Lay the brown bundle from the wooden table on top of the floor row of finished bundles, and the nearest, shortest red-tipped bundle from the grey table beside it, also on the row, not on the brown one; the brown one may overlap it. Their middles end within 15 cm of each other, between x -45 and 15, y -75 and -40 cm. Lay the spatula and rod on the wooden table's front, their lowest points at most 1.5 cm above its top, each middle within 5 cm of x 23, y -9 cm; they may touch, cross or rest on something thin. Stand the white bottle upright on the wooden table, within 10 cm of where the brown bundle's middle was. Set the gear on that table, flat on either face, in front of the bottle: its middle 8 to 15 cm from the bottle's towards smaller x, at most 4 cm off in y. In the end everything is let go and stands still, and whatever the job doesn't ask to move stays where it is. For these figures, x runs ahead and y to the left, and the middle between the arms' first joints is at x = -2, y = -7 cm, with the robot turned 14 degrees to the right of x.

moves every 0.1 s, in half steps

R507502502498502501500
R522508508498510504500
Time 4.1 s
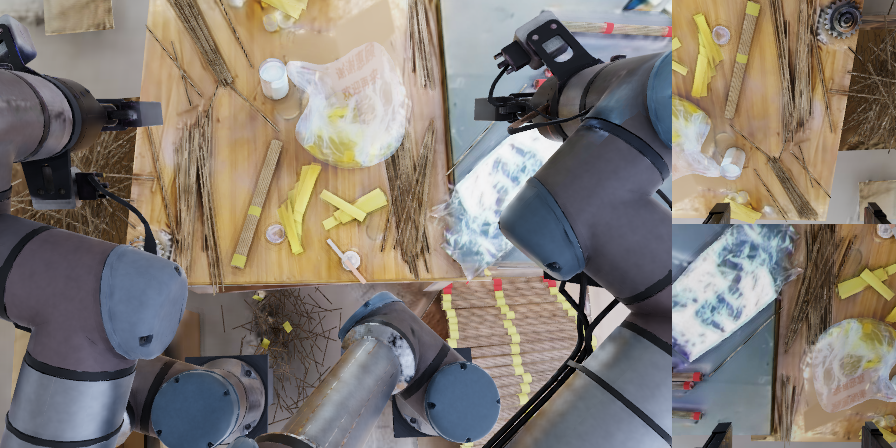C574 R560643331496588548400499495088 L429639326499587549400501497087

R548518517494524508500
R581532529490538513500
R614546537485554520500
R648562543484570524500
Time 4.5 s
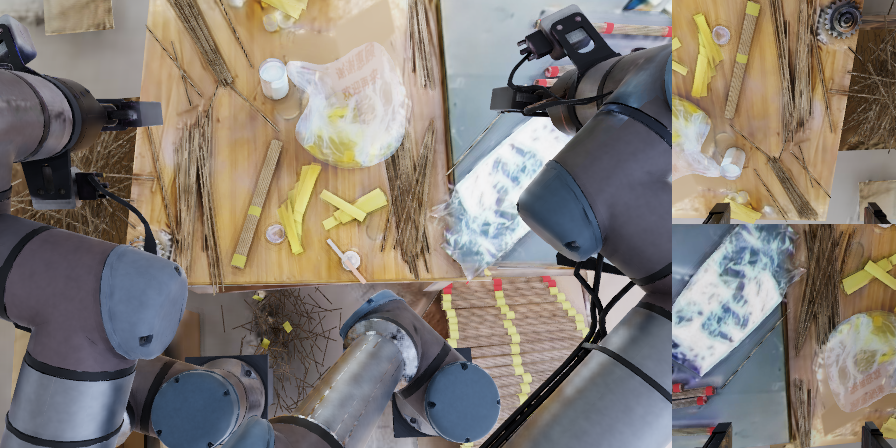C574 R566645334498589545400495506088 L429639326499587549400501497087

R676578546480582529500
R698594543479594531500
R715612536477602532500
R726626527476610533500
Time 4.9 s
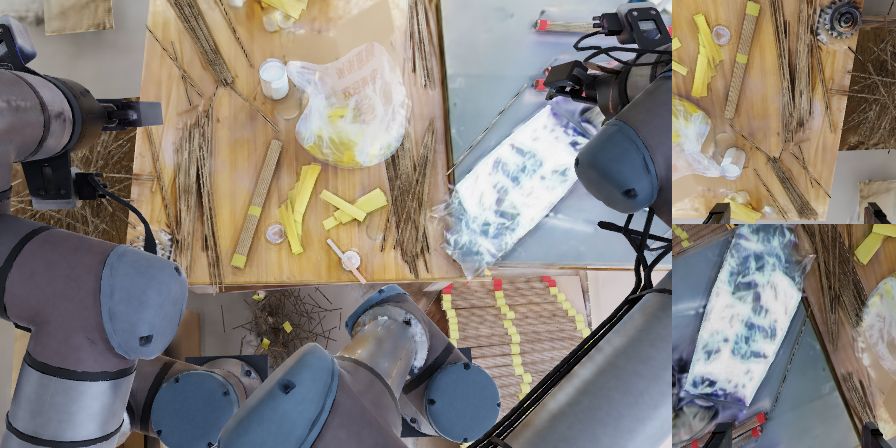C574 R590657340502593536413484546088 L429639326499587549400501497087

R676602517482584525500
R678610508481588524500
R678620498482588523500
R688634489481596524500
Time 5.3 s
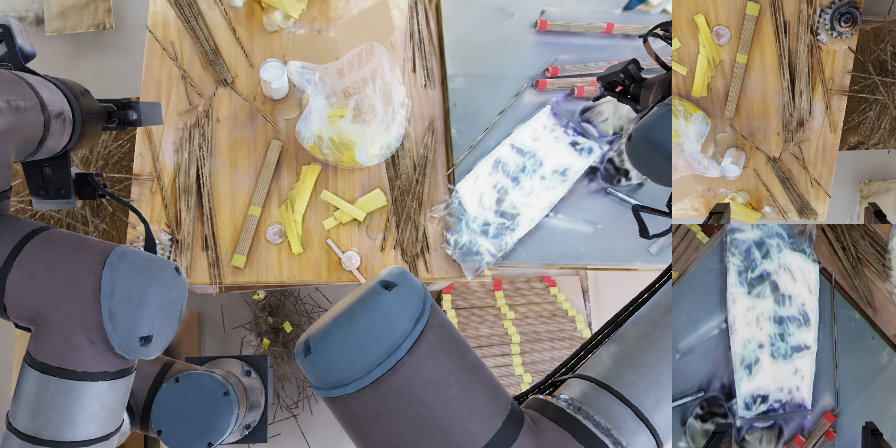C574 R613671341503596527438481576088 L429639326499587549400501497087

R691644479480600522500
R683646470481598521500
R666640465481590518500
R642628465484580516500
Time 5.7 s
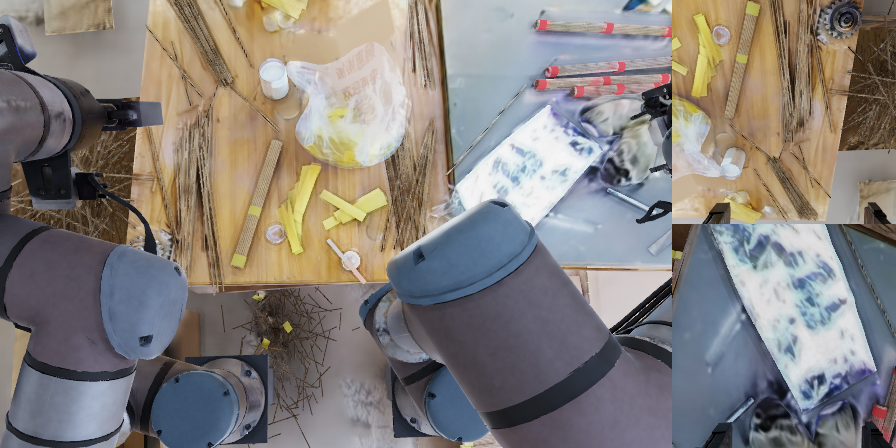C574 R634688338504598518475484595088 L429639326499587549400501497087

R614606468486564512500
R582580473491548508500
R553552482494530505500
R532530489497518503500
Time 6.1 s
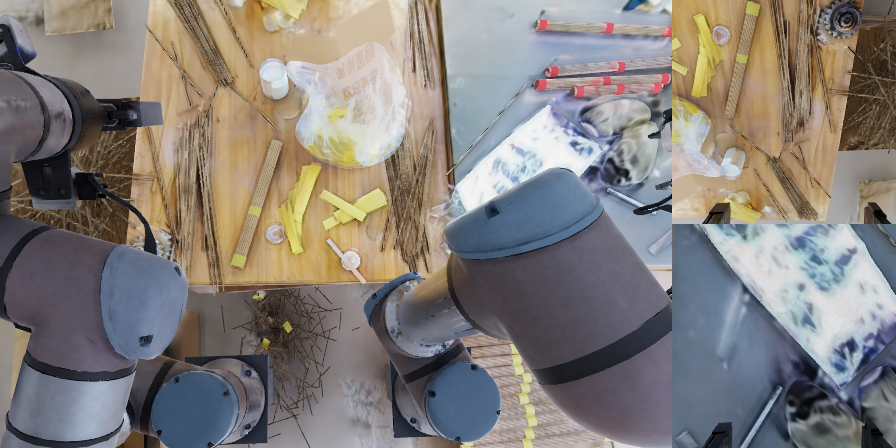C574 R645699335503599512497488599088 L429639326499587549400501497087

R517514496498510501500
R512506498
R507502499
R504500499
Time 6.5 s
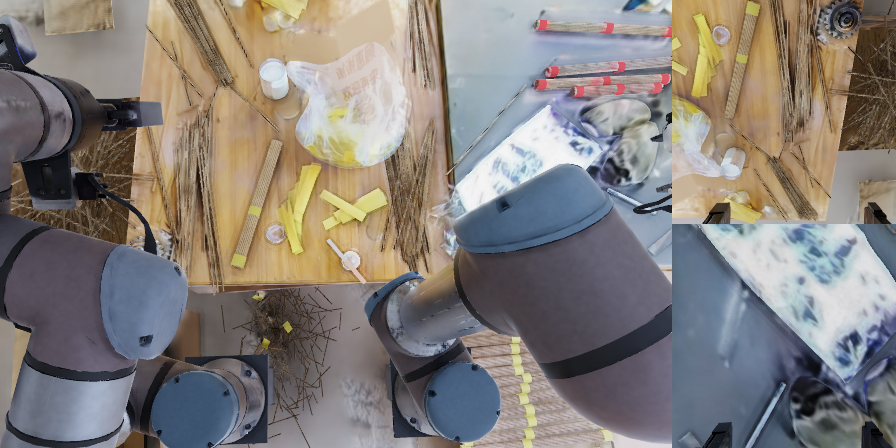C574 R647700334503599512500488599088 L429639326499587549400501497087

hold
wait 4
R510512497498506501500
R538544489495522504500
R575588474490546506500
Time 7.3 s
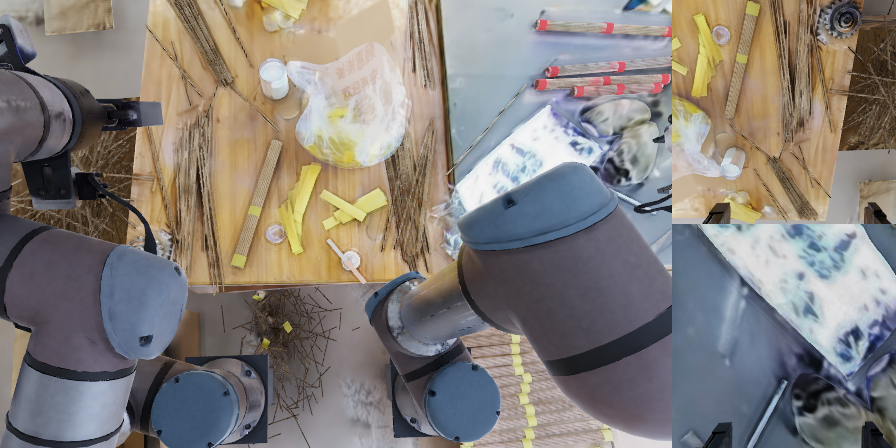C574 R648701334503599511502489599088 L429639326499587549400501497087

R609630459486568509500
R626662445482584510500
R623668439482586510500
R600644445485572507500
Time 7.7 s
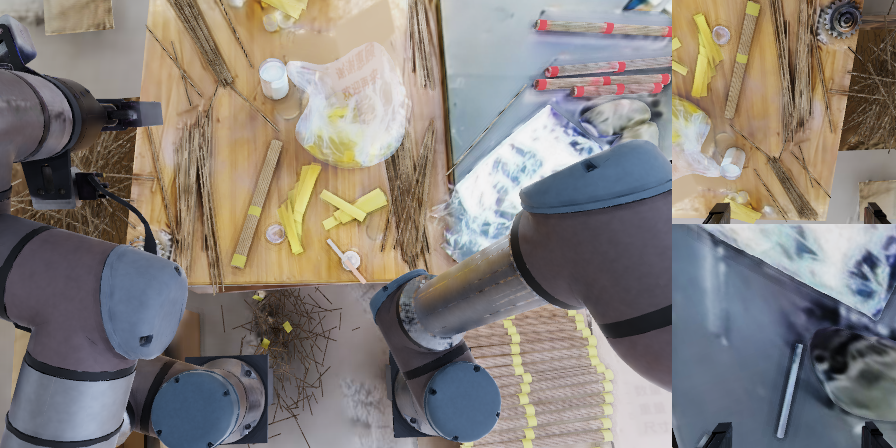C574 R662719328501600504535496594088 L429639326499587549400501497087

R568602459490550506500
R539564475493530504500
R520534486496516501500
R509518492498508501500
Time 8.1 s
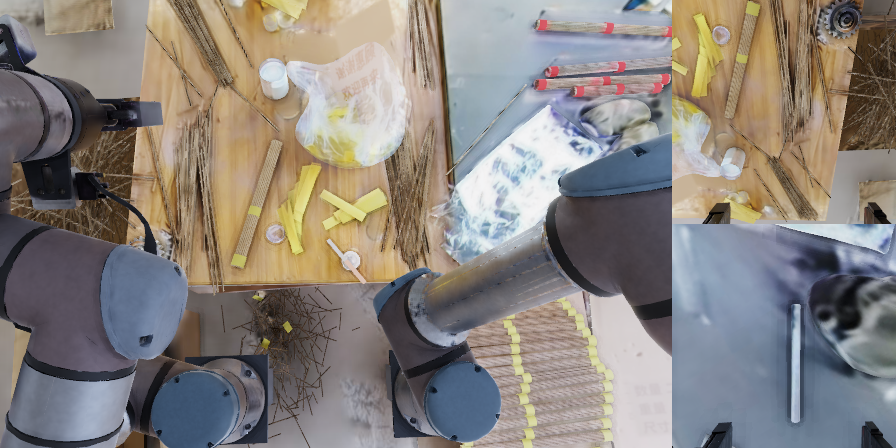C574 R669728324500600500549500587088 L429639326499587549400501497087

R505508496
R502504499
hold
hold
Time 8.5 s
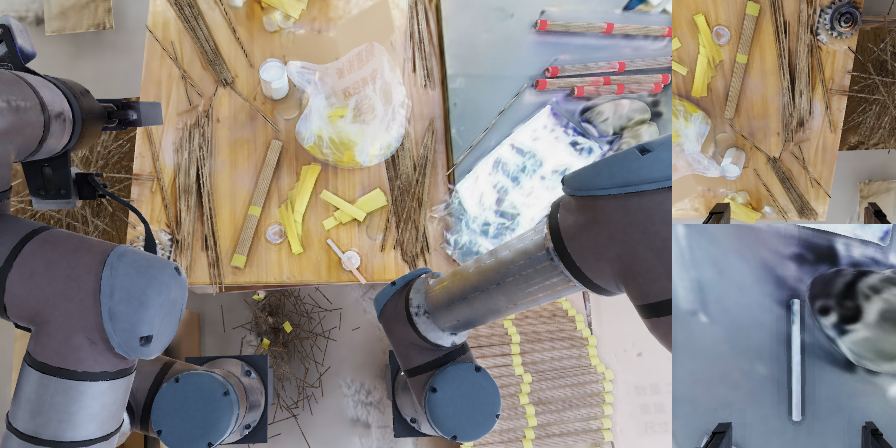C574 R669729324500600500551500586088 L429639326499587549400501497087

hold
hold
R494504505500498500460
R486508509500498500460
R482514513500496500460
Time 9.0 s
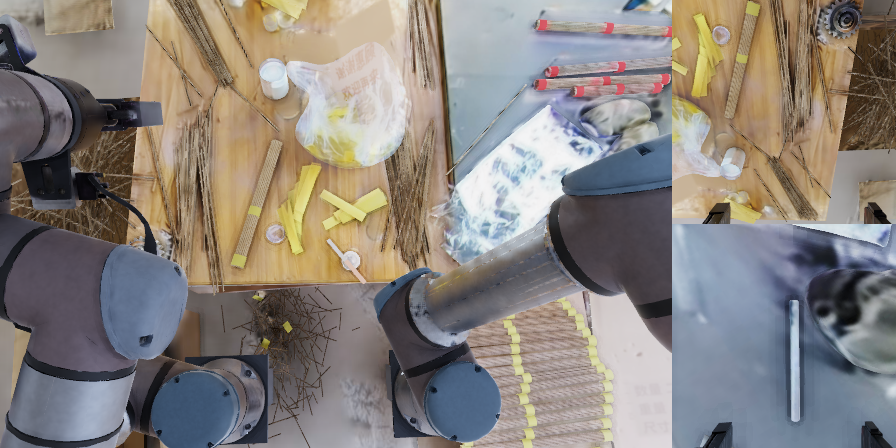C574 R669729324500600500551500586087 L429639326499587549400501497087

R476520515
R477526514500496500460
R477528514500496500467
R482532510500496500477
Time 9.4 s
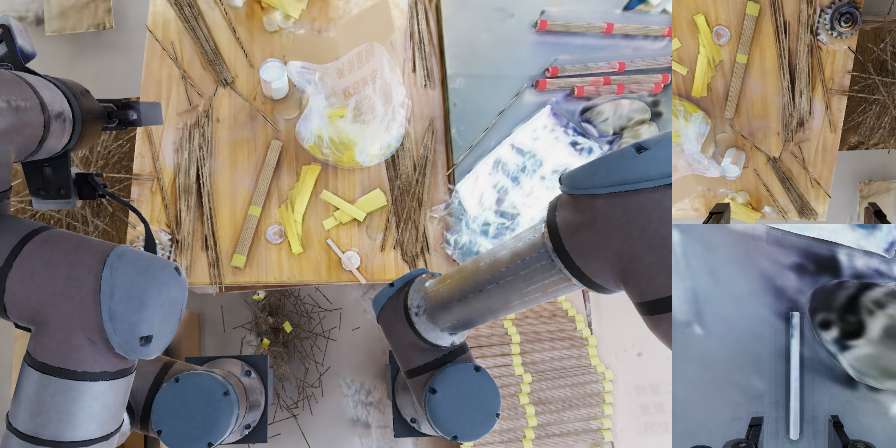C574 R667732326500600500549500587041 L429639326499587549400501497087

R485534507500496500477
R490532506500498500490
R493530504
R494526502
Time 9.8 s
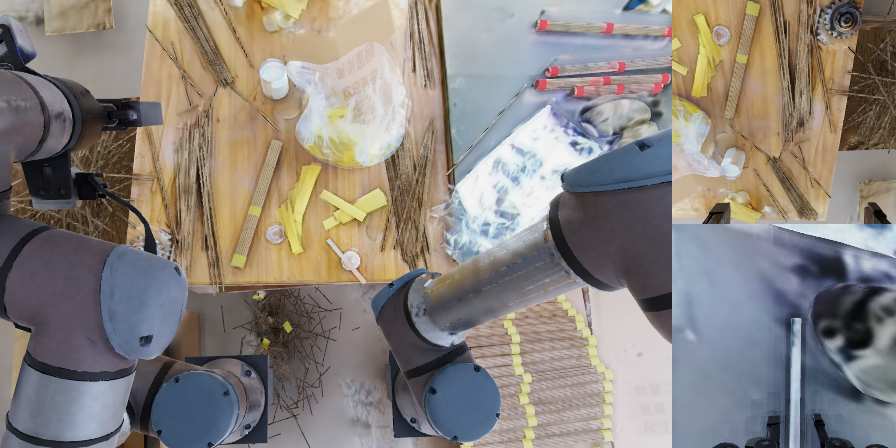C574 R666735327500600500549500587024 L429639326499587549400501497087

R496520501
R497514500
R497510500
R497508500498500501476
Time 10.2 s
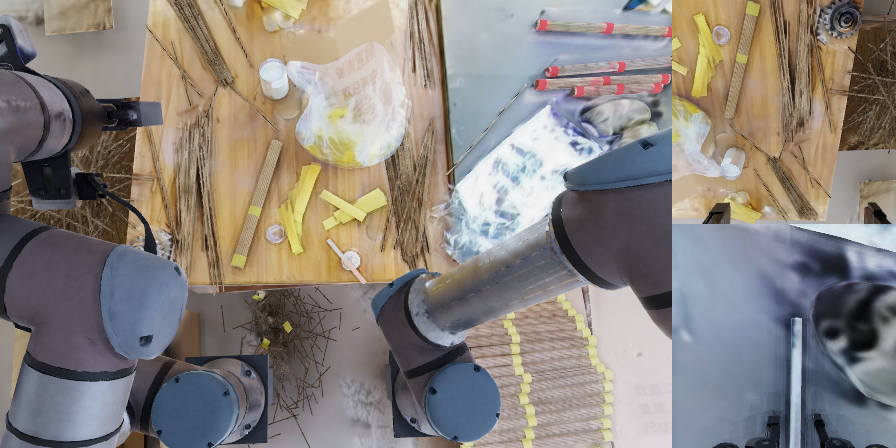C574 R665737327500600500548500587024 L429639326499587549400501497087

R497504500498500501476
R497502500498500501476
hold
R500498500500500500491
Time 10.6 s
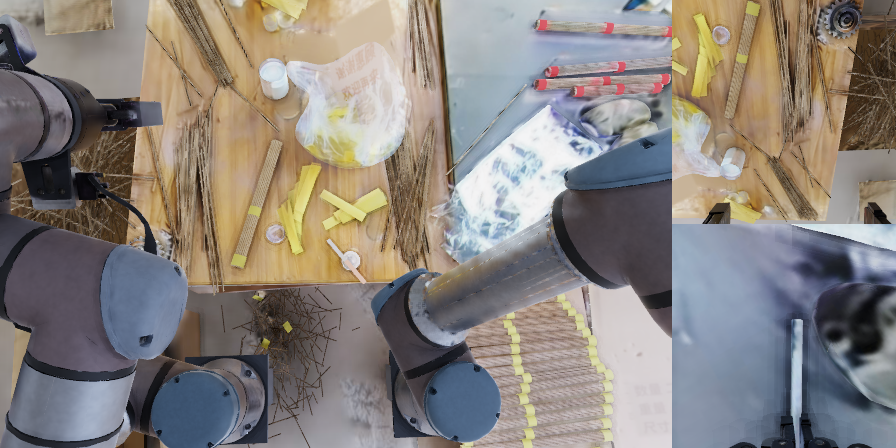C574 R665738327499600500548501587006 L429639326499587549400501497087

R500498500500500500494
R501498502500500500494
R501498502500500500494
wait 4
R494478502
R488454505
R471434512500496500494
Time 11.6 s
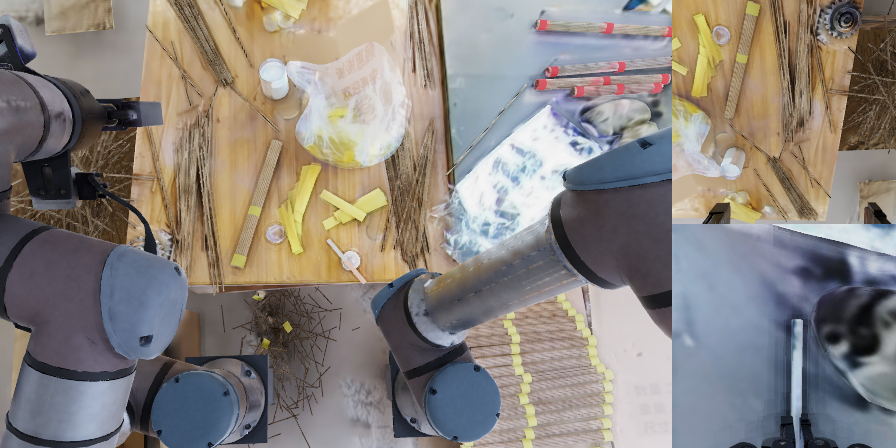C574 R664737327499600499548501587006 L429639326499587549400501497087

R454416520
R454428520
R456440519500496497494
R469460513
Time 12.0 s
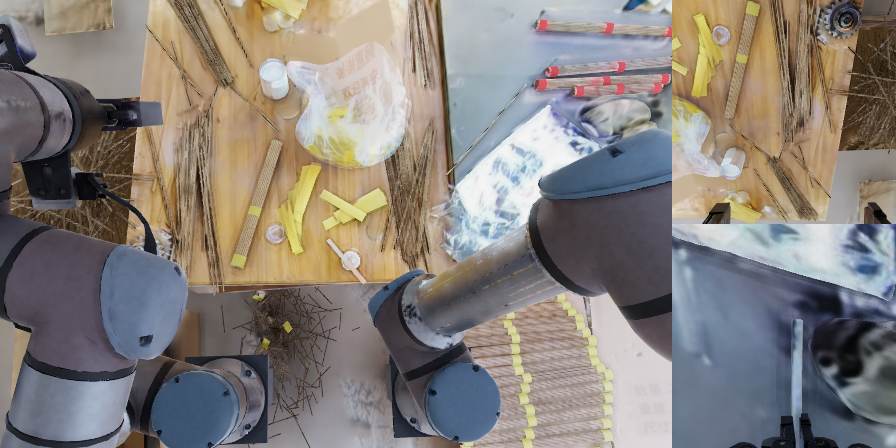C574 R659728329499600500547501588006 L429639326499587549400501497087

R480476507
R487488503
R493494501
R497496500
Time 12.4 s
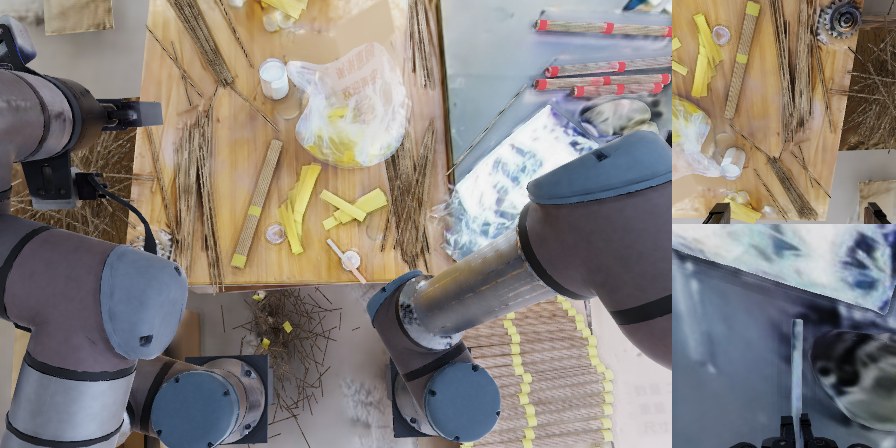C574 R657725330500600500546500589006 L429639326499587549400501497087

hold
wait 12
R490500506
R462500524500498500494
R418500548500494500494
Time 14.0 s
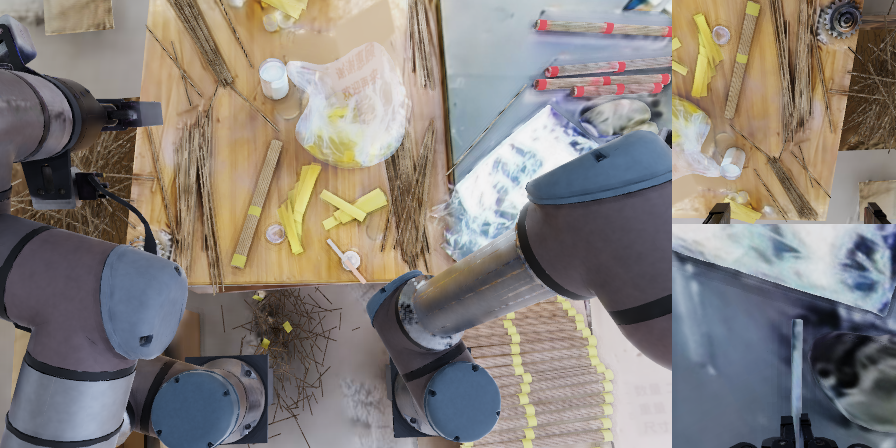C574 R656726331500600500546500589006 L429639326499587549400501497087

R363500576500490500494
R302496597500486500494
R245498609500484500494
R286498584500486500494
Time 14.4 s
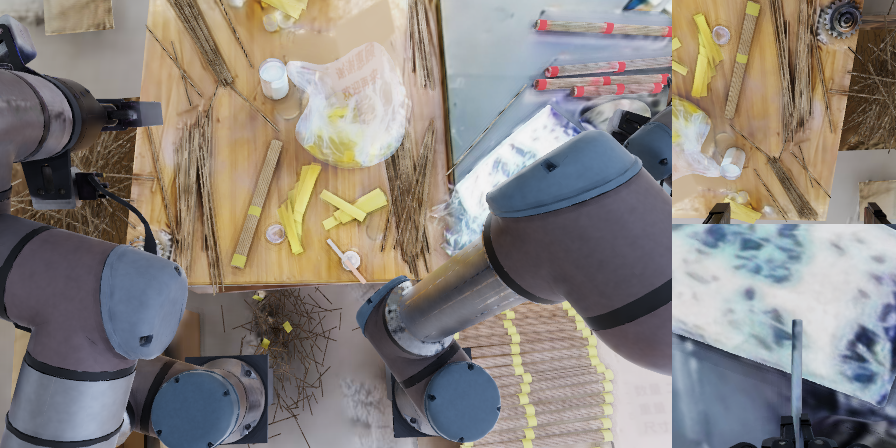C574 R636726342500600499541501591006 L429639326499587549400501497087

R246500579500484500494
R207502564500482500494
R257502546500484500494
R212504529500482500494
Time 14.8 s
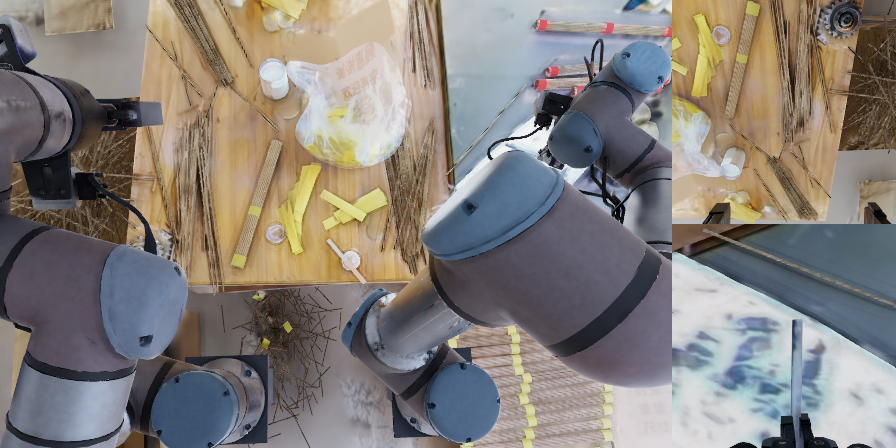C574 R605726350500600499535501594006 L429639326499587549400501497087

R284502513502486499494
R236506493502482499494
R299504488502486499494
R248508463500482500494
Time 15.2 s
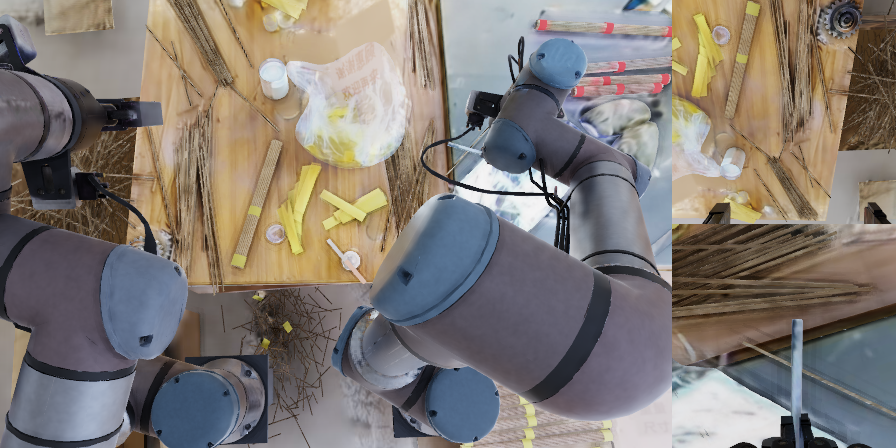C574 R576727351500600500529500596006 L429639326499587549400501497087

R207514430500480500494
R257512434500484500494
R232516401500480500494
R307512419500486500494
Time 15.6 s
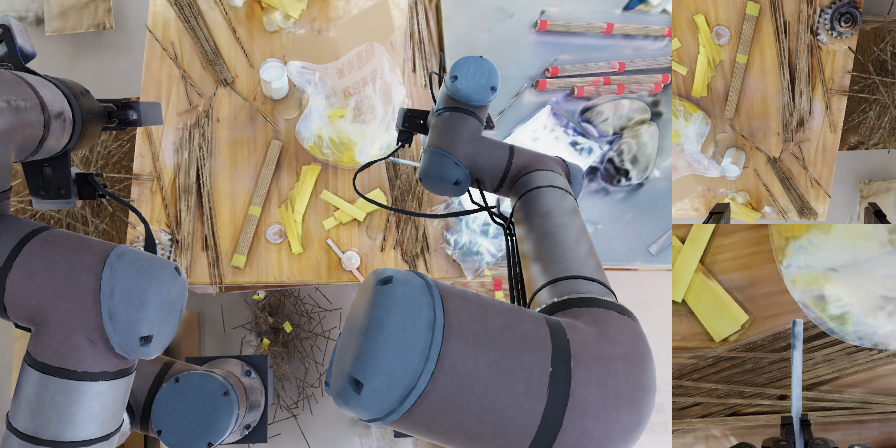C574 R545728344500600499521501598006 L429639326499587549400501497087

R286516384500482500494
R276522351500480500494
R320518372500484500494
R318522344500482500494
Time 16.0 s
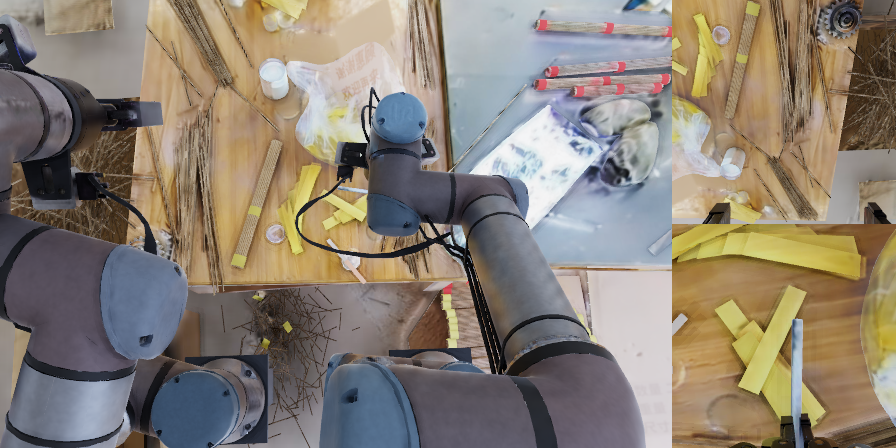C574 R519730329500600499514501599006 L429639326499587549400501497087

R331524329500482500494
R340528311501480502494
R356530305503480500494
R384528318503482500494
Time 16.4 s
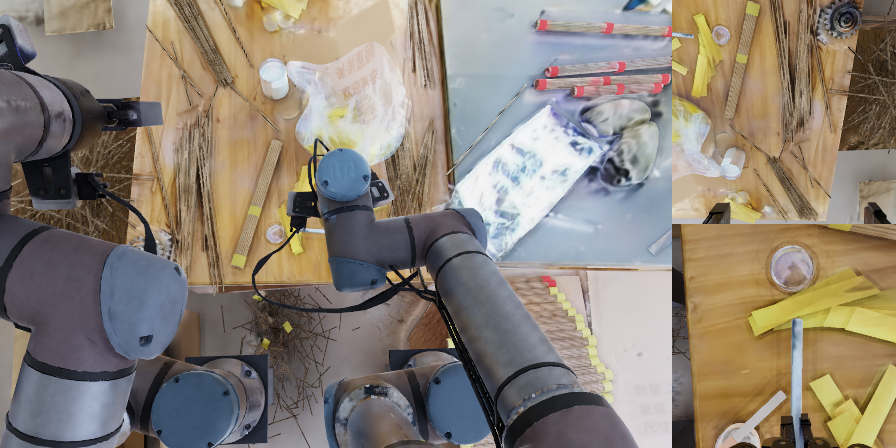C574 R500734308500600499506501600006 L429639326499587549400501497087

R412524344500486500494
R442518384500490500494
R466512424500494500494
R481506456
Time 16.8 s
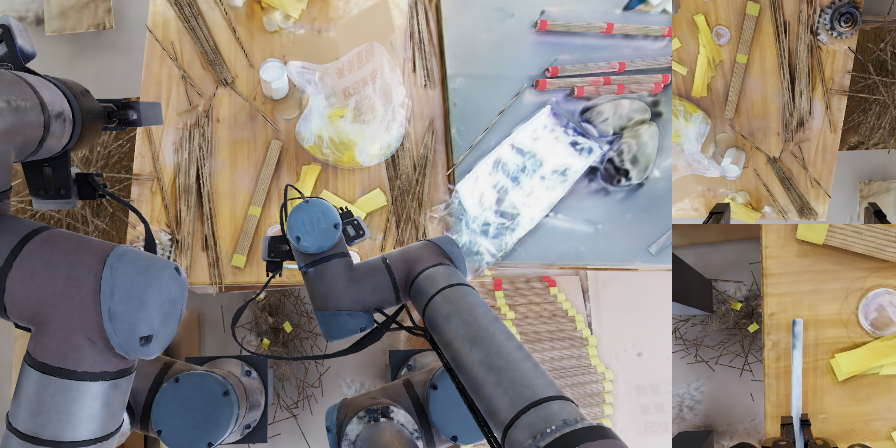C574 R491736293500600499501501600006 L429639326499587549400501497087

R491504476
R495502488
R499500493
R499500496
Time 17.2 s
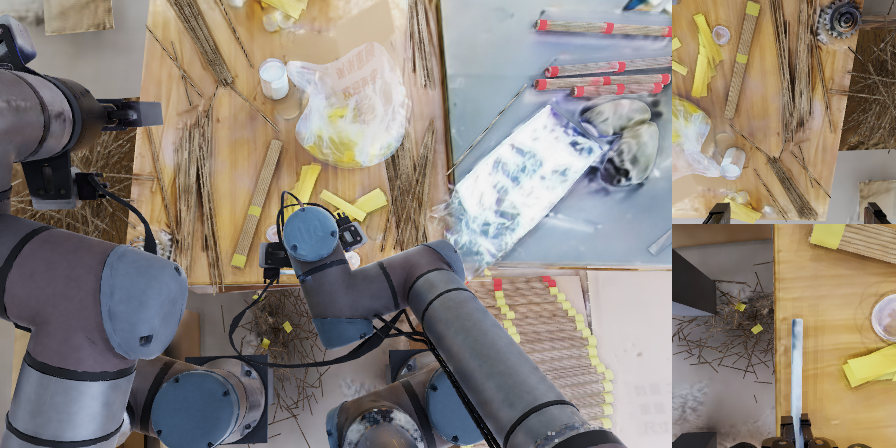C574 R491736291500600500501500600006 L429639326499587549400501497087

hold
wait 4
R500508503
R498518507
R498528507
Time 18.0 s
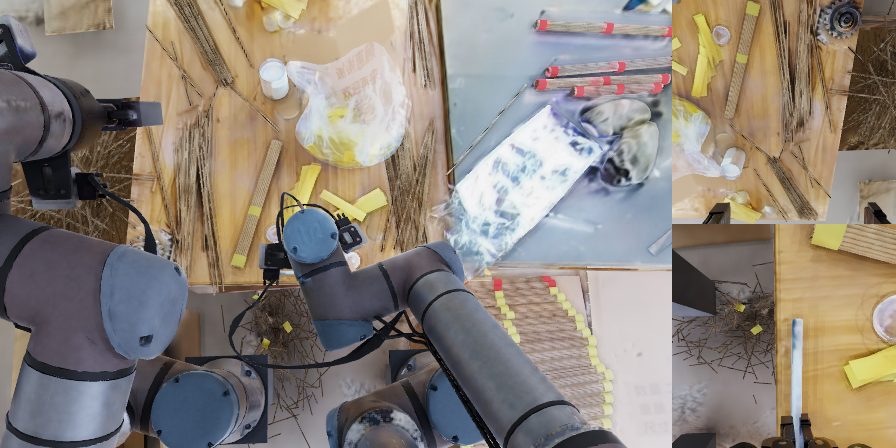C574 R490737291500600500501500600006 L429639326499587549400501497087

R498536507
R498534504
R500530503
R500524500
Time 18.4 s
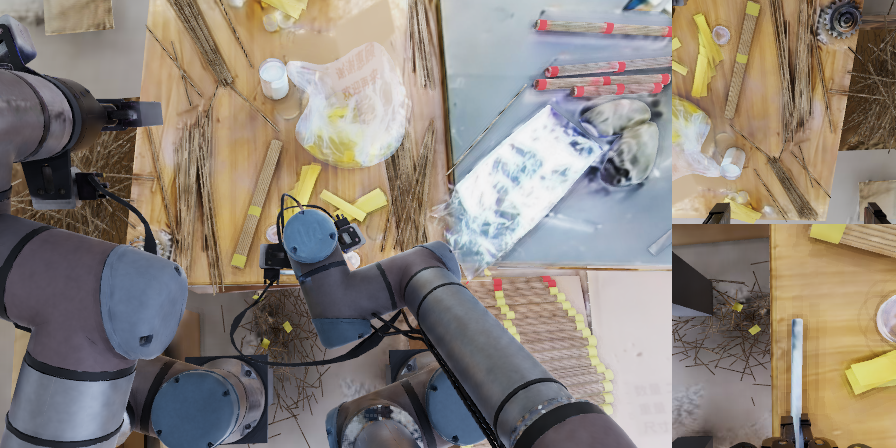C574 R490741292500600500501500600006 L429639326499587549400501497087

R500518500
R500512500500500500514
R500506500500500500510
R500504500500500500510
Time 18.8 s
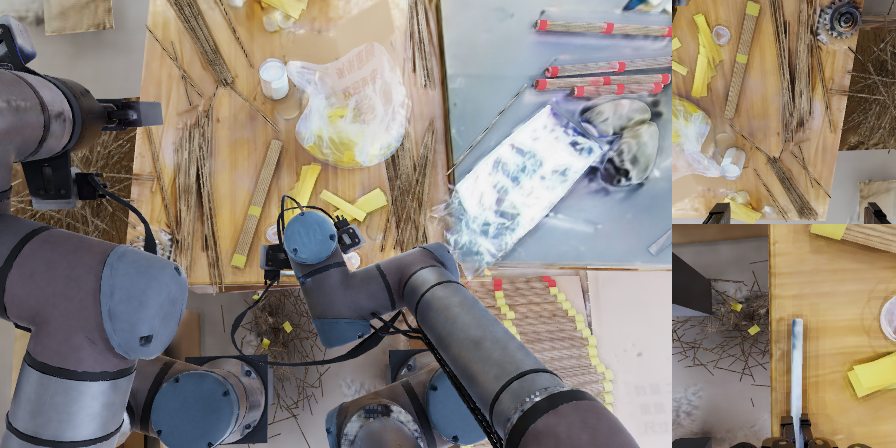C574 R490742292500600500501500600006 L429639326499587549400501497087

R500502500499500498510
hold
hold
hold
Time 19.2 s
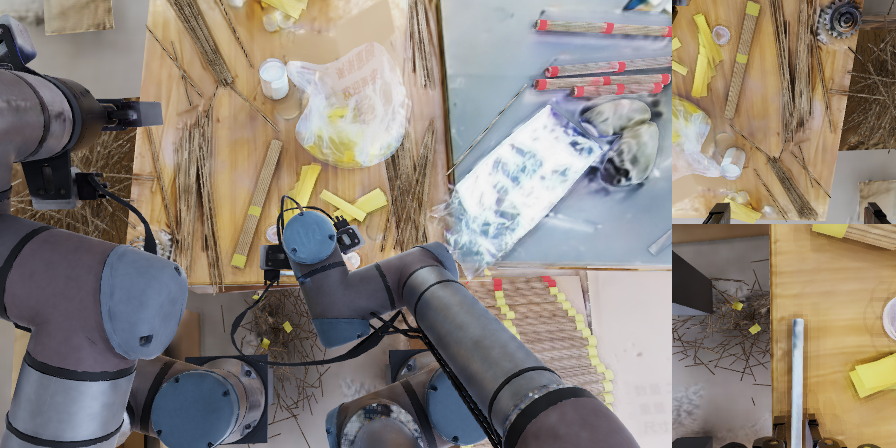C574 R490743292500600500501500600016 L429639326499587549400501497087

hold
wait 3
R500484500
R498468501
R493450511501496502528
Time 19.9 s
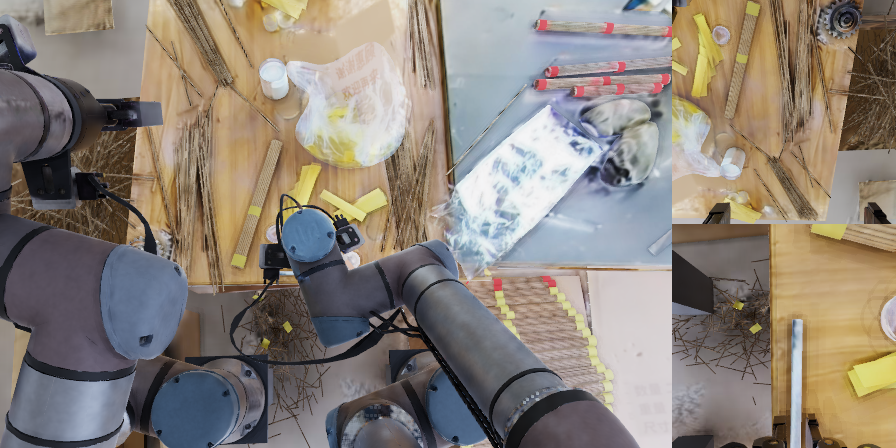C574 R490742292501600499501501600016 L429639326499587549400501497087

R488440520501494502528
R485446523501492502528
R485456523501492502527
R490472516500494500513
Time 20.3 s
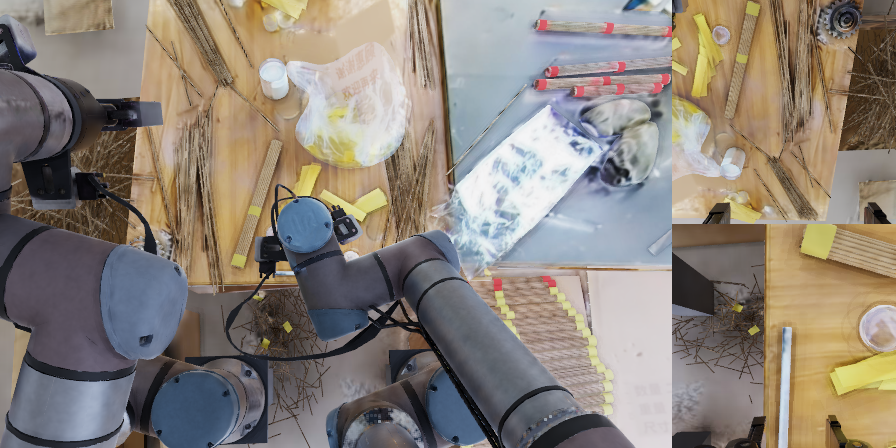C574 R489735294500600500498500600044 L429639326499587549400501497087

R492482509
R497490505
R497496503
hold
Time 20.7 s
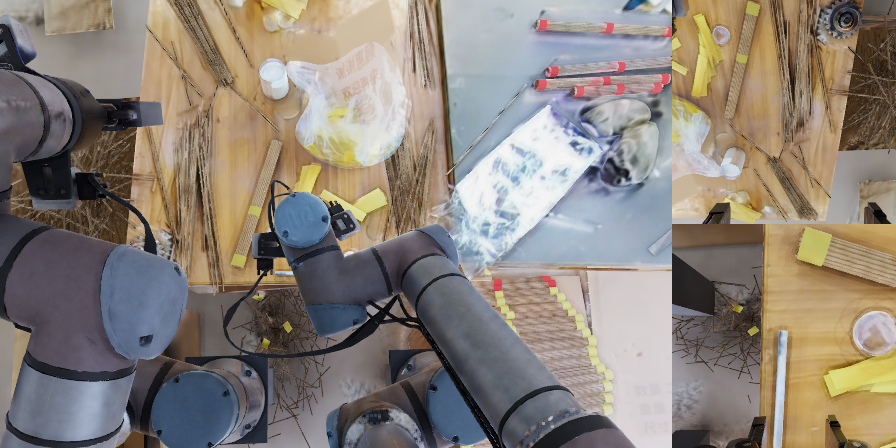C574 R488733295500600499497501600044 L429639326499587549400501497087

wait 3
R500500503500498500500
R493498511500490500500
R485494523500478500500
R477490538500464500500
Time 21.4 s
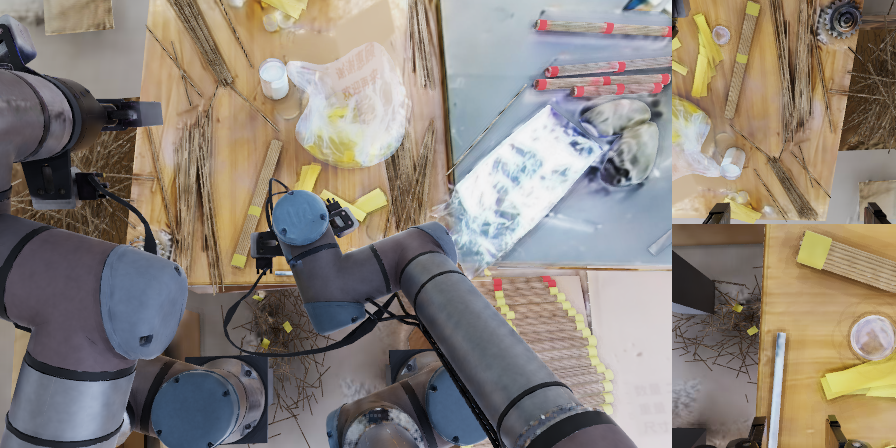C574 R487733297500600500493500600044 L429639326499587549400501497087

R465488552500450500500
R457486564500436500500
R448486578500426500500
R440488587500416500500
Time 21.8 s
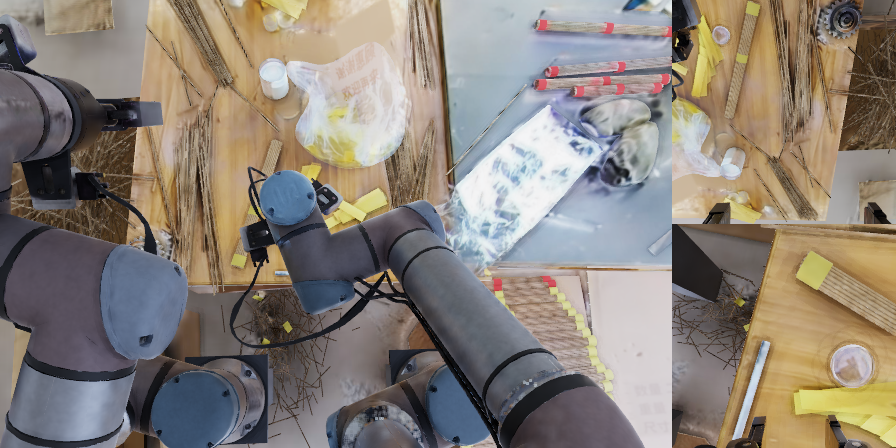C574 R482731304500600500469500595044 L429639326499587549400501497087

R433490592500408500500
R429494596500404500500
R425498597500402500500
R423502595500402500500
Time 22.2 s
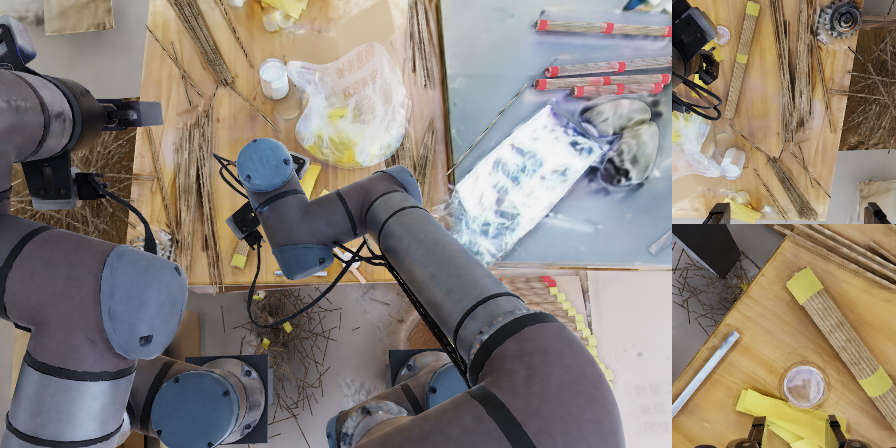C574 R475730314500600500438500579044 L429639326499587549400501497087

R425506591500406500500
R427510584500410500500
R433512576500418500500
R440512566500428500500
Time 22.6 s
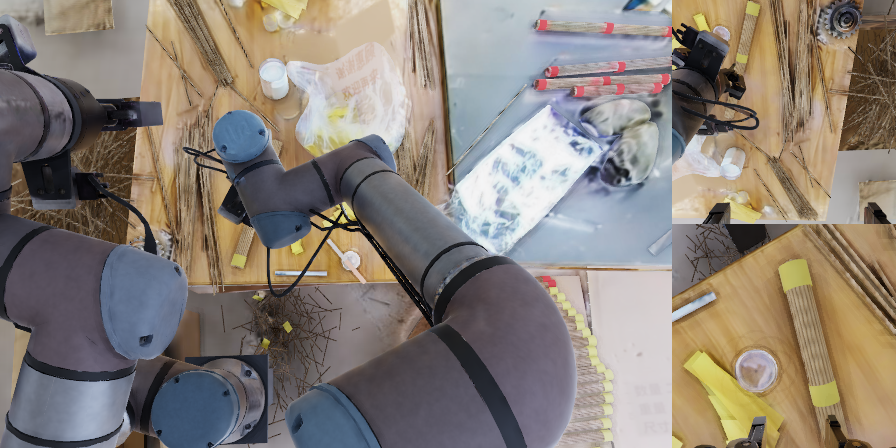C574 R465731326500600501411500546044 L429639326499587549400501497087

R450512552498442501500
R464510538497458500500
R477506522497474500500
R486504512499484498500
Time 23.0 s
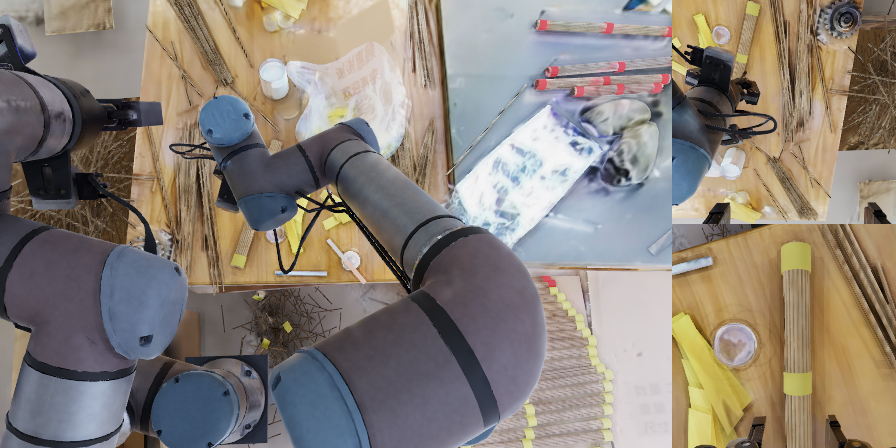C574 R460732331500600500404500527044 L429639326499587549400501497087

R494502505500492500500
R497502503
hold
hold
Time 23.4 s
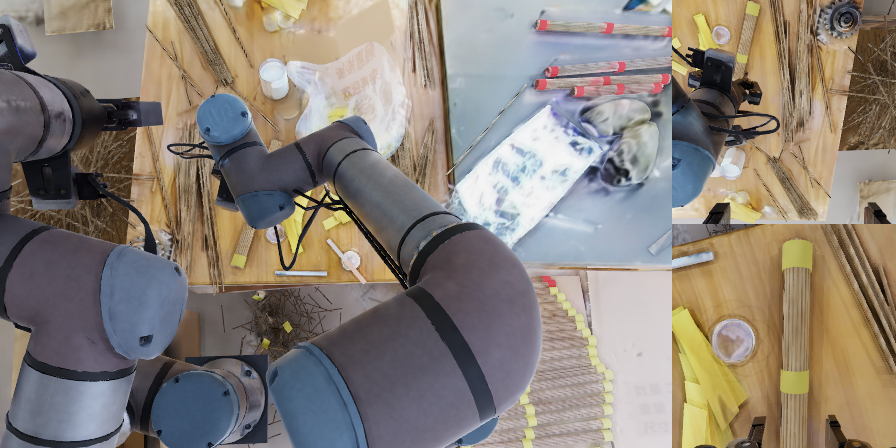C574 R460732332500600500403500525044 L429639326499587549400501497087

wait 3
R501508494
R499518490
R498528488
R498534486500502500500
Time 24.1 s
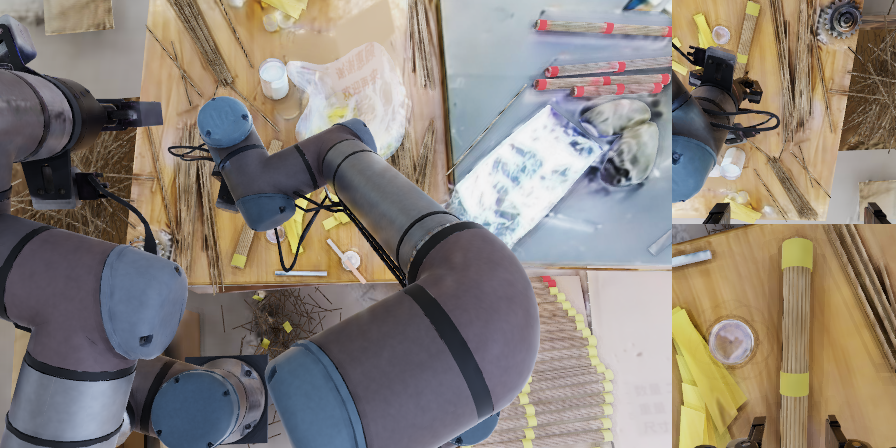C574 R460734331500600500403500525044 L429639326499587549400501497087

R498538488
R498538488
R498536491
R499534493
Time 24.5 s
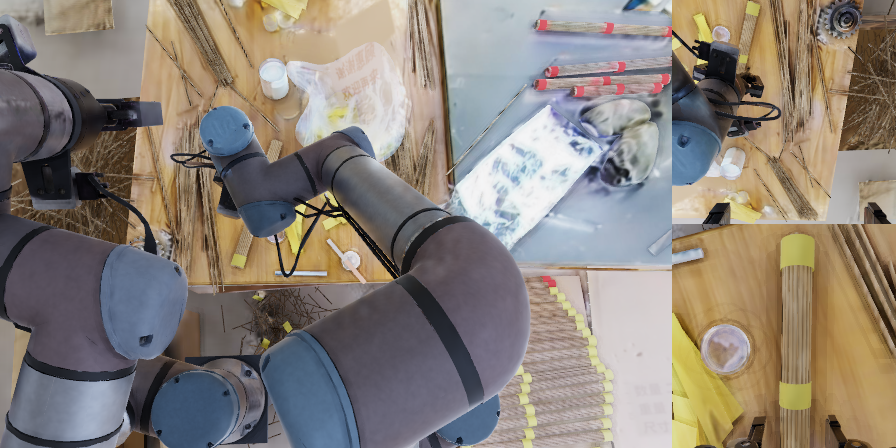C574 R459738330500600500403500525044 L429639326499587549400501497087

R499530496
R500528497
R500522497
R502518499
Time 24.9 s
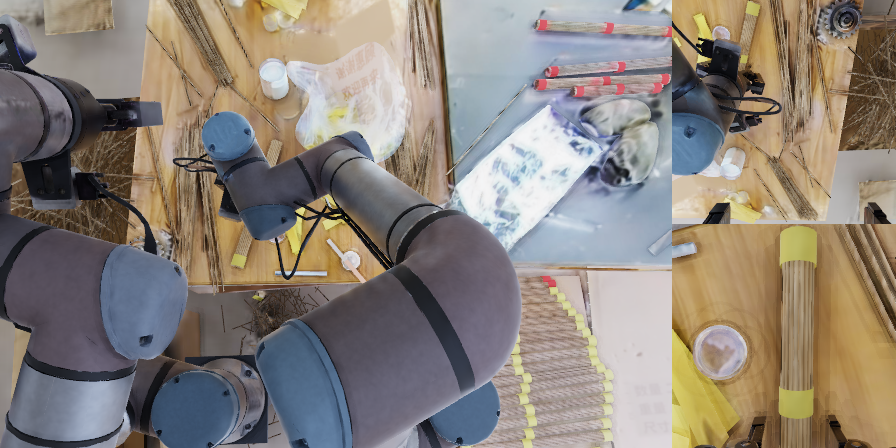C574 R459742330500600500403500525044 L429639326499587549400501497087

R502514499
R502510499
R502506499499502498460
R502504499499502498460
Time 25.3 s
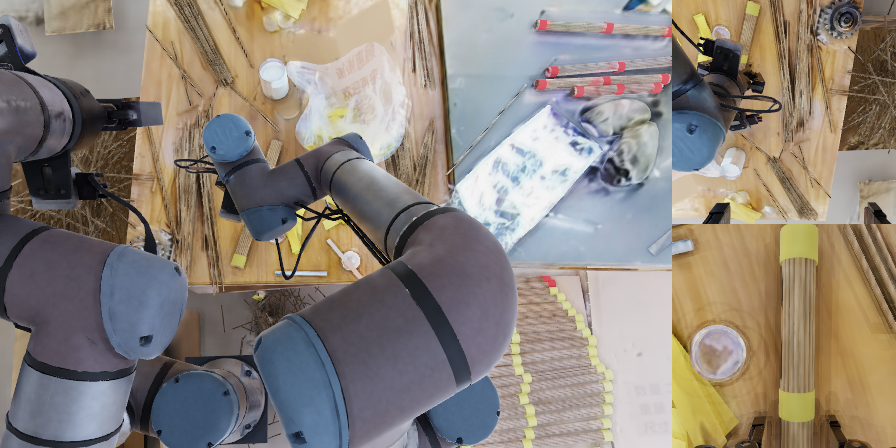C574 R459743330500600500403500525044 L429639326499587549400501497087

R502502499499502498460
hold
R498500501500500500471
R498500501500500500480
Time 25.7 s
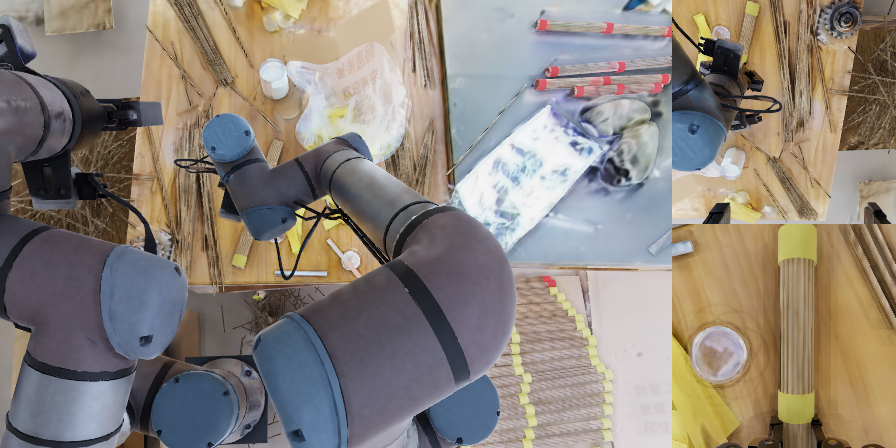C574 R459743330501600500403501526021 L429639326499587549400501497087

R498500501500500500480
R499500498500500500480
R499500498
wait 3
R502478499
R504456499
R527422485500504500490
R549392475501510502490
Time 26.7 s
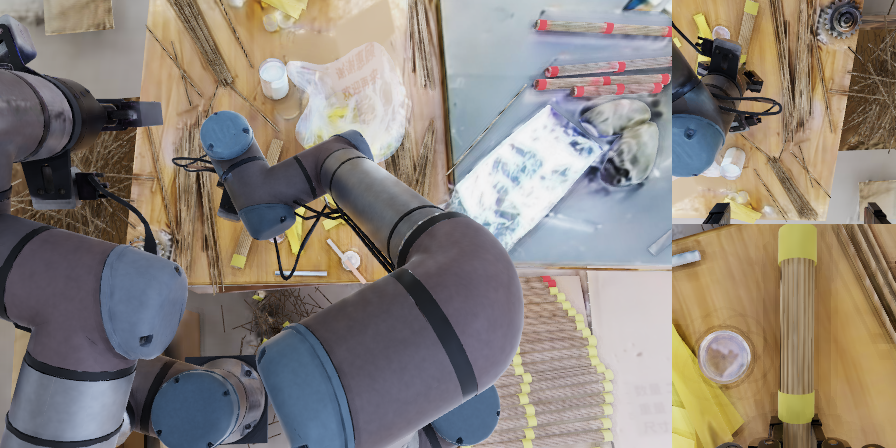C574 R460739329501600500404501526021 L429639326499587549400501497087

R577380462501516502490
R599376446501520502490
R611376439500524500490
R618378435500524500490
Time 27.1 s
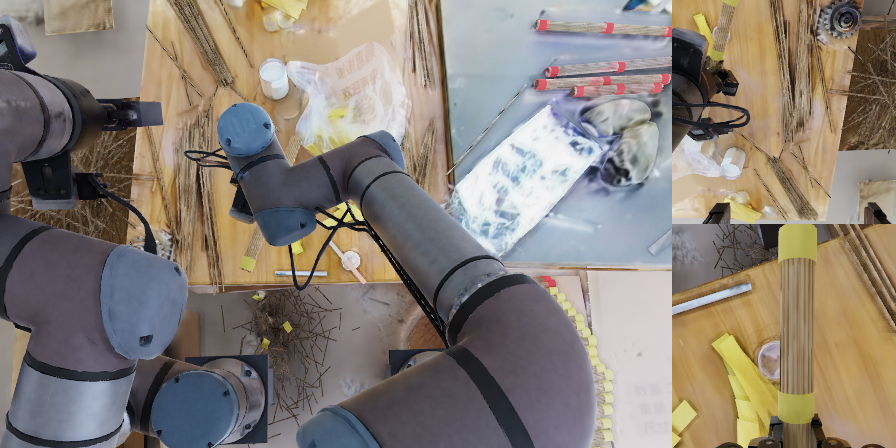C574 R470724324500600500406500534021 L429639326499587549400501497087

R621380433500526500490
R623382432500526500490
R609394437500522500490
R597408445500520500490
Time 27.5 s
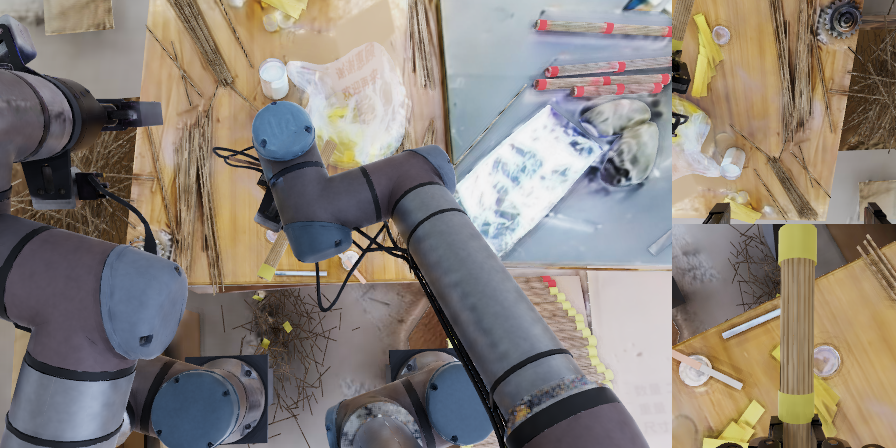C574 R485710316500600500410501543021 L429639326499587549400501497087

R572432458500514500490
R552452469500510500490
R533470480500506500490
R519482489
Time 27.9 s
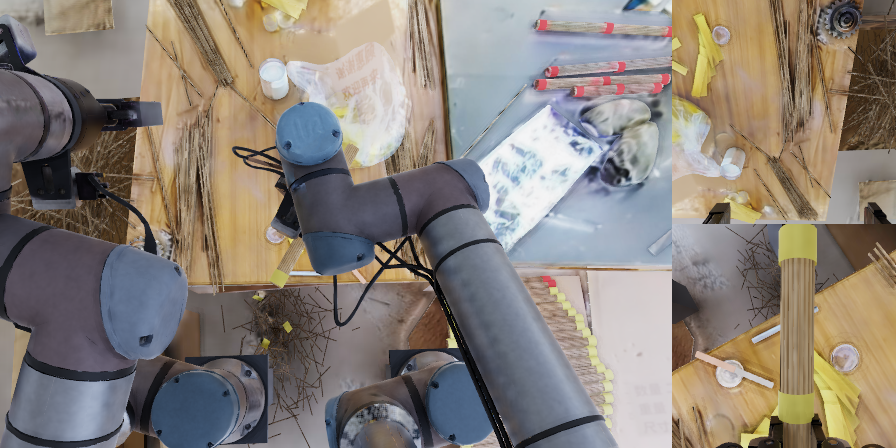C574 R492703312500600500412501547021 L429639326499587549400501497087

R510490494
R506496498
R503498497
R502498499
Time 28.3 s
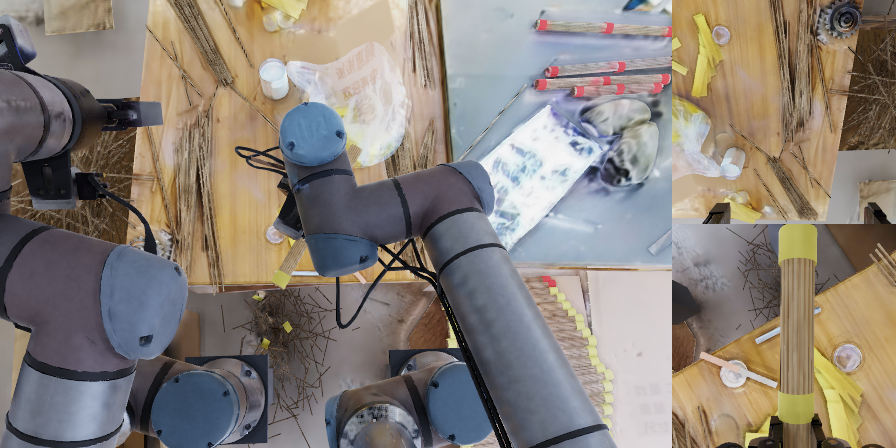C574 R492703311500600500412501548021 L429639326499587549400501497087

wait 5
R504502505
R517504514500504500490
R537508529500508500490
R563512544500512500490
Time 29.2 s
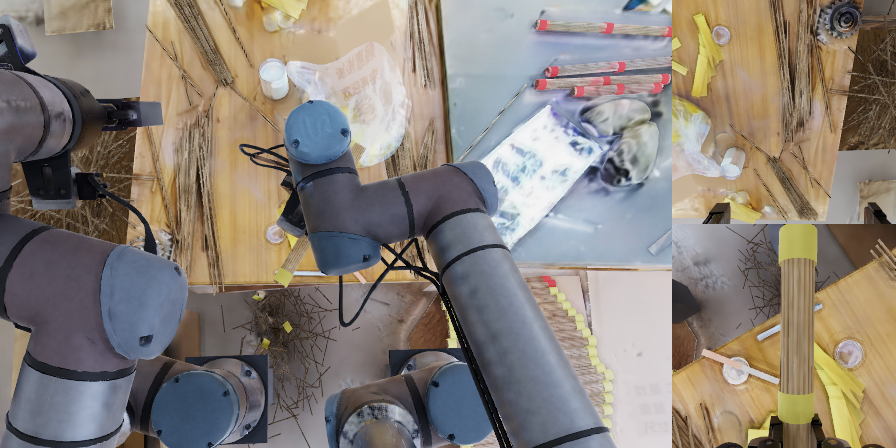C574 R494703313500600500413500549021 L429639326499587549400501497087

R594518560500518500490
R624522571500522500490
R656526578500528500490
R686530579500532500490
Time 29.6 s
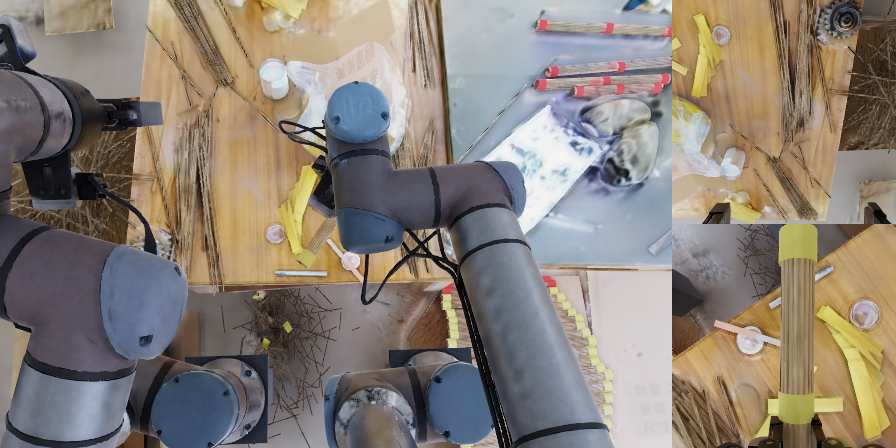C574 R505705319500600500417500555021 L429639326499587549400501497087

R713534575500536500490
R741538564500538500490
R764540545500540500490
R709532529500532500490
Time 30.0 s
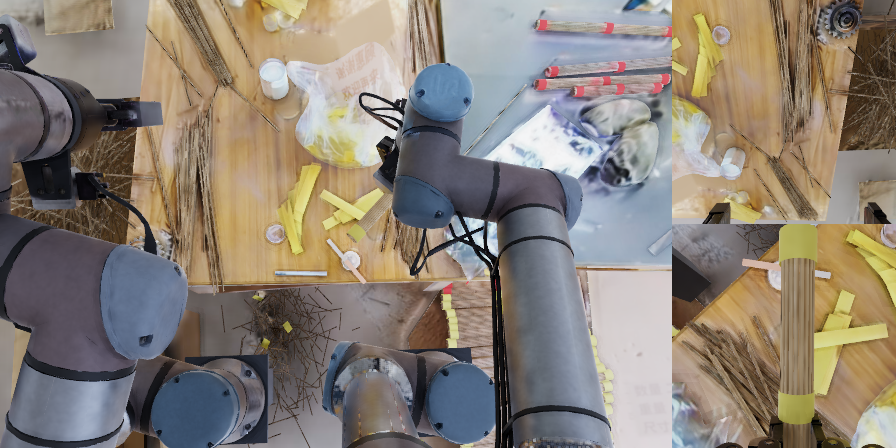C574 R535709329500600500427500569021 L429639326499587549400501497087

R721534509500534500490
R734536487500536500490
R762540464500540500490
R710532465500532500490
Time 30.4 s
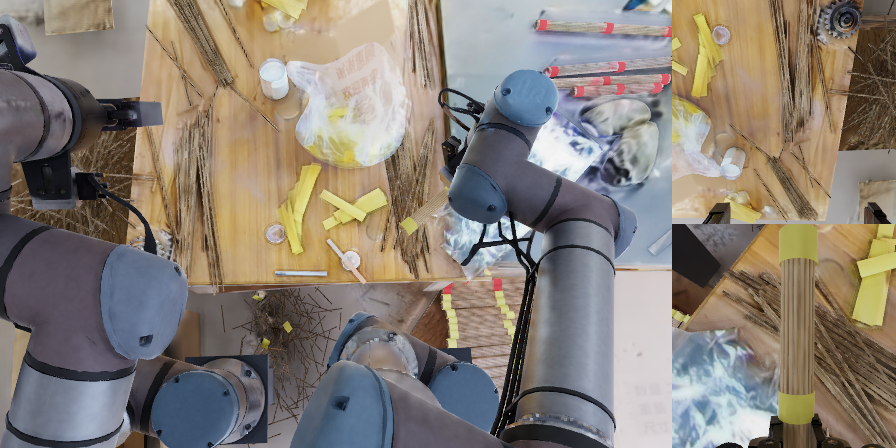C574 R563713329500600500438500579021 L429639326499587549400501497087

R721534440500536500490
R725536417500538500490
R740538388500542500490
R690530404500532500490
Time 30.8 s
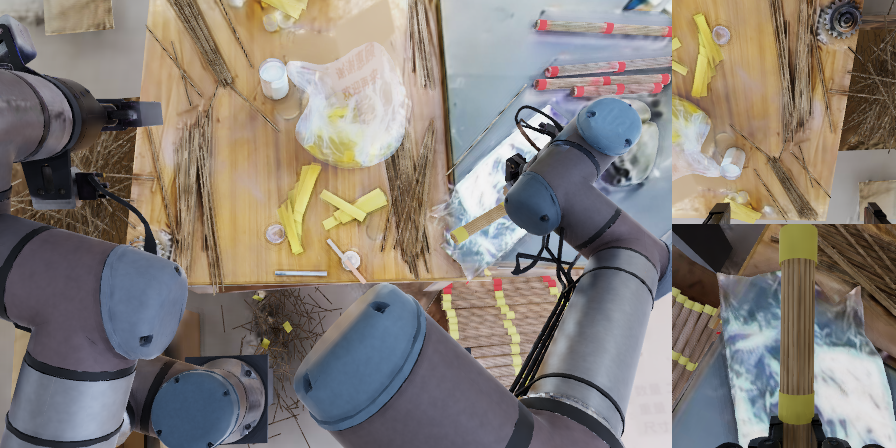C574 R590717320500600500451500587021 L429639326499587549400501497087

R688532382500534500490
R680532363500534500490
R681536339500538500490
R675536320500540500490
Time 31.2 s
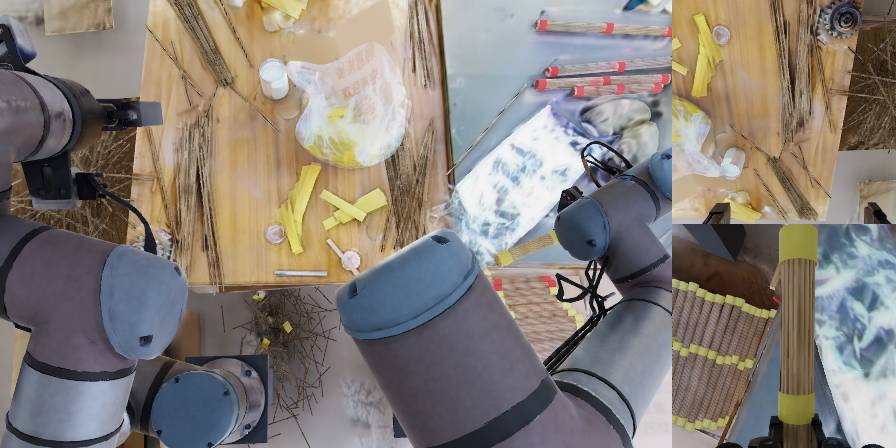C574 R613721305500600500464500593021 L429639326499587549400501497087

R659536310500538500490
R638534309500536500490
R613530317500534500490
R590528333500530500490
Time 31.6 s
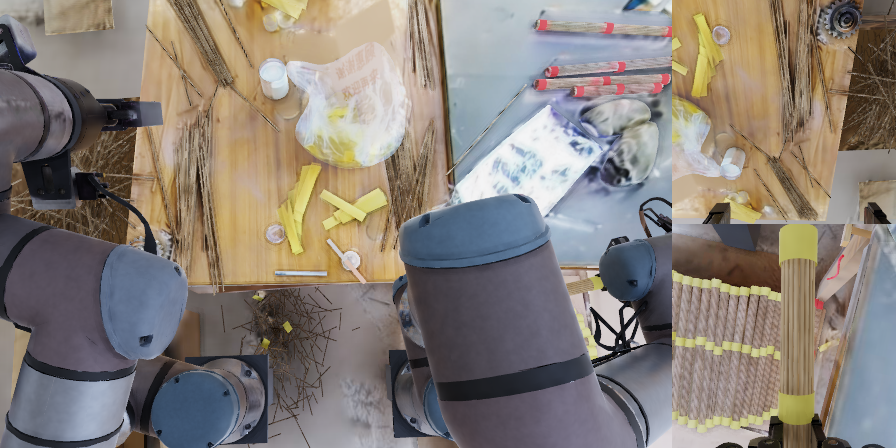C574 R631725283500600500479500598021 L429639326499587549400501497087

R569524354500526500490
R549520381498520501490
R533514412498514501490
R521510444498508501490
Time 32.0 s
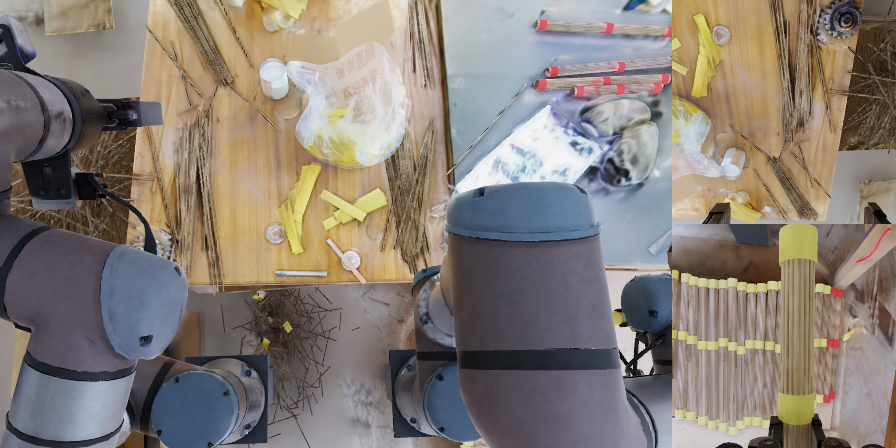C574 R637727268500600500488500599021 L429639326499587549400501497087

R513506468
R506504485
R504502492
R502502496
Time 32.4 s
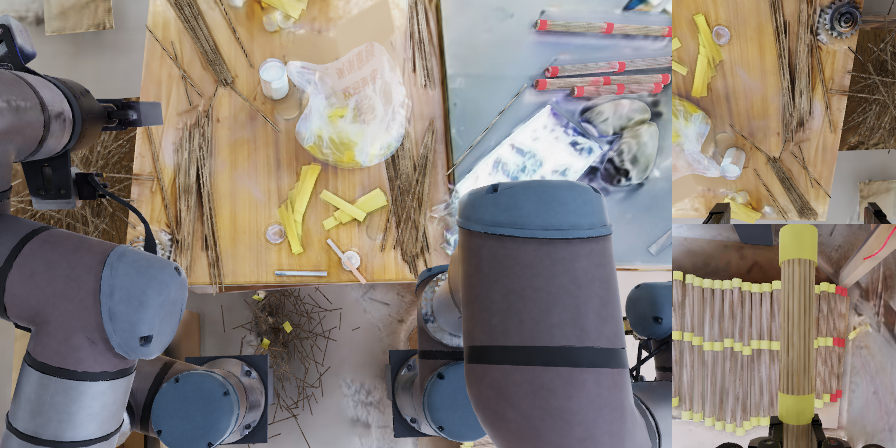C574 R638728265500600500490500599021 L429639326499587549400501497087

hold
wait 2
R504504499
R516516494
R533536486
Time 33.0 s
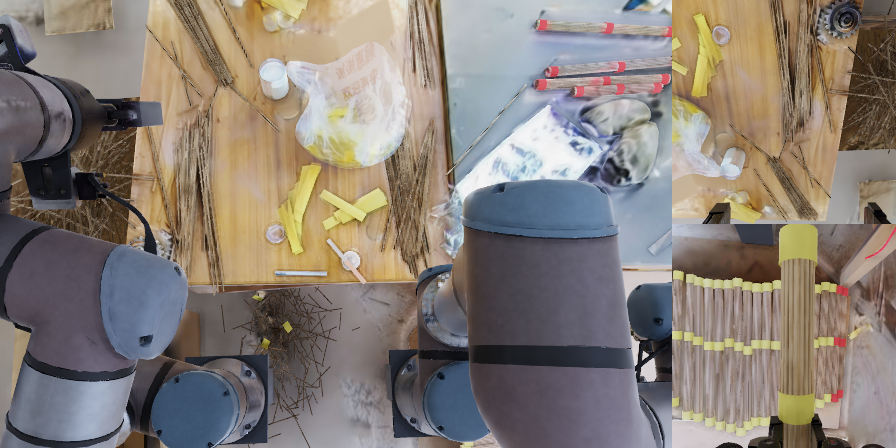C574 R639729264500600499490500599021 L429639326499587549400501497087

R553562474
R573590460
R586622447
R593652433
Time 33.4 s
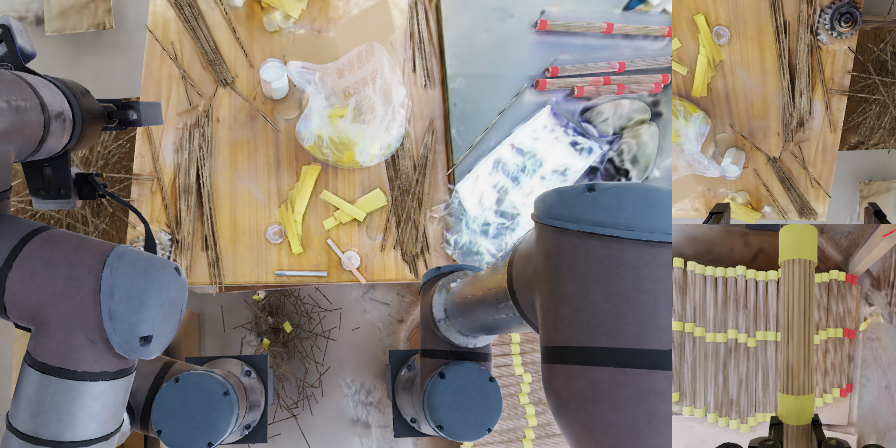C574 R647739260499600500490500599021 L429639326499587549400501497087

R591680422
R583706412502498499490
R567726405
R547744403
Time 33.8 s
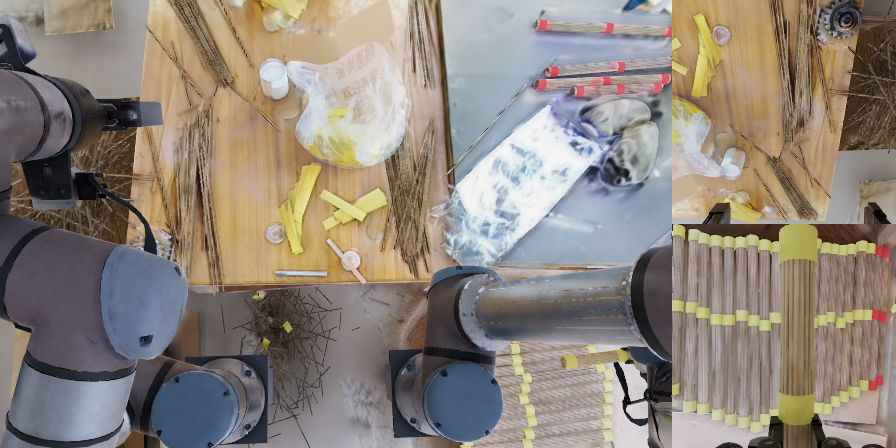C574 R657762250500600500489500599021 L429639326499587549400501497087

R528690427
R508696428
R489700431500498500490
R471716431
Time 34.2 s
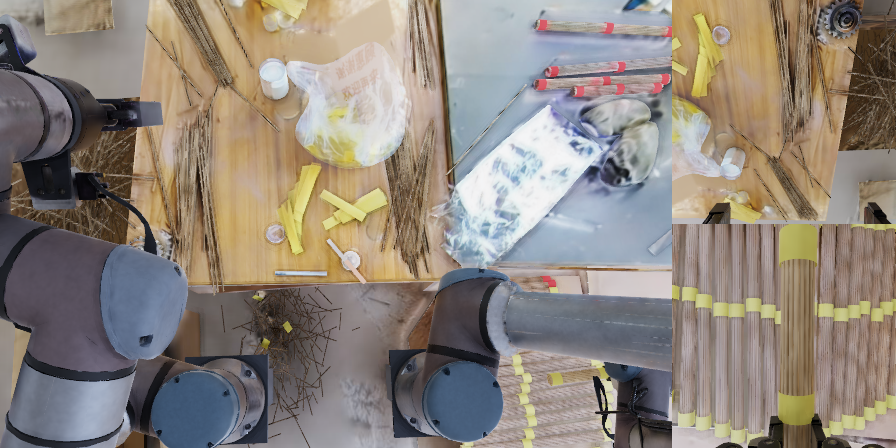C574 R659787240500600500489500599021 L429639326499587549400501497087

R451724434
R434718443
R422702453500498500490
R418680464
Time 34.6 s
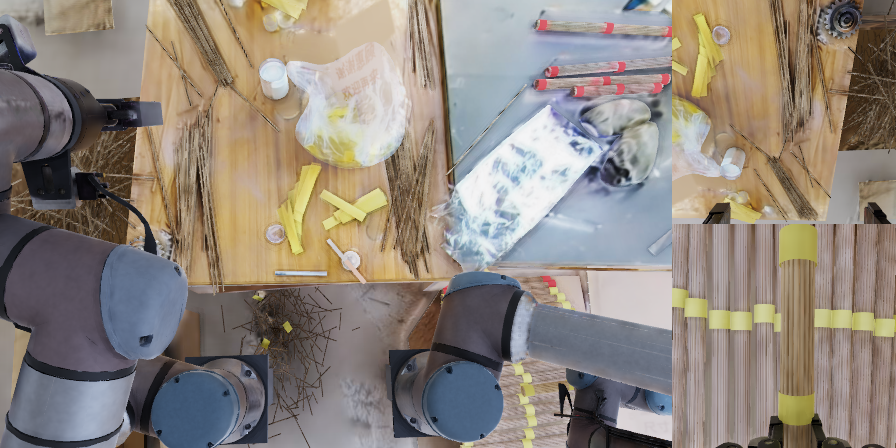C574 R654810233500600500488500599021 L429639326499587549400501497087

R419652474
R429620484
R445586491
R465554495
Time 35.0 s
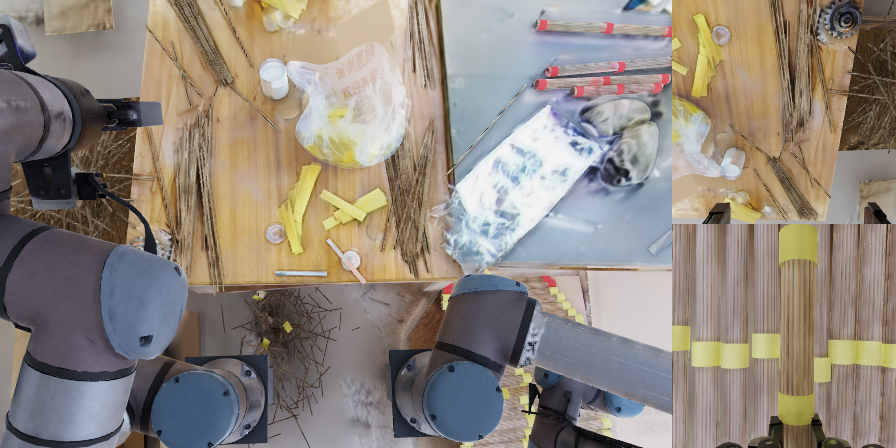C574 R644829230500600500487500599021 L429639326499587549400501497087

R479530497
R490514498
R496506498
hold
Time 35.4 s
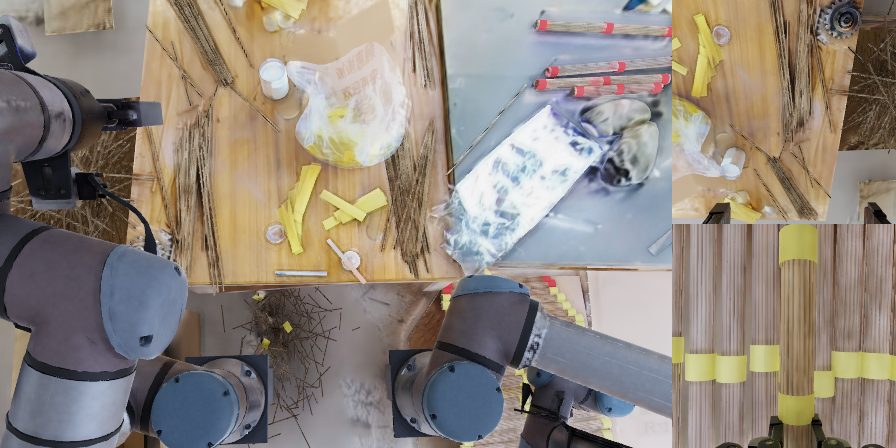C574 R642831230500600500487500599021 L429639326499587549400501497087

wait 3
R501508502
R501518502
R501526502
R501532502
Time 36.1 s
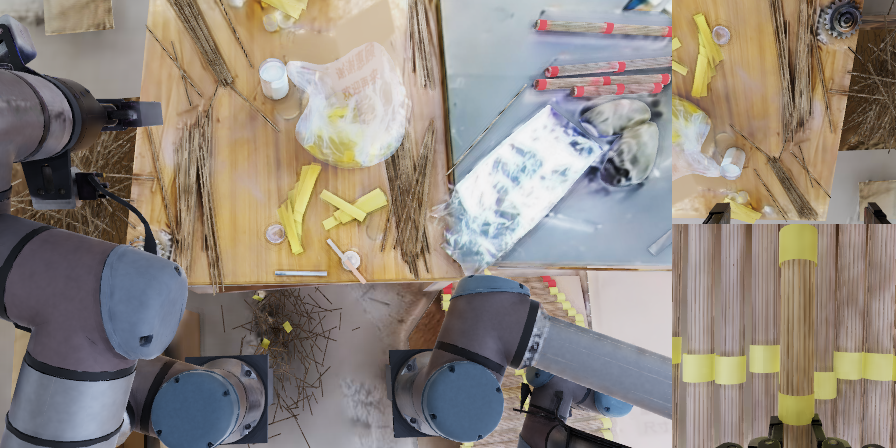C574 R642833230500600500487500599021 L429639326499587549400501497087

R500530500
R500526500
R500520500
R500514500
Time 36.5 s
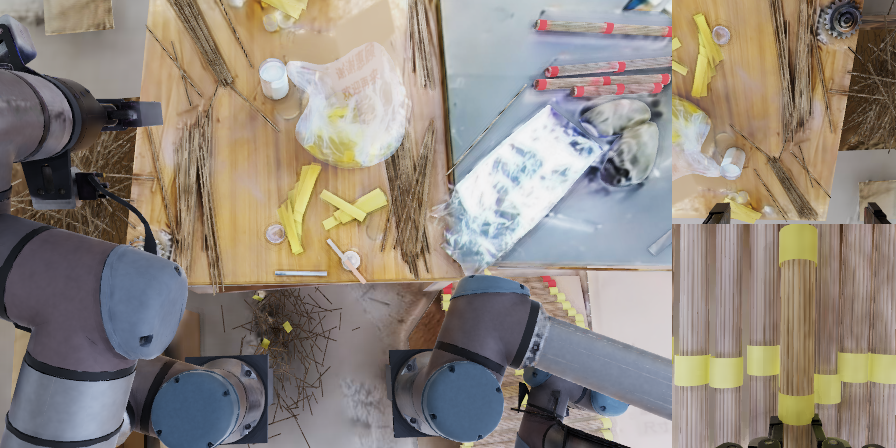C574 R642837230500600500487500599021 L429639326499587549400501497087

R500510500500498500516
R500506500500498500516
R500502500500498500516
R500502500500500500516
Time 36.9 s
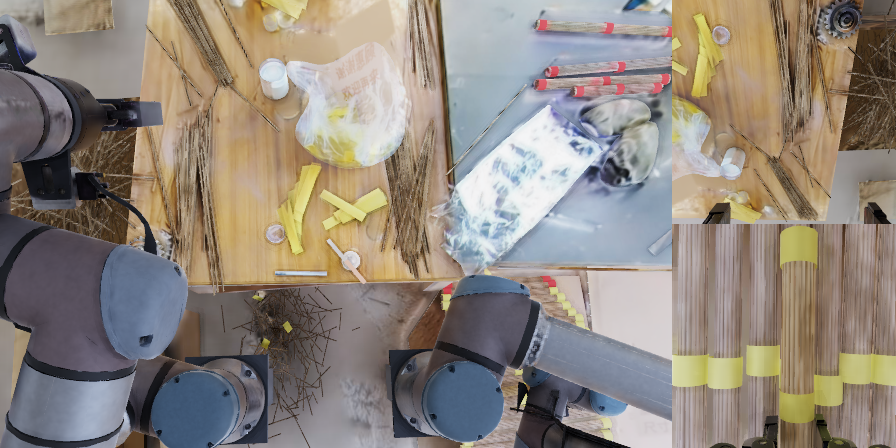C574 R642837230500600500487500599032 L429639326499587549400501497087

R500500500500500500509
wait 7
R498484501
R498468501
R500434503
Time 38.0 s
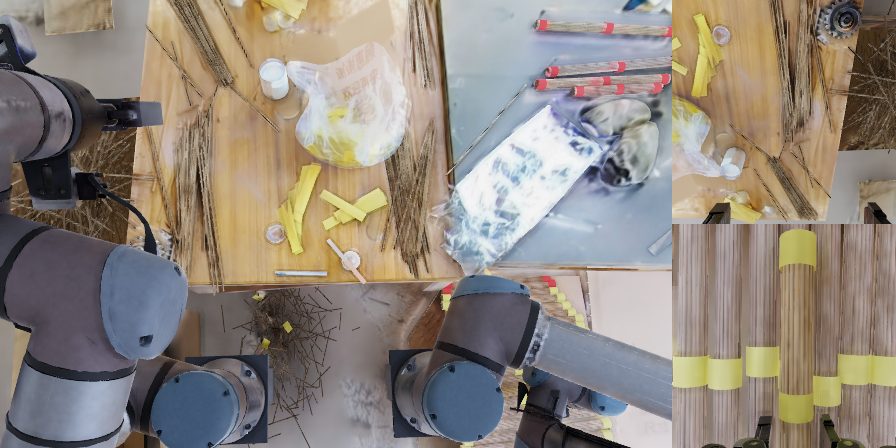C574 R641837230500600500487500599036 L429639326499587549400501497087

R501404502
R503374503
R502352506
R502338509500500500493
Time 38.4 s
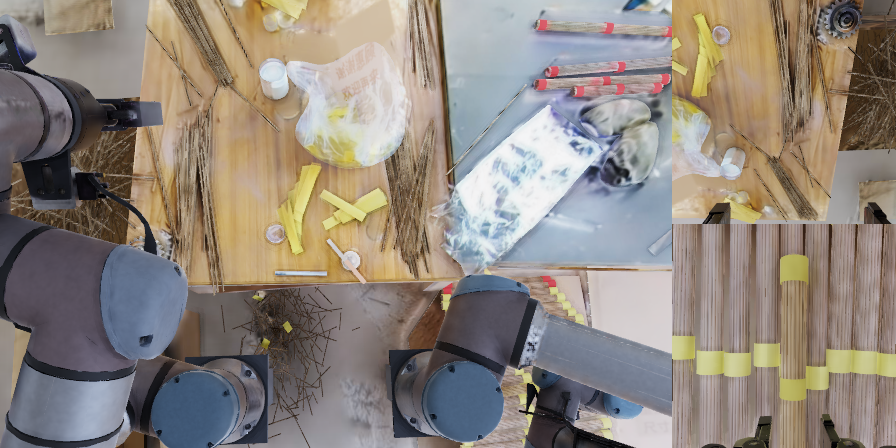C574 R642823230500600500487500599036 L429639326499587549400501497087

R500328513500500500493
R500324516500500500493
R500324518
R501324523
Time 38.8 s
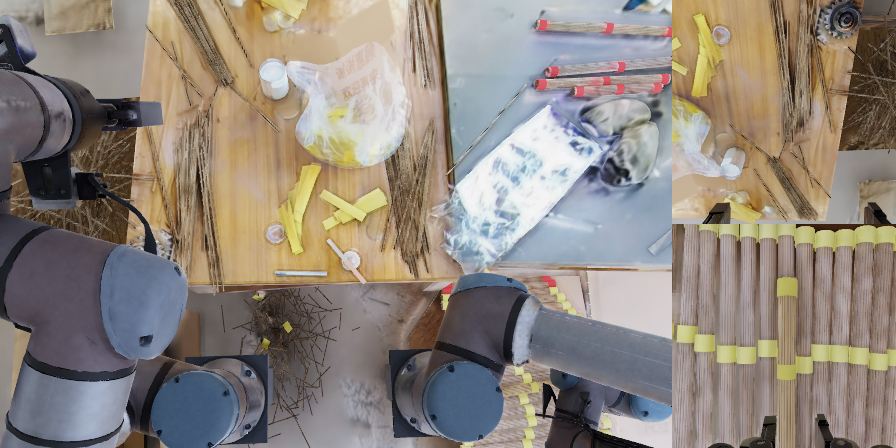C574 R642802232500600500487500599029 L429639326499587549400501497087

R501324526
R500324531
R501324536
R501326541
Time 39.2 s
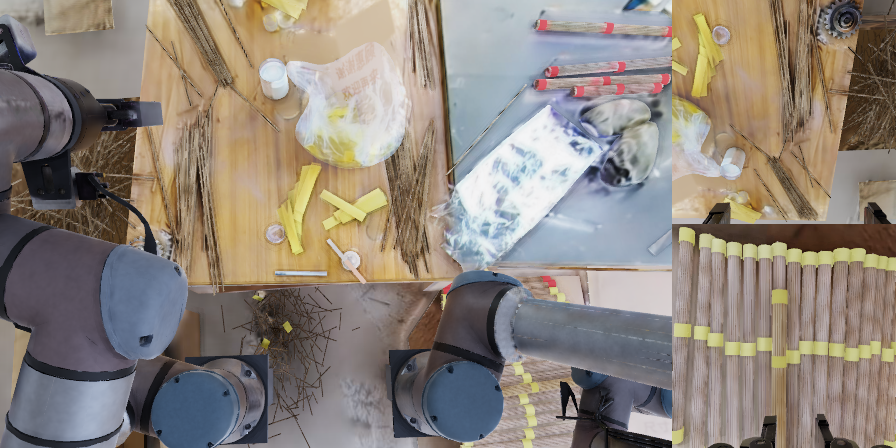C574 R643781235500600500487500599029 L429639326499587549400501497087

R500326544
R501328548
R502328553
R505330559
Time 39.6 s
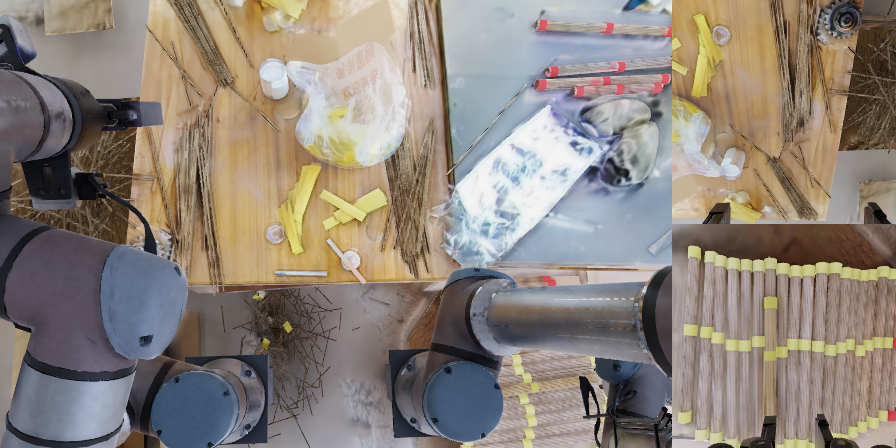C574 R643760240499600500487500599029 L429639326499587549400501497087

R507332565
R506334573
R507336577
R506350579
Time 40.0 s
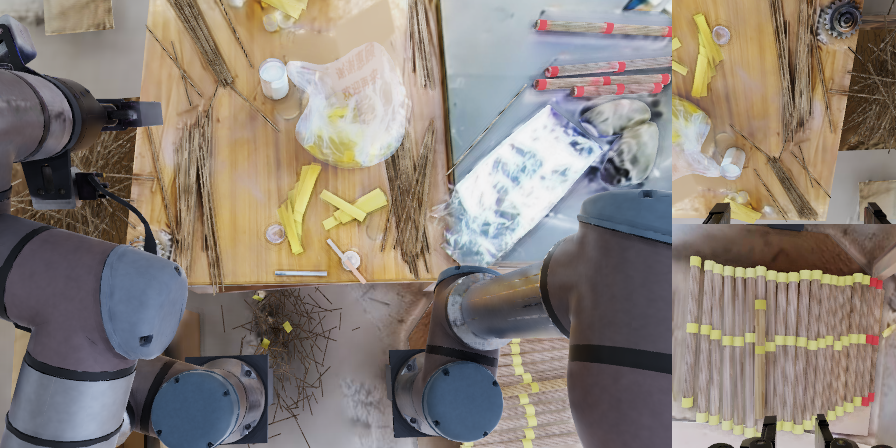C574 R644741248499600500487500599029 L429639326499587549400501497087

R507364577
R505390566
R505412559
R503436544
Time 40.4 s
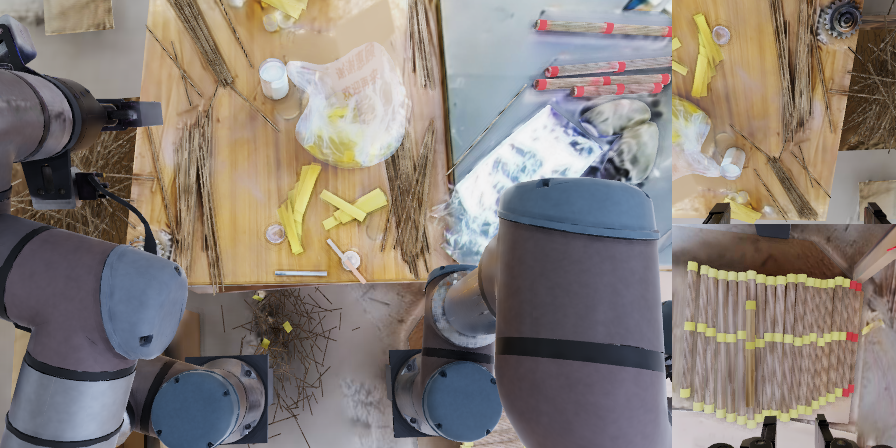C574 R645727256499600500487500599029 L429639326499587549400501497087

R503454531
R502470522
R502482512
R501490507
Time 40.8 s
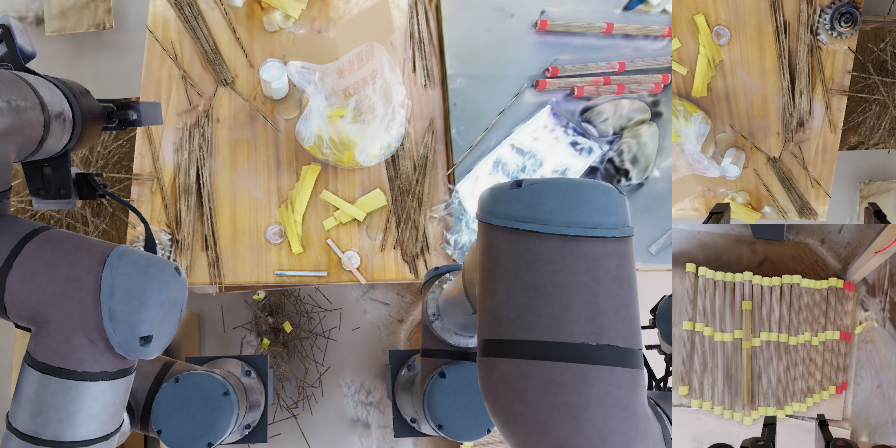C574 R645723259499600500487500599029 L429639326499587549400501497087

R501494504
R501496504
R501496502
hold
hold
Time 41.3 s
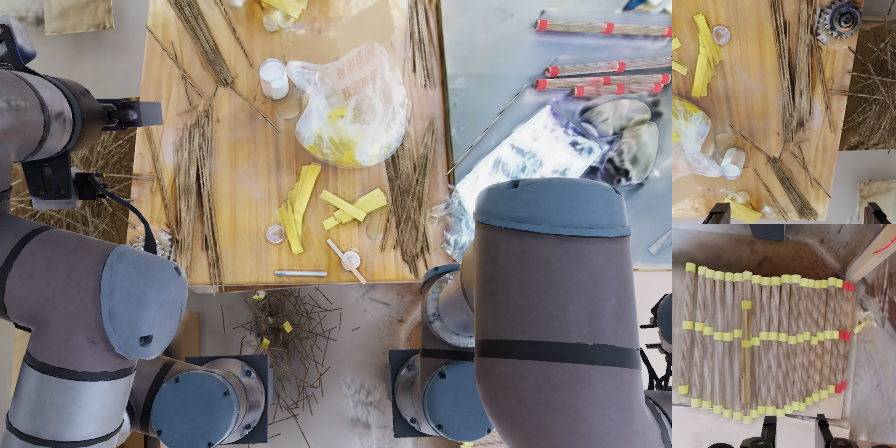C574 R645722260500600500487500599029 L429639326499587549400501497087

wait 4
R505500503
R519494510
R540486524
R567478540
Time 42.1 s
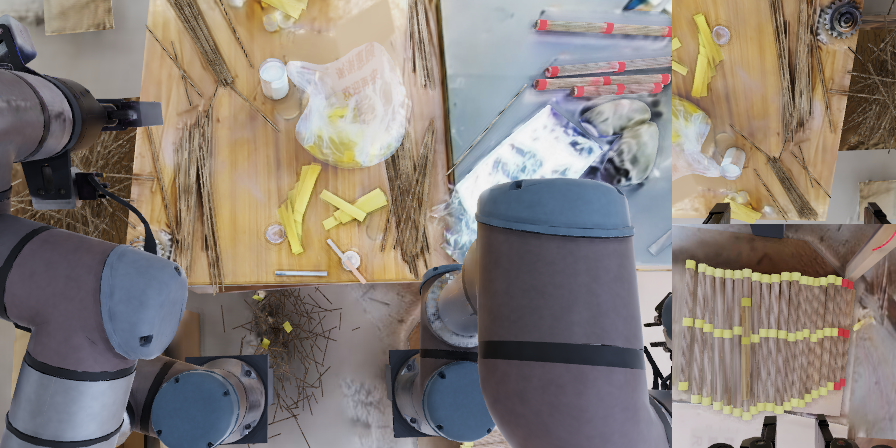C574 R647721261500600500487500599029 L429639326499587549400501497087

R595468561
R620462585500502500500
R642460611
R658460639500504500500
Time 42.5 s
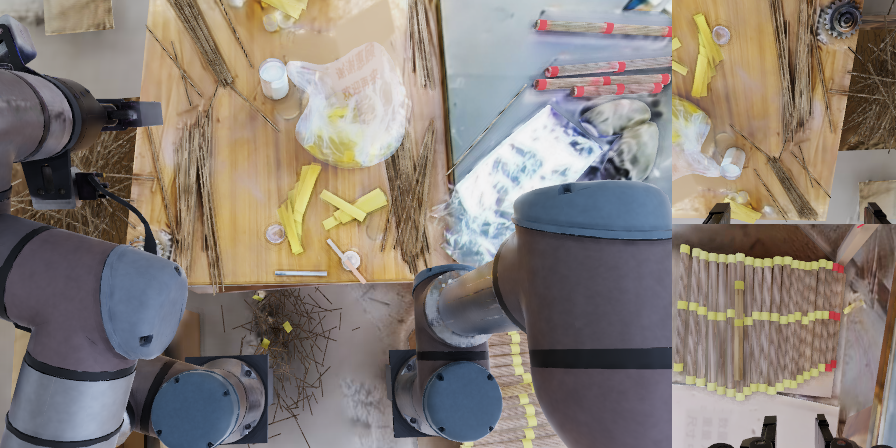C574 R661716270500600500487500599029 L429639326499587549400501497087

R667464668
R669470700500506500500
R627482662
R623490684
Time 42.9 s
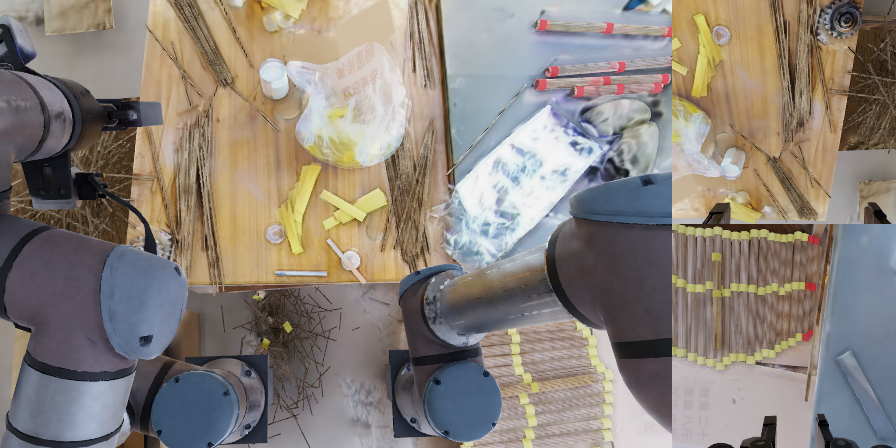C574 R680712290500600500489500599029 L429639326499587549400501497087

R615498706
R610508741498504501500
R583510699
R571520719
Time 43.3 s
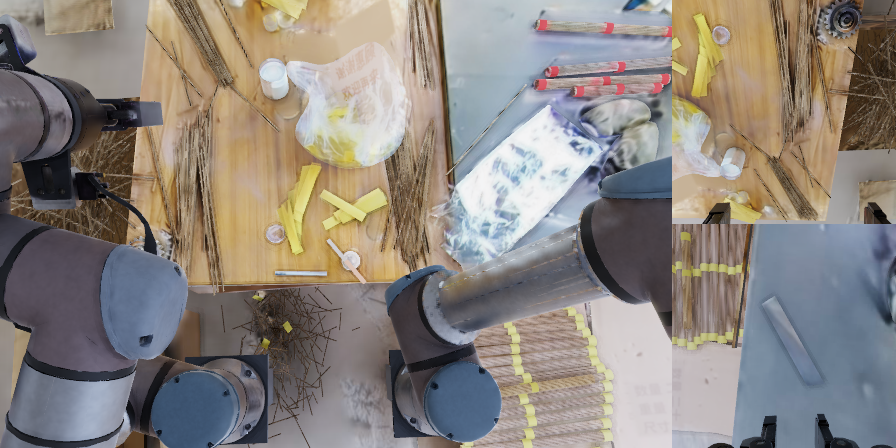C574 R692712312500600500490500600029 L429639326499587549400501497087

R555530735500504500500
R542540762
R527534710
R509542719501504502500
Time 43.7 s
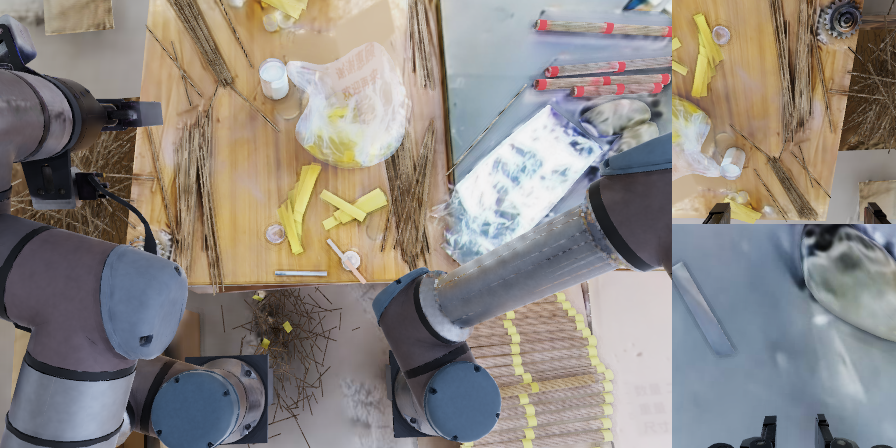C574 R699715343501600500492500600029 L429639326499587549400501497087

R492548718
R477556728
R464560728498504501500
R454560710
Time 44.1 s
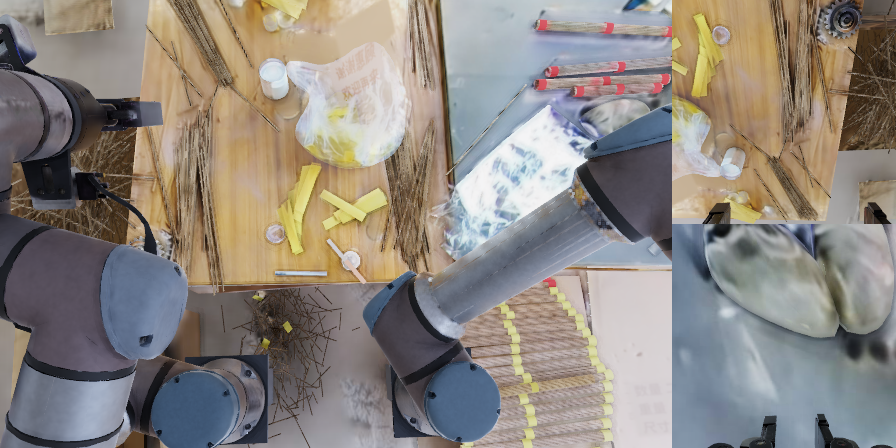C574 R698720370500600500493500600029 L429639326499587549400501497087

R449556683
R453550646
R462538605
R474528566
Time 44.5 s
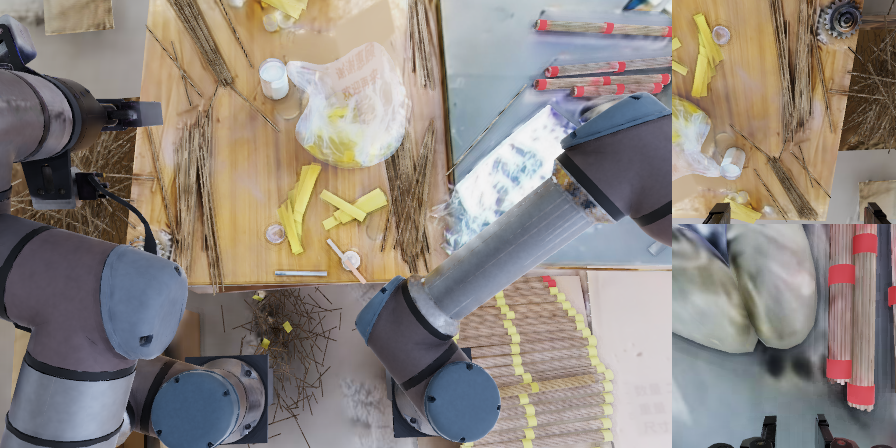C574 R693725389500600500494500600029 L429639326499587549400501497087

R484520537
R491514518
R495510509
R498508504
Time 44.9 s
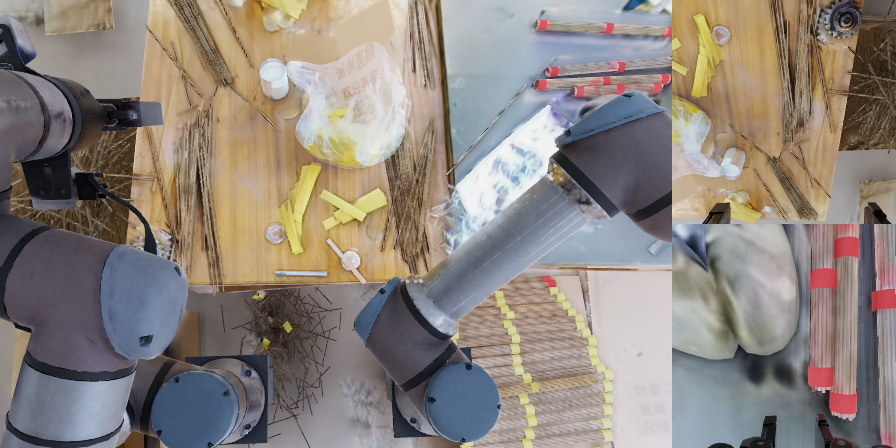C574 R691727392500600500494500600029 L429639326499587549400501497087

R498508501
R498506501
R500506500
hold
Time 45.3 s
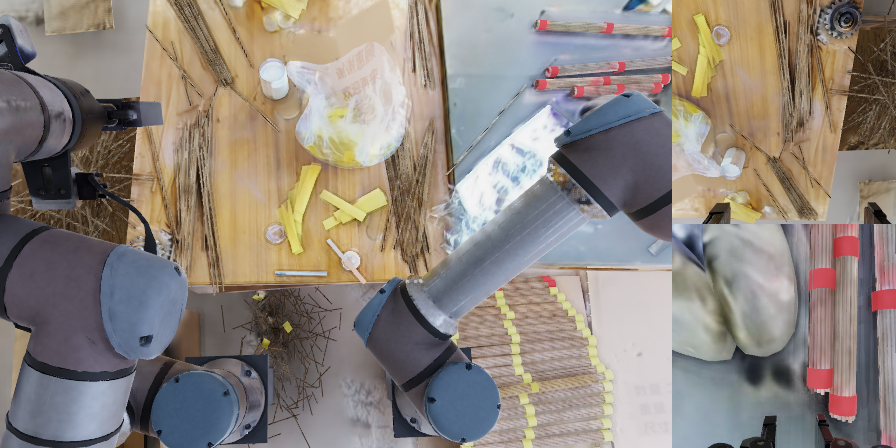C574 R691727392500600500494500600029 L429639326499587549400501497087

hold
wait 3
R496506501
R493514504500502500500
R491522505
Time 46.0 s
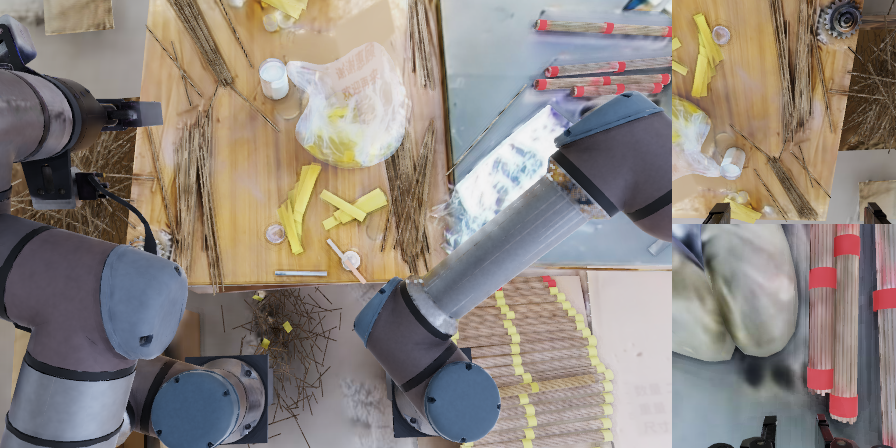C574 R691728392500600499494501600029 L429639326499587549400501497087

R491530505
R493534504
R494538502500502500500
R496536501
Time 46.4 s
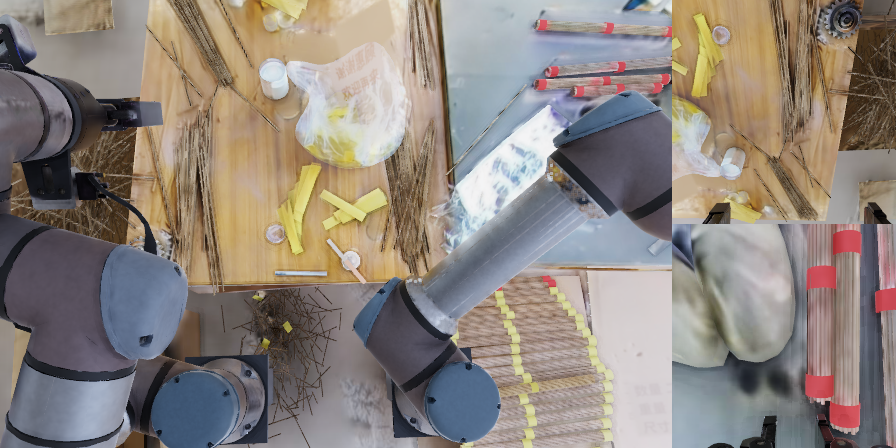C574 R690732393500600499495501600029 L429639326499587549400501497087

R498534501
R498532501
R498530501
R498524504
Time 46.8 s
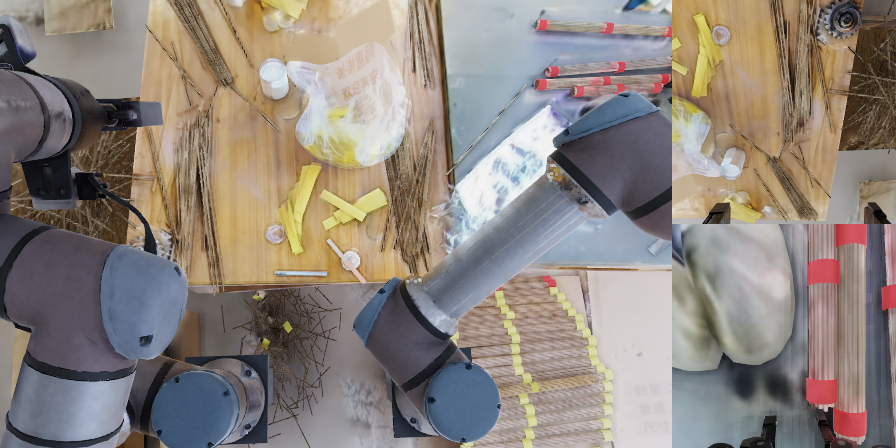C574 R690735393500600500495500600029 L429639326499587549400501497087

R498522510
R497516518
R498512525
R499506527
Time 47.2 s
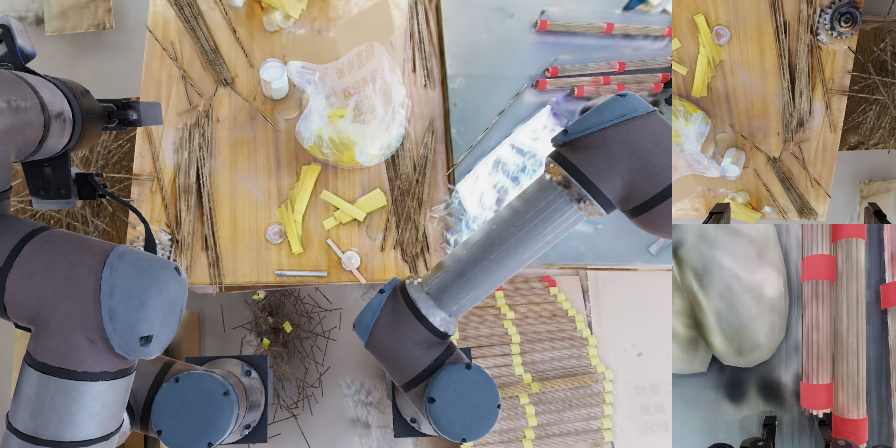C574 R690737395500600499495501600029 L429639326499587549400501497087

R498504525
R493502519
R490502513
R480500507
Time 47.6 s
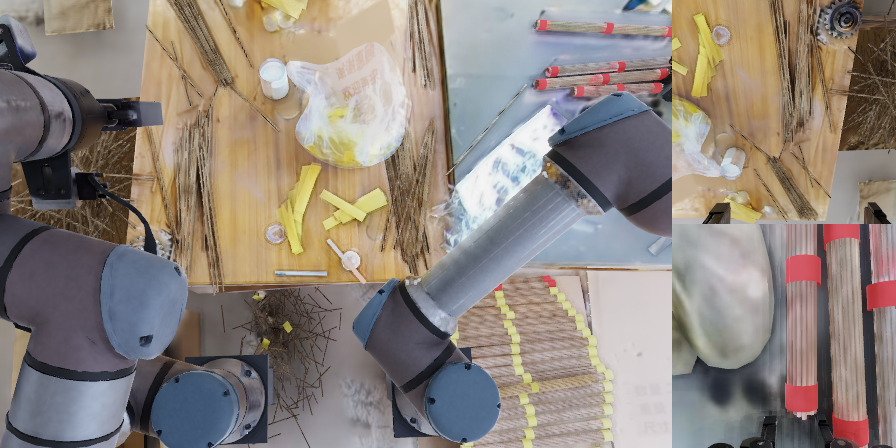C574 R690738397500600499495501600029 L429639326499587549400501497087

R469500503
R462500501
R456492500
R457492499
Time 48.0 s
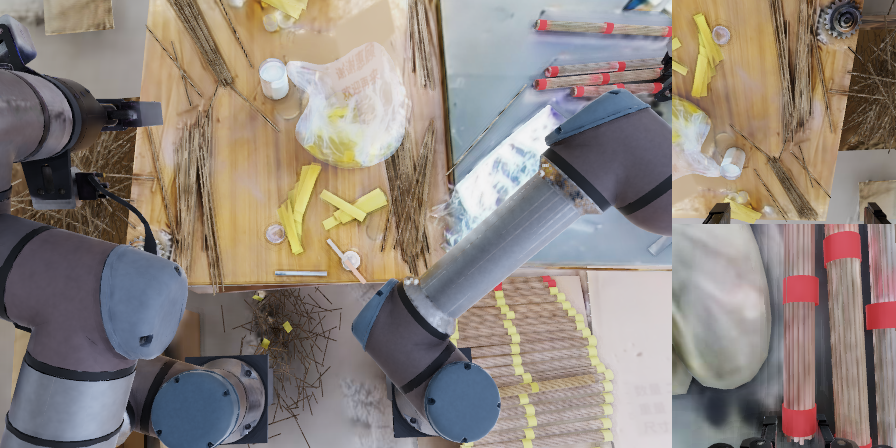C574 R685739397500600499495501600029 L429639326499587549400501497087

R459494498
R467494498
R473494499
R482492500
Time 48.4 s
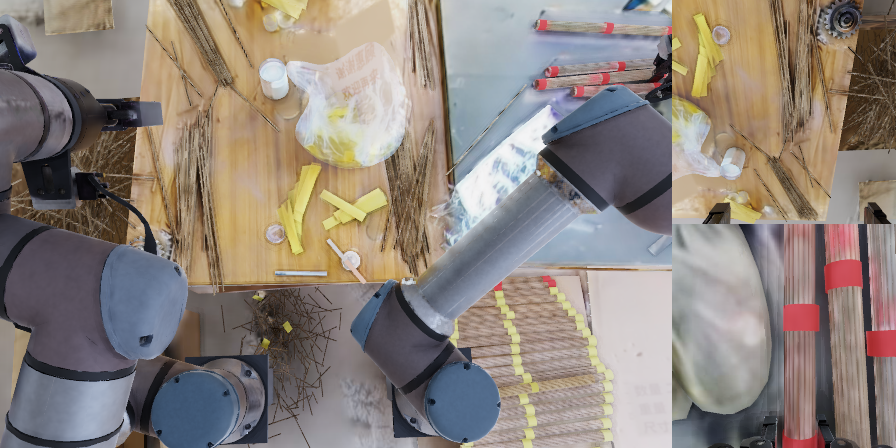C574 R681739397500600499495501600029 L429639326499587549400501497087

R487492500
R493492501502500499471
R496492501502500499471
R498494501502500499471
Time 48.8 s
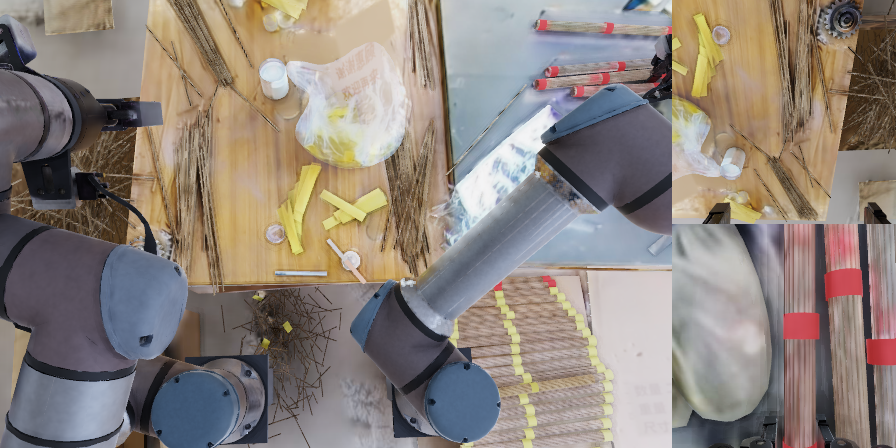C574 R680739397500600499495501600025 L429639326499587549400501497087

R498494501
R498494501500500500479
R498494501500500500479
R500496500500500500479
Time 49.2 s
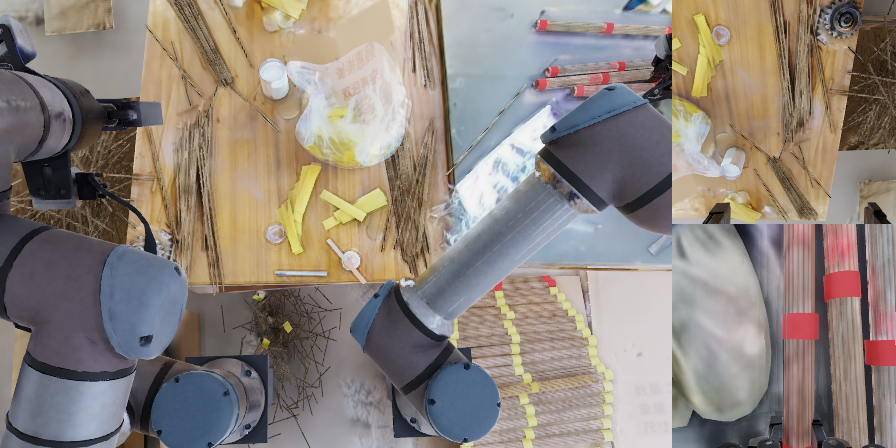C574 R680738397500600500495500600021 L429639326499587549400501497087

hold
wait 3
R502478499
R502458499
R506436485
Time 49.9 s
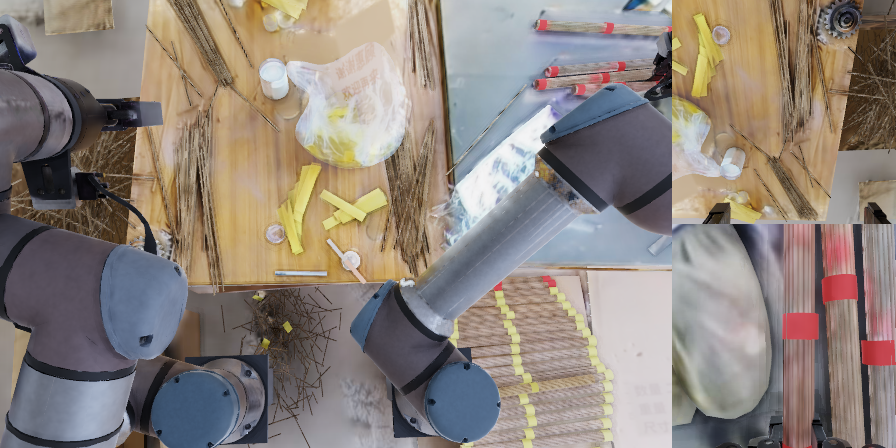C574 R680736397500600500495500600021 L429639326499587549400501497087

R510420471
R510430465
R510444465
R507466474
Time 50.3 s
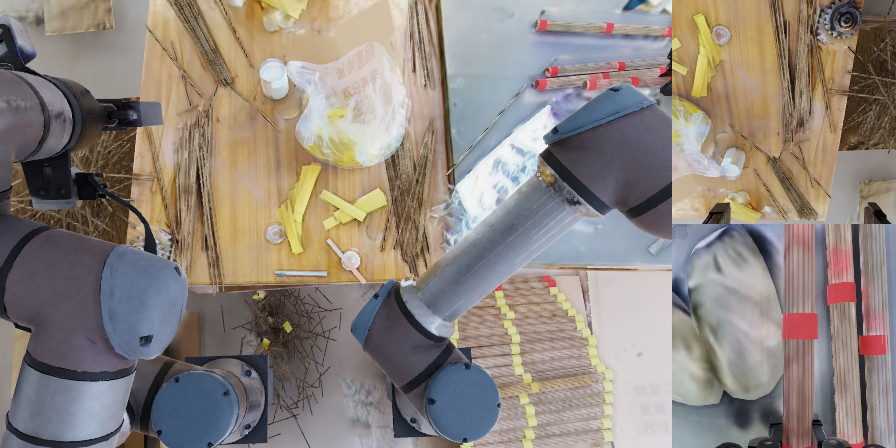C574 R681727394500600500495500600021 L429639326499587549400501497087

R503482482
R504492489
R502498493
R502502496
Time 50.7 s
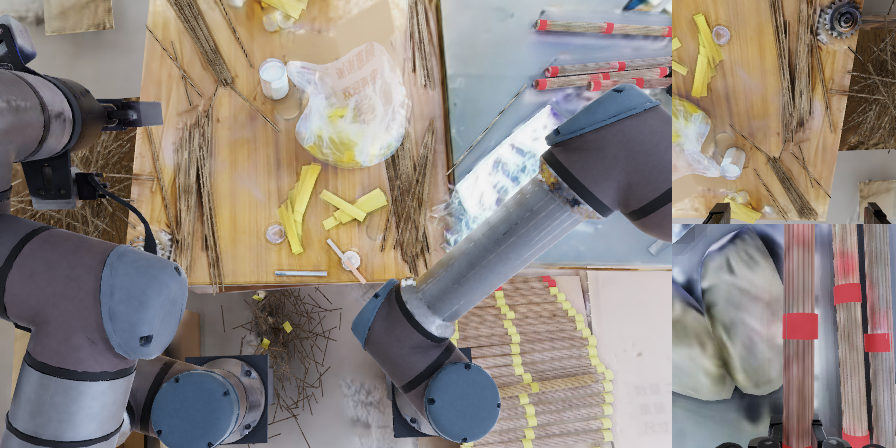C574 R681725392500600500495500600021 L429639326499587549400501497087

hold
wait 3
R503500495
R511498475
R524492441
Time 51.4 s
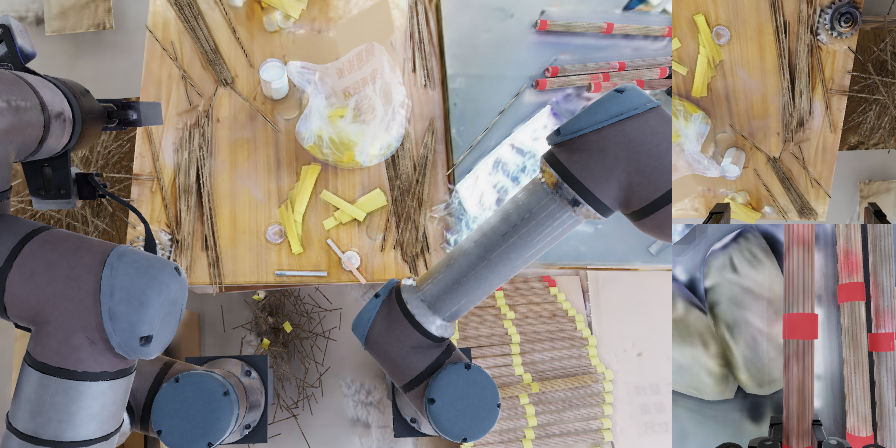C574 R682726391500600499495501600021 L429639326499587549400501497087

R536484400
R547476357500498500490
R551474314
R548472277500496500490
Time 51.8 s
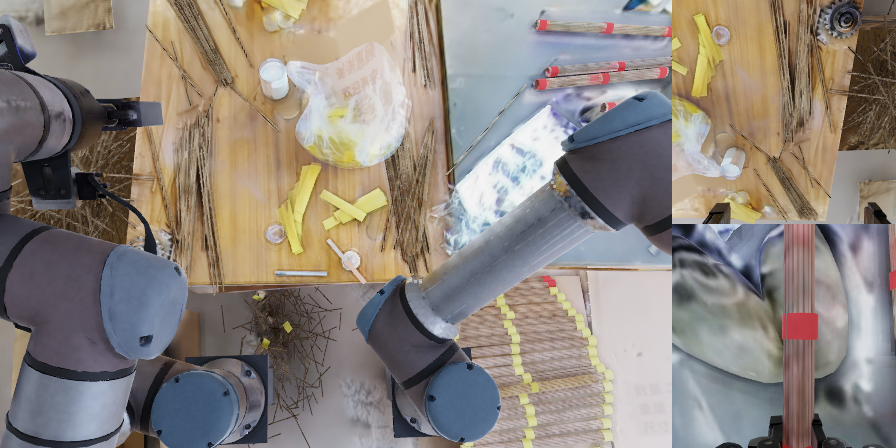C574 R687723375500600499495501600021 L429639326499587549400501497087

R537474245500494500490
R524480295
R509484279
R490488263500496500490
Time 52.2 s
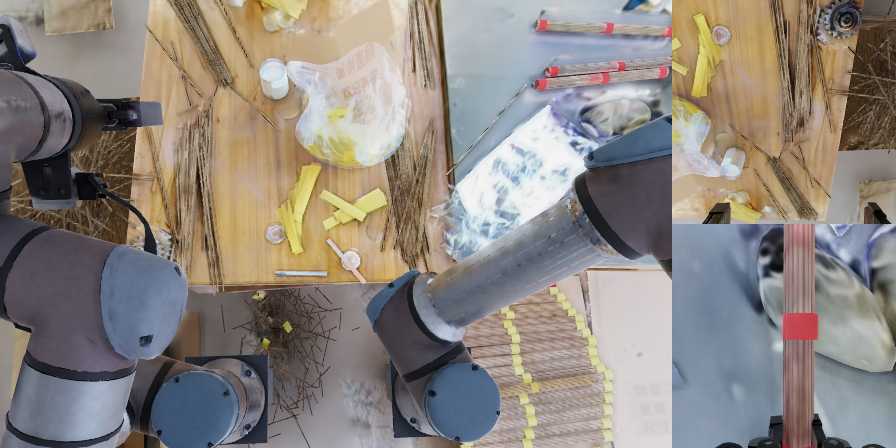C574 R691721348500600499493501600021 L429639326499587549400501497087

R469492234500496500490
R468494287
R448500278500496500490
R425508276502496499490
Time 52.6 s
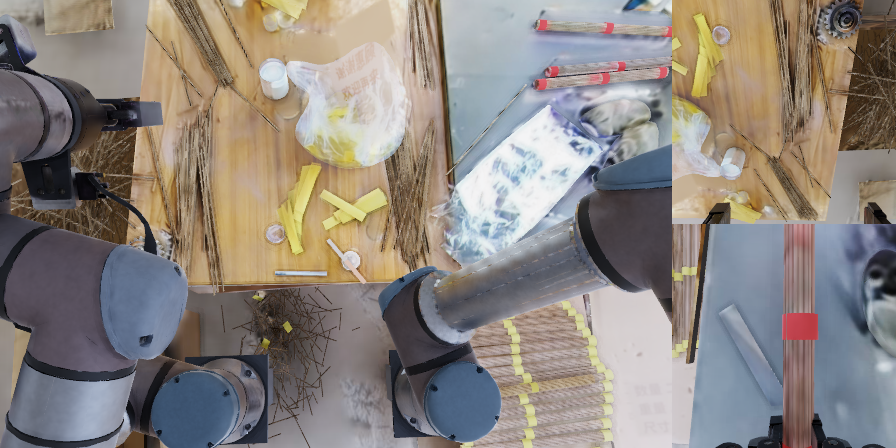C574 R688720323500600499491500600021 L429639326499587549400501497087

R402514264502494499490
R416514315
R403520321
R393524334
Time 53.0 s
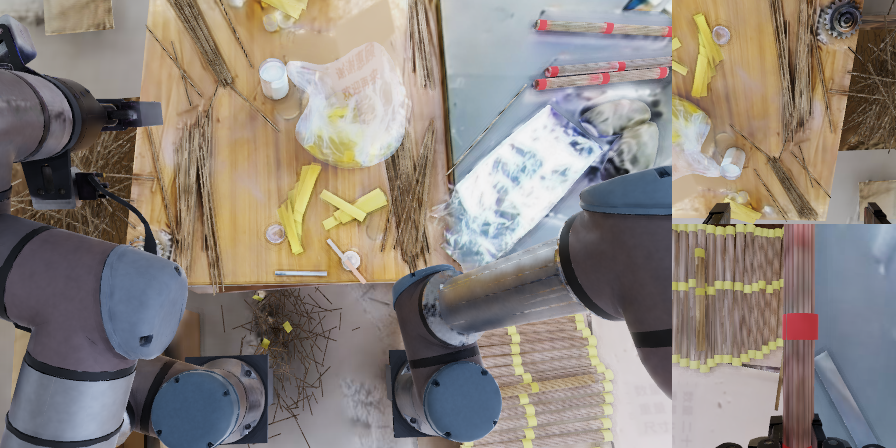C574 R677722294500600500489500599021 L429639326499587549400501497087

R381530339500496500490
R376532351
R381532373
R397530398
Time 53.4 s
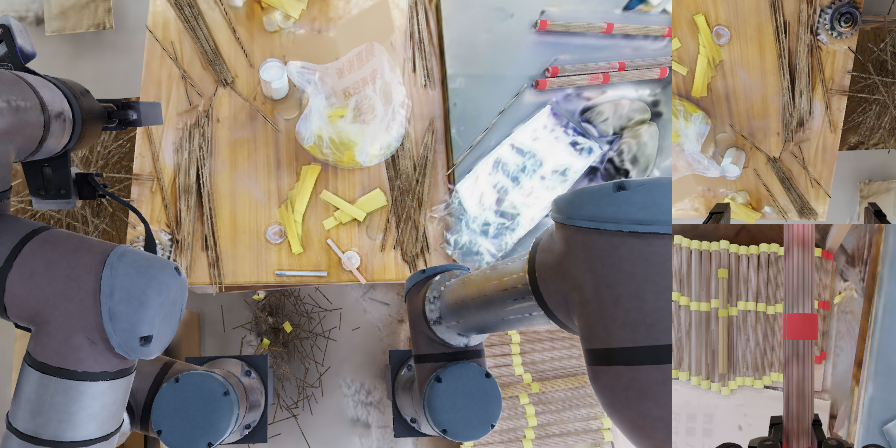C574 R662725276500600500488500599021 L429639326499587549400501497087

R421524428
R449516454
R471508475
R486504486
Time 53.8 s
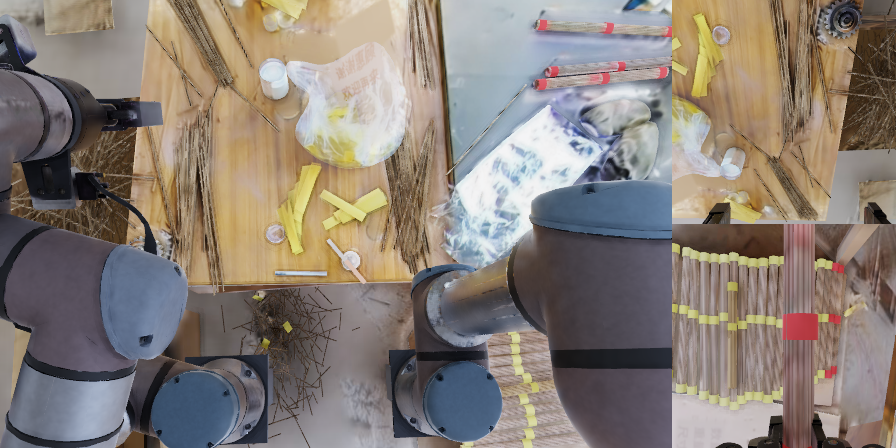C574 R655728270500600500488500599021 L429639326499587549400501497087

R495502494
R497500497
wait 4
R504506499
R516526494
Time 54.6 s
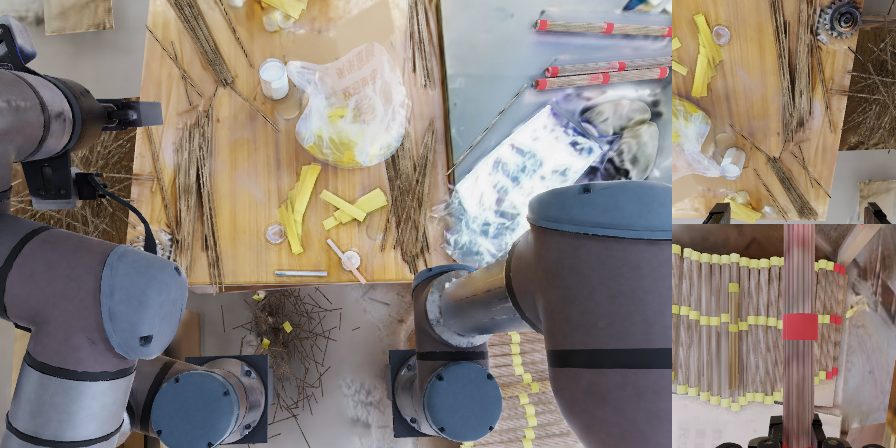C574 R655728269500600500488500599021 L429639326499587549400501497087

R534558487
R552598478
R568638469
R578678459
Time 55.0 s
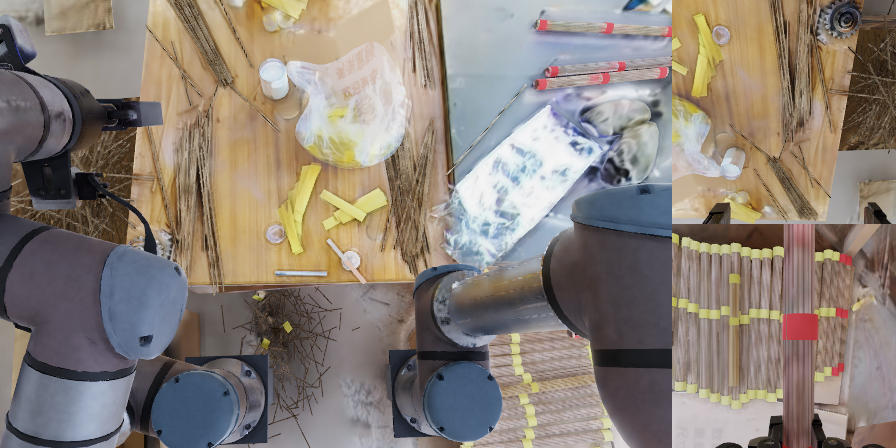C574 R660738267500600500488500599021 L429639326499587549400501497087

R577716449
R566748442
R545700454
R529716450
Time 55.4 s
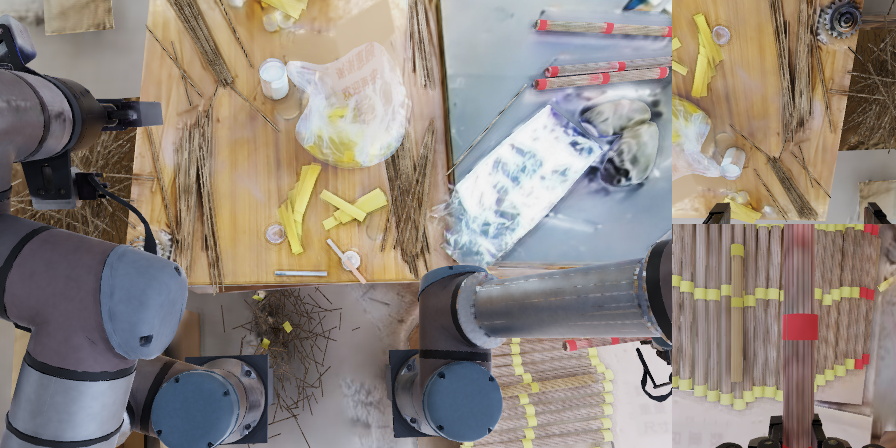C574 R668764260500600500488500599021 L429639326499587549400501497087

R510730450
R491756445
R485706458
R467712457
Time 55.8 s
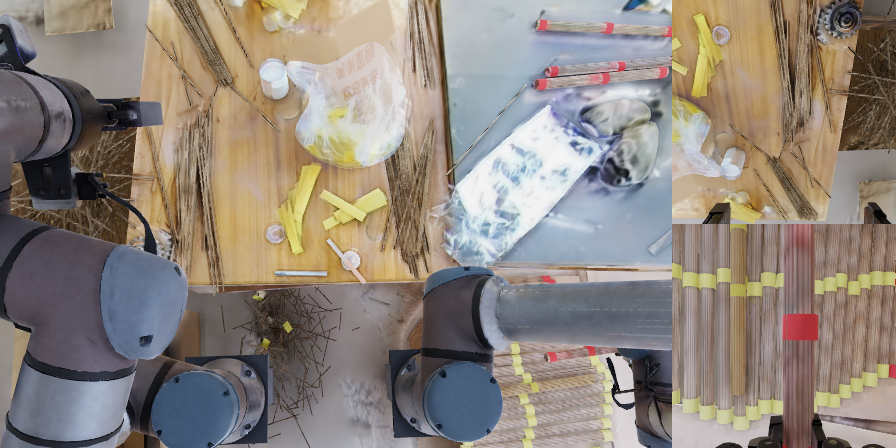C574 R669791254500600500488500599021 L429639326499587549400501497087

R448710460
R431714461
R418708467
R413686474
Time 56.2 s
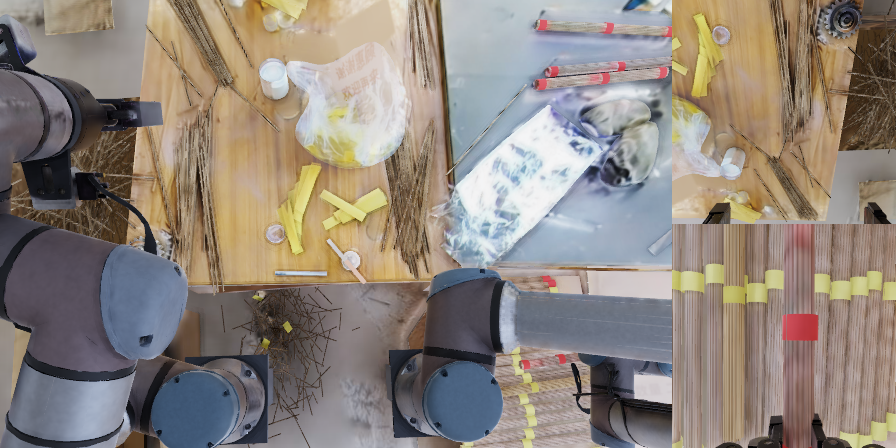C574 R662815250500600500488500599021 L429639326499587549400501497087

R419652481
R434612487
R455572493
R473542496
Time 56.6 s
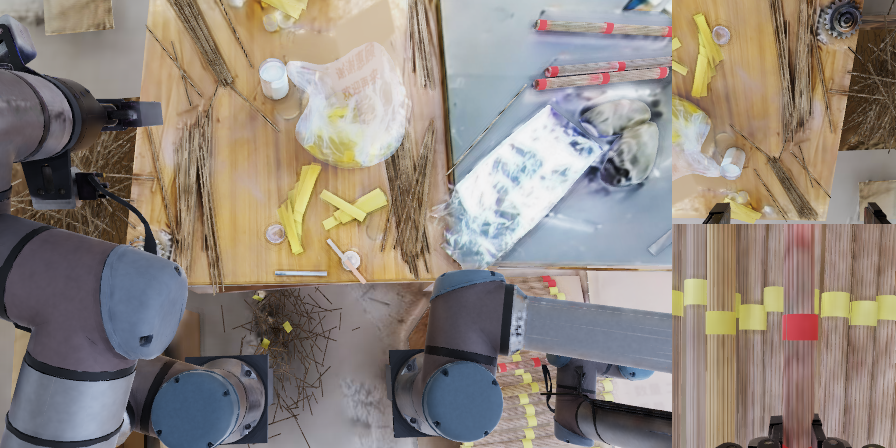C574 R654830248500600500488500599021 L429639326499587549400501497087

R486524499
R492512499
R496508498
R497506500
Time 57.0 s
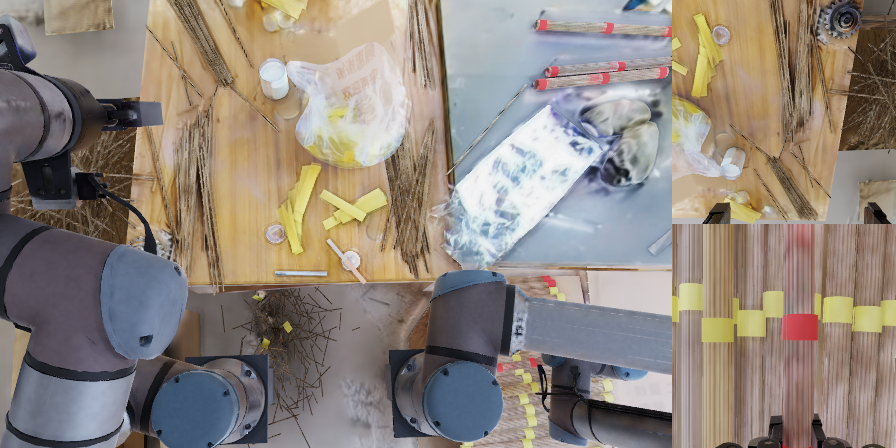C574 R653832248500600500488500599021 L429639326499587549400501497087

R497504500
hold
hold
R500508500
R501518502
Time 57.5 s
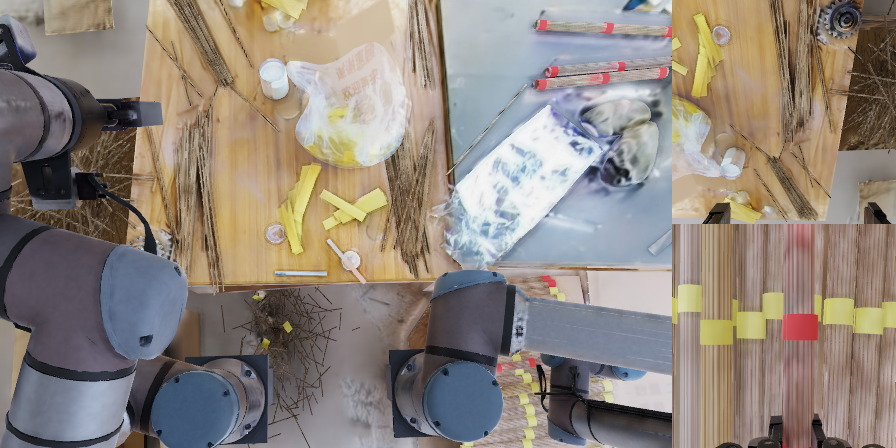C574 R652833248500600500488500599021 L429639326499587549400501497087

R501526502
R501530502
R501528502
R500526500
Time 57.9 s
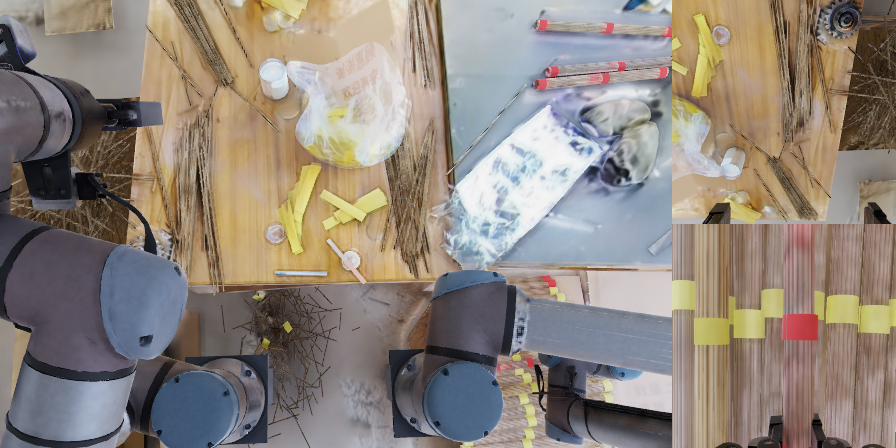C574 R652836248500600500488500599021 L429639326499587549400501497087

R500520500
R500514500
R500508500500498500515
R501504502500498500515
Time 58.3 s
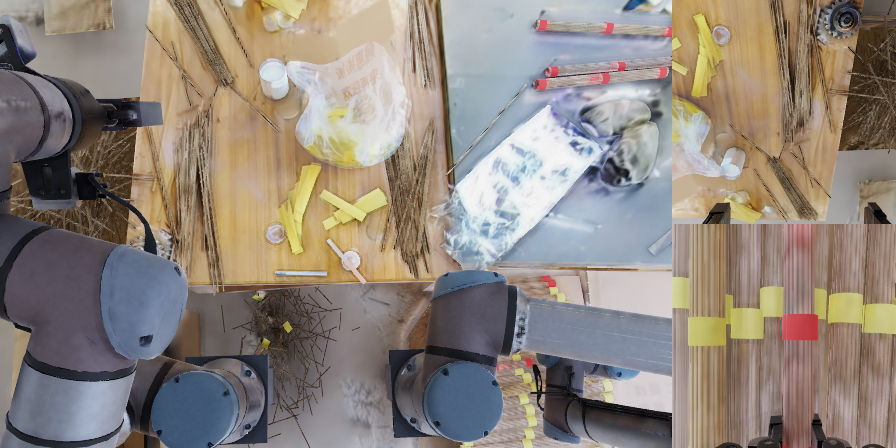C574 R652838248500600500487500599021 L429639326499587549400501497087

R501502502500498500515
R501500502500500500515
R500500500500500500509
hold
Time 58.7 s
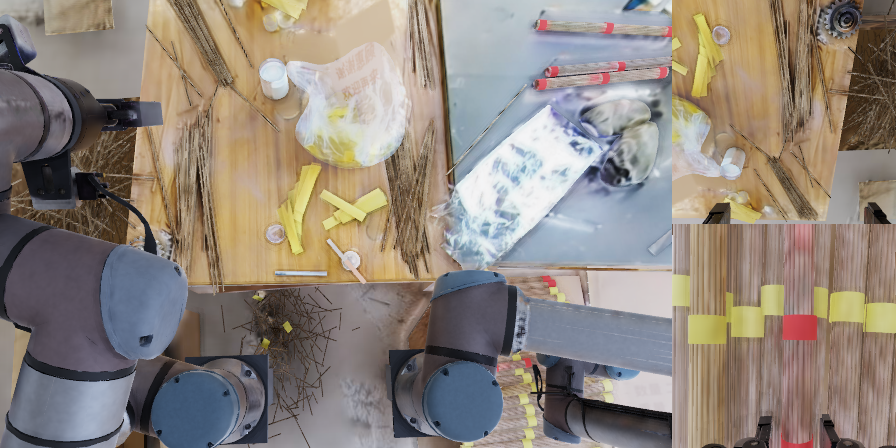C574 R653838248500600500487500599036 L429639326499587549400501497087

hold
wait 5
R500466500
R500432500
R503392500
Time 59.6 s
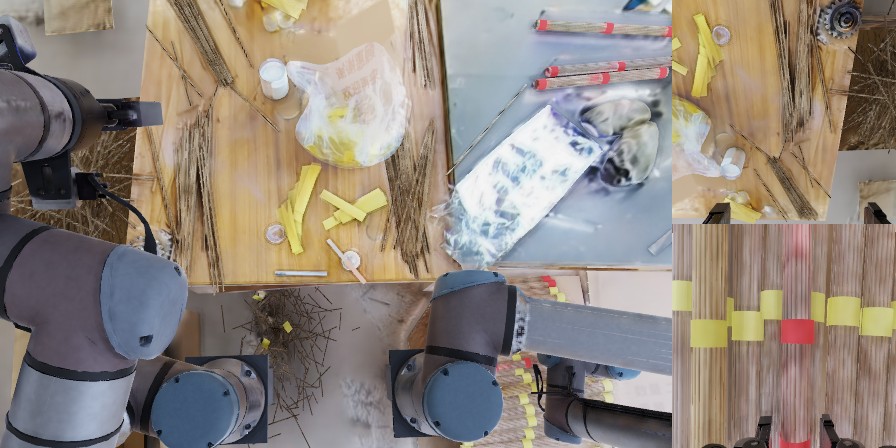C574 R652837248500600500487500599036 L429639326499587549400501497087

R504362499
R503374500
R503394500
R503428500
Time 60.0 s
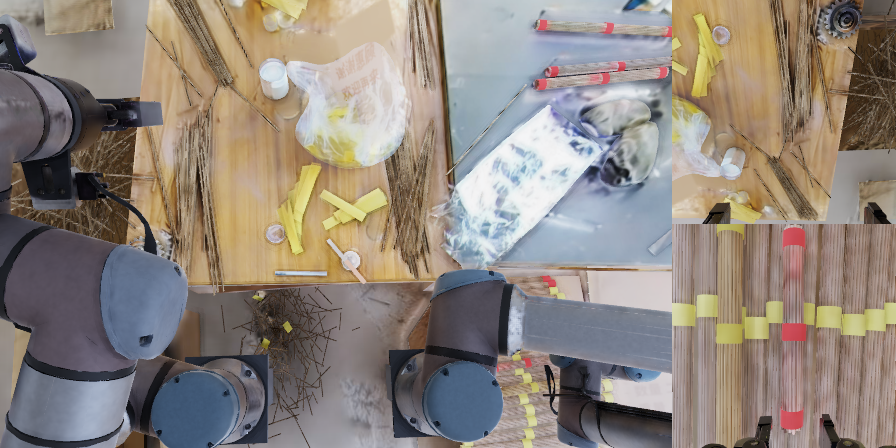C574 R652821248500600500487500599036 L429639326499587549400501497087

R503456500
R503474500
R503486500
R504494499
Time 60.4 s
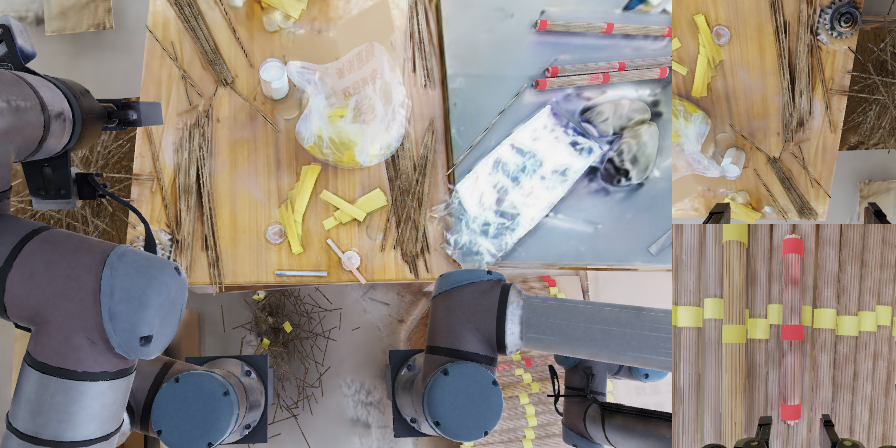C574 R652817248500600500487500599036 L429639326499587549400501497087

hold
hold
hold
hold
hold
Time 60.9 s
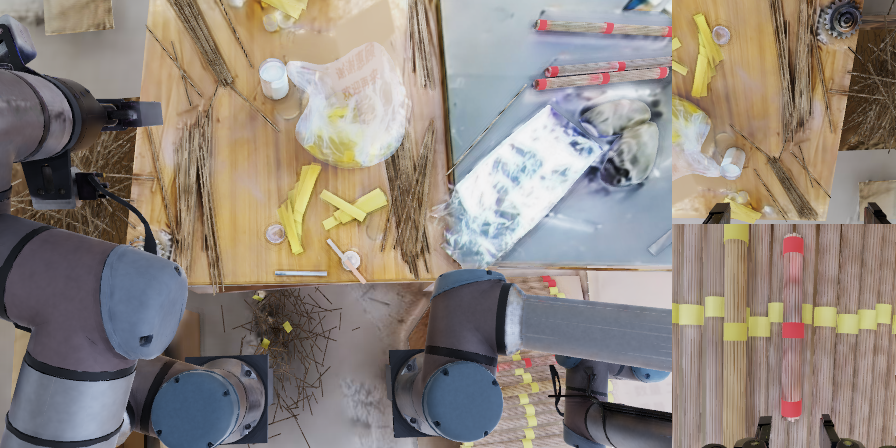C574 R653816248500600500487500599036 L429639326499587549400501497087

R497504500
R497504500
hold
hold
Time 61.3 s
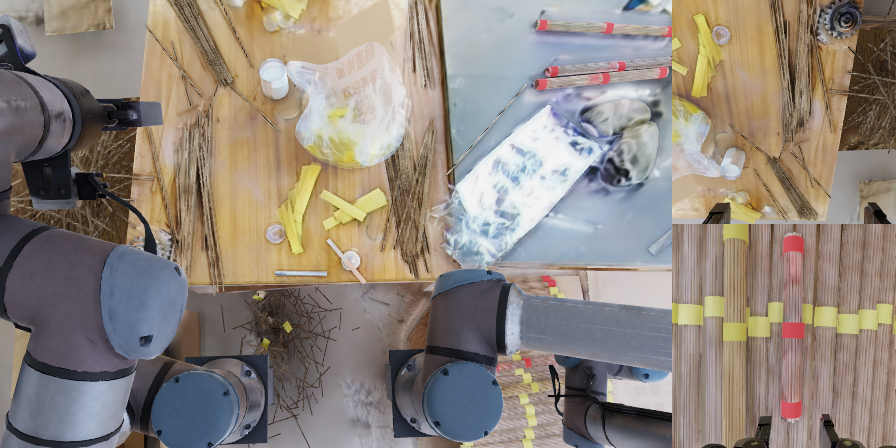C574 R653817248500600500487500599036 L429639326499587549400501497087

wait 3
L494524508496500501500
L474592522485498504500
L442692530470496507500
L404798520452492508500
L414764512458494506500
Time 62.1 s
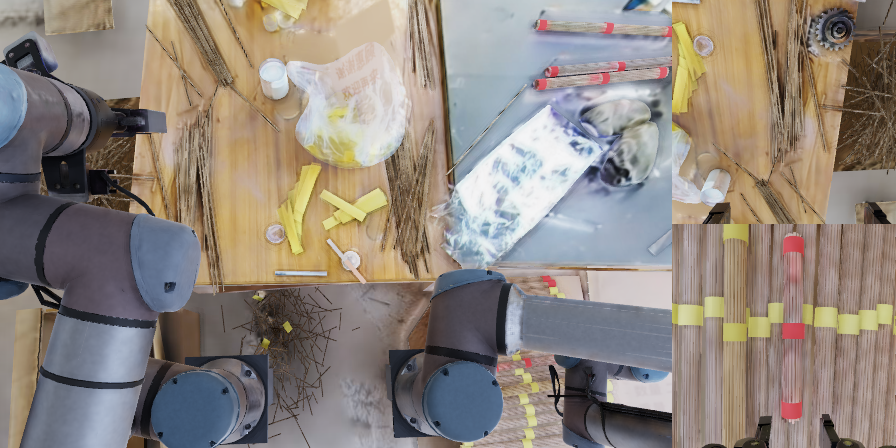C574 R653817248500600500487500599036 L425652329497591542400498496087

L433700501467494504500
L415742464462494501500
L396796420452492496500
L412756422458494496500
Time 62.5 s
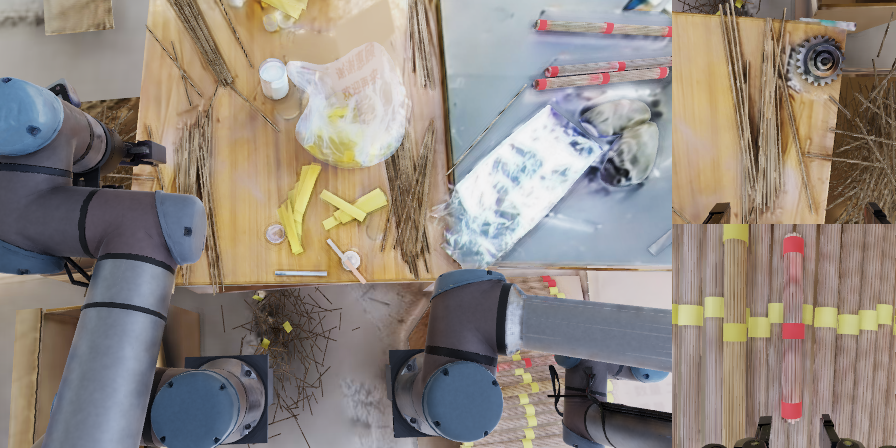C574 R653817248500600500487500599036 L415683328494596526400496494087

L434694433468494496500
L435704400467494491500
L440706375465494490500
L452670392471494490500
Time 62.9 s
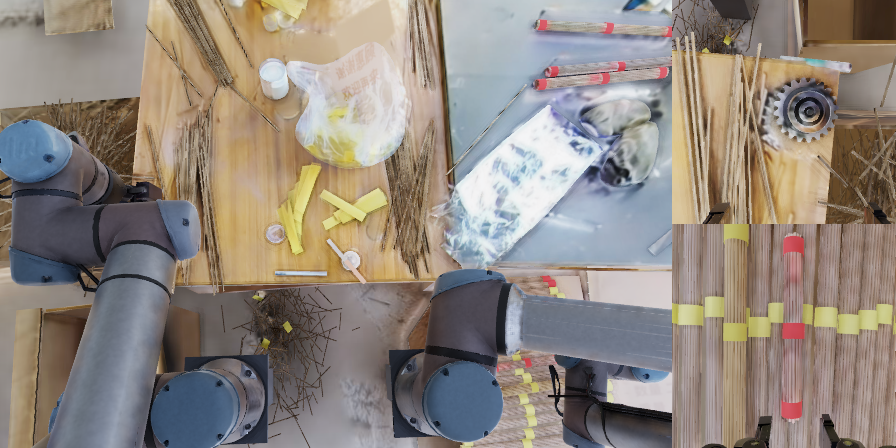C574 R653817248500600500487500599036 L405713315497600509400497492087

L464642400477496491500
L479590431485496494500
L488554458491498495500
L494530477
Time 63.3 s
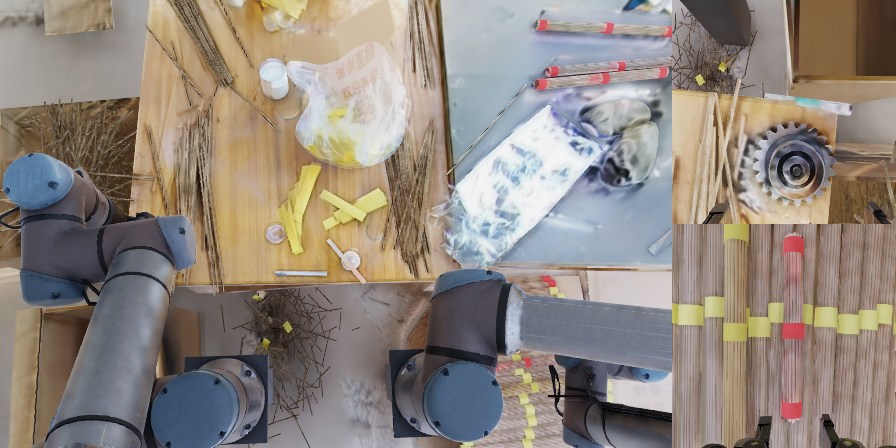C574 R653817248500600500487500599036 L401727306500600501400500490087

L497516487
L498508494
L500504497
hold
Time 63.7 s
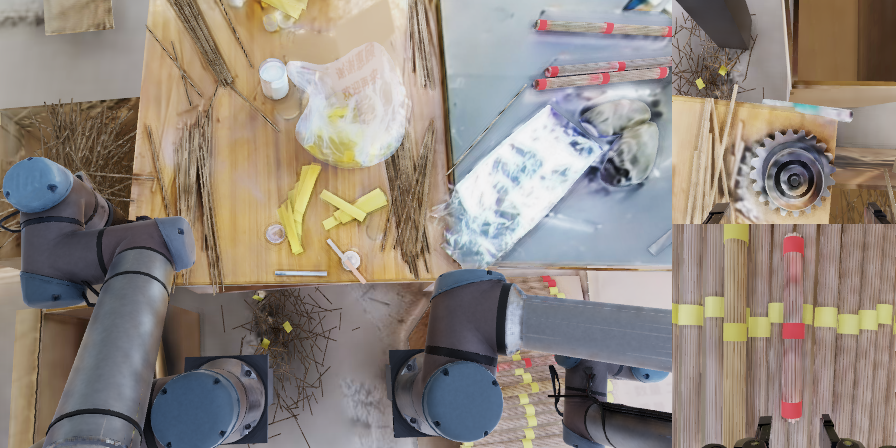C574 R653817248500600500487500599036 L401728305500600500401500490087

hold
hold
hold
L501504494501500502489
L501510489501500502489
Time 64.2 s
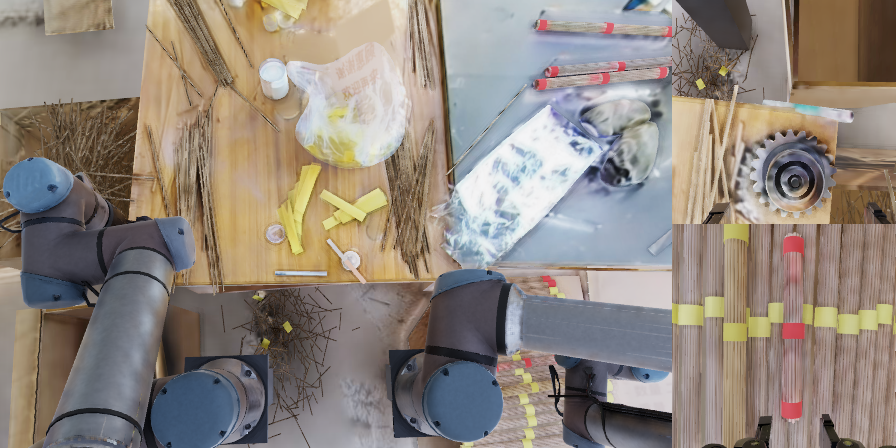C574 R653817248500600500487500599036 L401728305500600500401500490087

L502516483501500502489
L500520482
L500526482500500500494
L502528483
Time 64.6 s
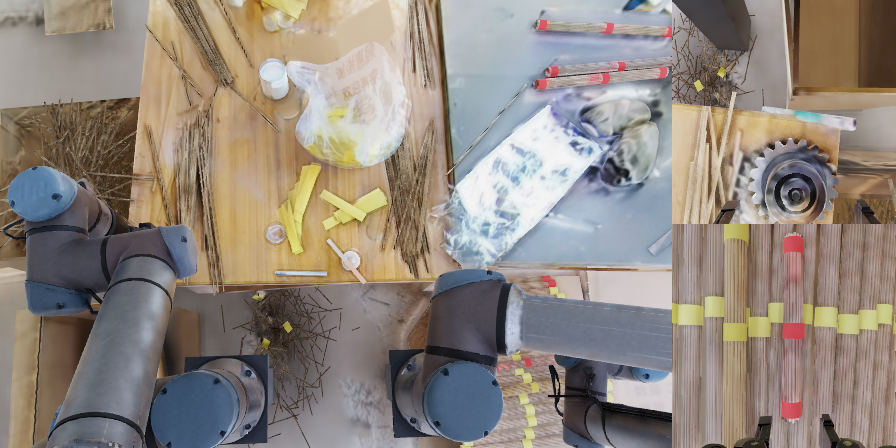C574 R653817248500600500487500599036 L401731302500600500401500490076

L501530486
L501532489
L501530492
L501530494
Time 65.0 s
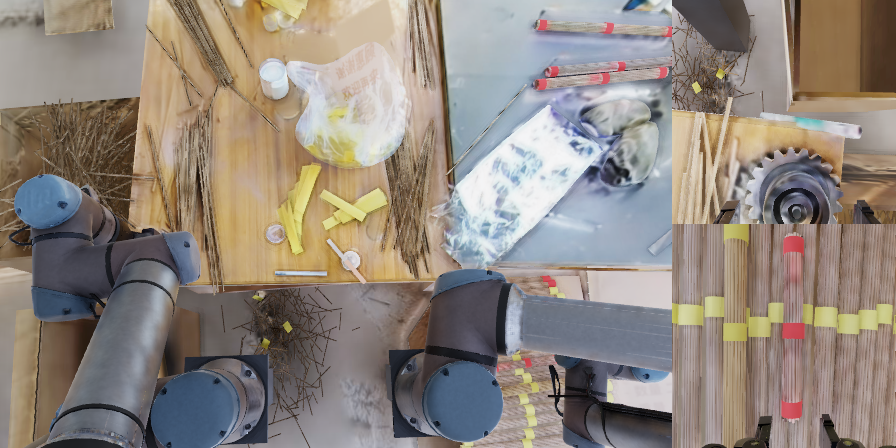C574 R653817248500600500487500599036 L401734301500600500401500490076

L500528497
L500526497
L500520500
L500516500
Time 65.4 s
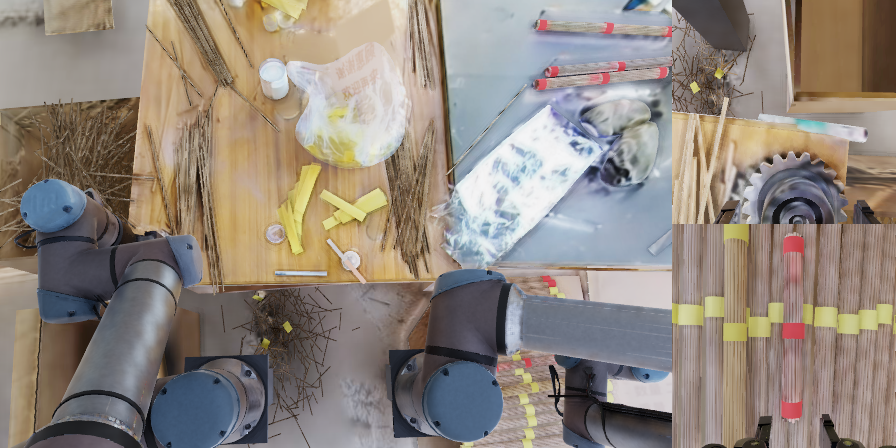C574 R653817248500600500487500599036 L402737301500600500401500490076

L500512500
L500508500
L500504500500500500460
L500502500500500500460
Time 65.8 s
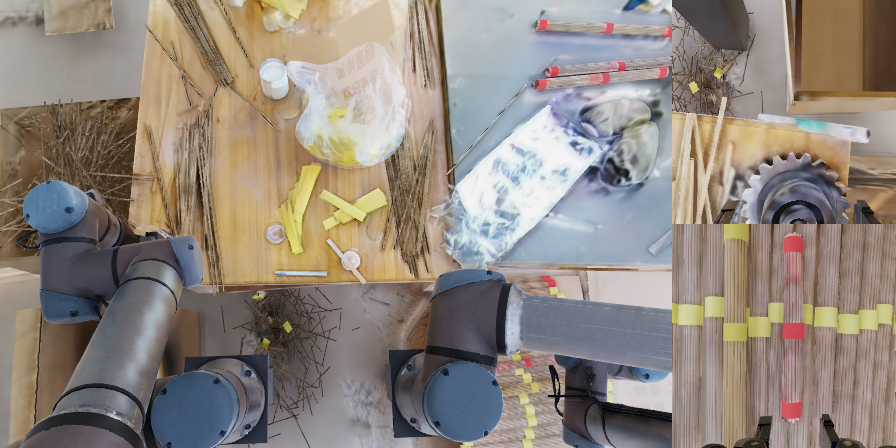C574 R653817248500600500487500599036 L402739301500600500401500490076

L500502500500500500460
hold
L500500500500500500460
L500500500500500500460
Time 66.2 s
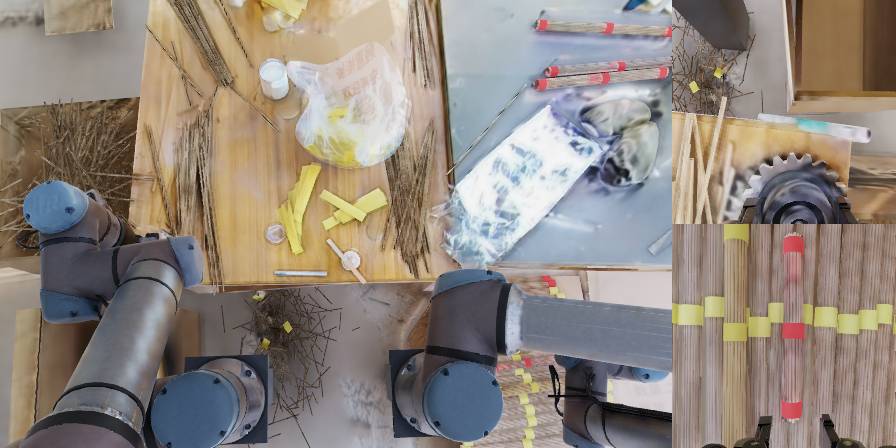C574 R653817248500600500487500599036 L402739301500600500401500490052

L500498500500500500460
L500498500500500500460
L500498500500500500460
hold
hold
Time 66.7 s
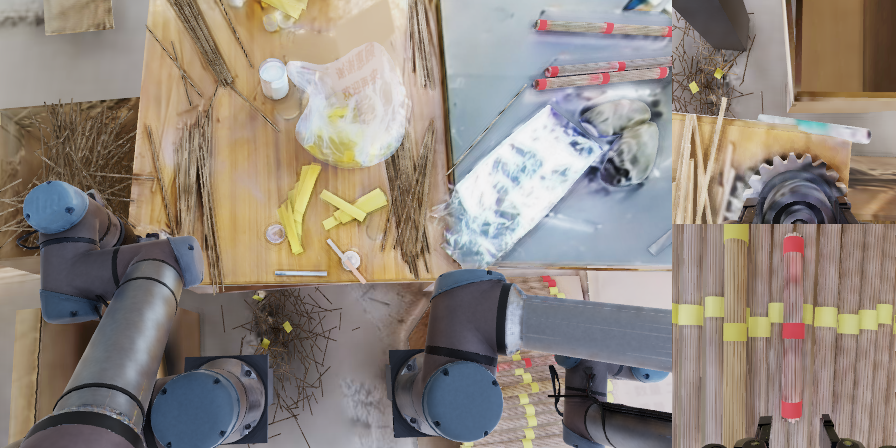C574 R653817248500600500487500599036 L402739301500600500401500490052

hold
hold
L504476502
L508452504
L528434508
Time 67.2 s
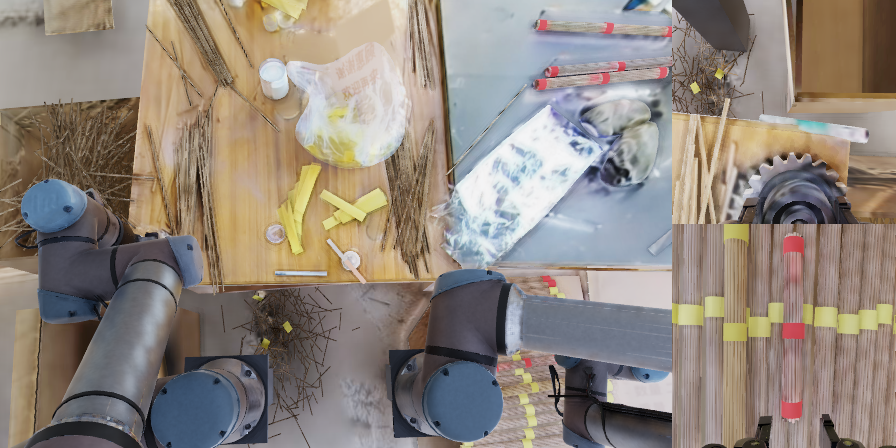C574 R653817248500600500487500599036 L402736301500600500400500490052

L544420513
L547432513
L543444511
L530464508
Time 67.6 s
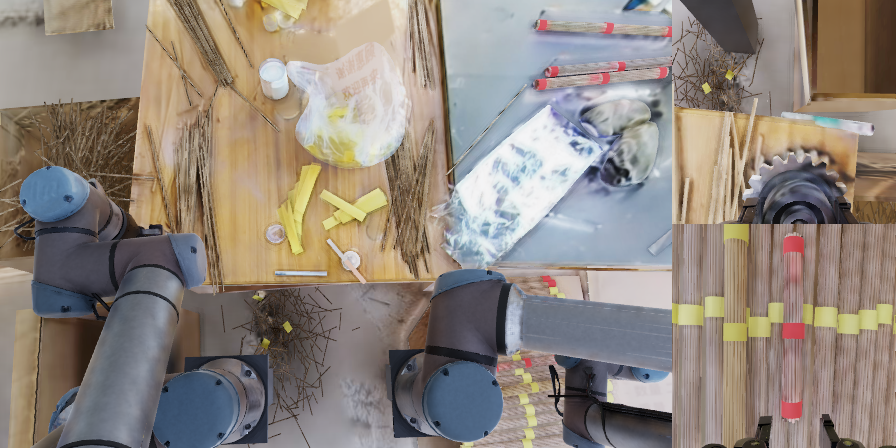C574 R653817248500600500487500599036 L406729302500600500400500490052

L519480505
L511490504
L506496501
hold
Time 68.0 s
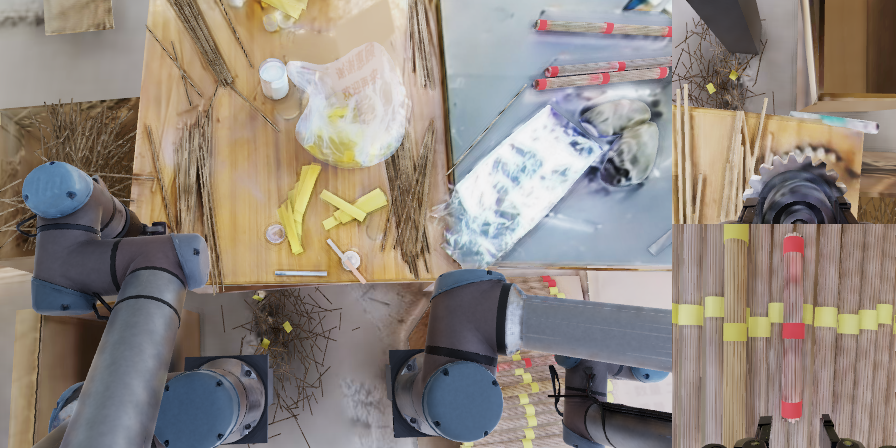C574 R653817248500600500487500599036 L409726303500600500400500490052

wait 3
L511502504
L540506511
L584512516
L632518520
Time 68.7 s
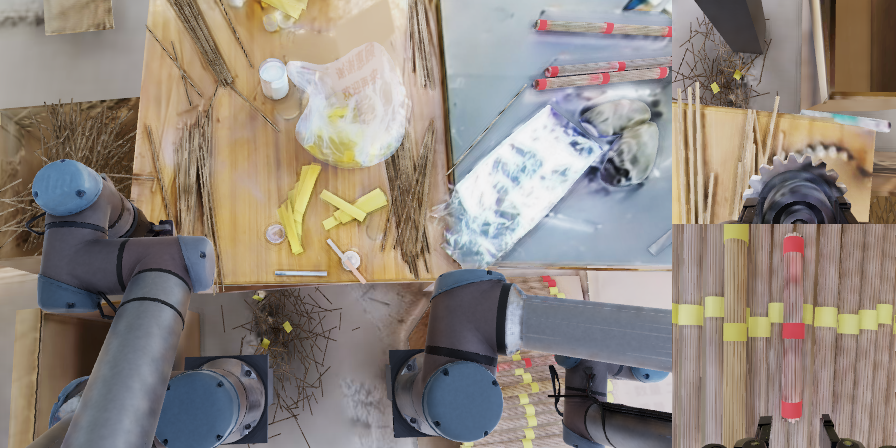C574 R653817248500600500487500599036 L413727304500600500401500490052

L672524515
L697528505
L705530490
L697530477
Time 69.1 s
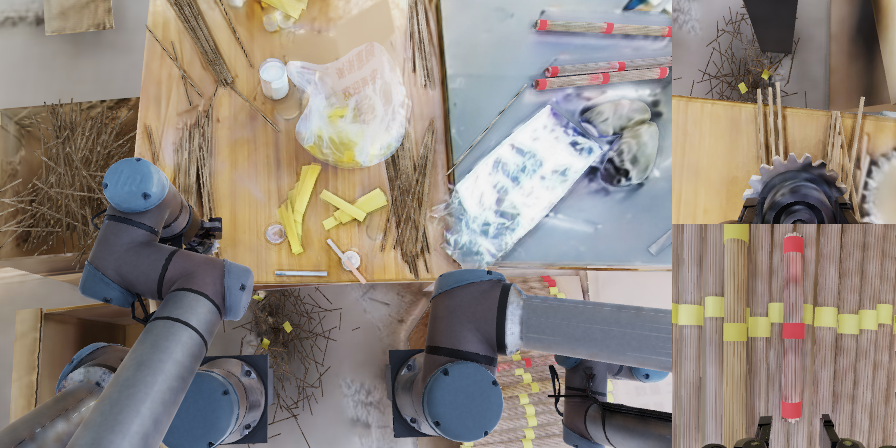C574 R653817248500600500487500599036 L436730305500600500401500490052

L671528467
L629522468
L583516475
L547510484
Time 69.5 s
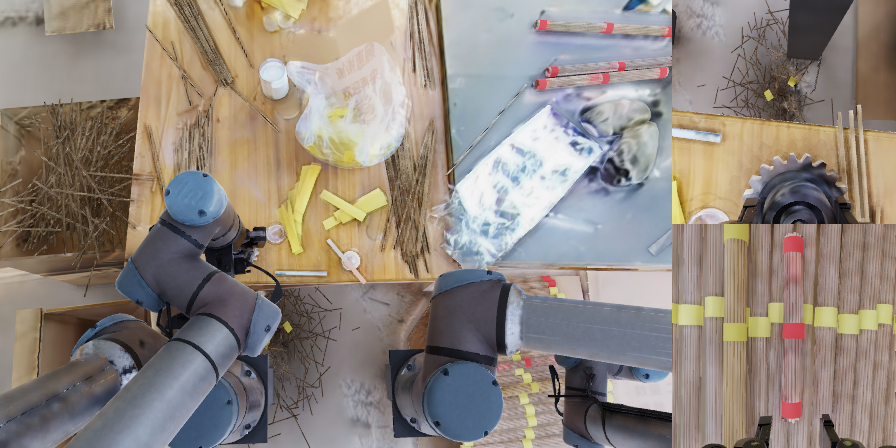C574 R653817248500600500487500599036 L453732302500600500401500490052

L524506491
L512502495
L504502499
hold
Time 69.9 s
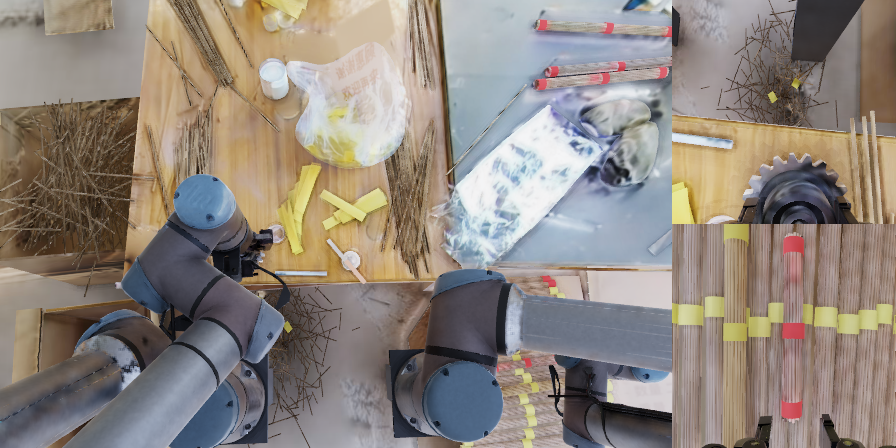C574 R653817248500600500487500599036 L455733301500600500401500490052

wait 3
L500508500
L500514500
L500522500
L500526500
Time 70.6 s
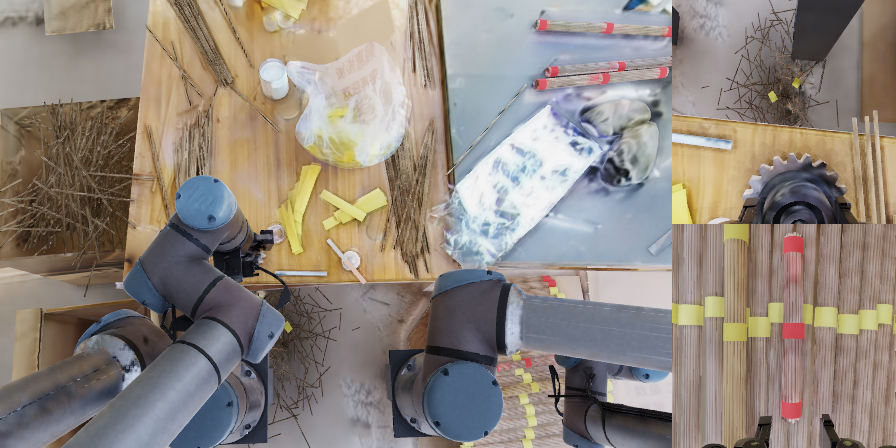C574 R653817248500600500487500599036 L455734301500600500401500490052

L500526500
L500524500
L500518500
L500514500
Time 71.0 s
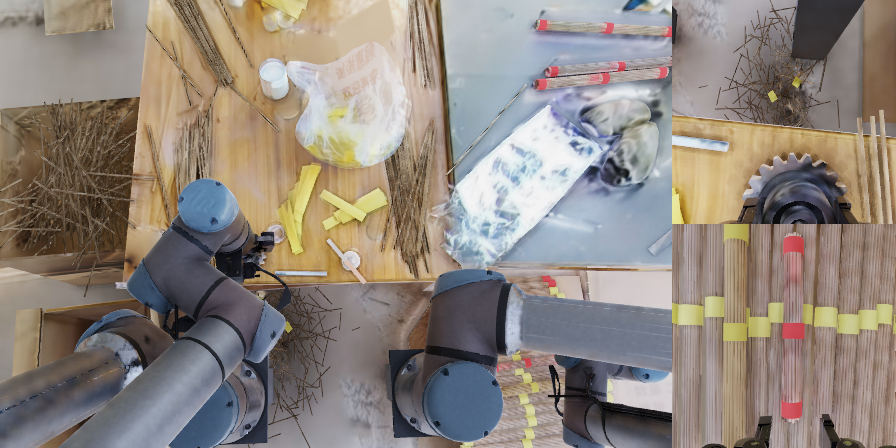C574 R653817248500600500487500599036 L455737301500600500401500490052

L500508500500500500514
L500504500500500500514
L500502500500500500514
L500502500500500500514
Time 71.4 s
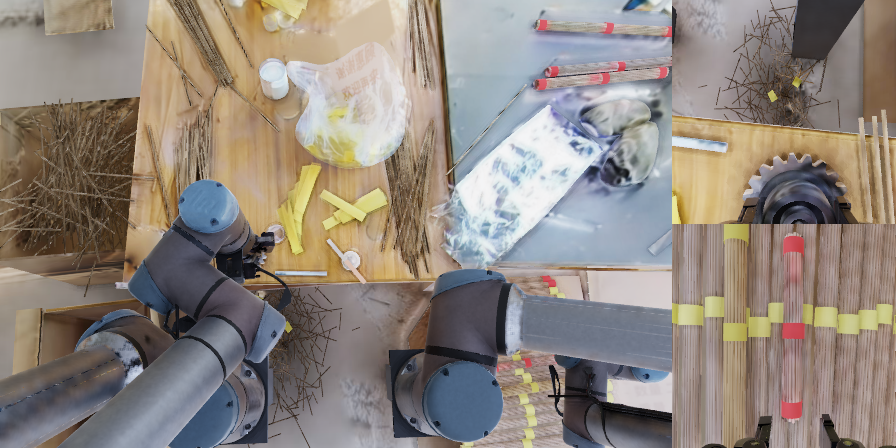C574 R653817248500600500487500599036 L455738301500600500401500490052

L500500500500500500514
hold
hold
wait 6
L500480500
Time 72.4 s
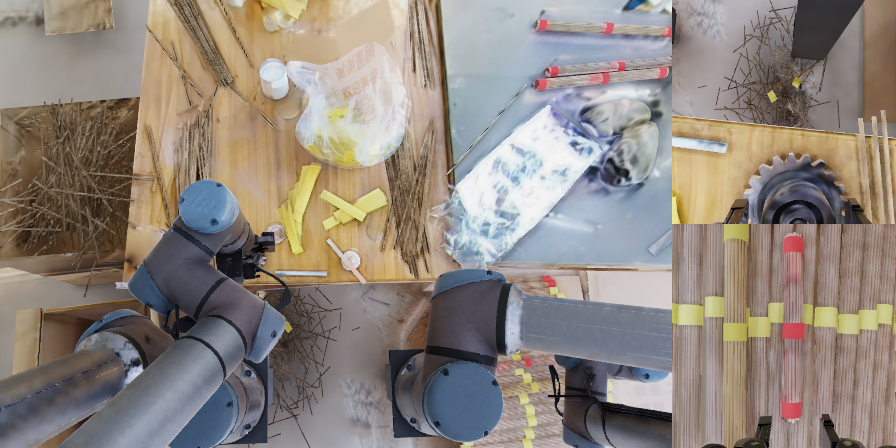C574 R653817248500600500487500599036 L455738301500600500401500490066

L500462500
L505442512500500500521
L508428522500500500521
L509436526500502500521
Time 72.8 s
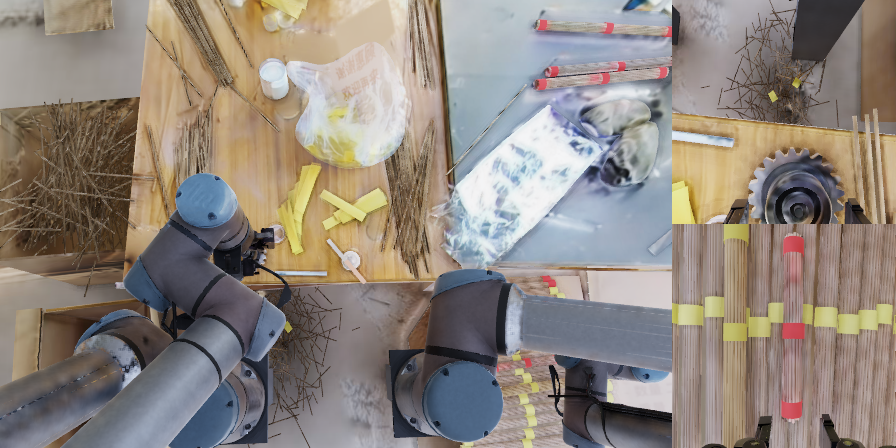C574 R653817248500600500487500599036 L455732302500600500401500490070

L509448526500502500521
L507466520500502500514
L503480513
L502490509
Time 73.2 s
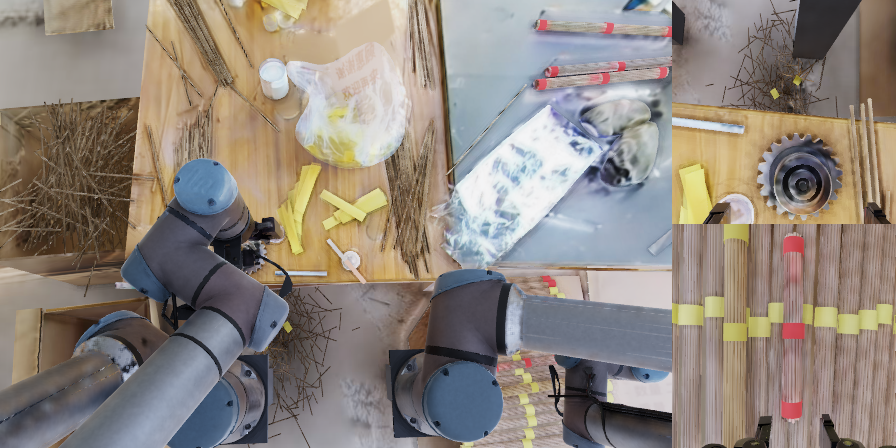C574 R653817248500600500487500599036 L456727304500600500400500491087

L501496504
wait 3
L502496506
L511486525
L521472553500502500500
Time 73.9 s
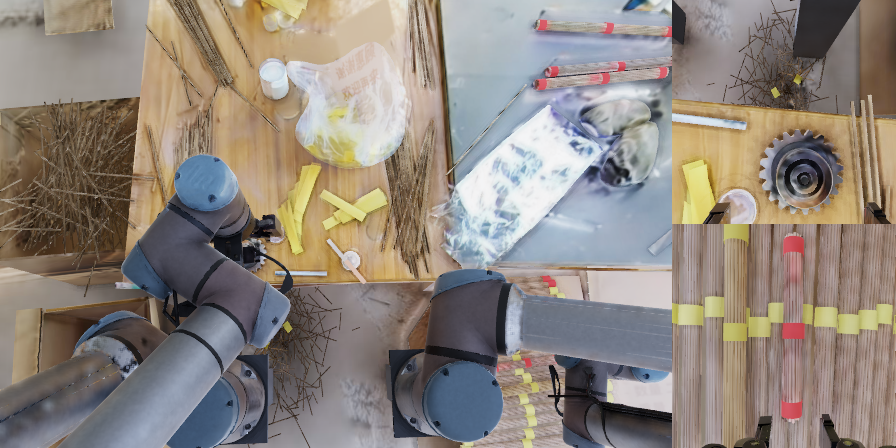C574 R653817248500600500487500599036 L457726306500600500400500491087

L533456590500504500500
L544442627500506500500
L552436665500508500500
L556434701500510500500
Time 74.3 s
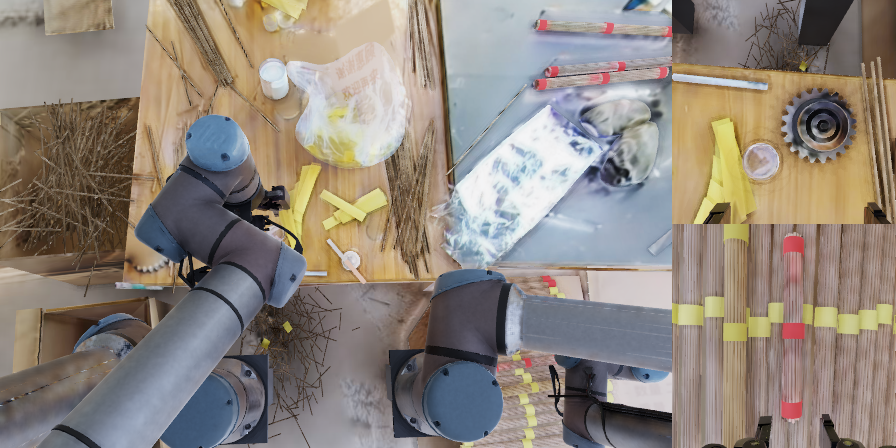C574 R653817248500600500487500599036 L462720320500600500400500493087

L554440731500512500500
L551452754500512500500
L536468699500510500500
L529482710500510500500
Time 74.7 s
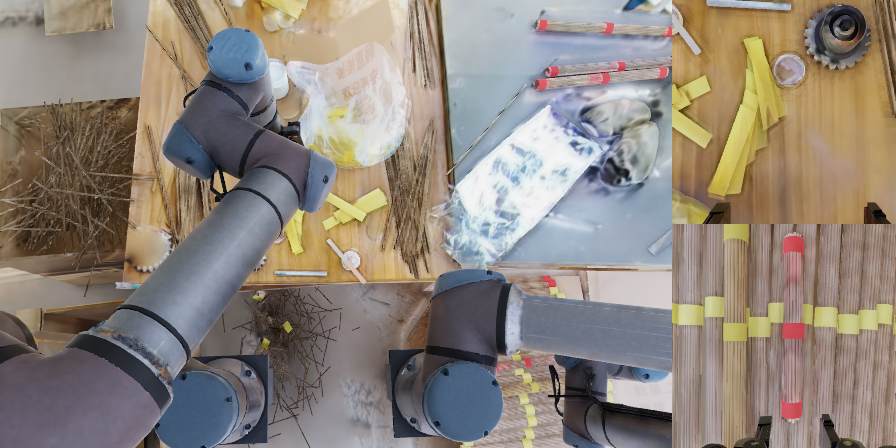C574 R653817248500600500487500599036 L468713347500600500400500498087

L519498716500510500500
L511510735500510500500
L502526746501510502500
L493538738501510502500
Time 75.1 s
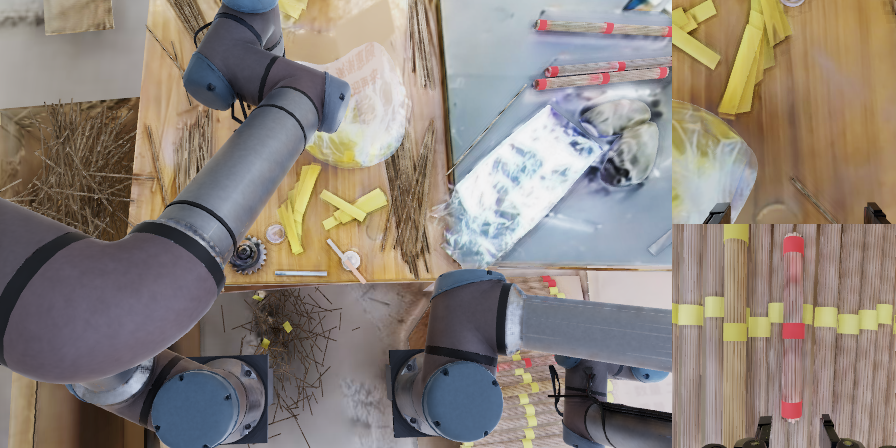C574 R653817248500600500487500599036 L470713370500600500400500502087

L485548719500510500500
L479552690500510500500
L478550651500508500500
L480540610
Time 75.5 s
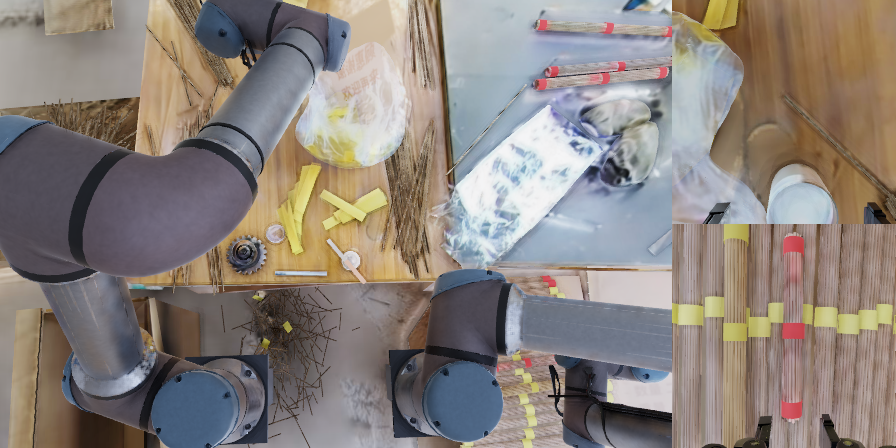C574 R653817248500600500487500599036 L468719398500600500400500506087

L487528568
L491518539
L495510519
L498506510
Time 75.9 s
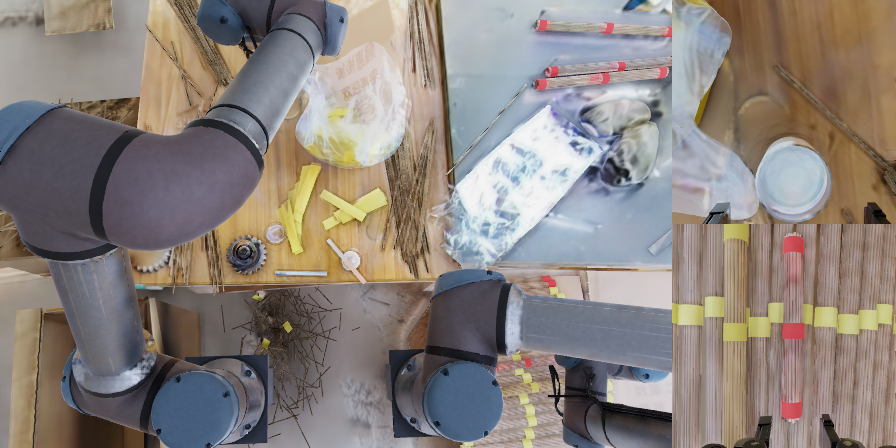C574 R653817248500600500487500599036 L467722404500600500400500507087

L498502504
hold
hold
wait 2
L502500496500514500500
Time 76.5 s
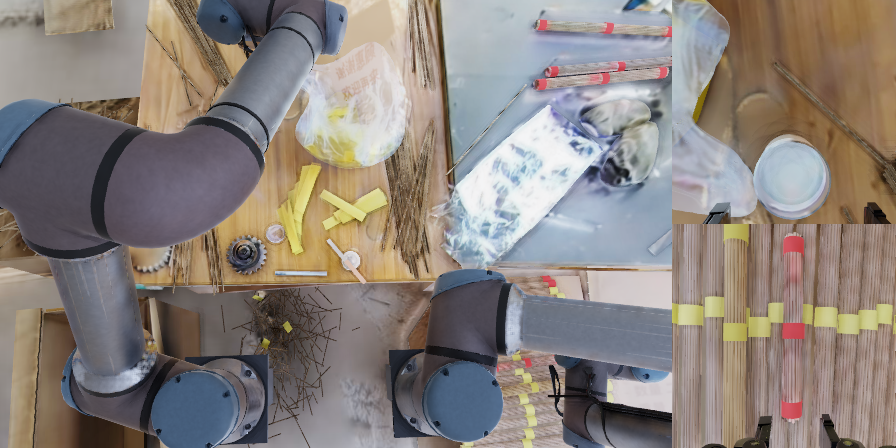C574 R653817248500600500487500599036 L466722405500600500400500507087

L501502494500526500500
L501504492500542500500
L501502489500554500500
L501502489500562500500
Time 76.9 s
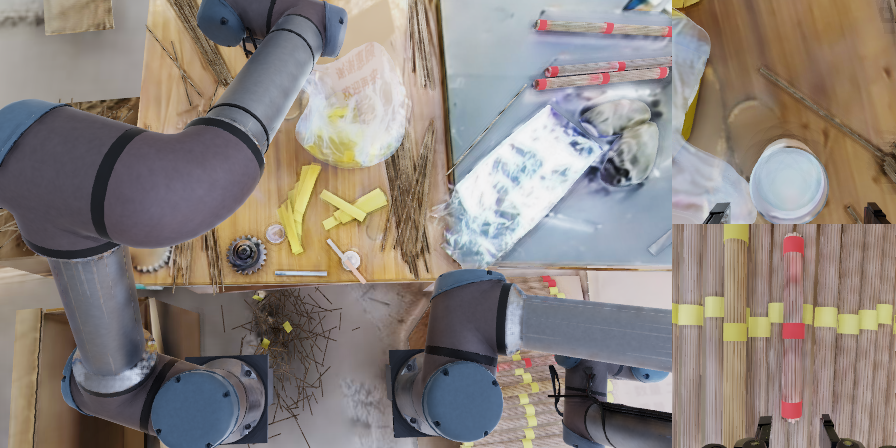C574 R653817248500600500487500599036 L466723404500600499402500519087

L501502489500566500500
L501504489500568500500
L501504489502570499500
L501506489502570499500
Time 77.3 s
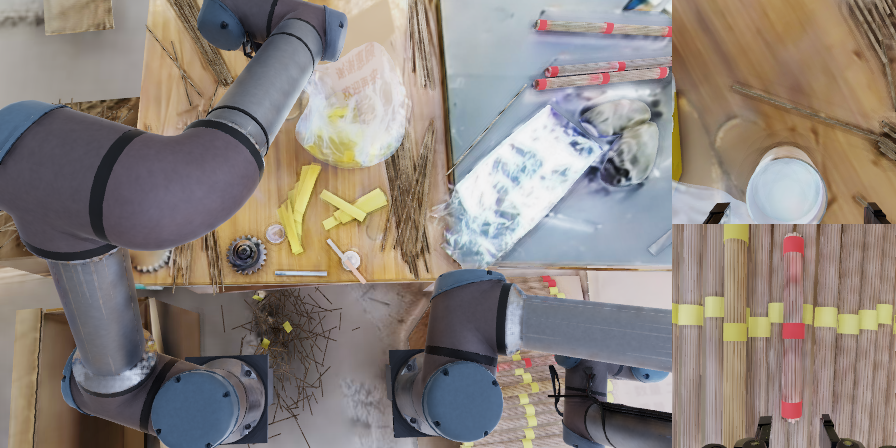C574 R653817248500600500487500599036 L466724403500600499412500548087

L501506489502570499500
L501508489502570499500
L503510487502570499500
L501512489500568500500
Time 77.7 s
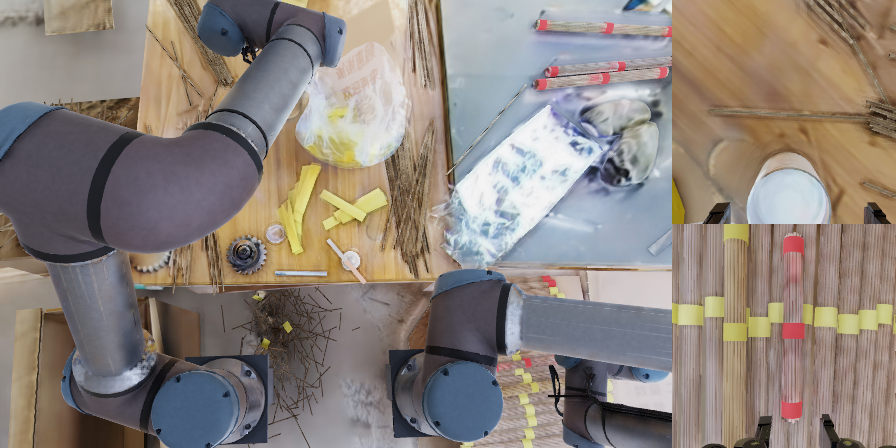C574 R653817248500600500487500599036 L466725401500600499430500572087

L501516492500566500500
L501520494500550500500
L502524499502534499500
L502526499502520499500
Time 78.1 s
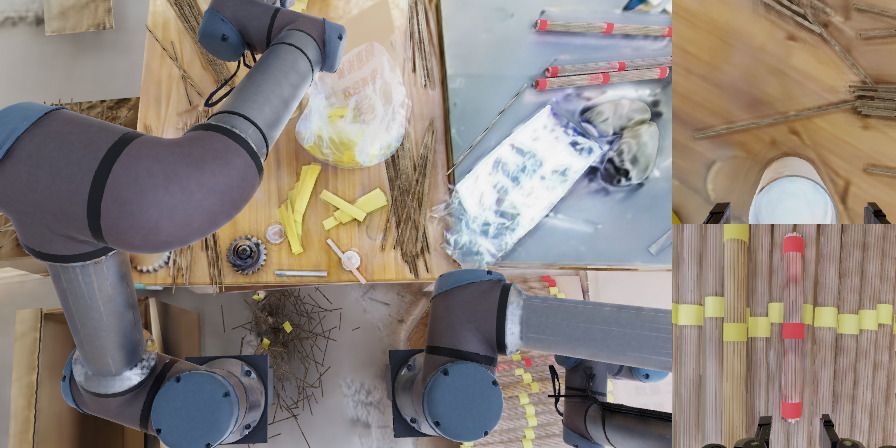C574 R653817248500600500487500599036 L466727400500600500448500585087

L502530499500510500500
L502528499
L502528499
L502526499
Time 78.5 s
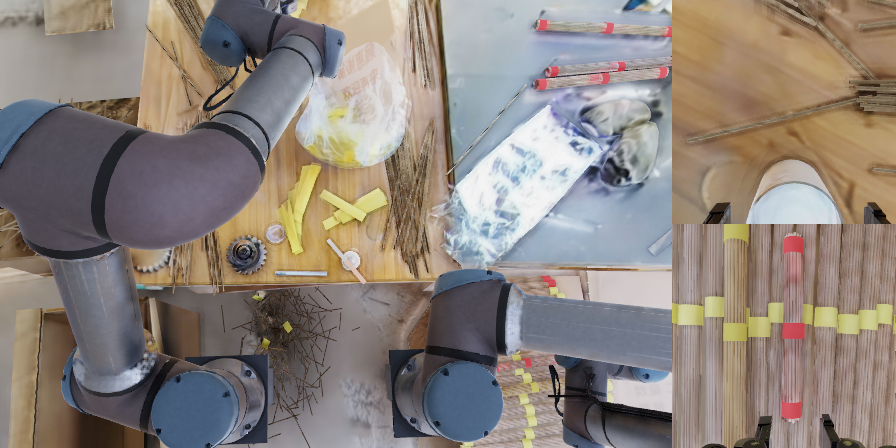C574 R653817248500600500487500599036 L466731400500600500450500587087

L503526500
L503522500
L503518500
L502514499
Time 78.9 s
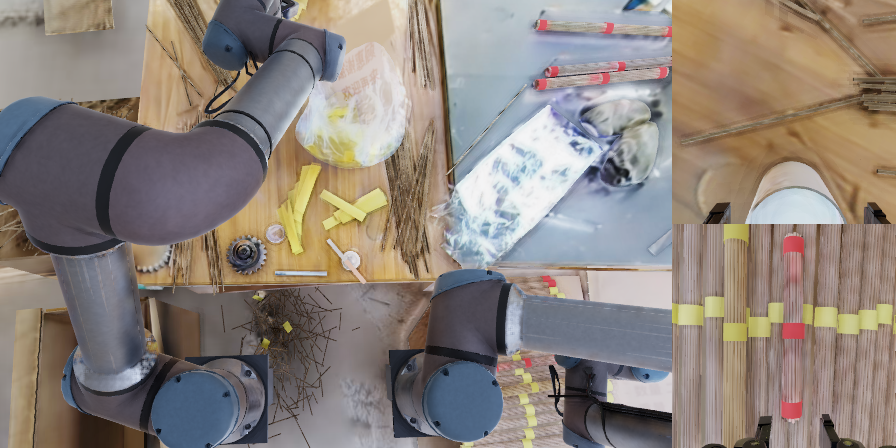C574 R653817248500600500487500599036 L466733400500600500450500587087

L502510499
L502506499500500500460
L502504499500500500460
L500502500500500500460
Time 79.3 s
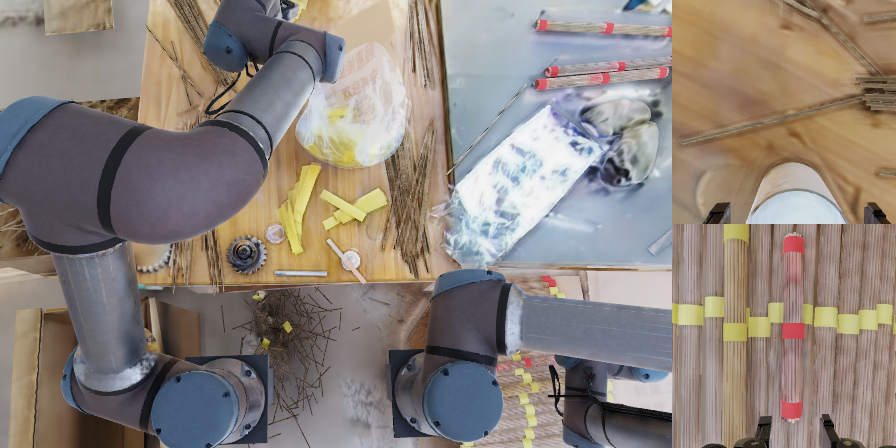C574 R653817248500600500487500599036 L466734400500600500450500587083

hold
L500502500500500500460
L500500500500500500460
L500500500500500500460
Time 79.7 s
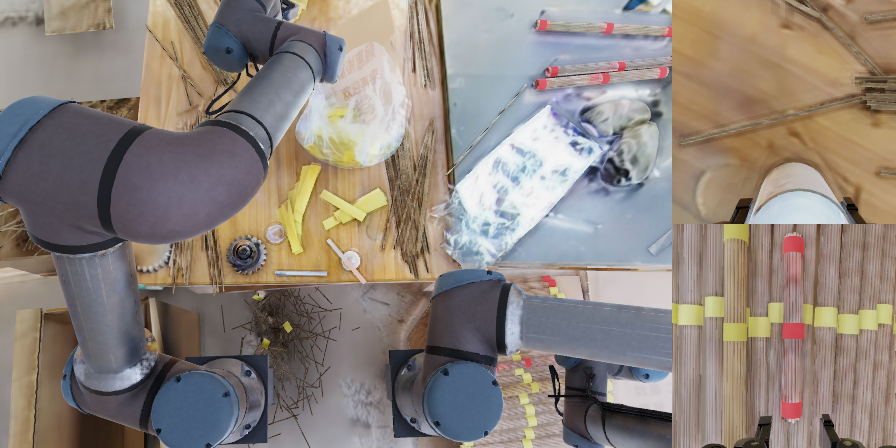C574 R653817248500600500487500599036 L466734400500600500450500587060

L500500500500500500460
L500500500500500500460
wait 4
L500484497
L499468496
L497452484
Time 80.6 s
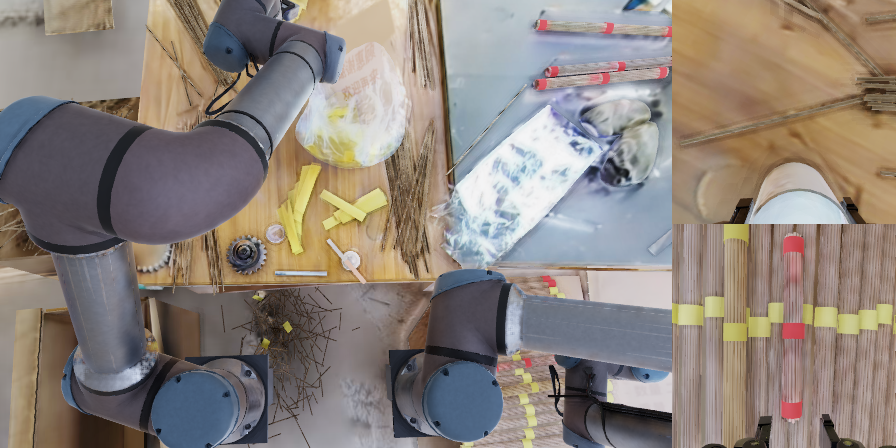C574 R653817248500600500487500599036 L466734400500600499450501587060

L494438474
L494442474
L493454472
L496468480
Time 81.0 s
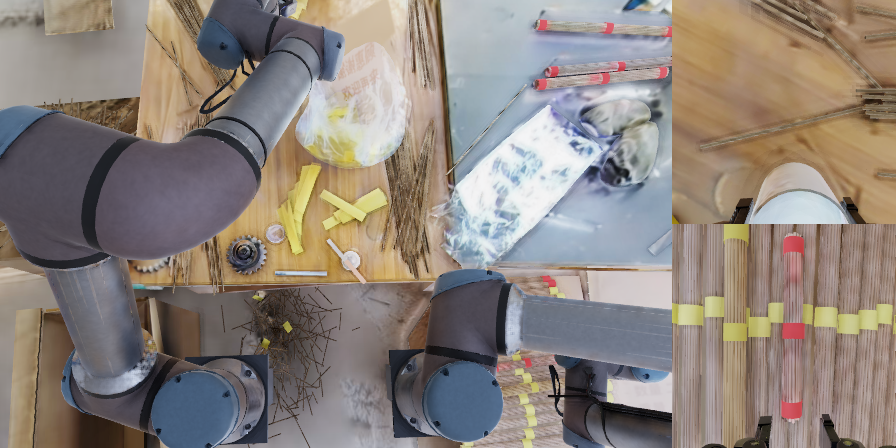C574 R653817248500600500487500599036 L465728397500600499450501587060

L497478487
L499486493
L499490496
L499492498
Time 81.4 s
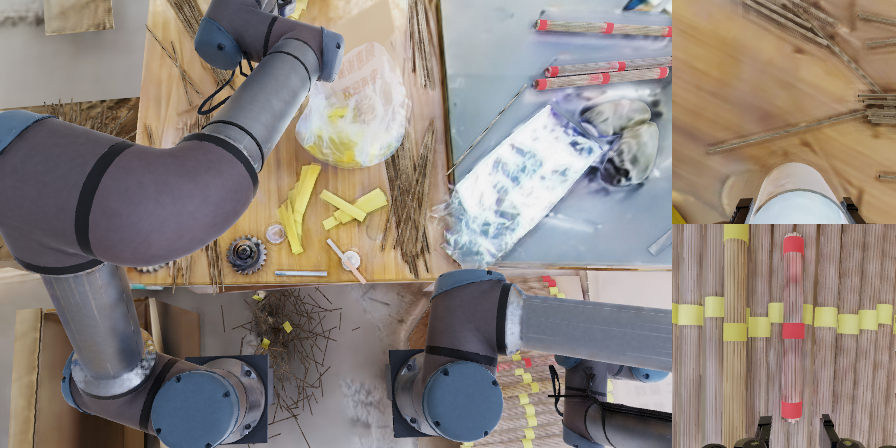C574 R653817248500600500487500599036 L465726396500600499450500587060

L500494500
L500496500
hold
hold
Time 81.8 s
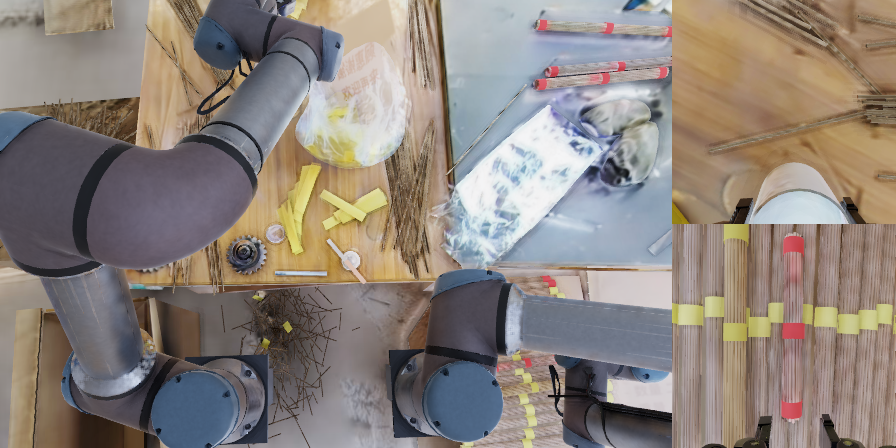C574 R653817248500600500487500599036 L465725396500600500450500587060

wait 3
L498498491
L492494465
L483490423
L471486375
L457486327
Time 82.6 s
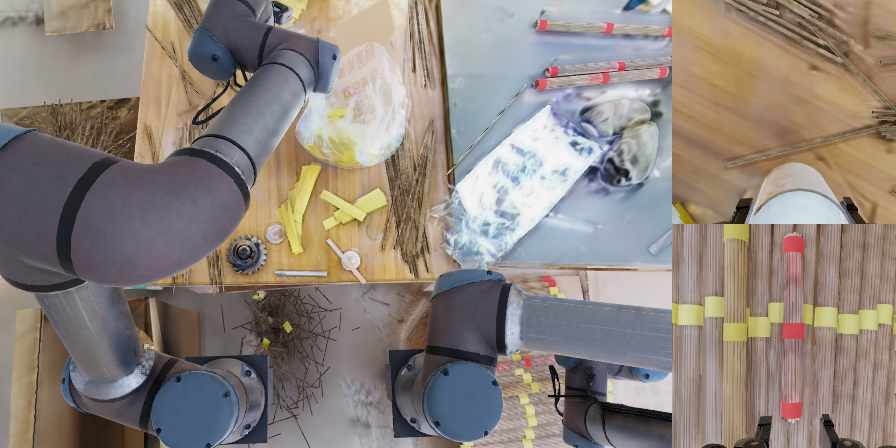C574 R653817248500600500487500599036 L463724388500600499450500587060

L447492286
L437502256
L449506305
L446516298
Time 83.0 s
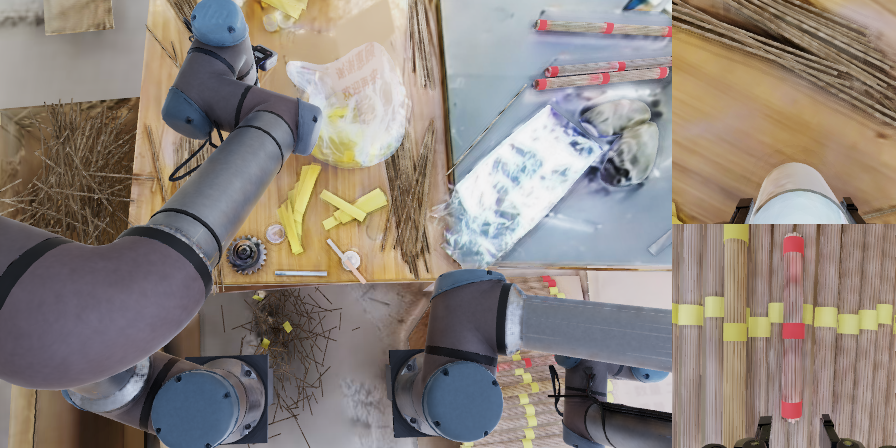C574 R653817248500600500487500599036 L457723362500600499450500587060

L444526299
L442534296
L445536312
L455532350
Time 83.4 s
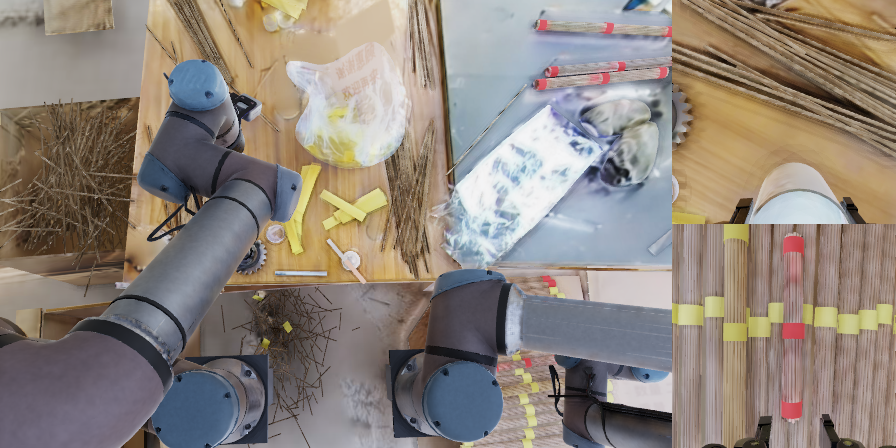C574 R653817248500600500487500599036 L450727338500600500450500587060

L469524401
L483516442
L491508471
L496504485
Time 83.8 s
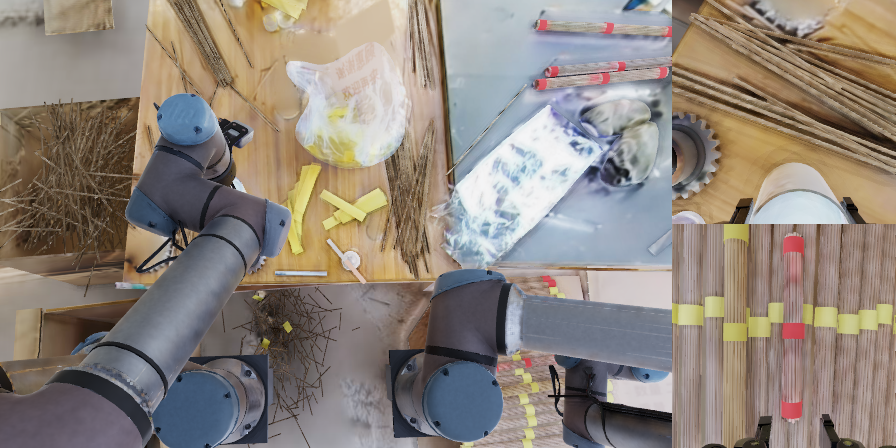C574 R653817248500600500487500599036 L447729329500600500450500587060

L499502493
hold
hold
hold
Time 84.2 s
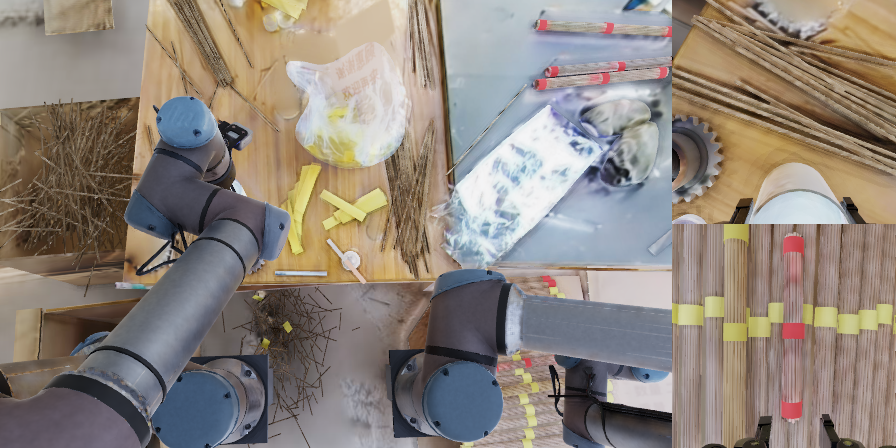C574 R653817248500600500487500599036 L447729328500600500450500587060

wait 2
L498506501
L498512501
L498518501
L500524500
L500524500
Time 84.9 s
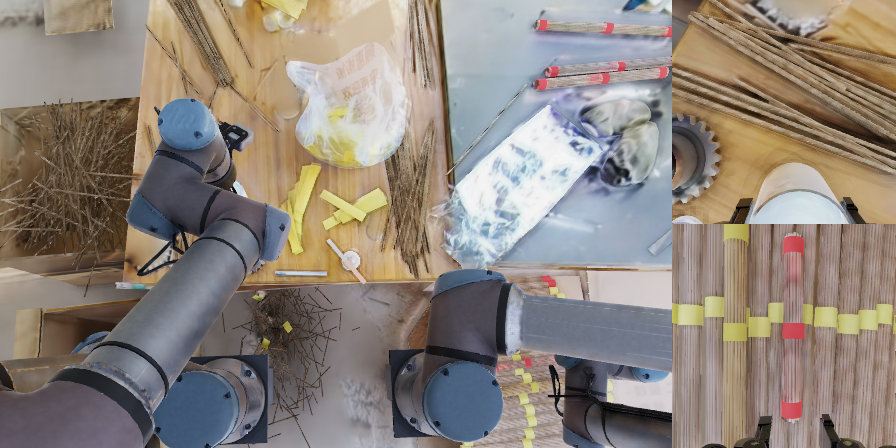C574 R653817248500600500487500599036 L447731329500600500450500587060

L500524500
L500520500
L499516498
L499510498500500500517
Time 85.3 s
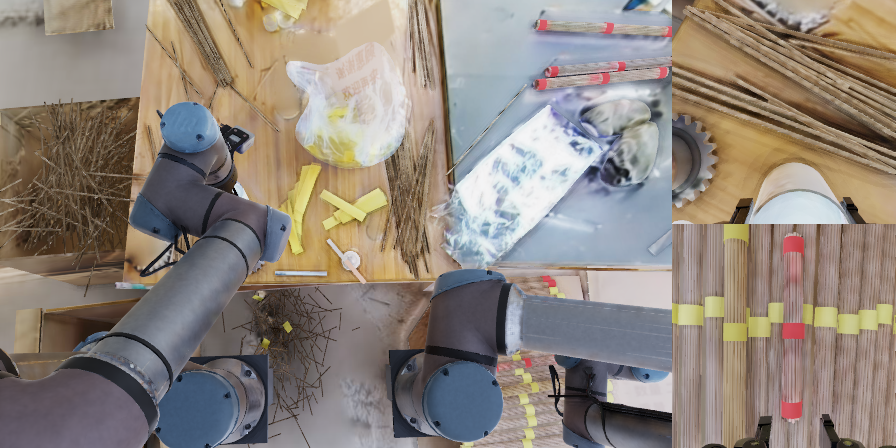C574 R653817248500600500487500599036 L447733329500600500450500587060

L499508498500500500517
L499504498500500500517
L500504500500500500517
L500502500500500500517
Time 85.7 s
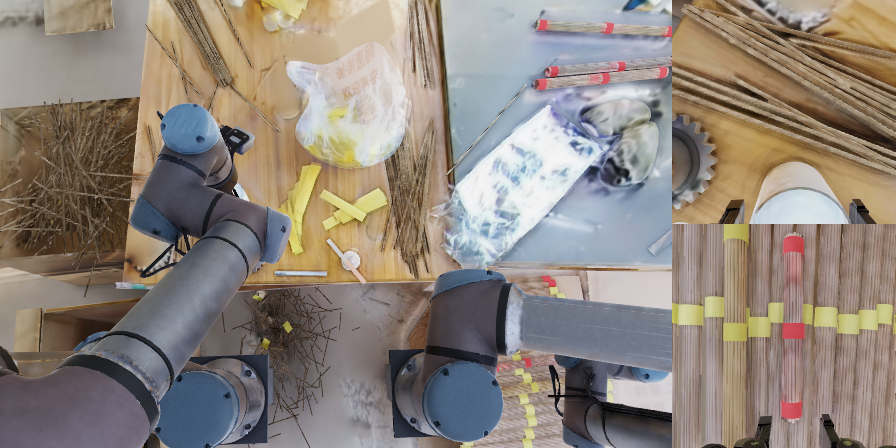C574 R653817248500600500487500599036 L447734329500600500450500587071

L500502500500500500505
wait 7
L500476500
L500452500
L510426497500502500460
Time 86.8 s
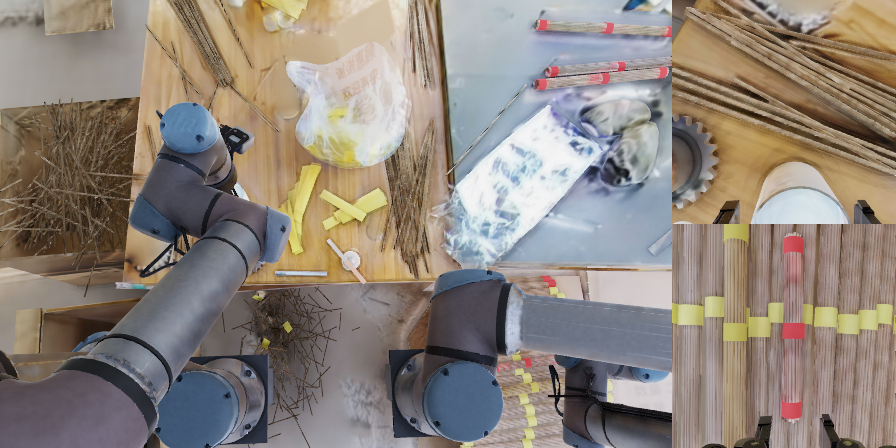C574 R653817248500600500487500599036 L447732328500600500450500587077

L520408496500506500460
L526420494500506500460
L527434495500506500490
L522458495500506500460
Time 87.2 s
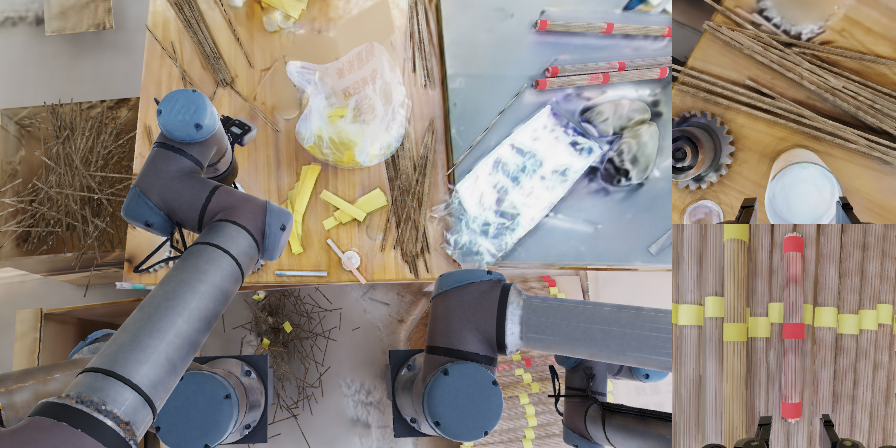C574 R653817248500600500487500599036 L450723328500600500452500588048

L514474498500504500471
L509486498500502500484
L506492501500500500489
L503494500500500500493
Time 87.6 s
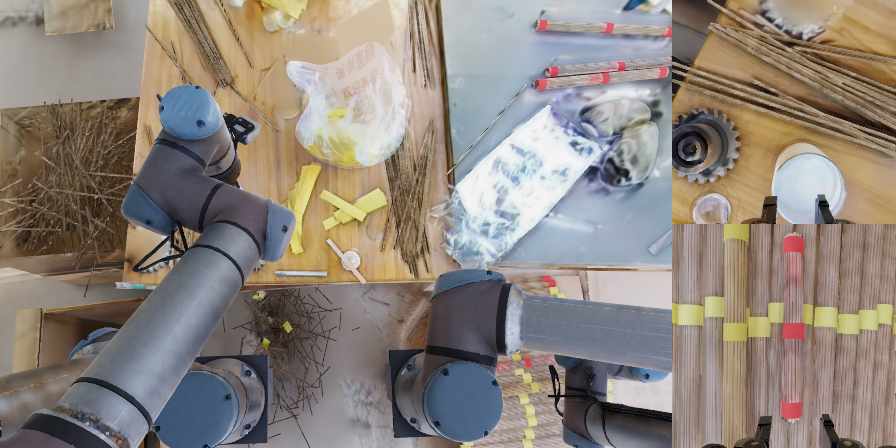C574 R653817248500600500487500599036 L451720328500600500453500589028

L501496502
hold
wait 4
L512502498500506500500
L539508494500520500500
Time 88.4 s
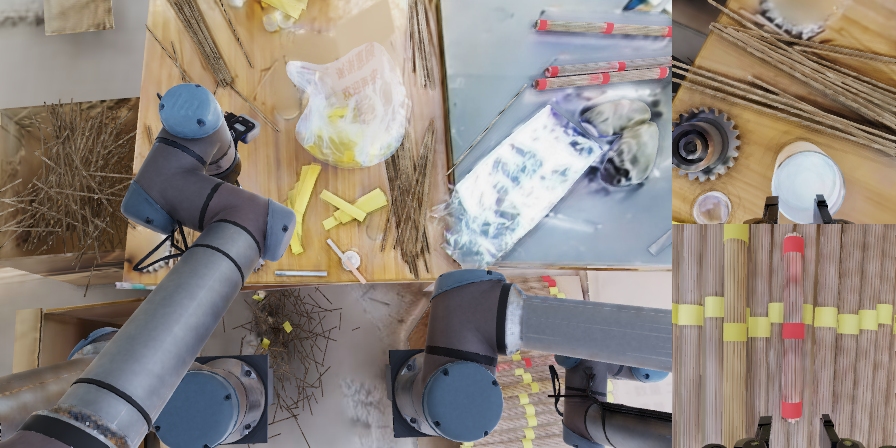C574 R653817248500600500487500599036 L451720328500600500454500589026

L582514483500542500500
L629522468500568500500
L674530446500594500500
L707534421500614500500
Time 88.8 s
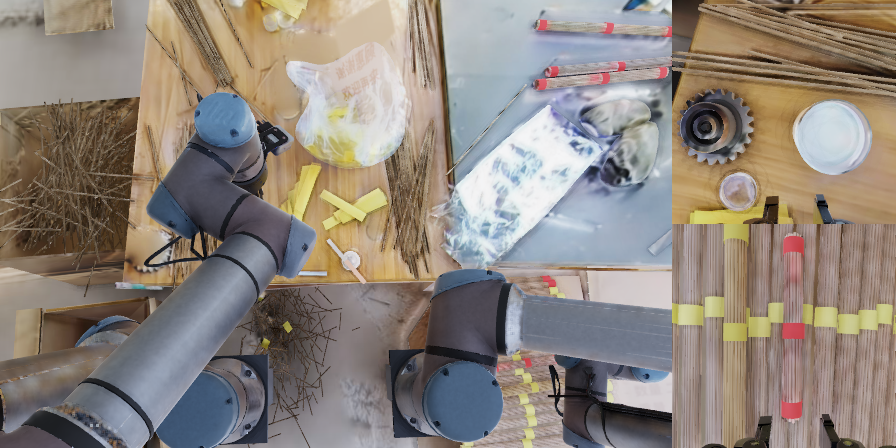C574 R653817248500600500487500599036 L462722326500600500472500596026

L725538395500630500500
L728540370500638500500
L673532392500608500500
L660532380500608500500
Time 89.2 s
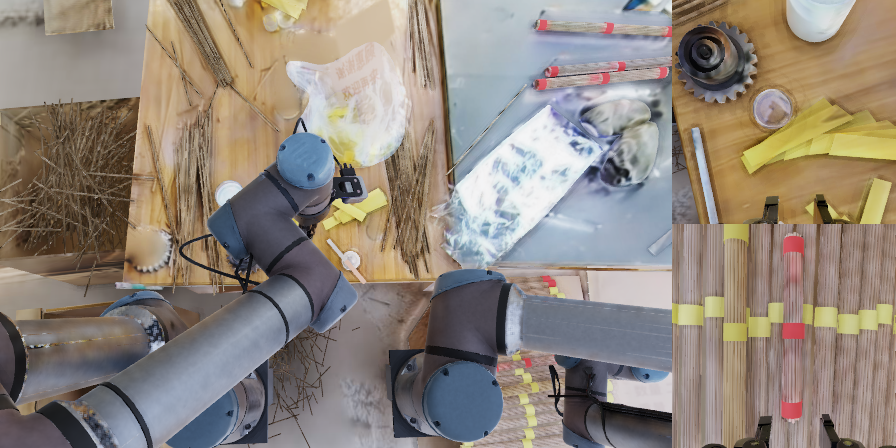C574 R653817248500600500487500599036 L491726312500600500529500596026

L642530374500604500500
L631530367500602500500
L614528374500594500500
L584522398500574500500
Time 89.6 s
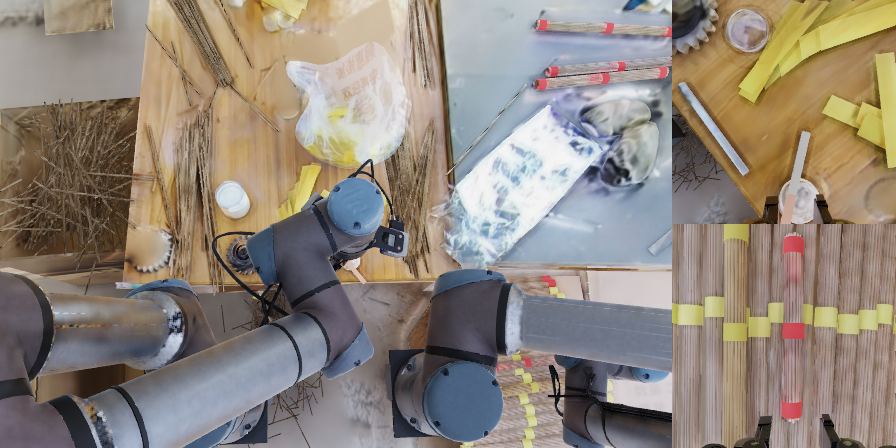C574 R653817248500600500487500599036 L507730297500600500565500576026

L553516430500550500500
L529510457500528500500
L515506477500514500500
L507502489500506500500
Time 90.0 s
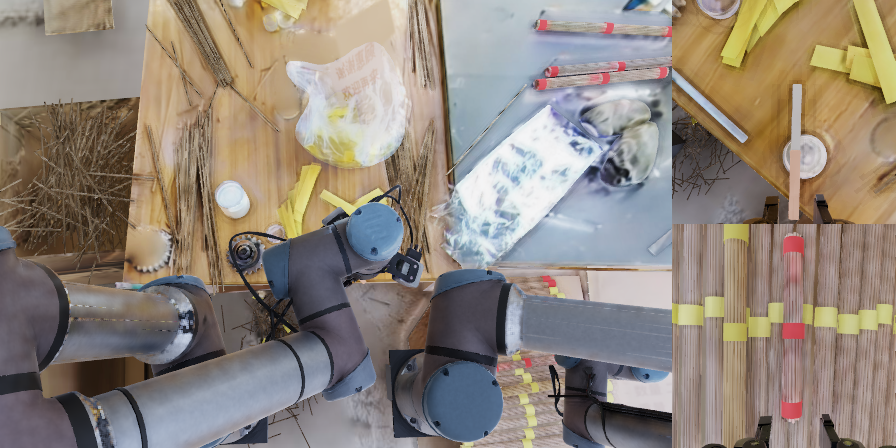C574 R653817248500600500487500599036 L512731290500600500576500564026

L503502495
hold
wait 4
L498510501
L500518500
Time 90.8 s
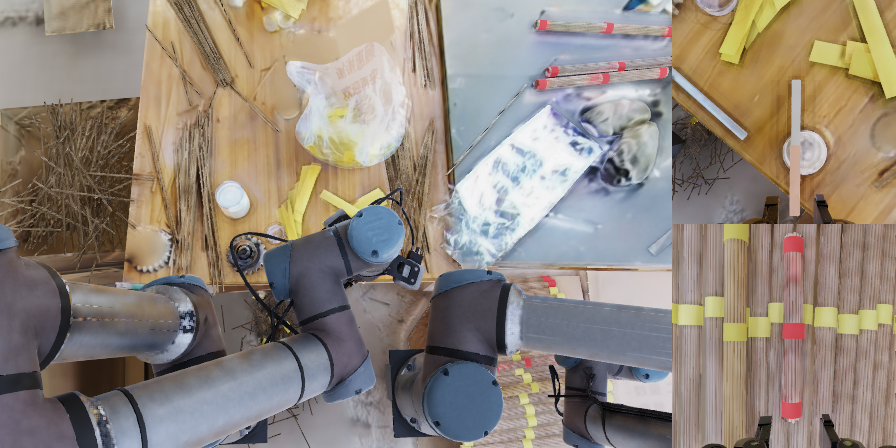C574 R653817248500600500487500599036 L513731290500600500577500564026

L500528500
L500534500
L500538500
L500538500
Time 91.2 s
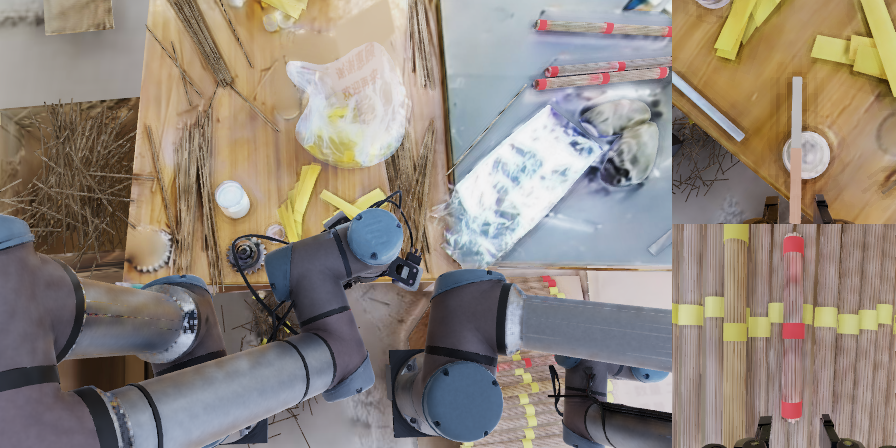C574 R653817248500600500487500599036 L513735290500600500577500564026

L500536500
L500532500
L500530500
L500526500
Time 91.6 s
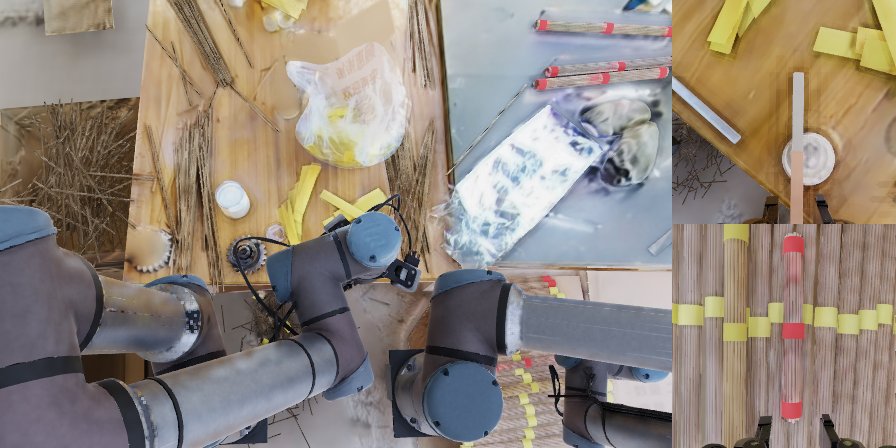C574 R653817248500600500487500599036 L513739290500600500577500564026

L500522500
L500518500
L500512500
L500508500
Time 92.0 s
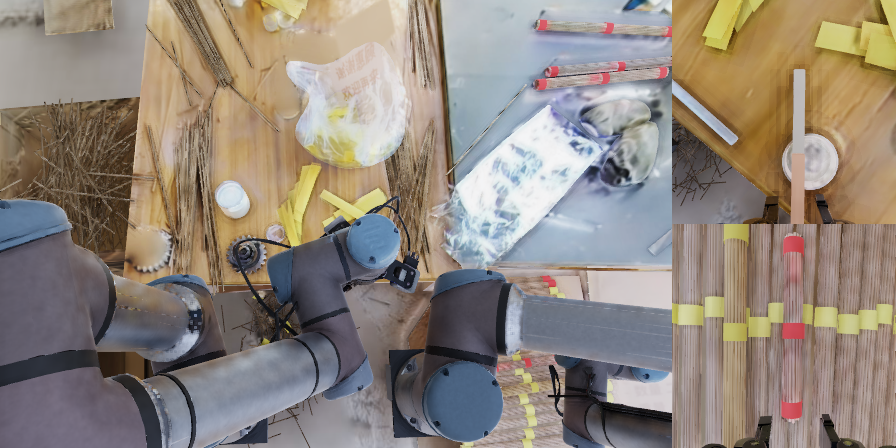C574 R653817248500600500487500599036 L513741290500600500577500564026

L500506500500500500473
L500504500500500500473
L500502500500500500474
hold
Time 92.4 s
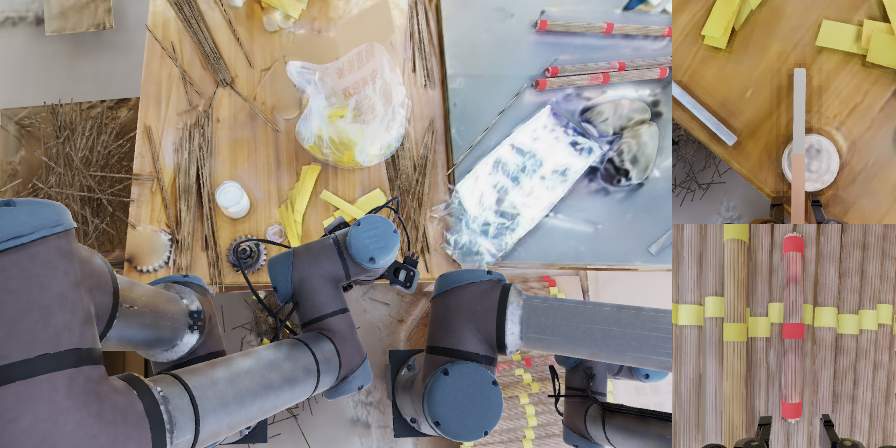C574 R653817248500600500487500599036 L513742290500600500577500564019

L500500500500500500481
L500500500500500500492
L500498500500500500492
L500498500500500500492
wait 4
L500484503
L500470503
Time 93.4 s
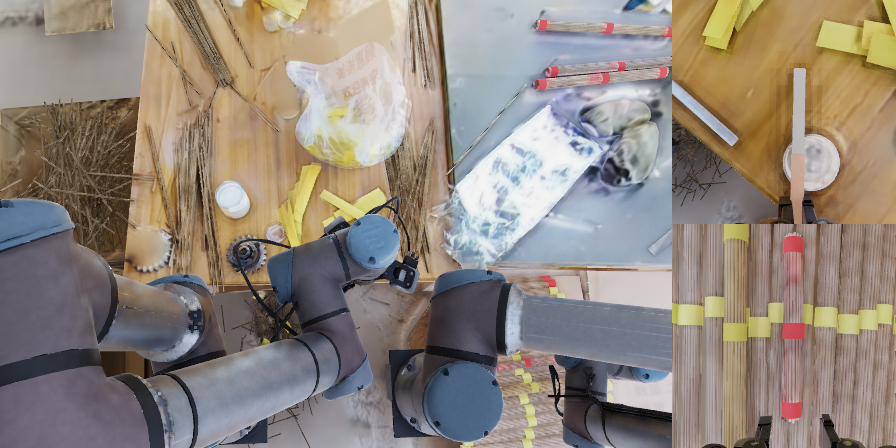C574 R653817248500600500487500599036 L513741290500600500577500564008

L491456511500498500492
L483446517500494500492
L480454519500494500492
L481462518500494500492
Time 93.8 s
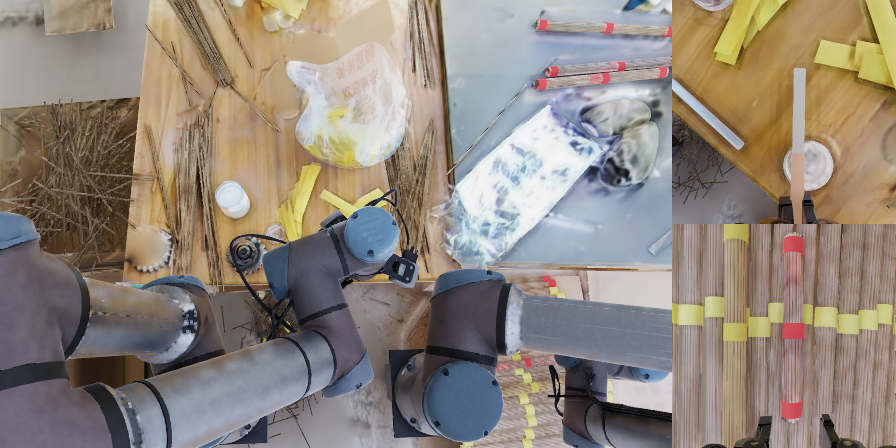C574 R653817248500600500487500599036 L511736291500600500576500565008

L486476514
L491486508
L494494505
L497498503
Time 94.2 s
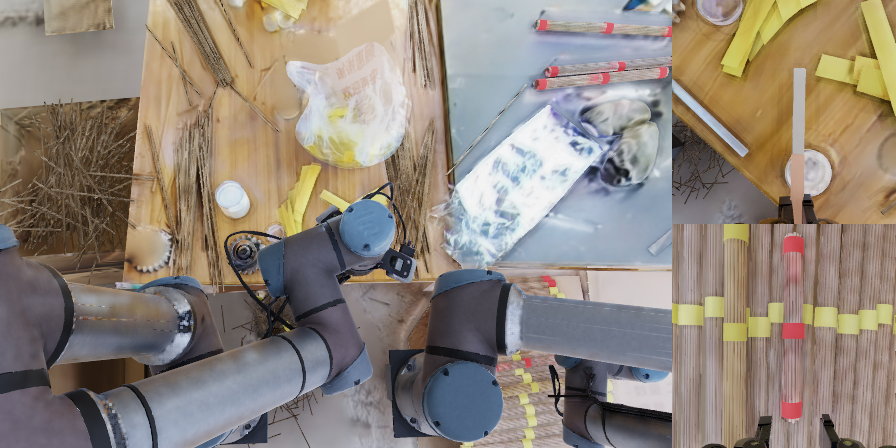C574 R653817248500600500487500599036 L510734293500600500575500566008

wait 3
L498500501500496500492
L494502505500484500492
L488506510500466500492
L479510518500446500492
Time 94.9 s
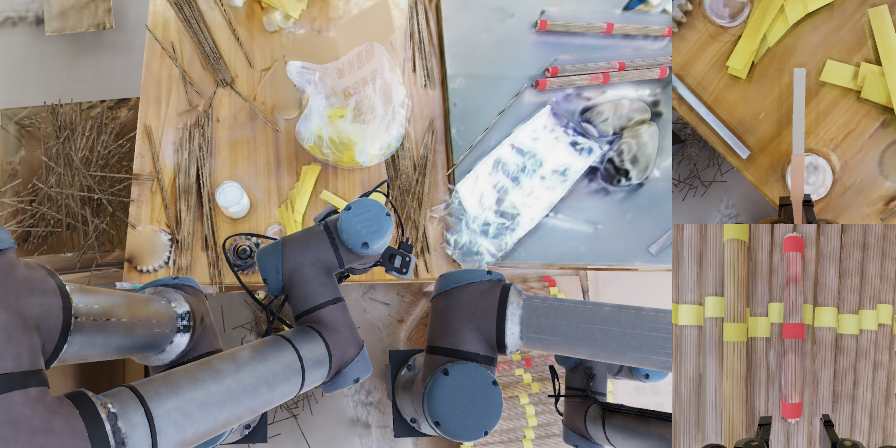C574 R653817248500600500487500599036 L509733293500600500573500569008

L471514524500426500492
L463520531500410500492
L457522533500398500492
L453522534500392500492
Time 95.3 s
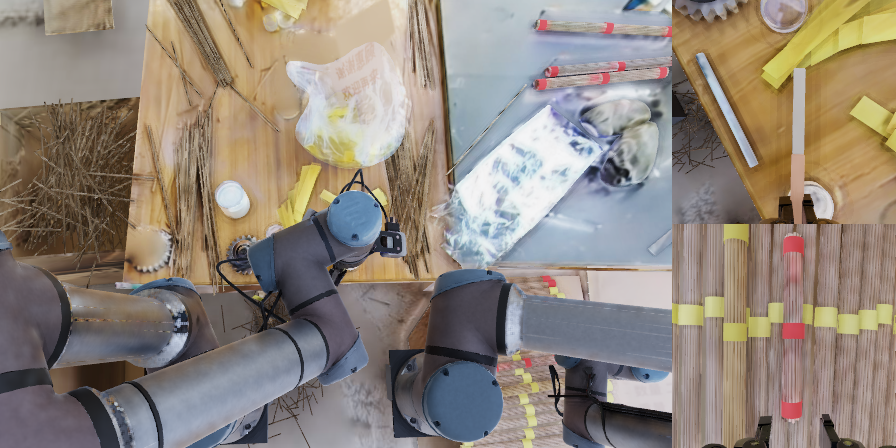C574 R653817248500600500487500599036 L505735297500600500542500591008

L453522534500390500492
L453522531500394500492
L456520529500404500492
L462516524500418500492
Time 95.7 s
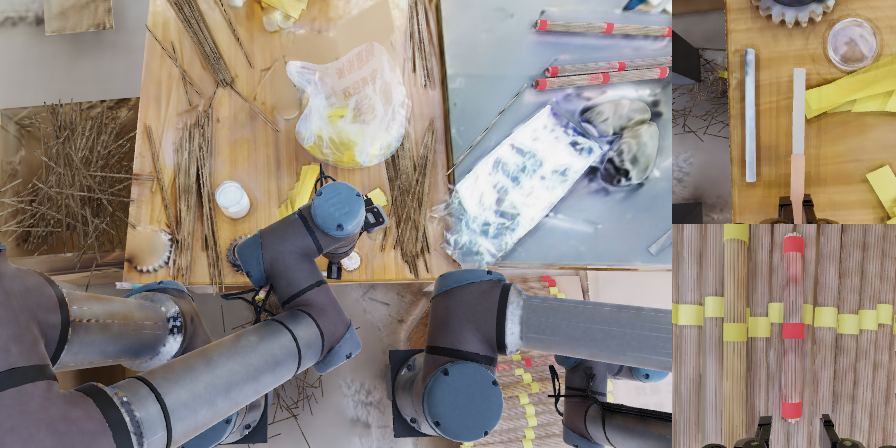C574 R653817248500600500487500599036 L500738301500600500500500600008

L470512517500438500492
L481508511500460500492
L488506505500478500492
L494504502498488501492
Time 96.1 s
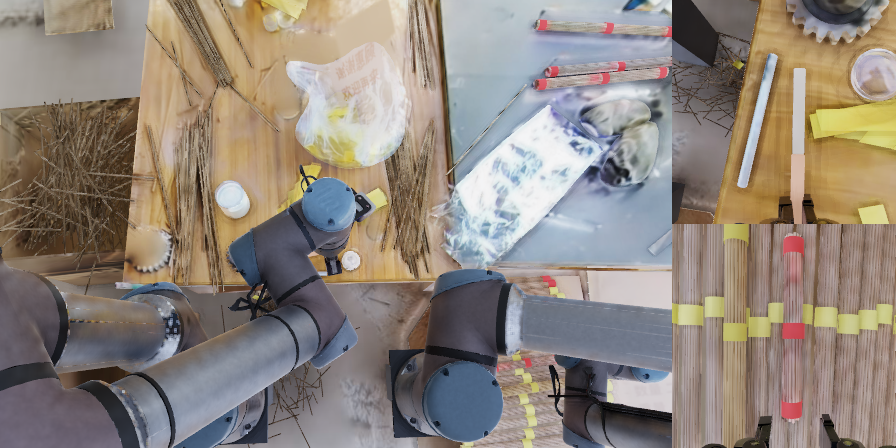C574 R653817248500600500487500599036 L497739303500600500480500598008

L497504500
hold
hold
hold
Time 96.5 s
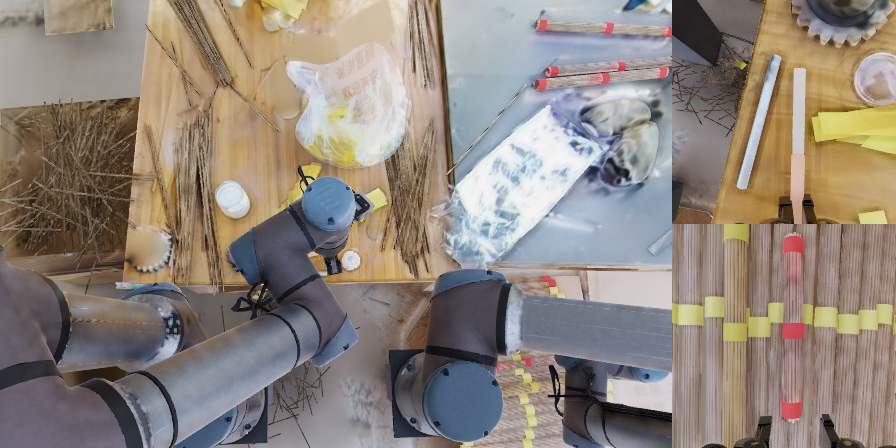C574 R653817248500600500487500599036 L497739303500600500477500597008

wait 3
L500506500
L500514500
L500520500
L500526500
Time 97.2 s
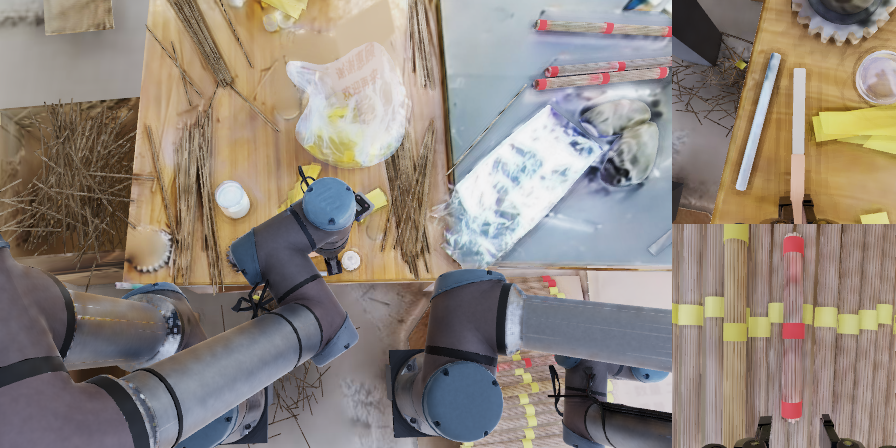C574 R653817248500600500487500599036 L497740303500600499477500597008

L499524498
L499524498
L499518498
L500514500
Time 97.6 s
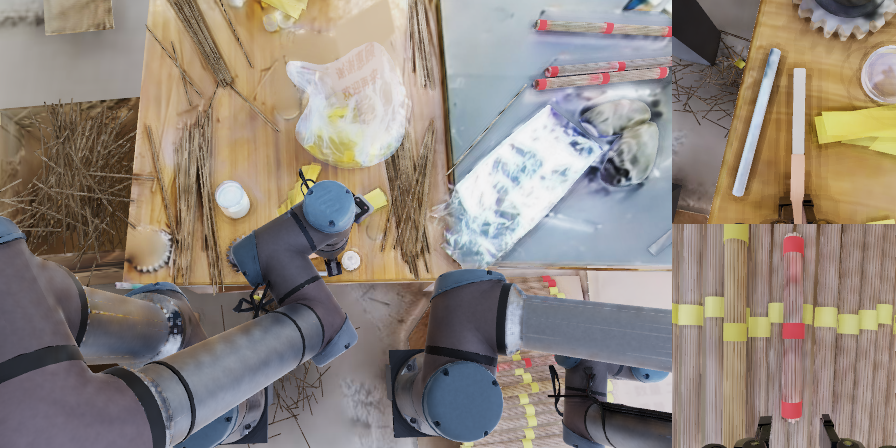C574 R653817248500600500487500599036 L497743303500600499478500597008

L500510500502500499514
L500506500502500499508
L500504500502500499508
L500502500500500500508
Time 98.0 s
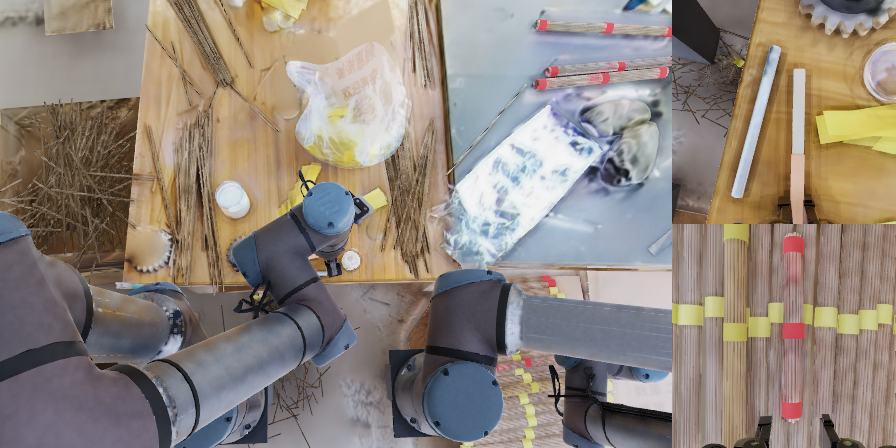C574 R653817248500600500487500599036 L497744303500600500478500597015

L498502501500500500506
hold
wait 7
L499468498
L499438498
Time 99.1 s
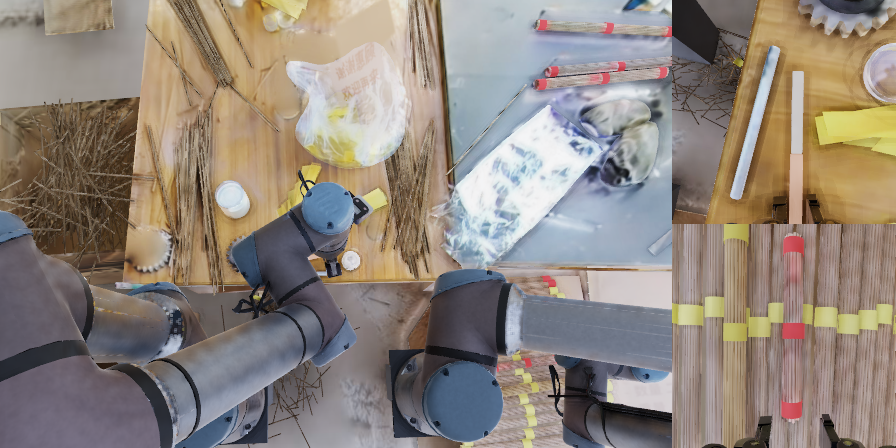C574 R653817248500600500487500599036 L497744303500600500478500597016

L500402500
L502376499
L500386500
L500402500
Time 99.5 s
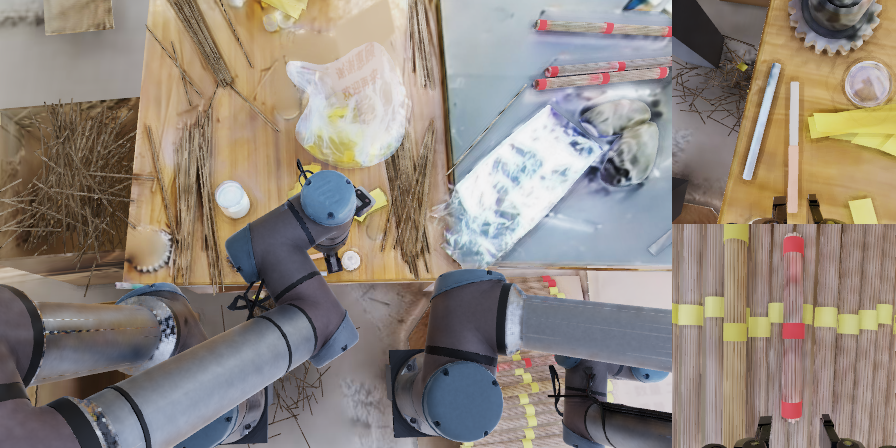C574 R653817248500600500487500599036 L497731303500600500478500597016

L500434500
L500458500
L500478500
L500488500
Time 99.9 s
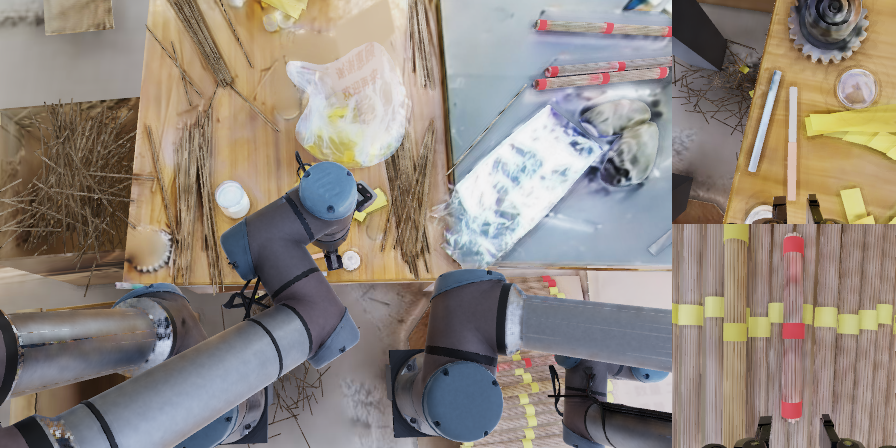C574 R653817248500600500487500599036 L497725303500600500478500597016

L500492500
L500494500
hold
hold
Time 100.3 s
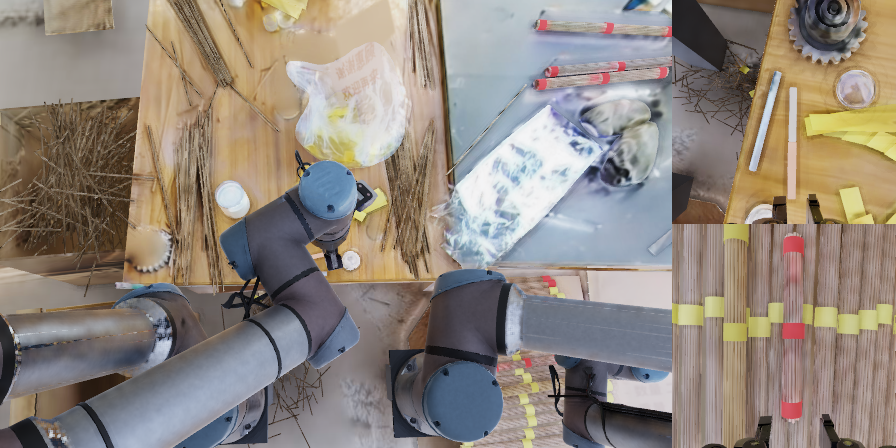C574 R653817248500600500487500599036 L497725303500600500478500597016

hold
hold
hold
hold
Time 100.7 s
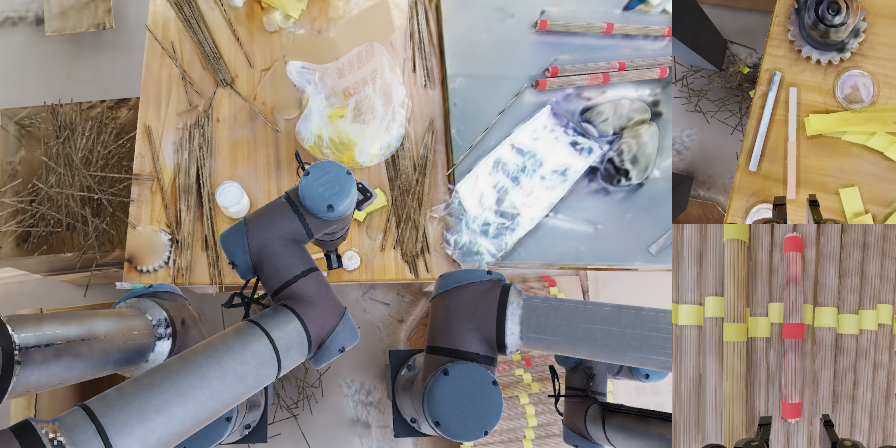C574 R653817248500600500487500599036 L497724303500600500478500597016

hold
hold
hold
hold
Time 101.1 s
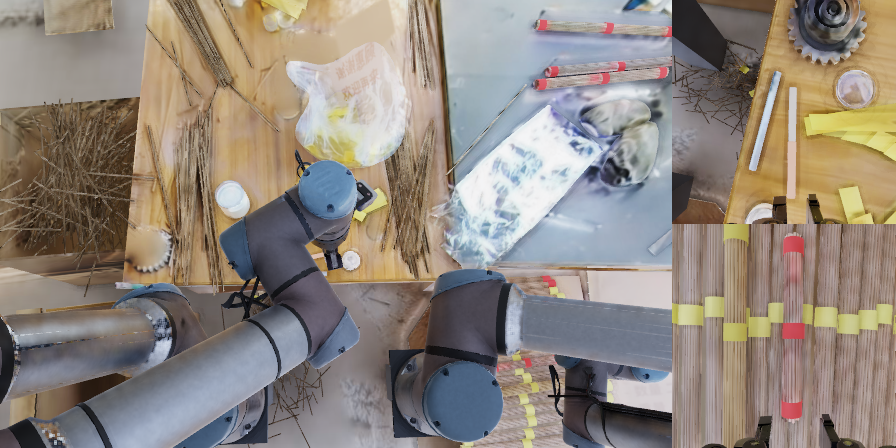C574 R653817248500600500487500599036 L497724303500600500478500597016

hold
hold
hold
hold
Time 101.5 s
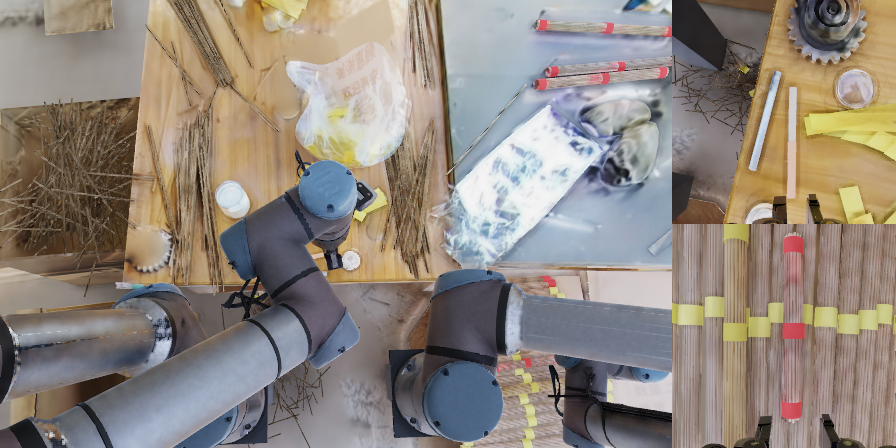C574 R653817248500600500487500599036 L497724303500600500478500597016

done
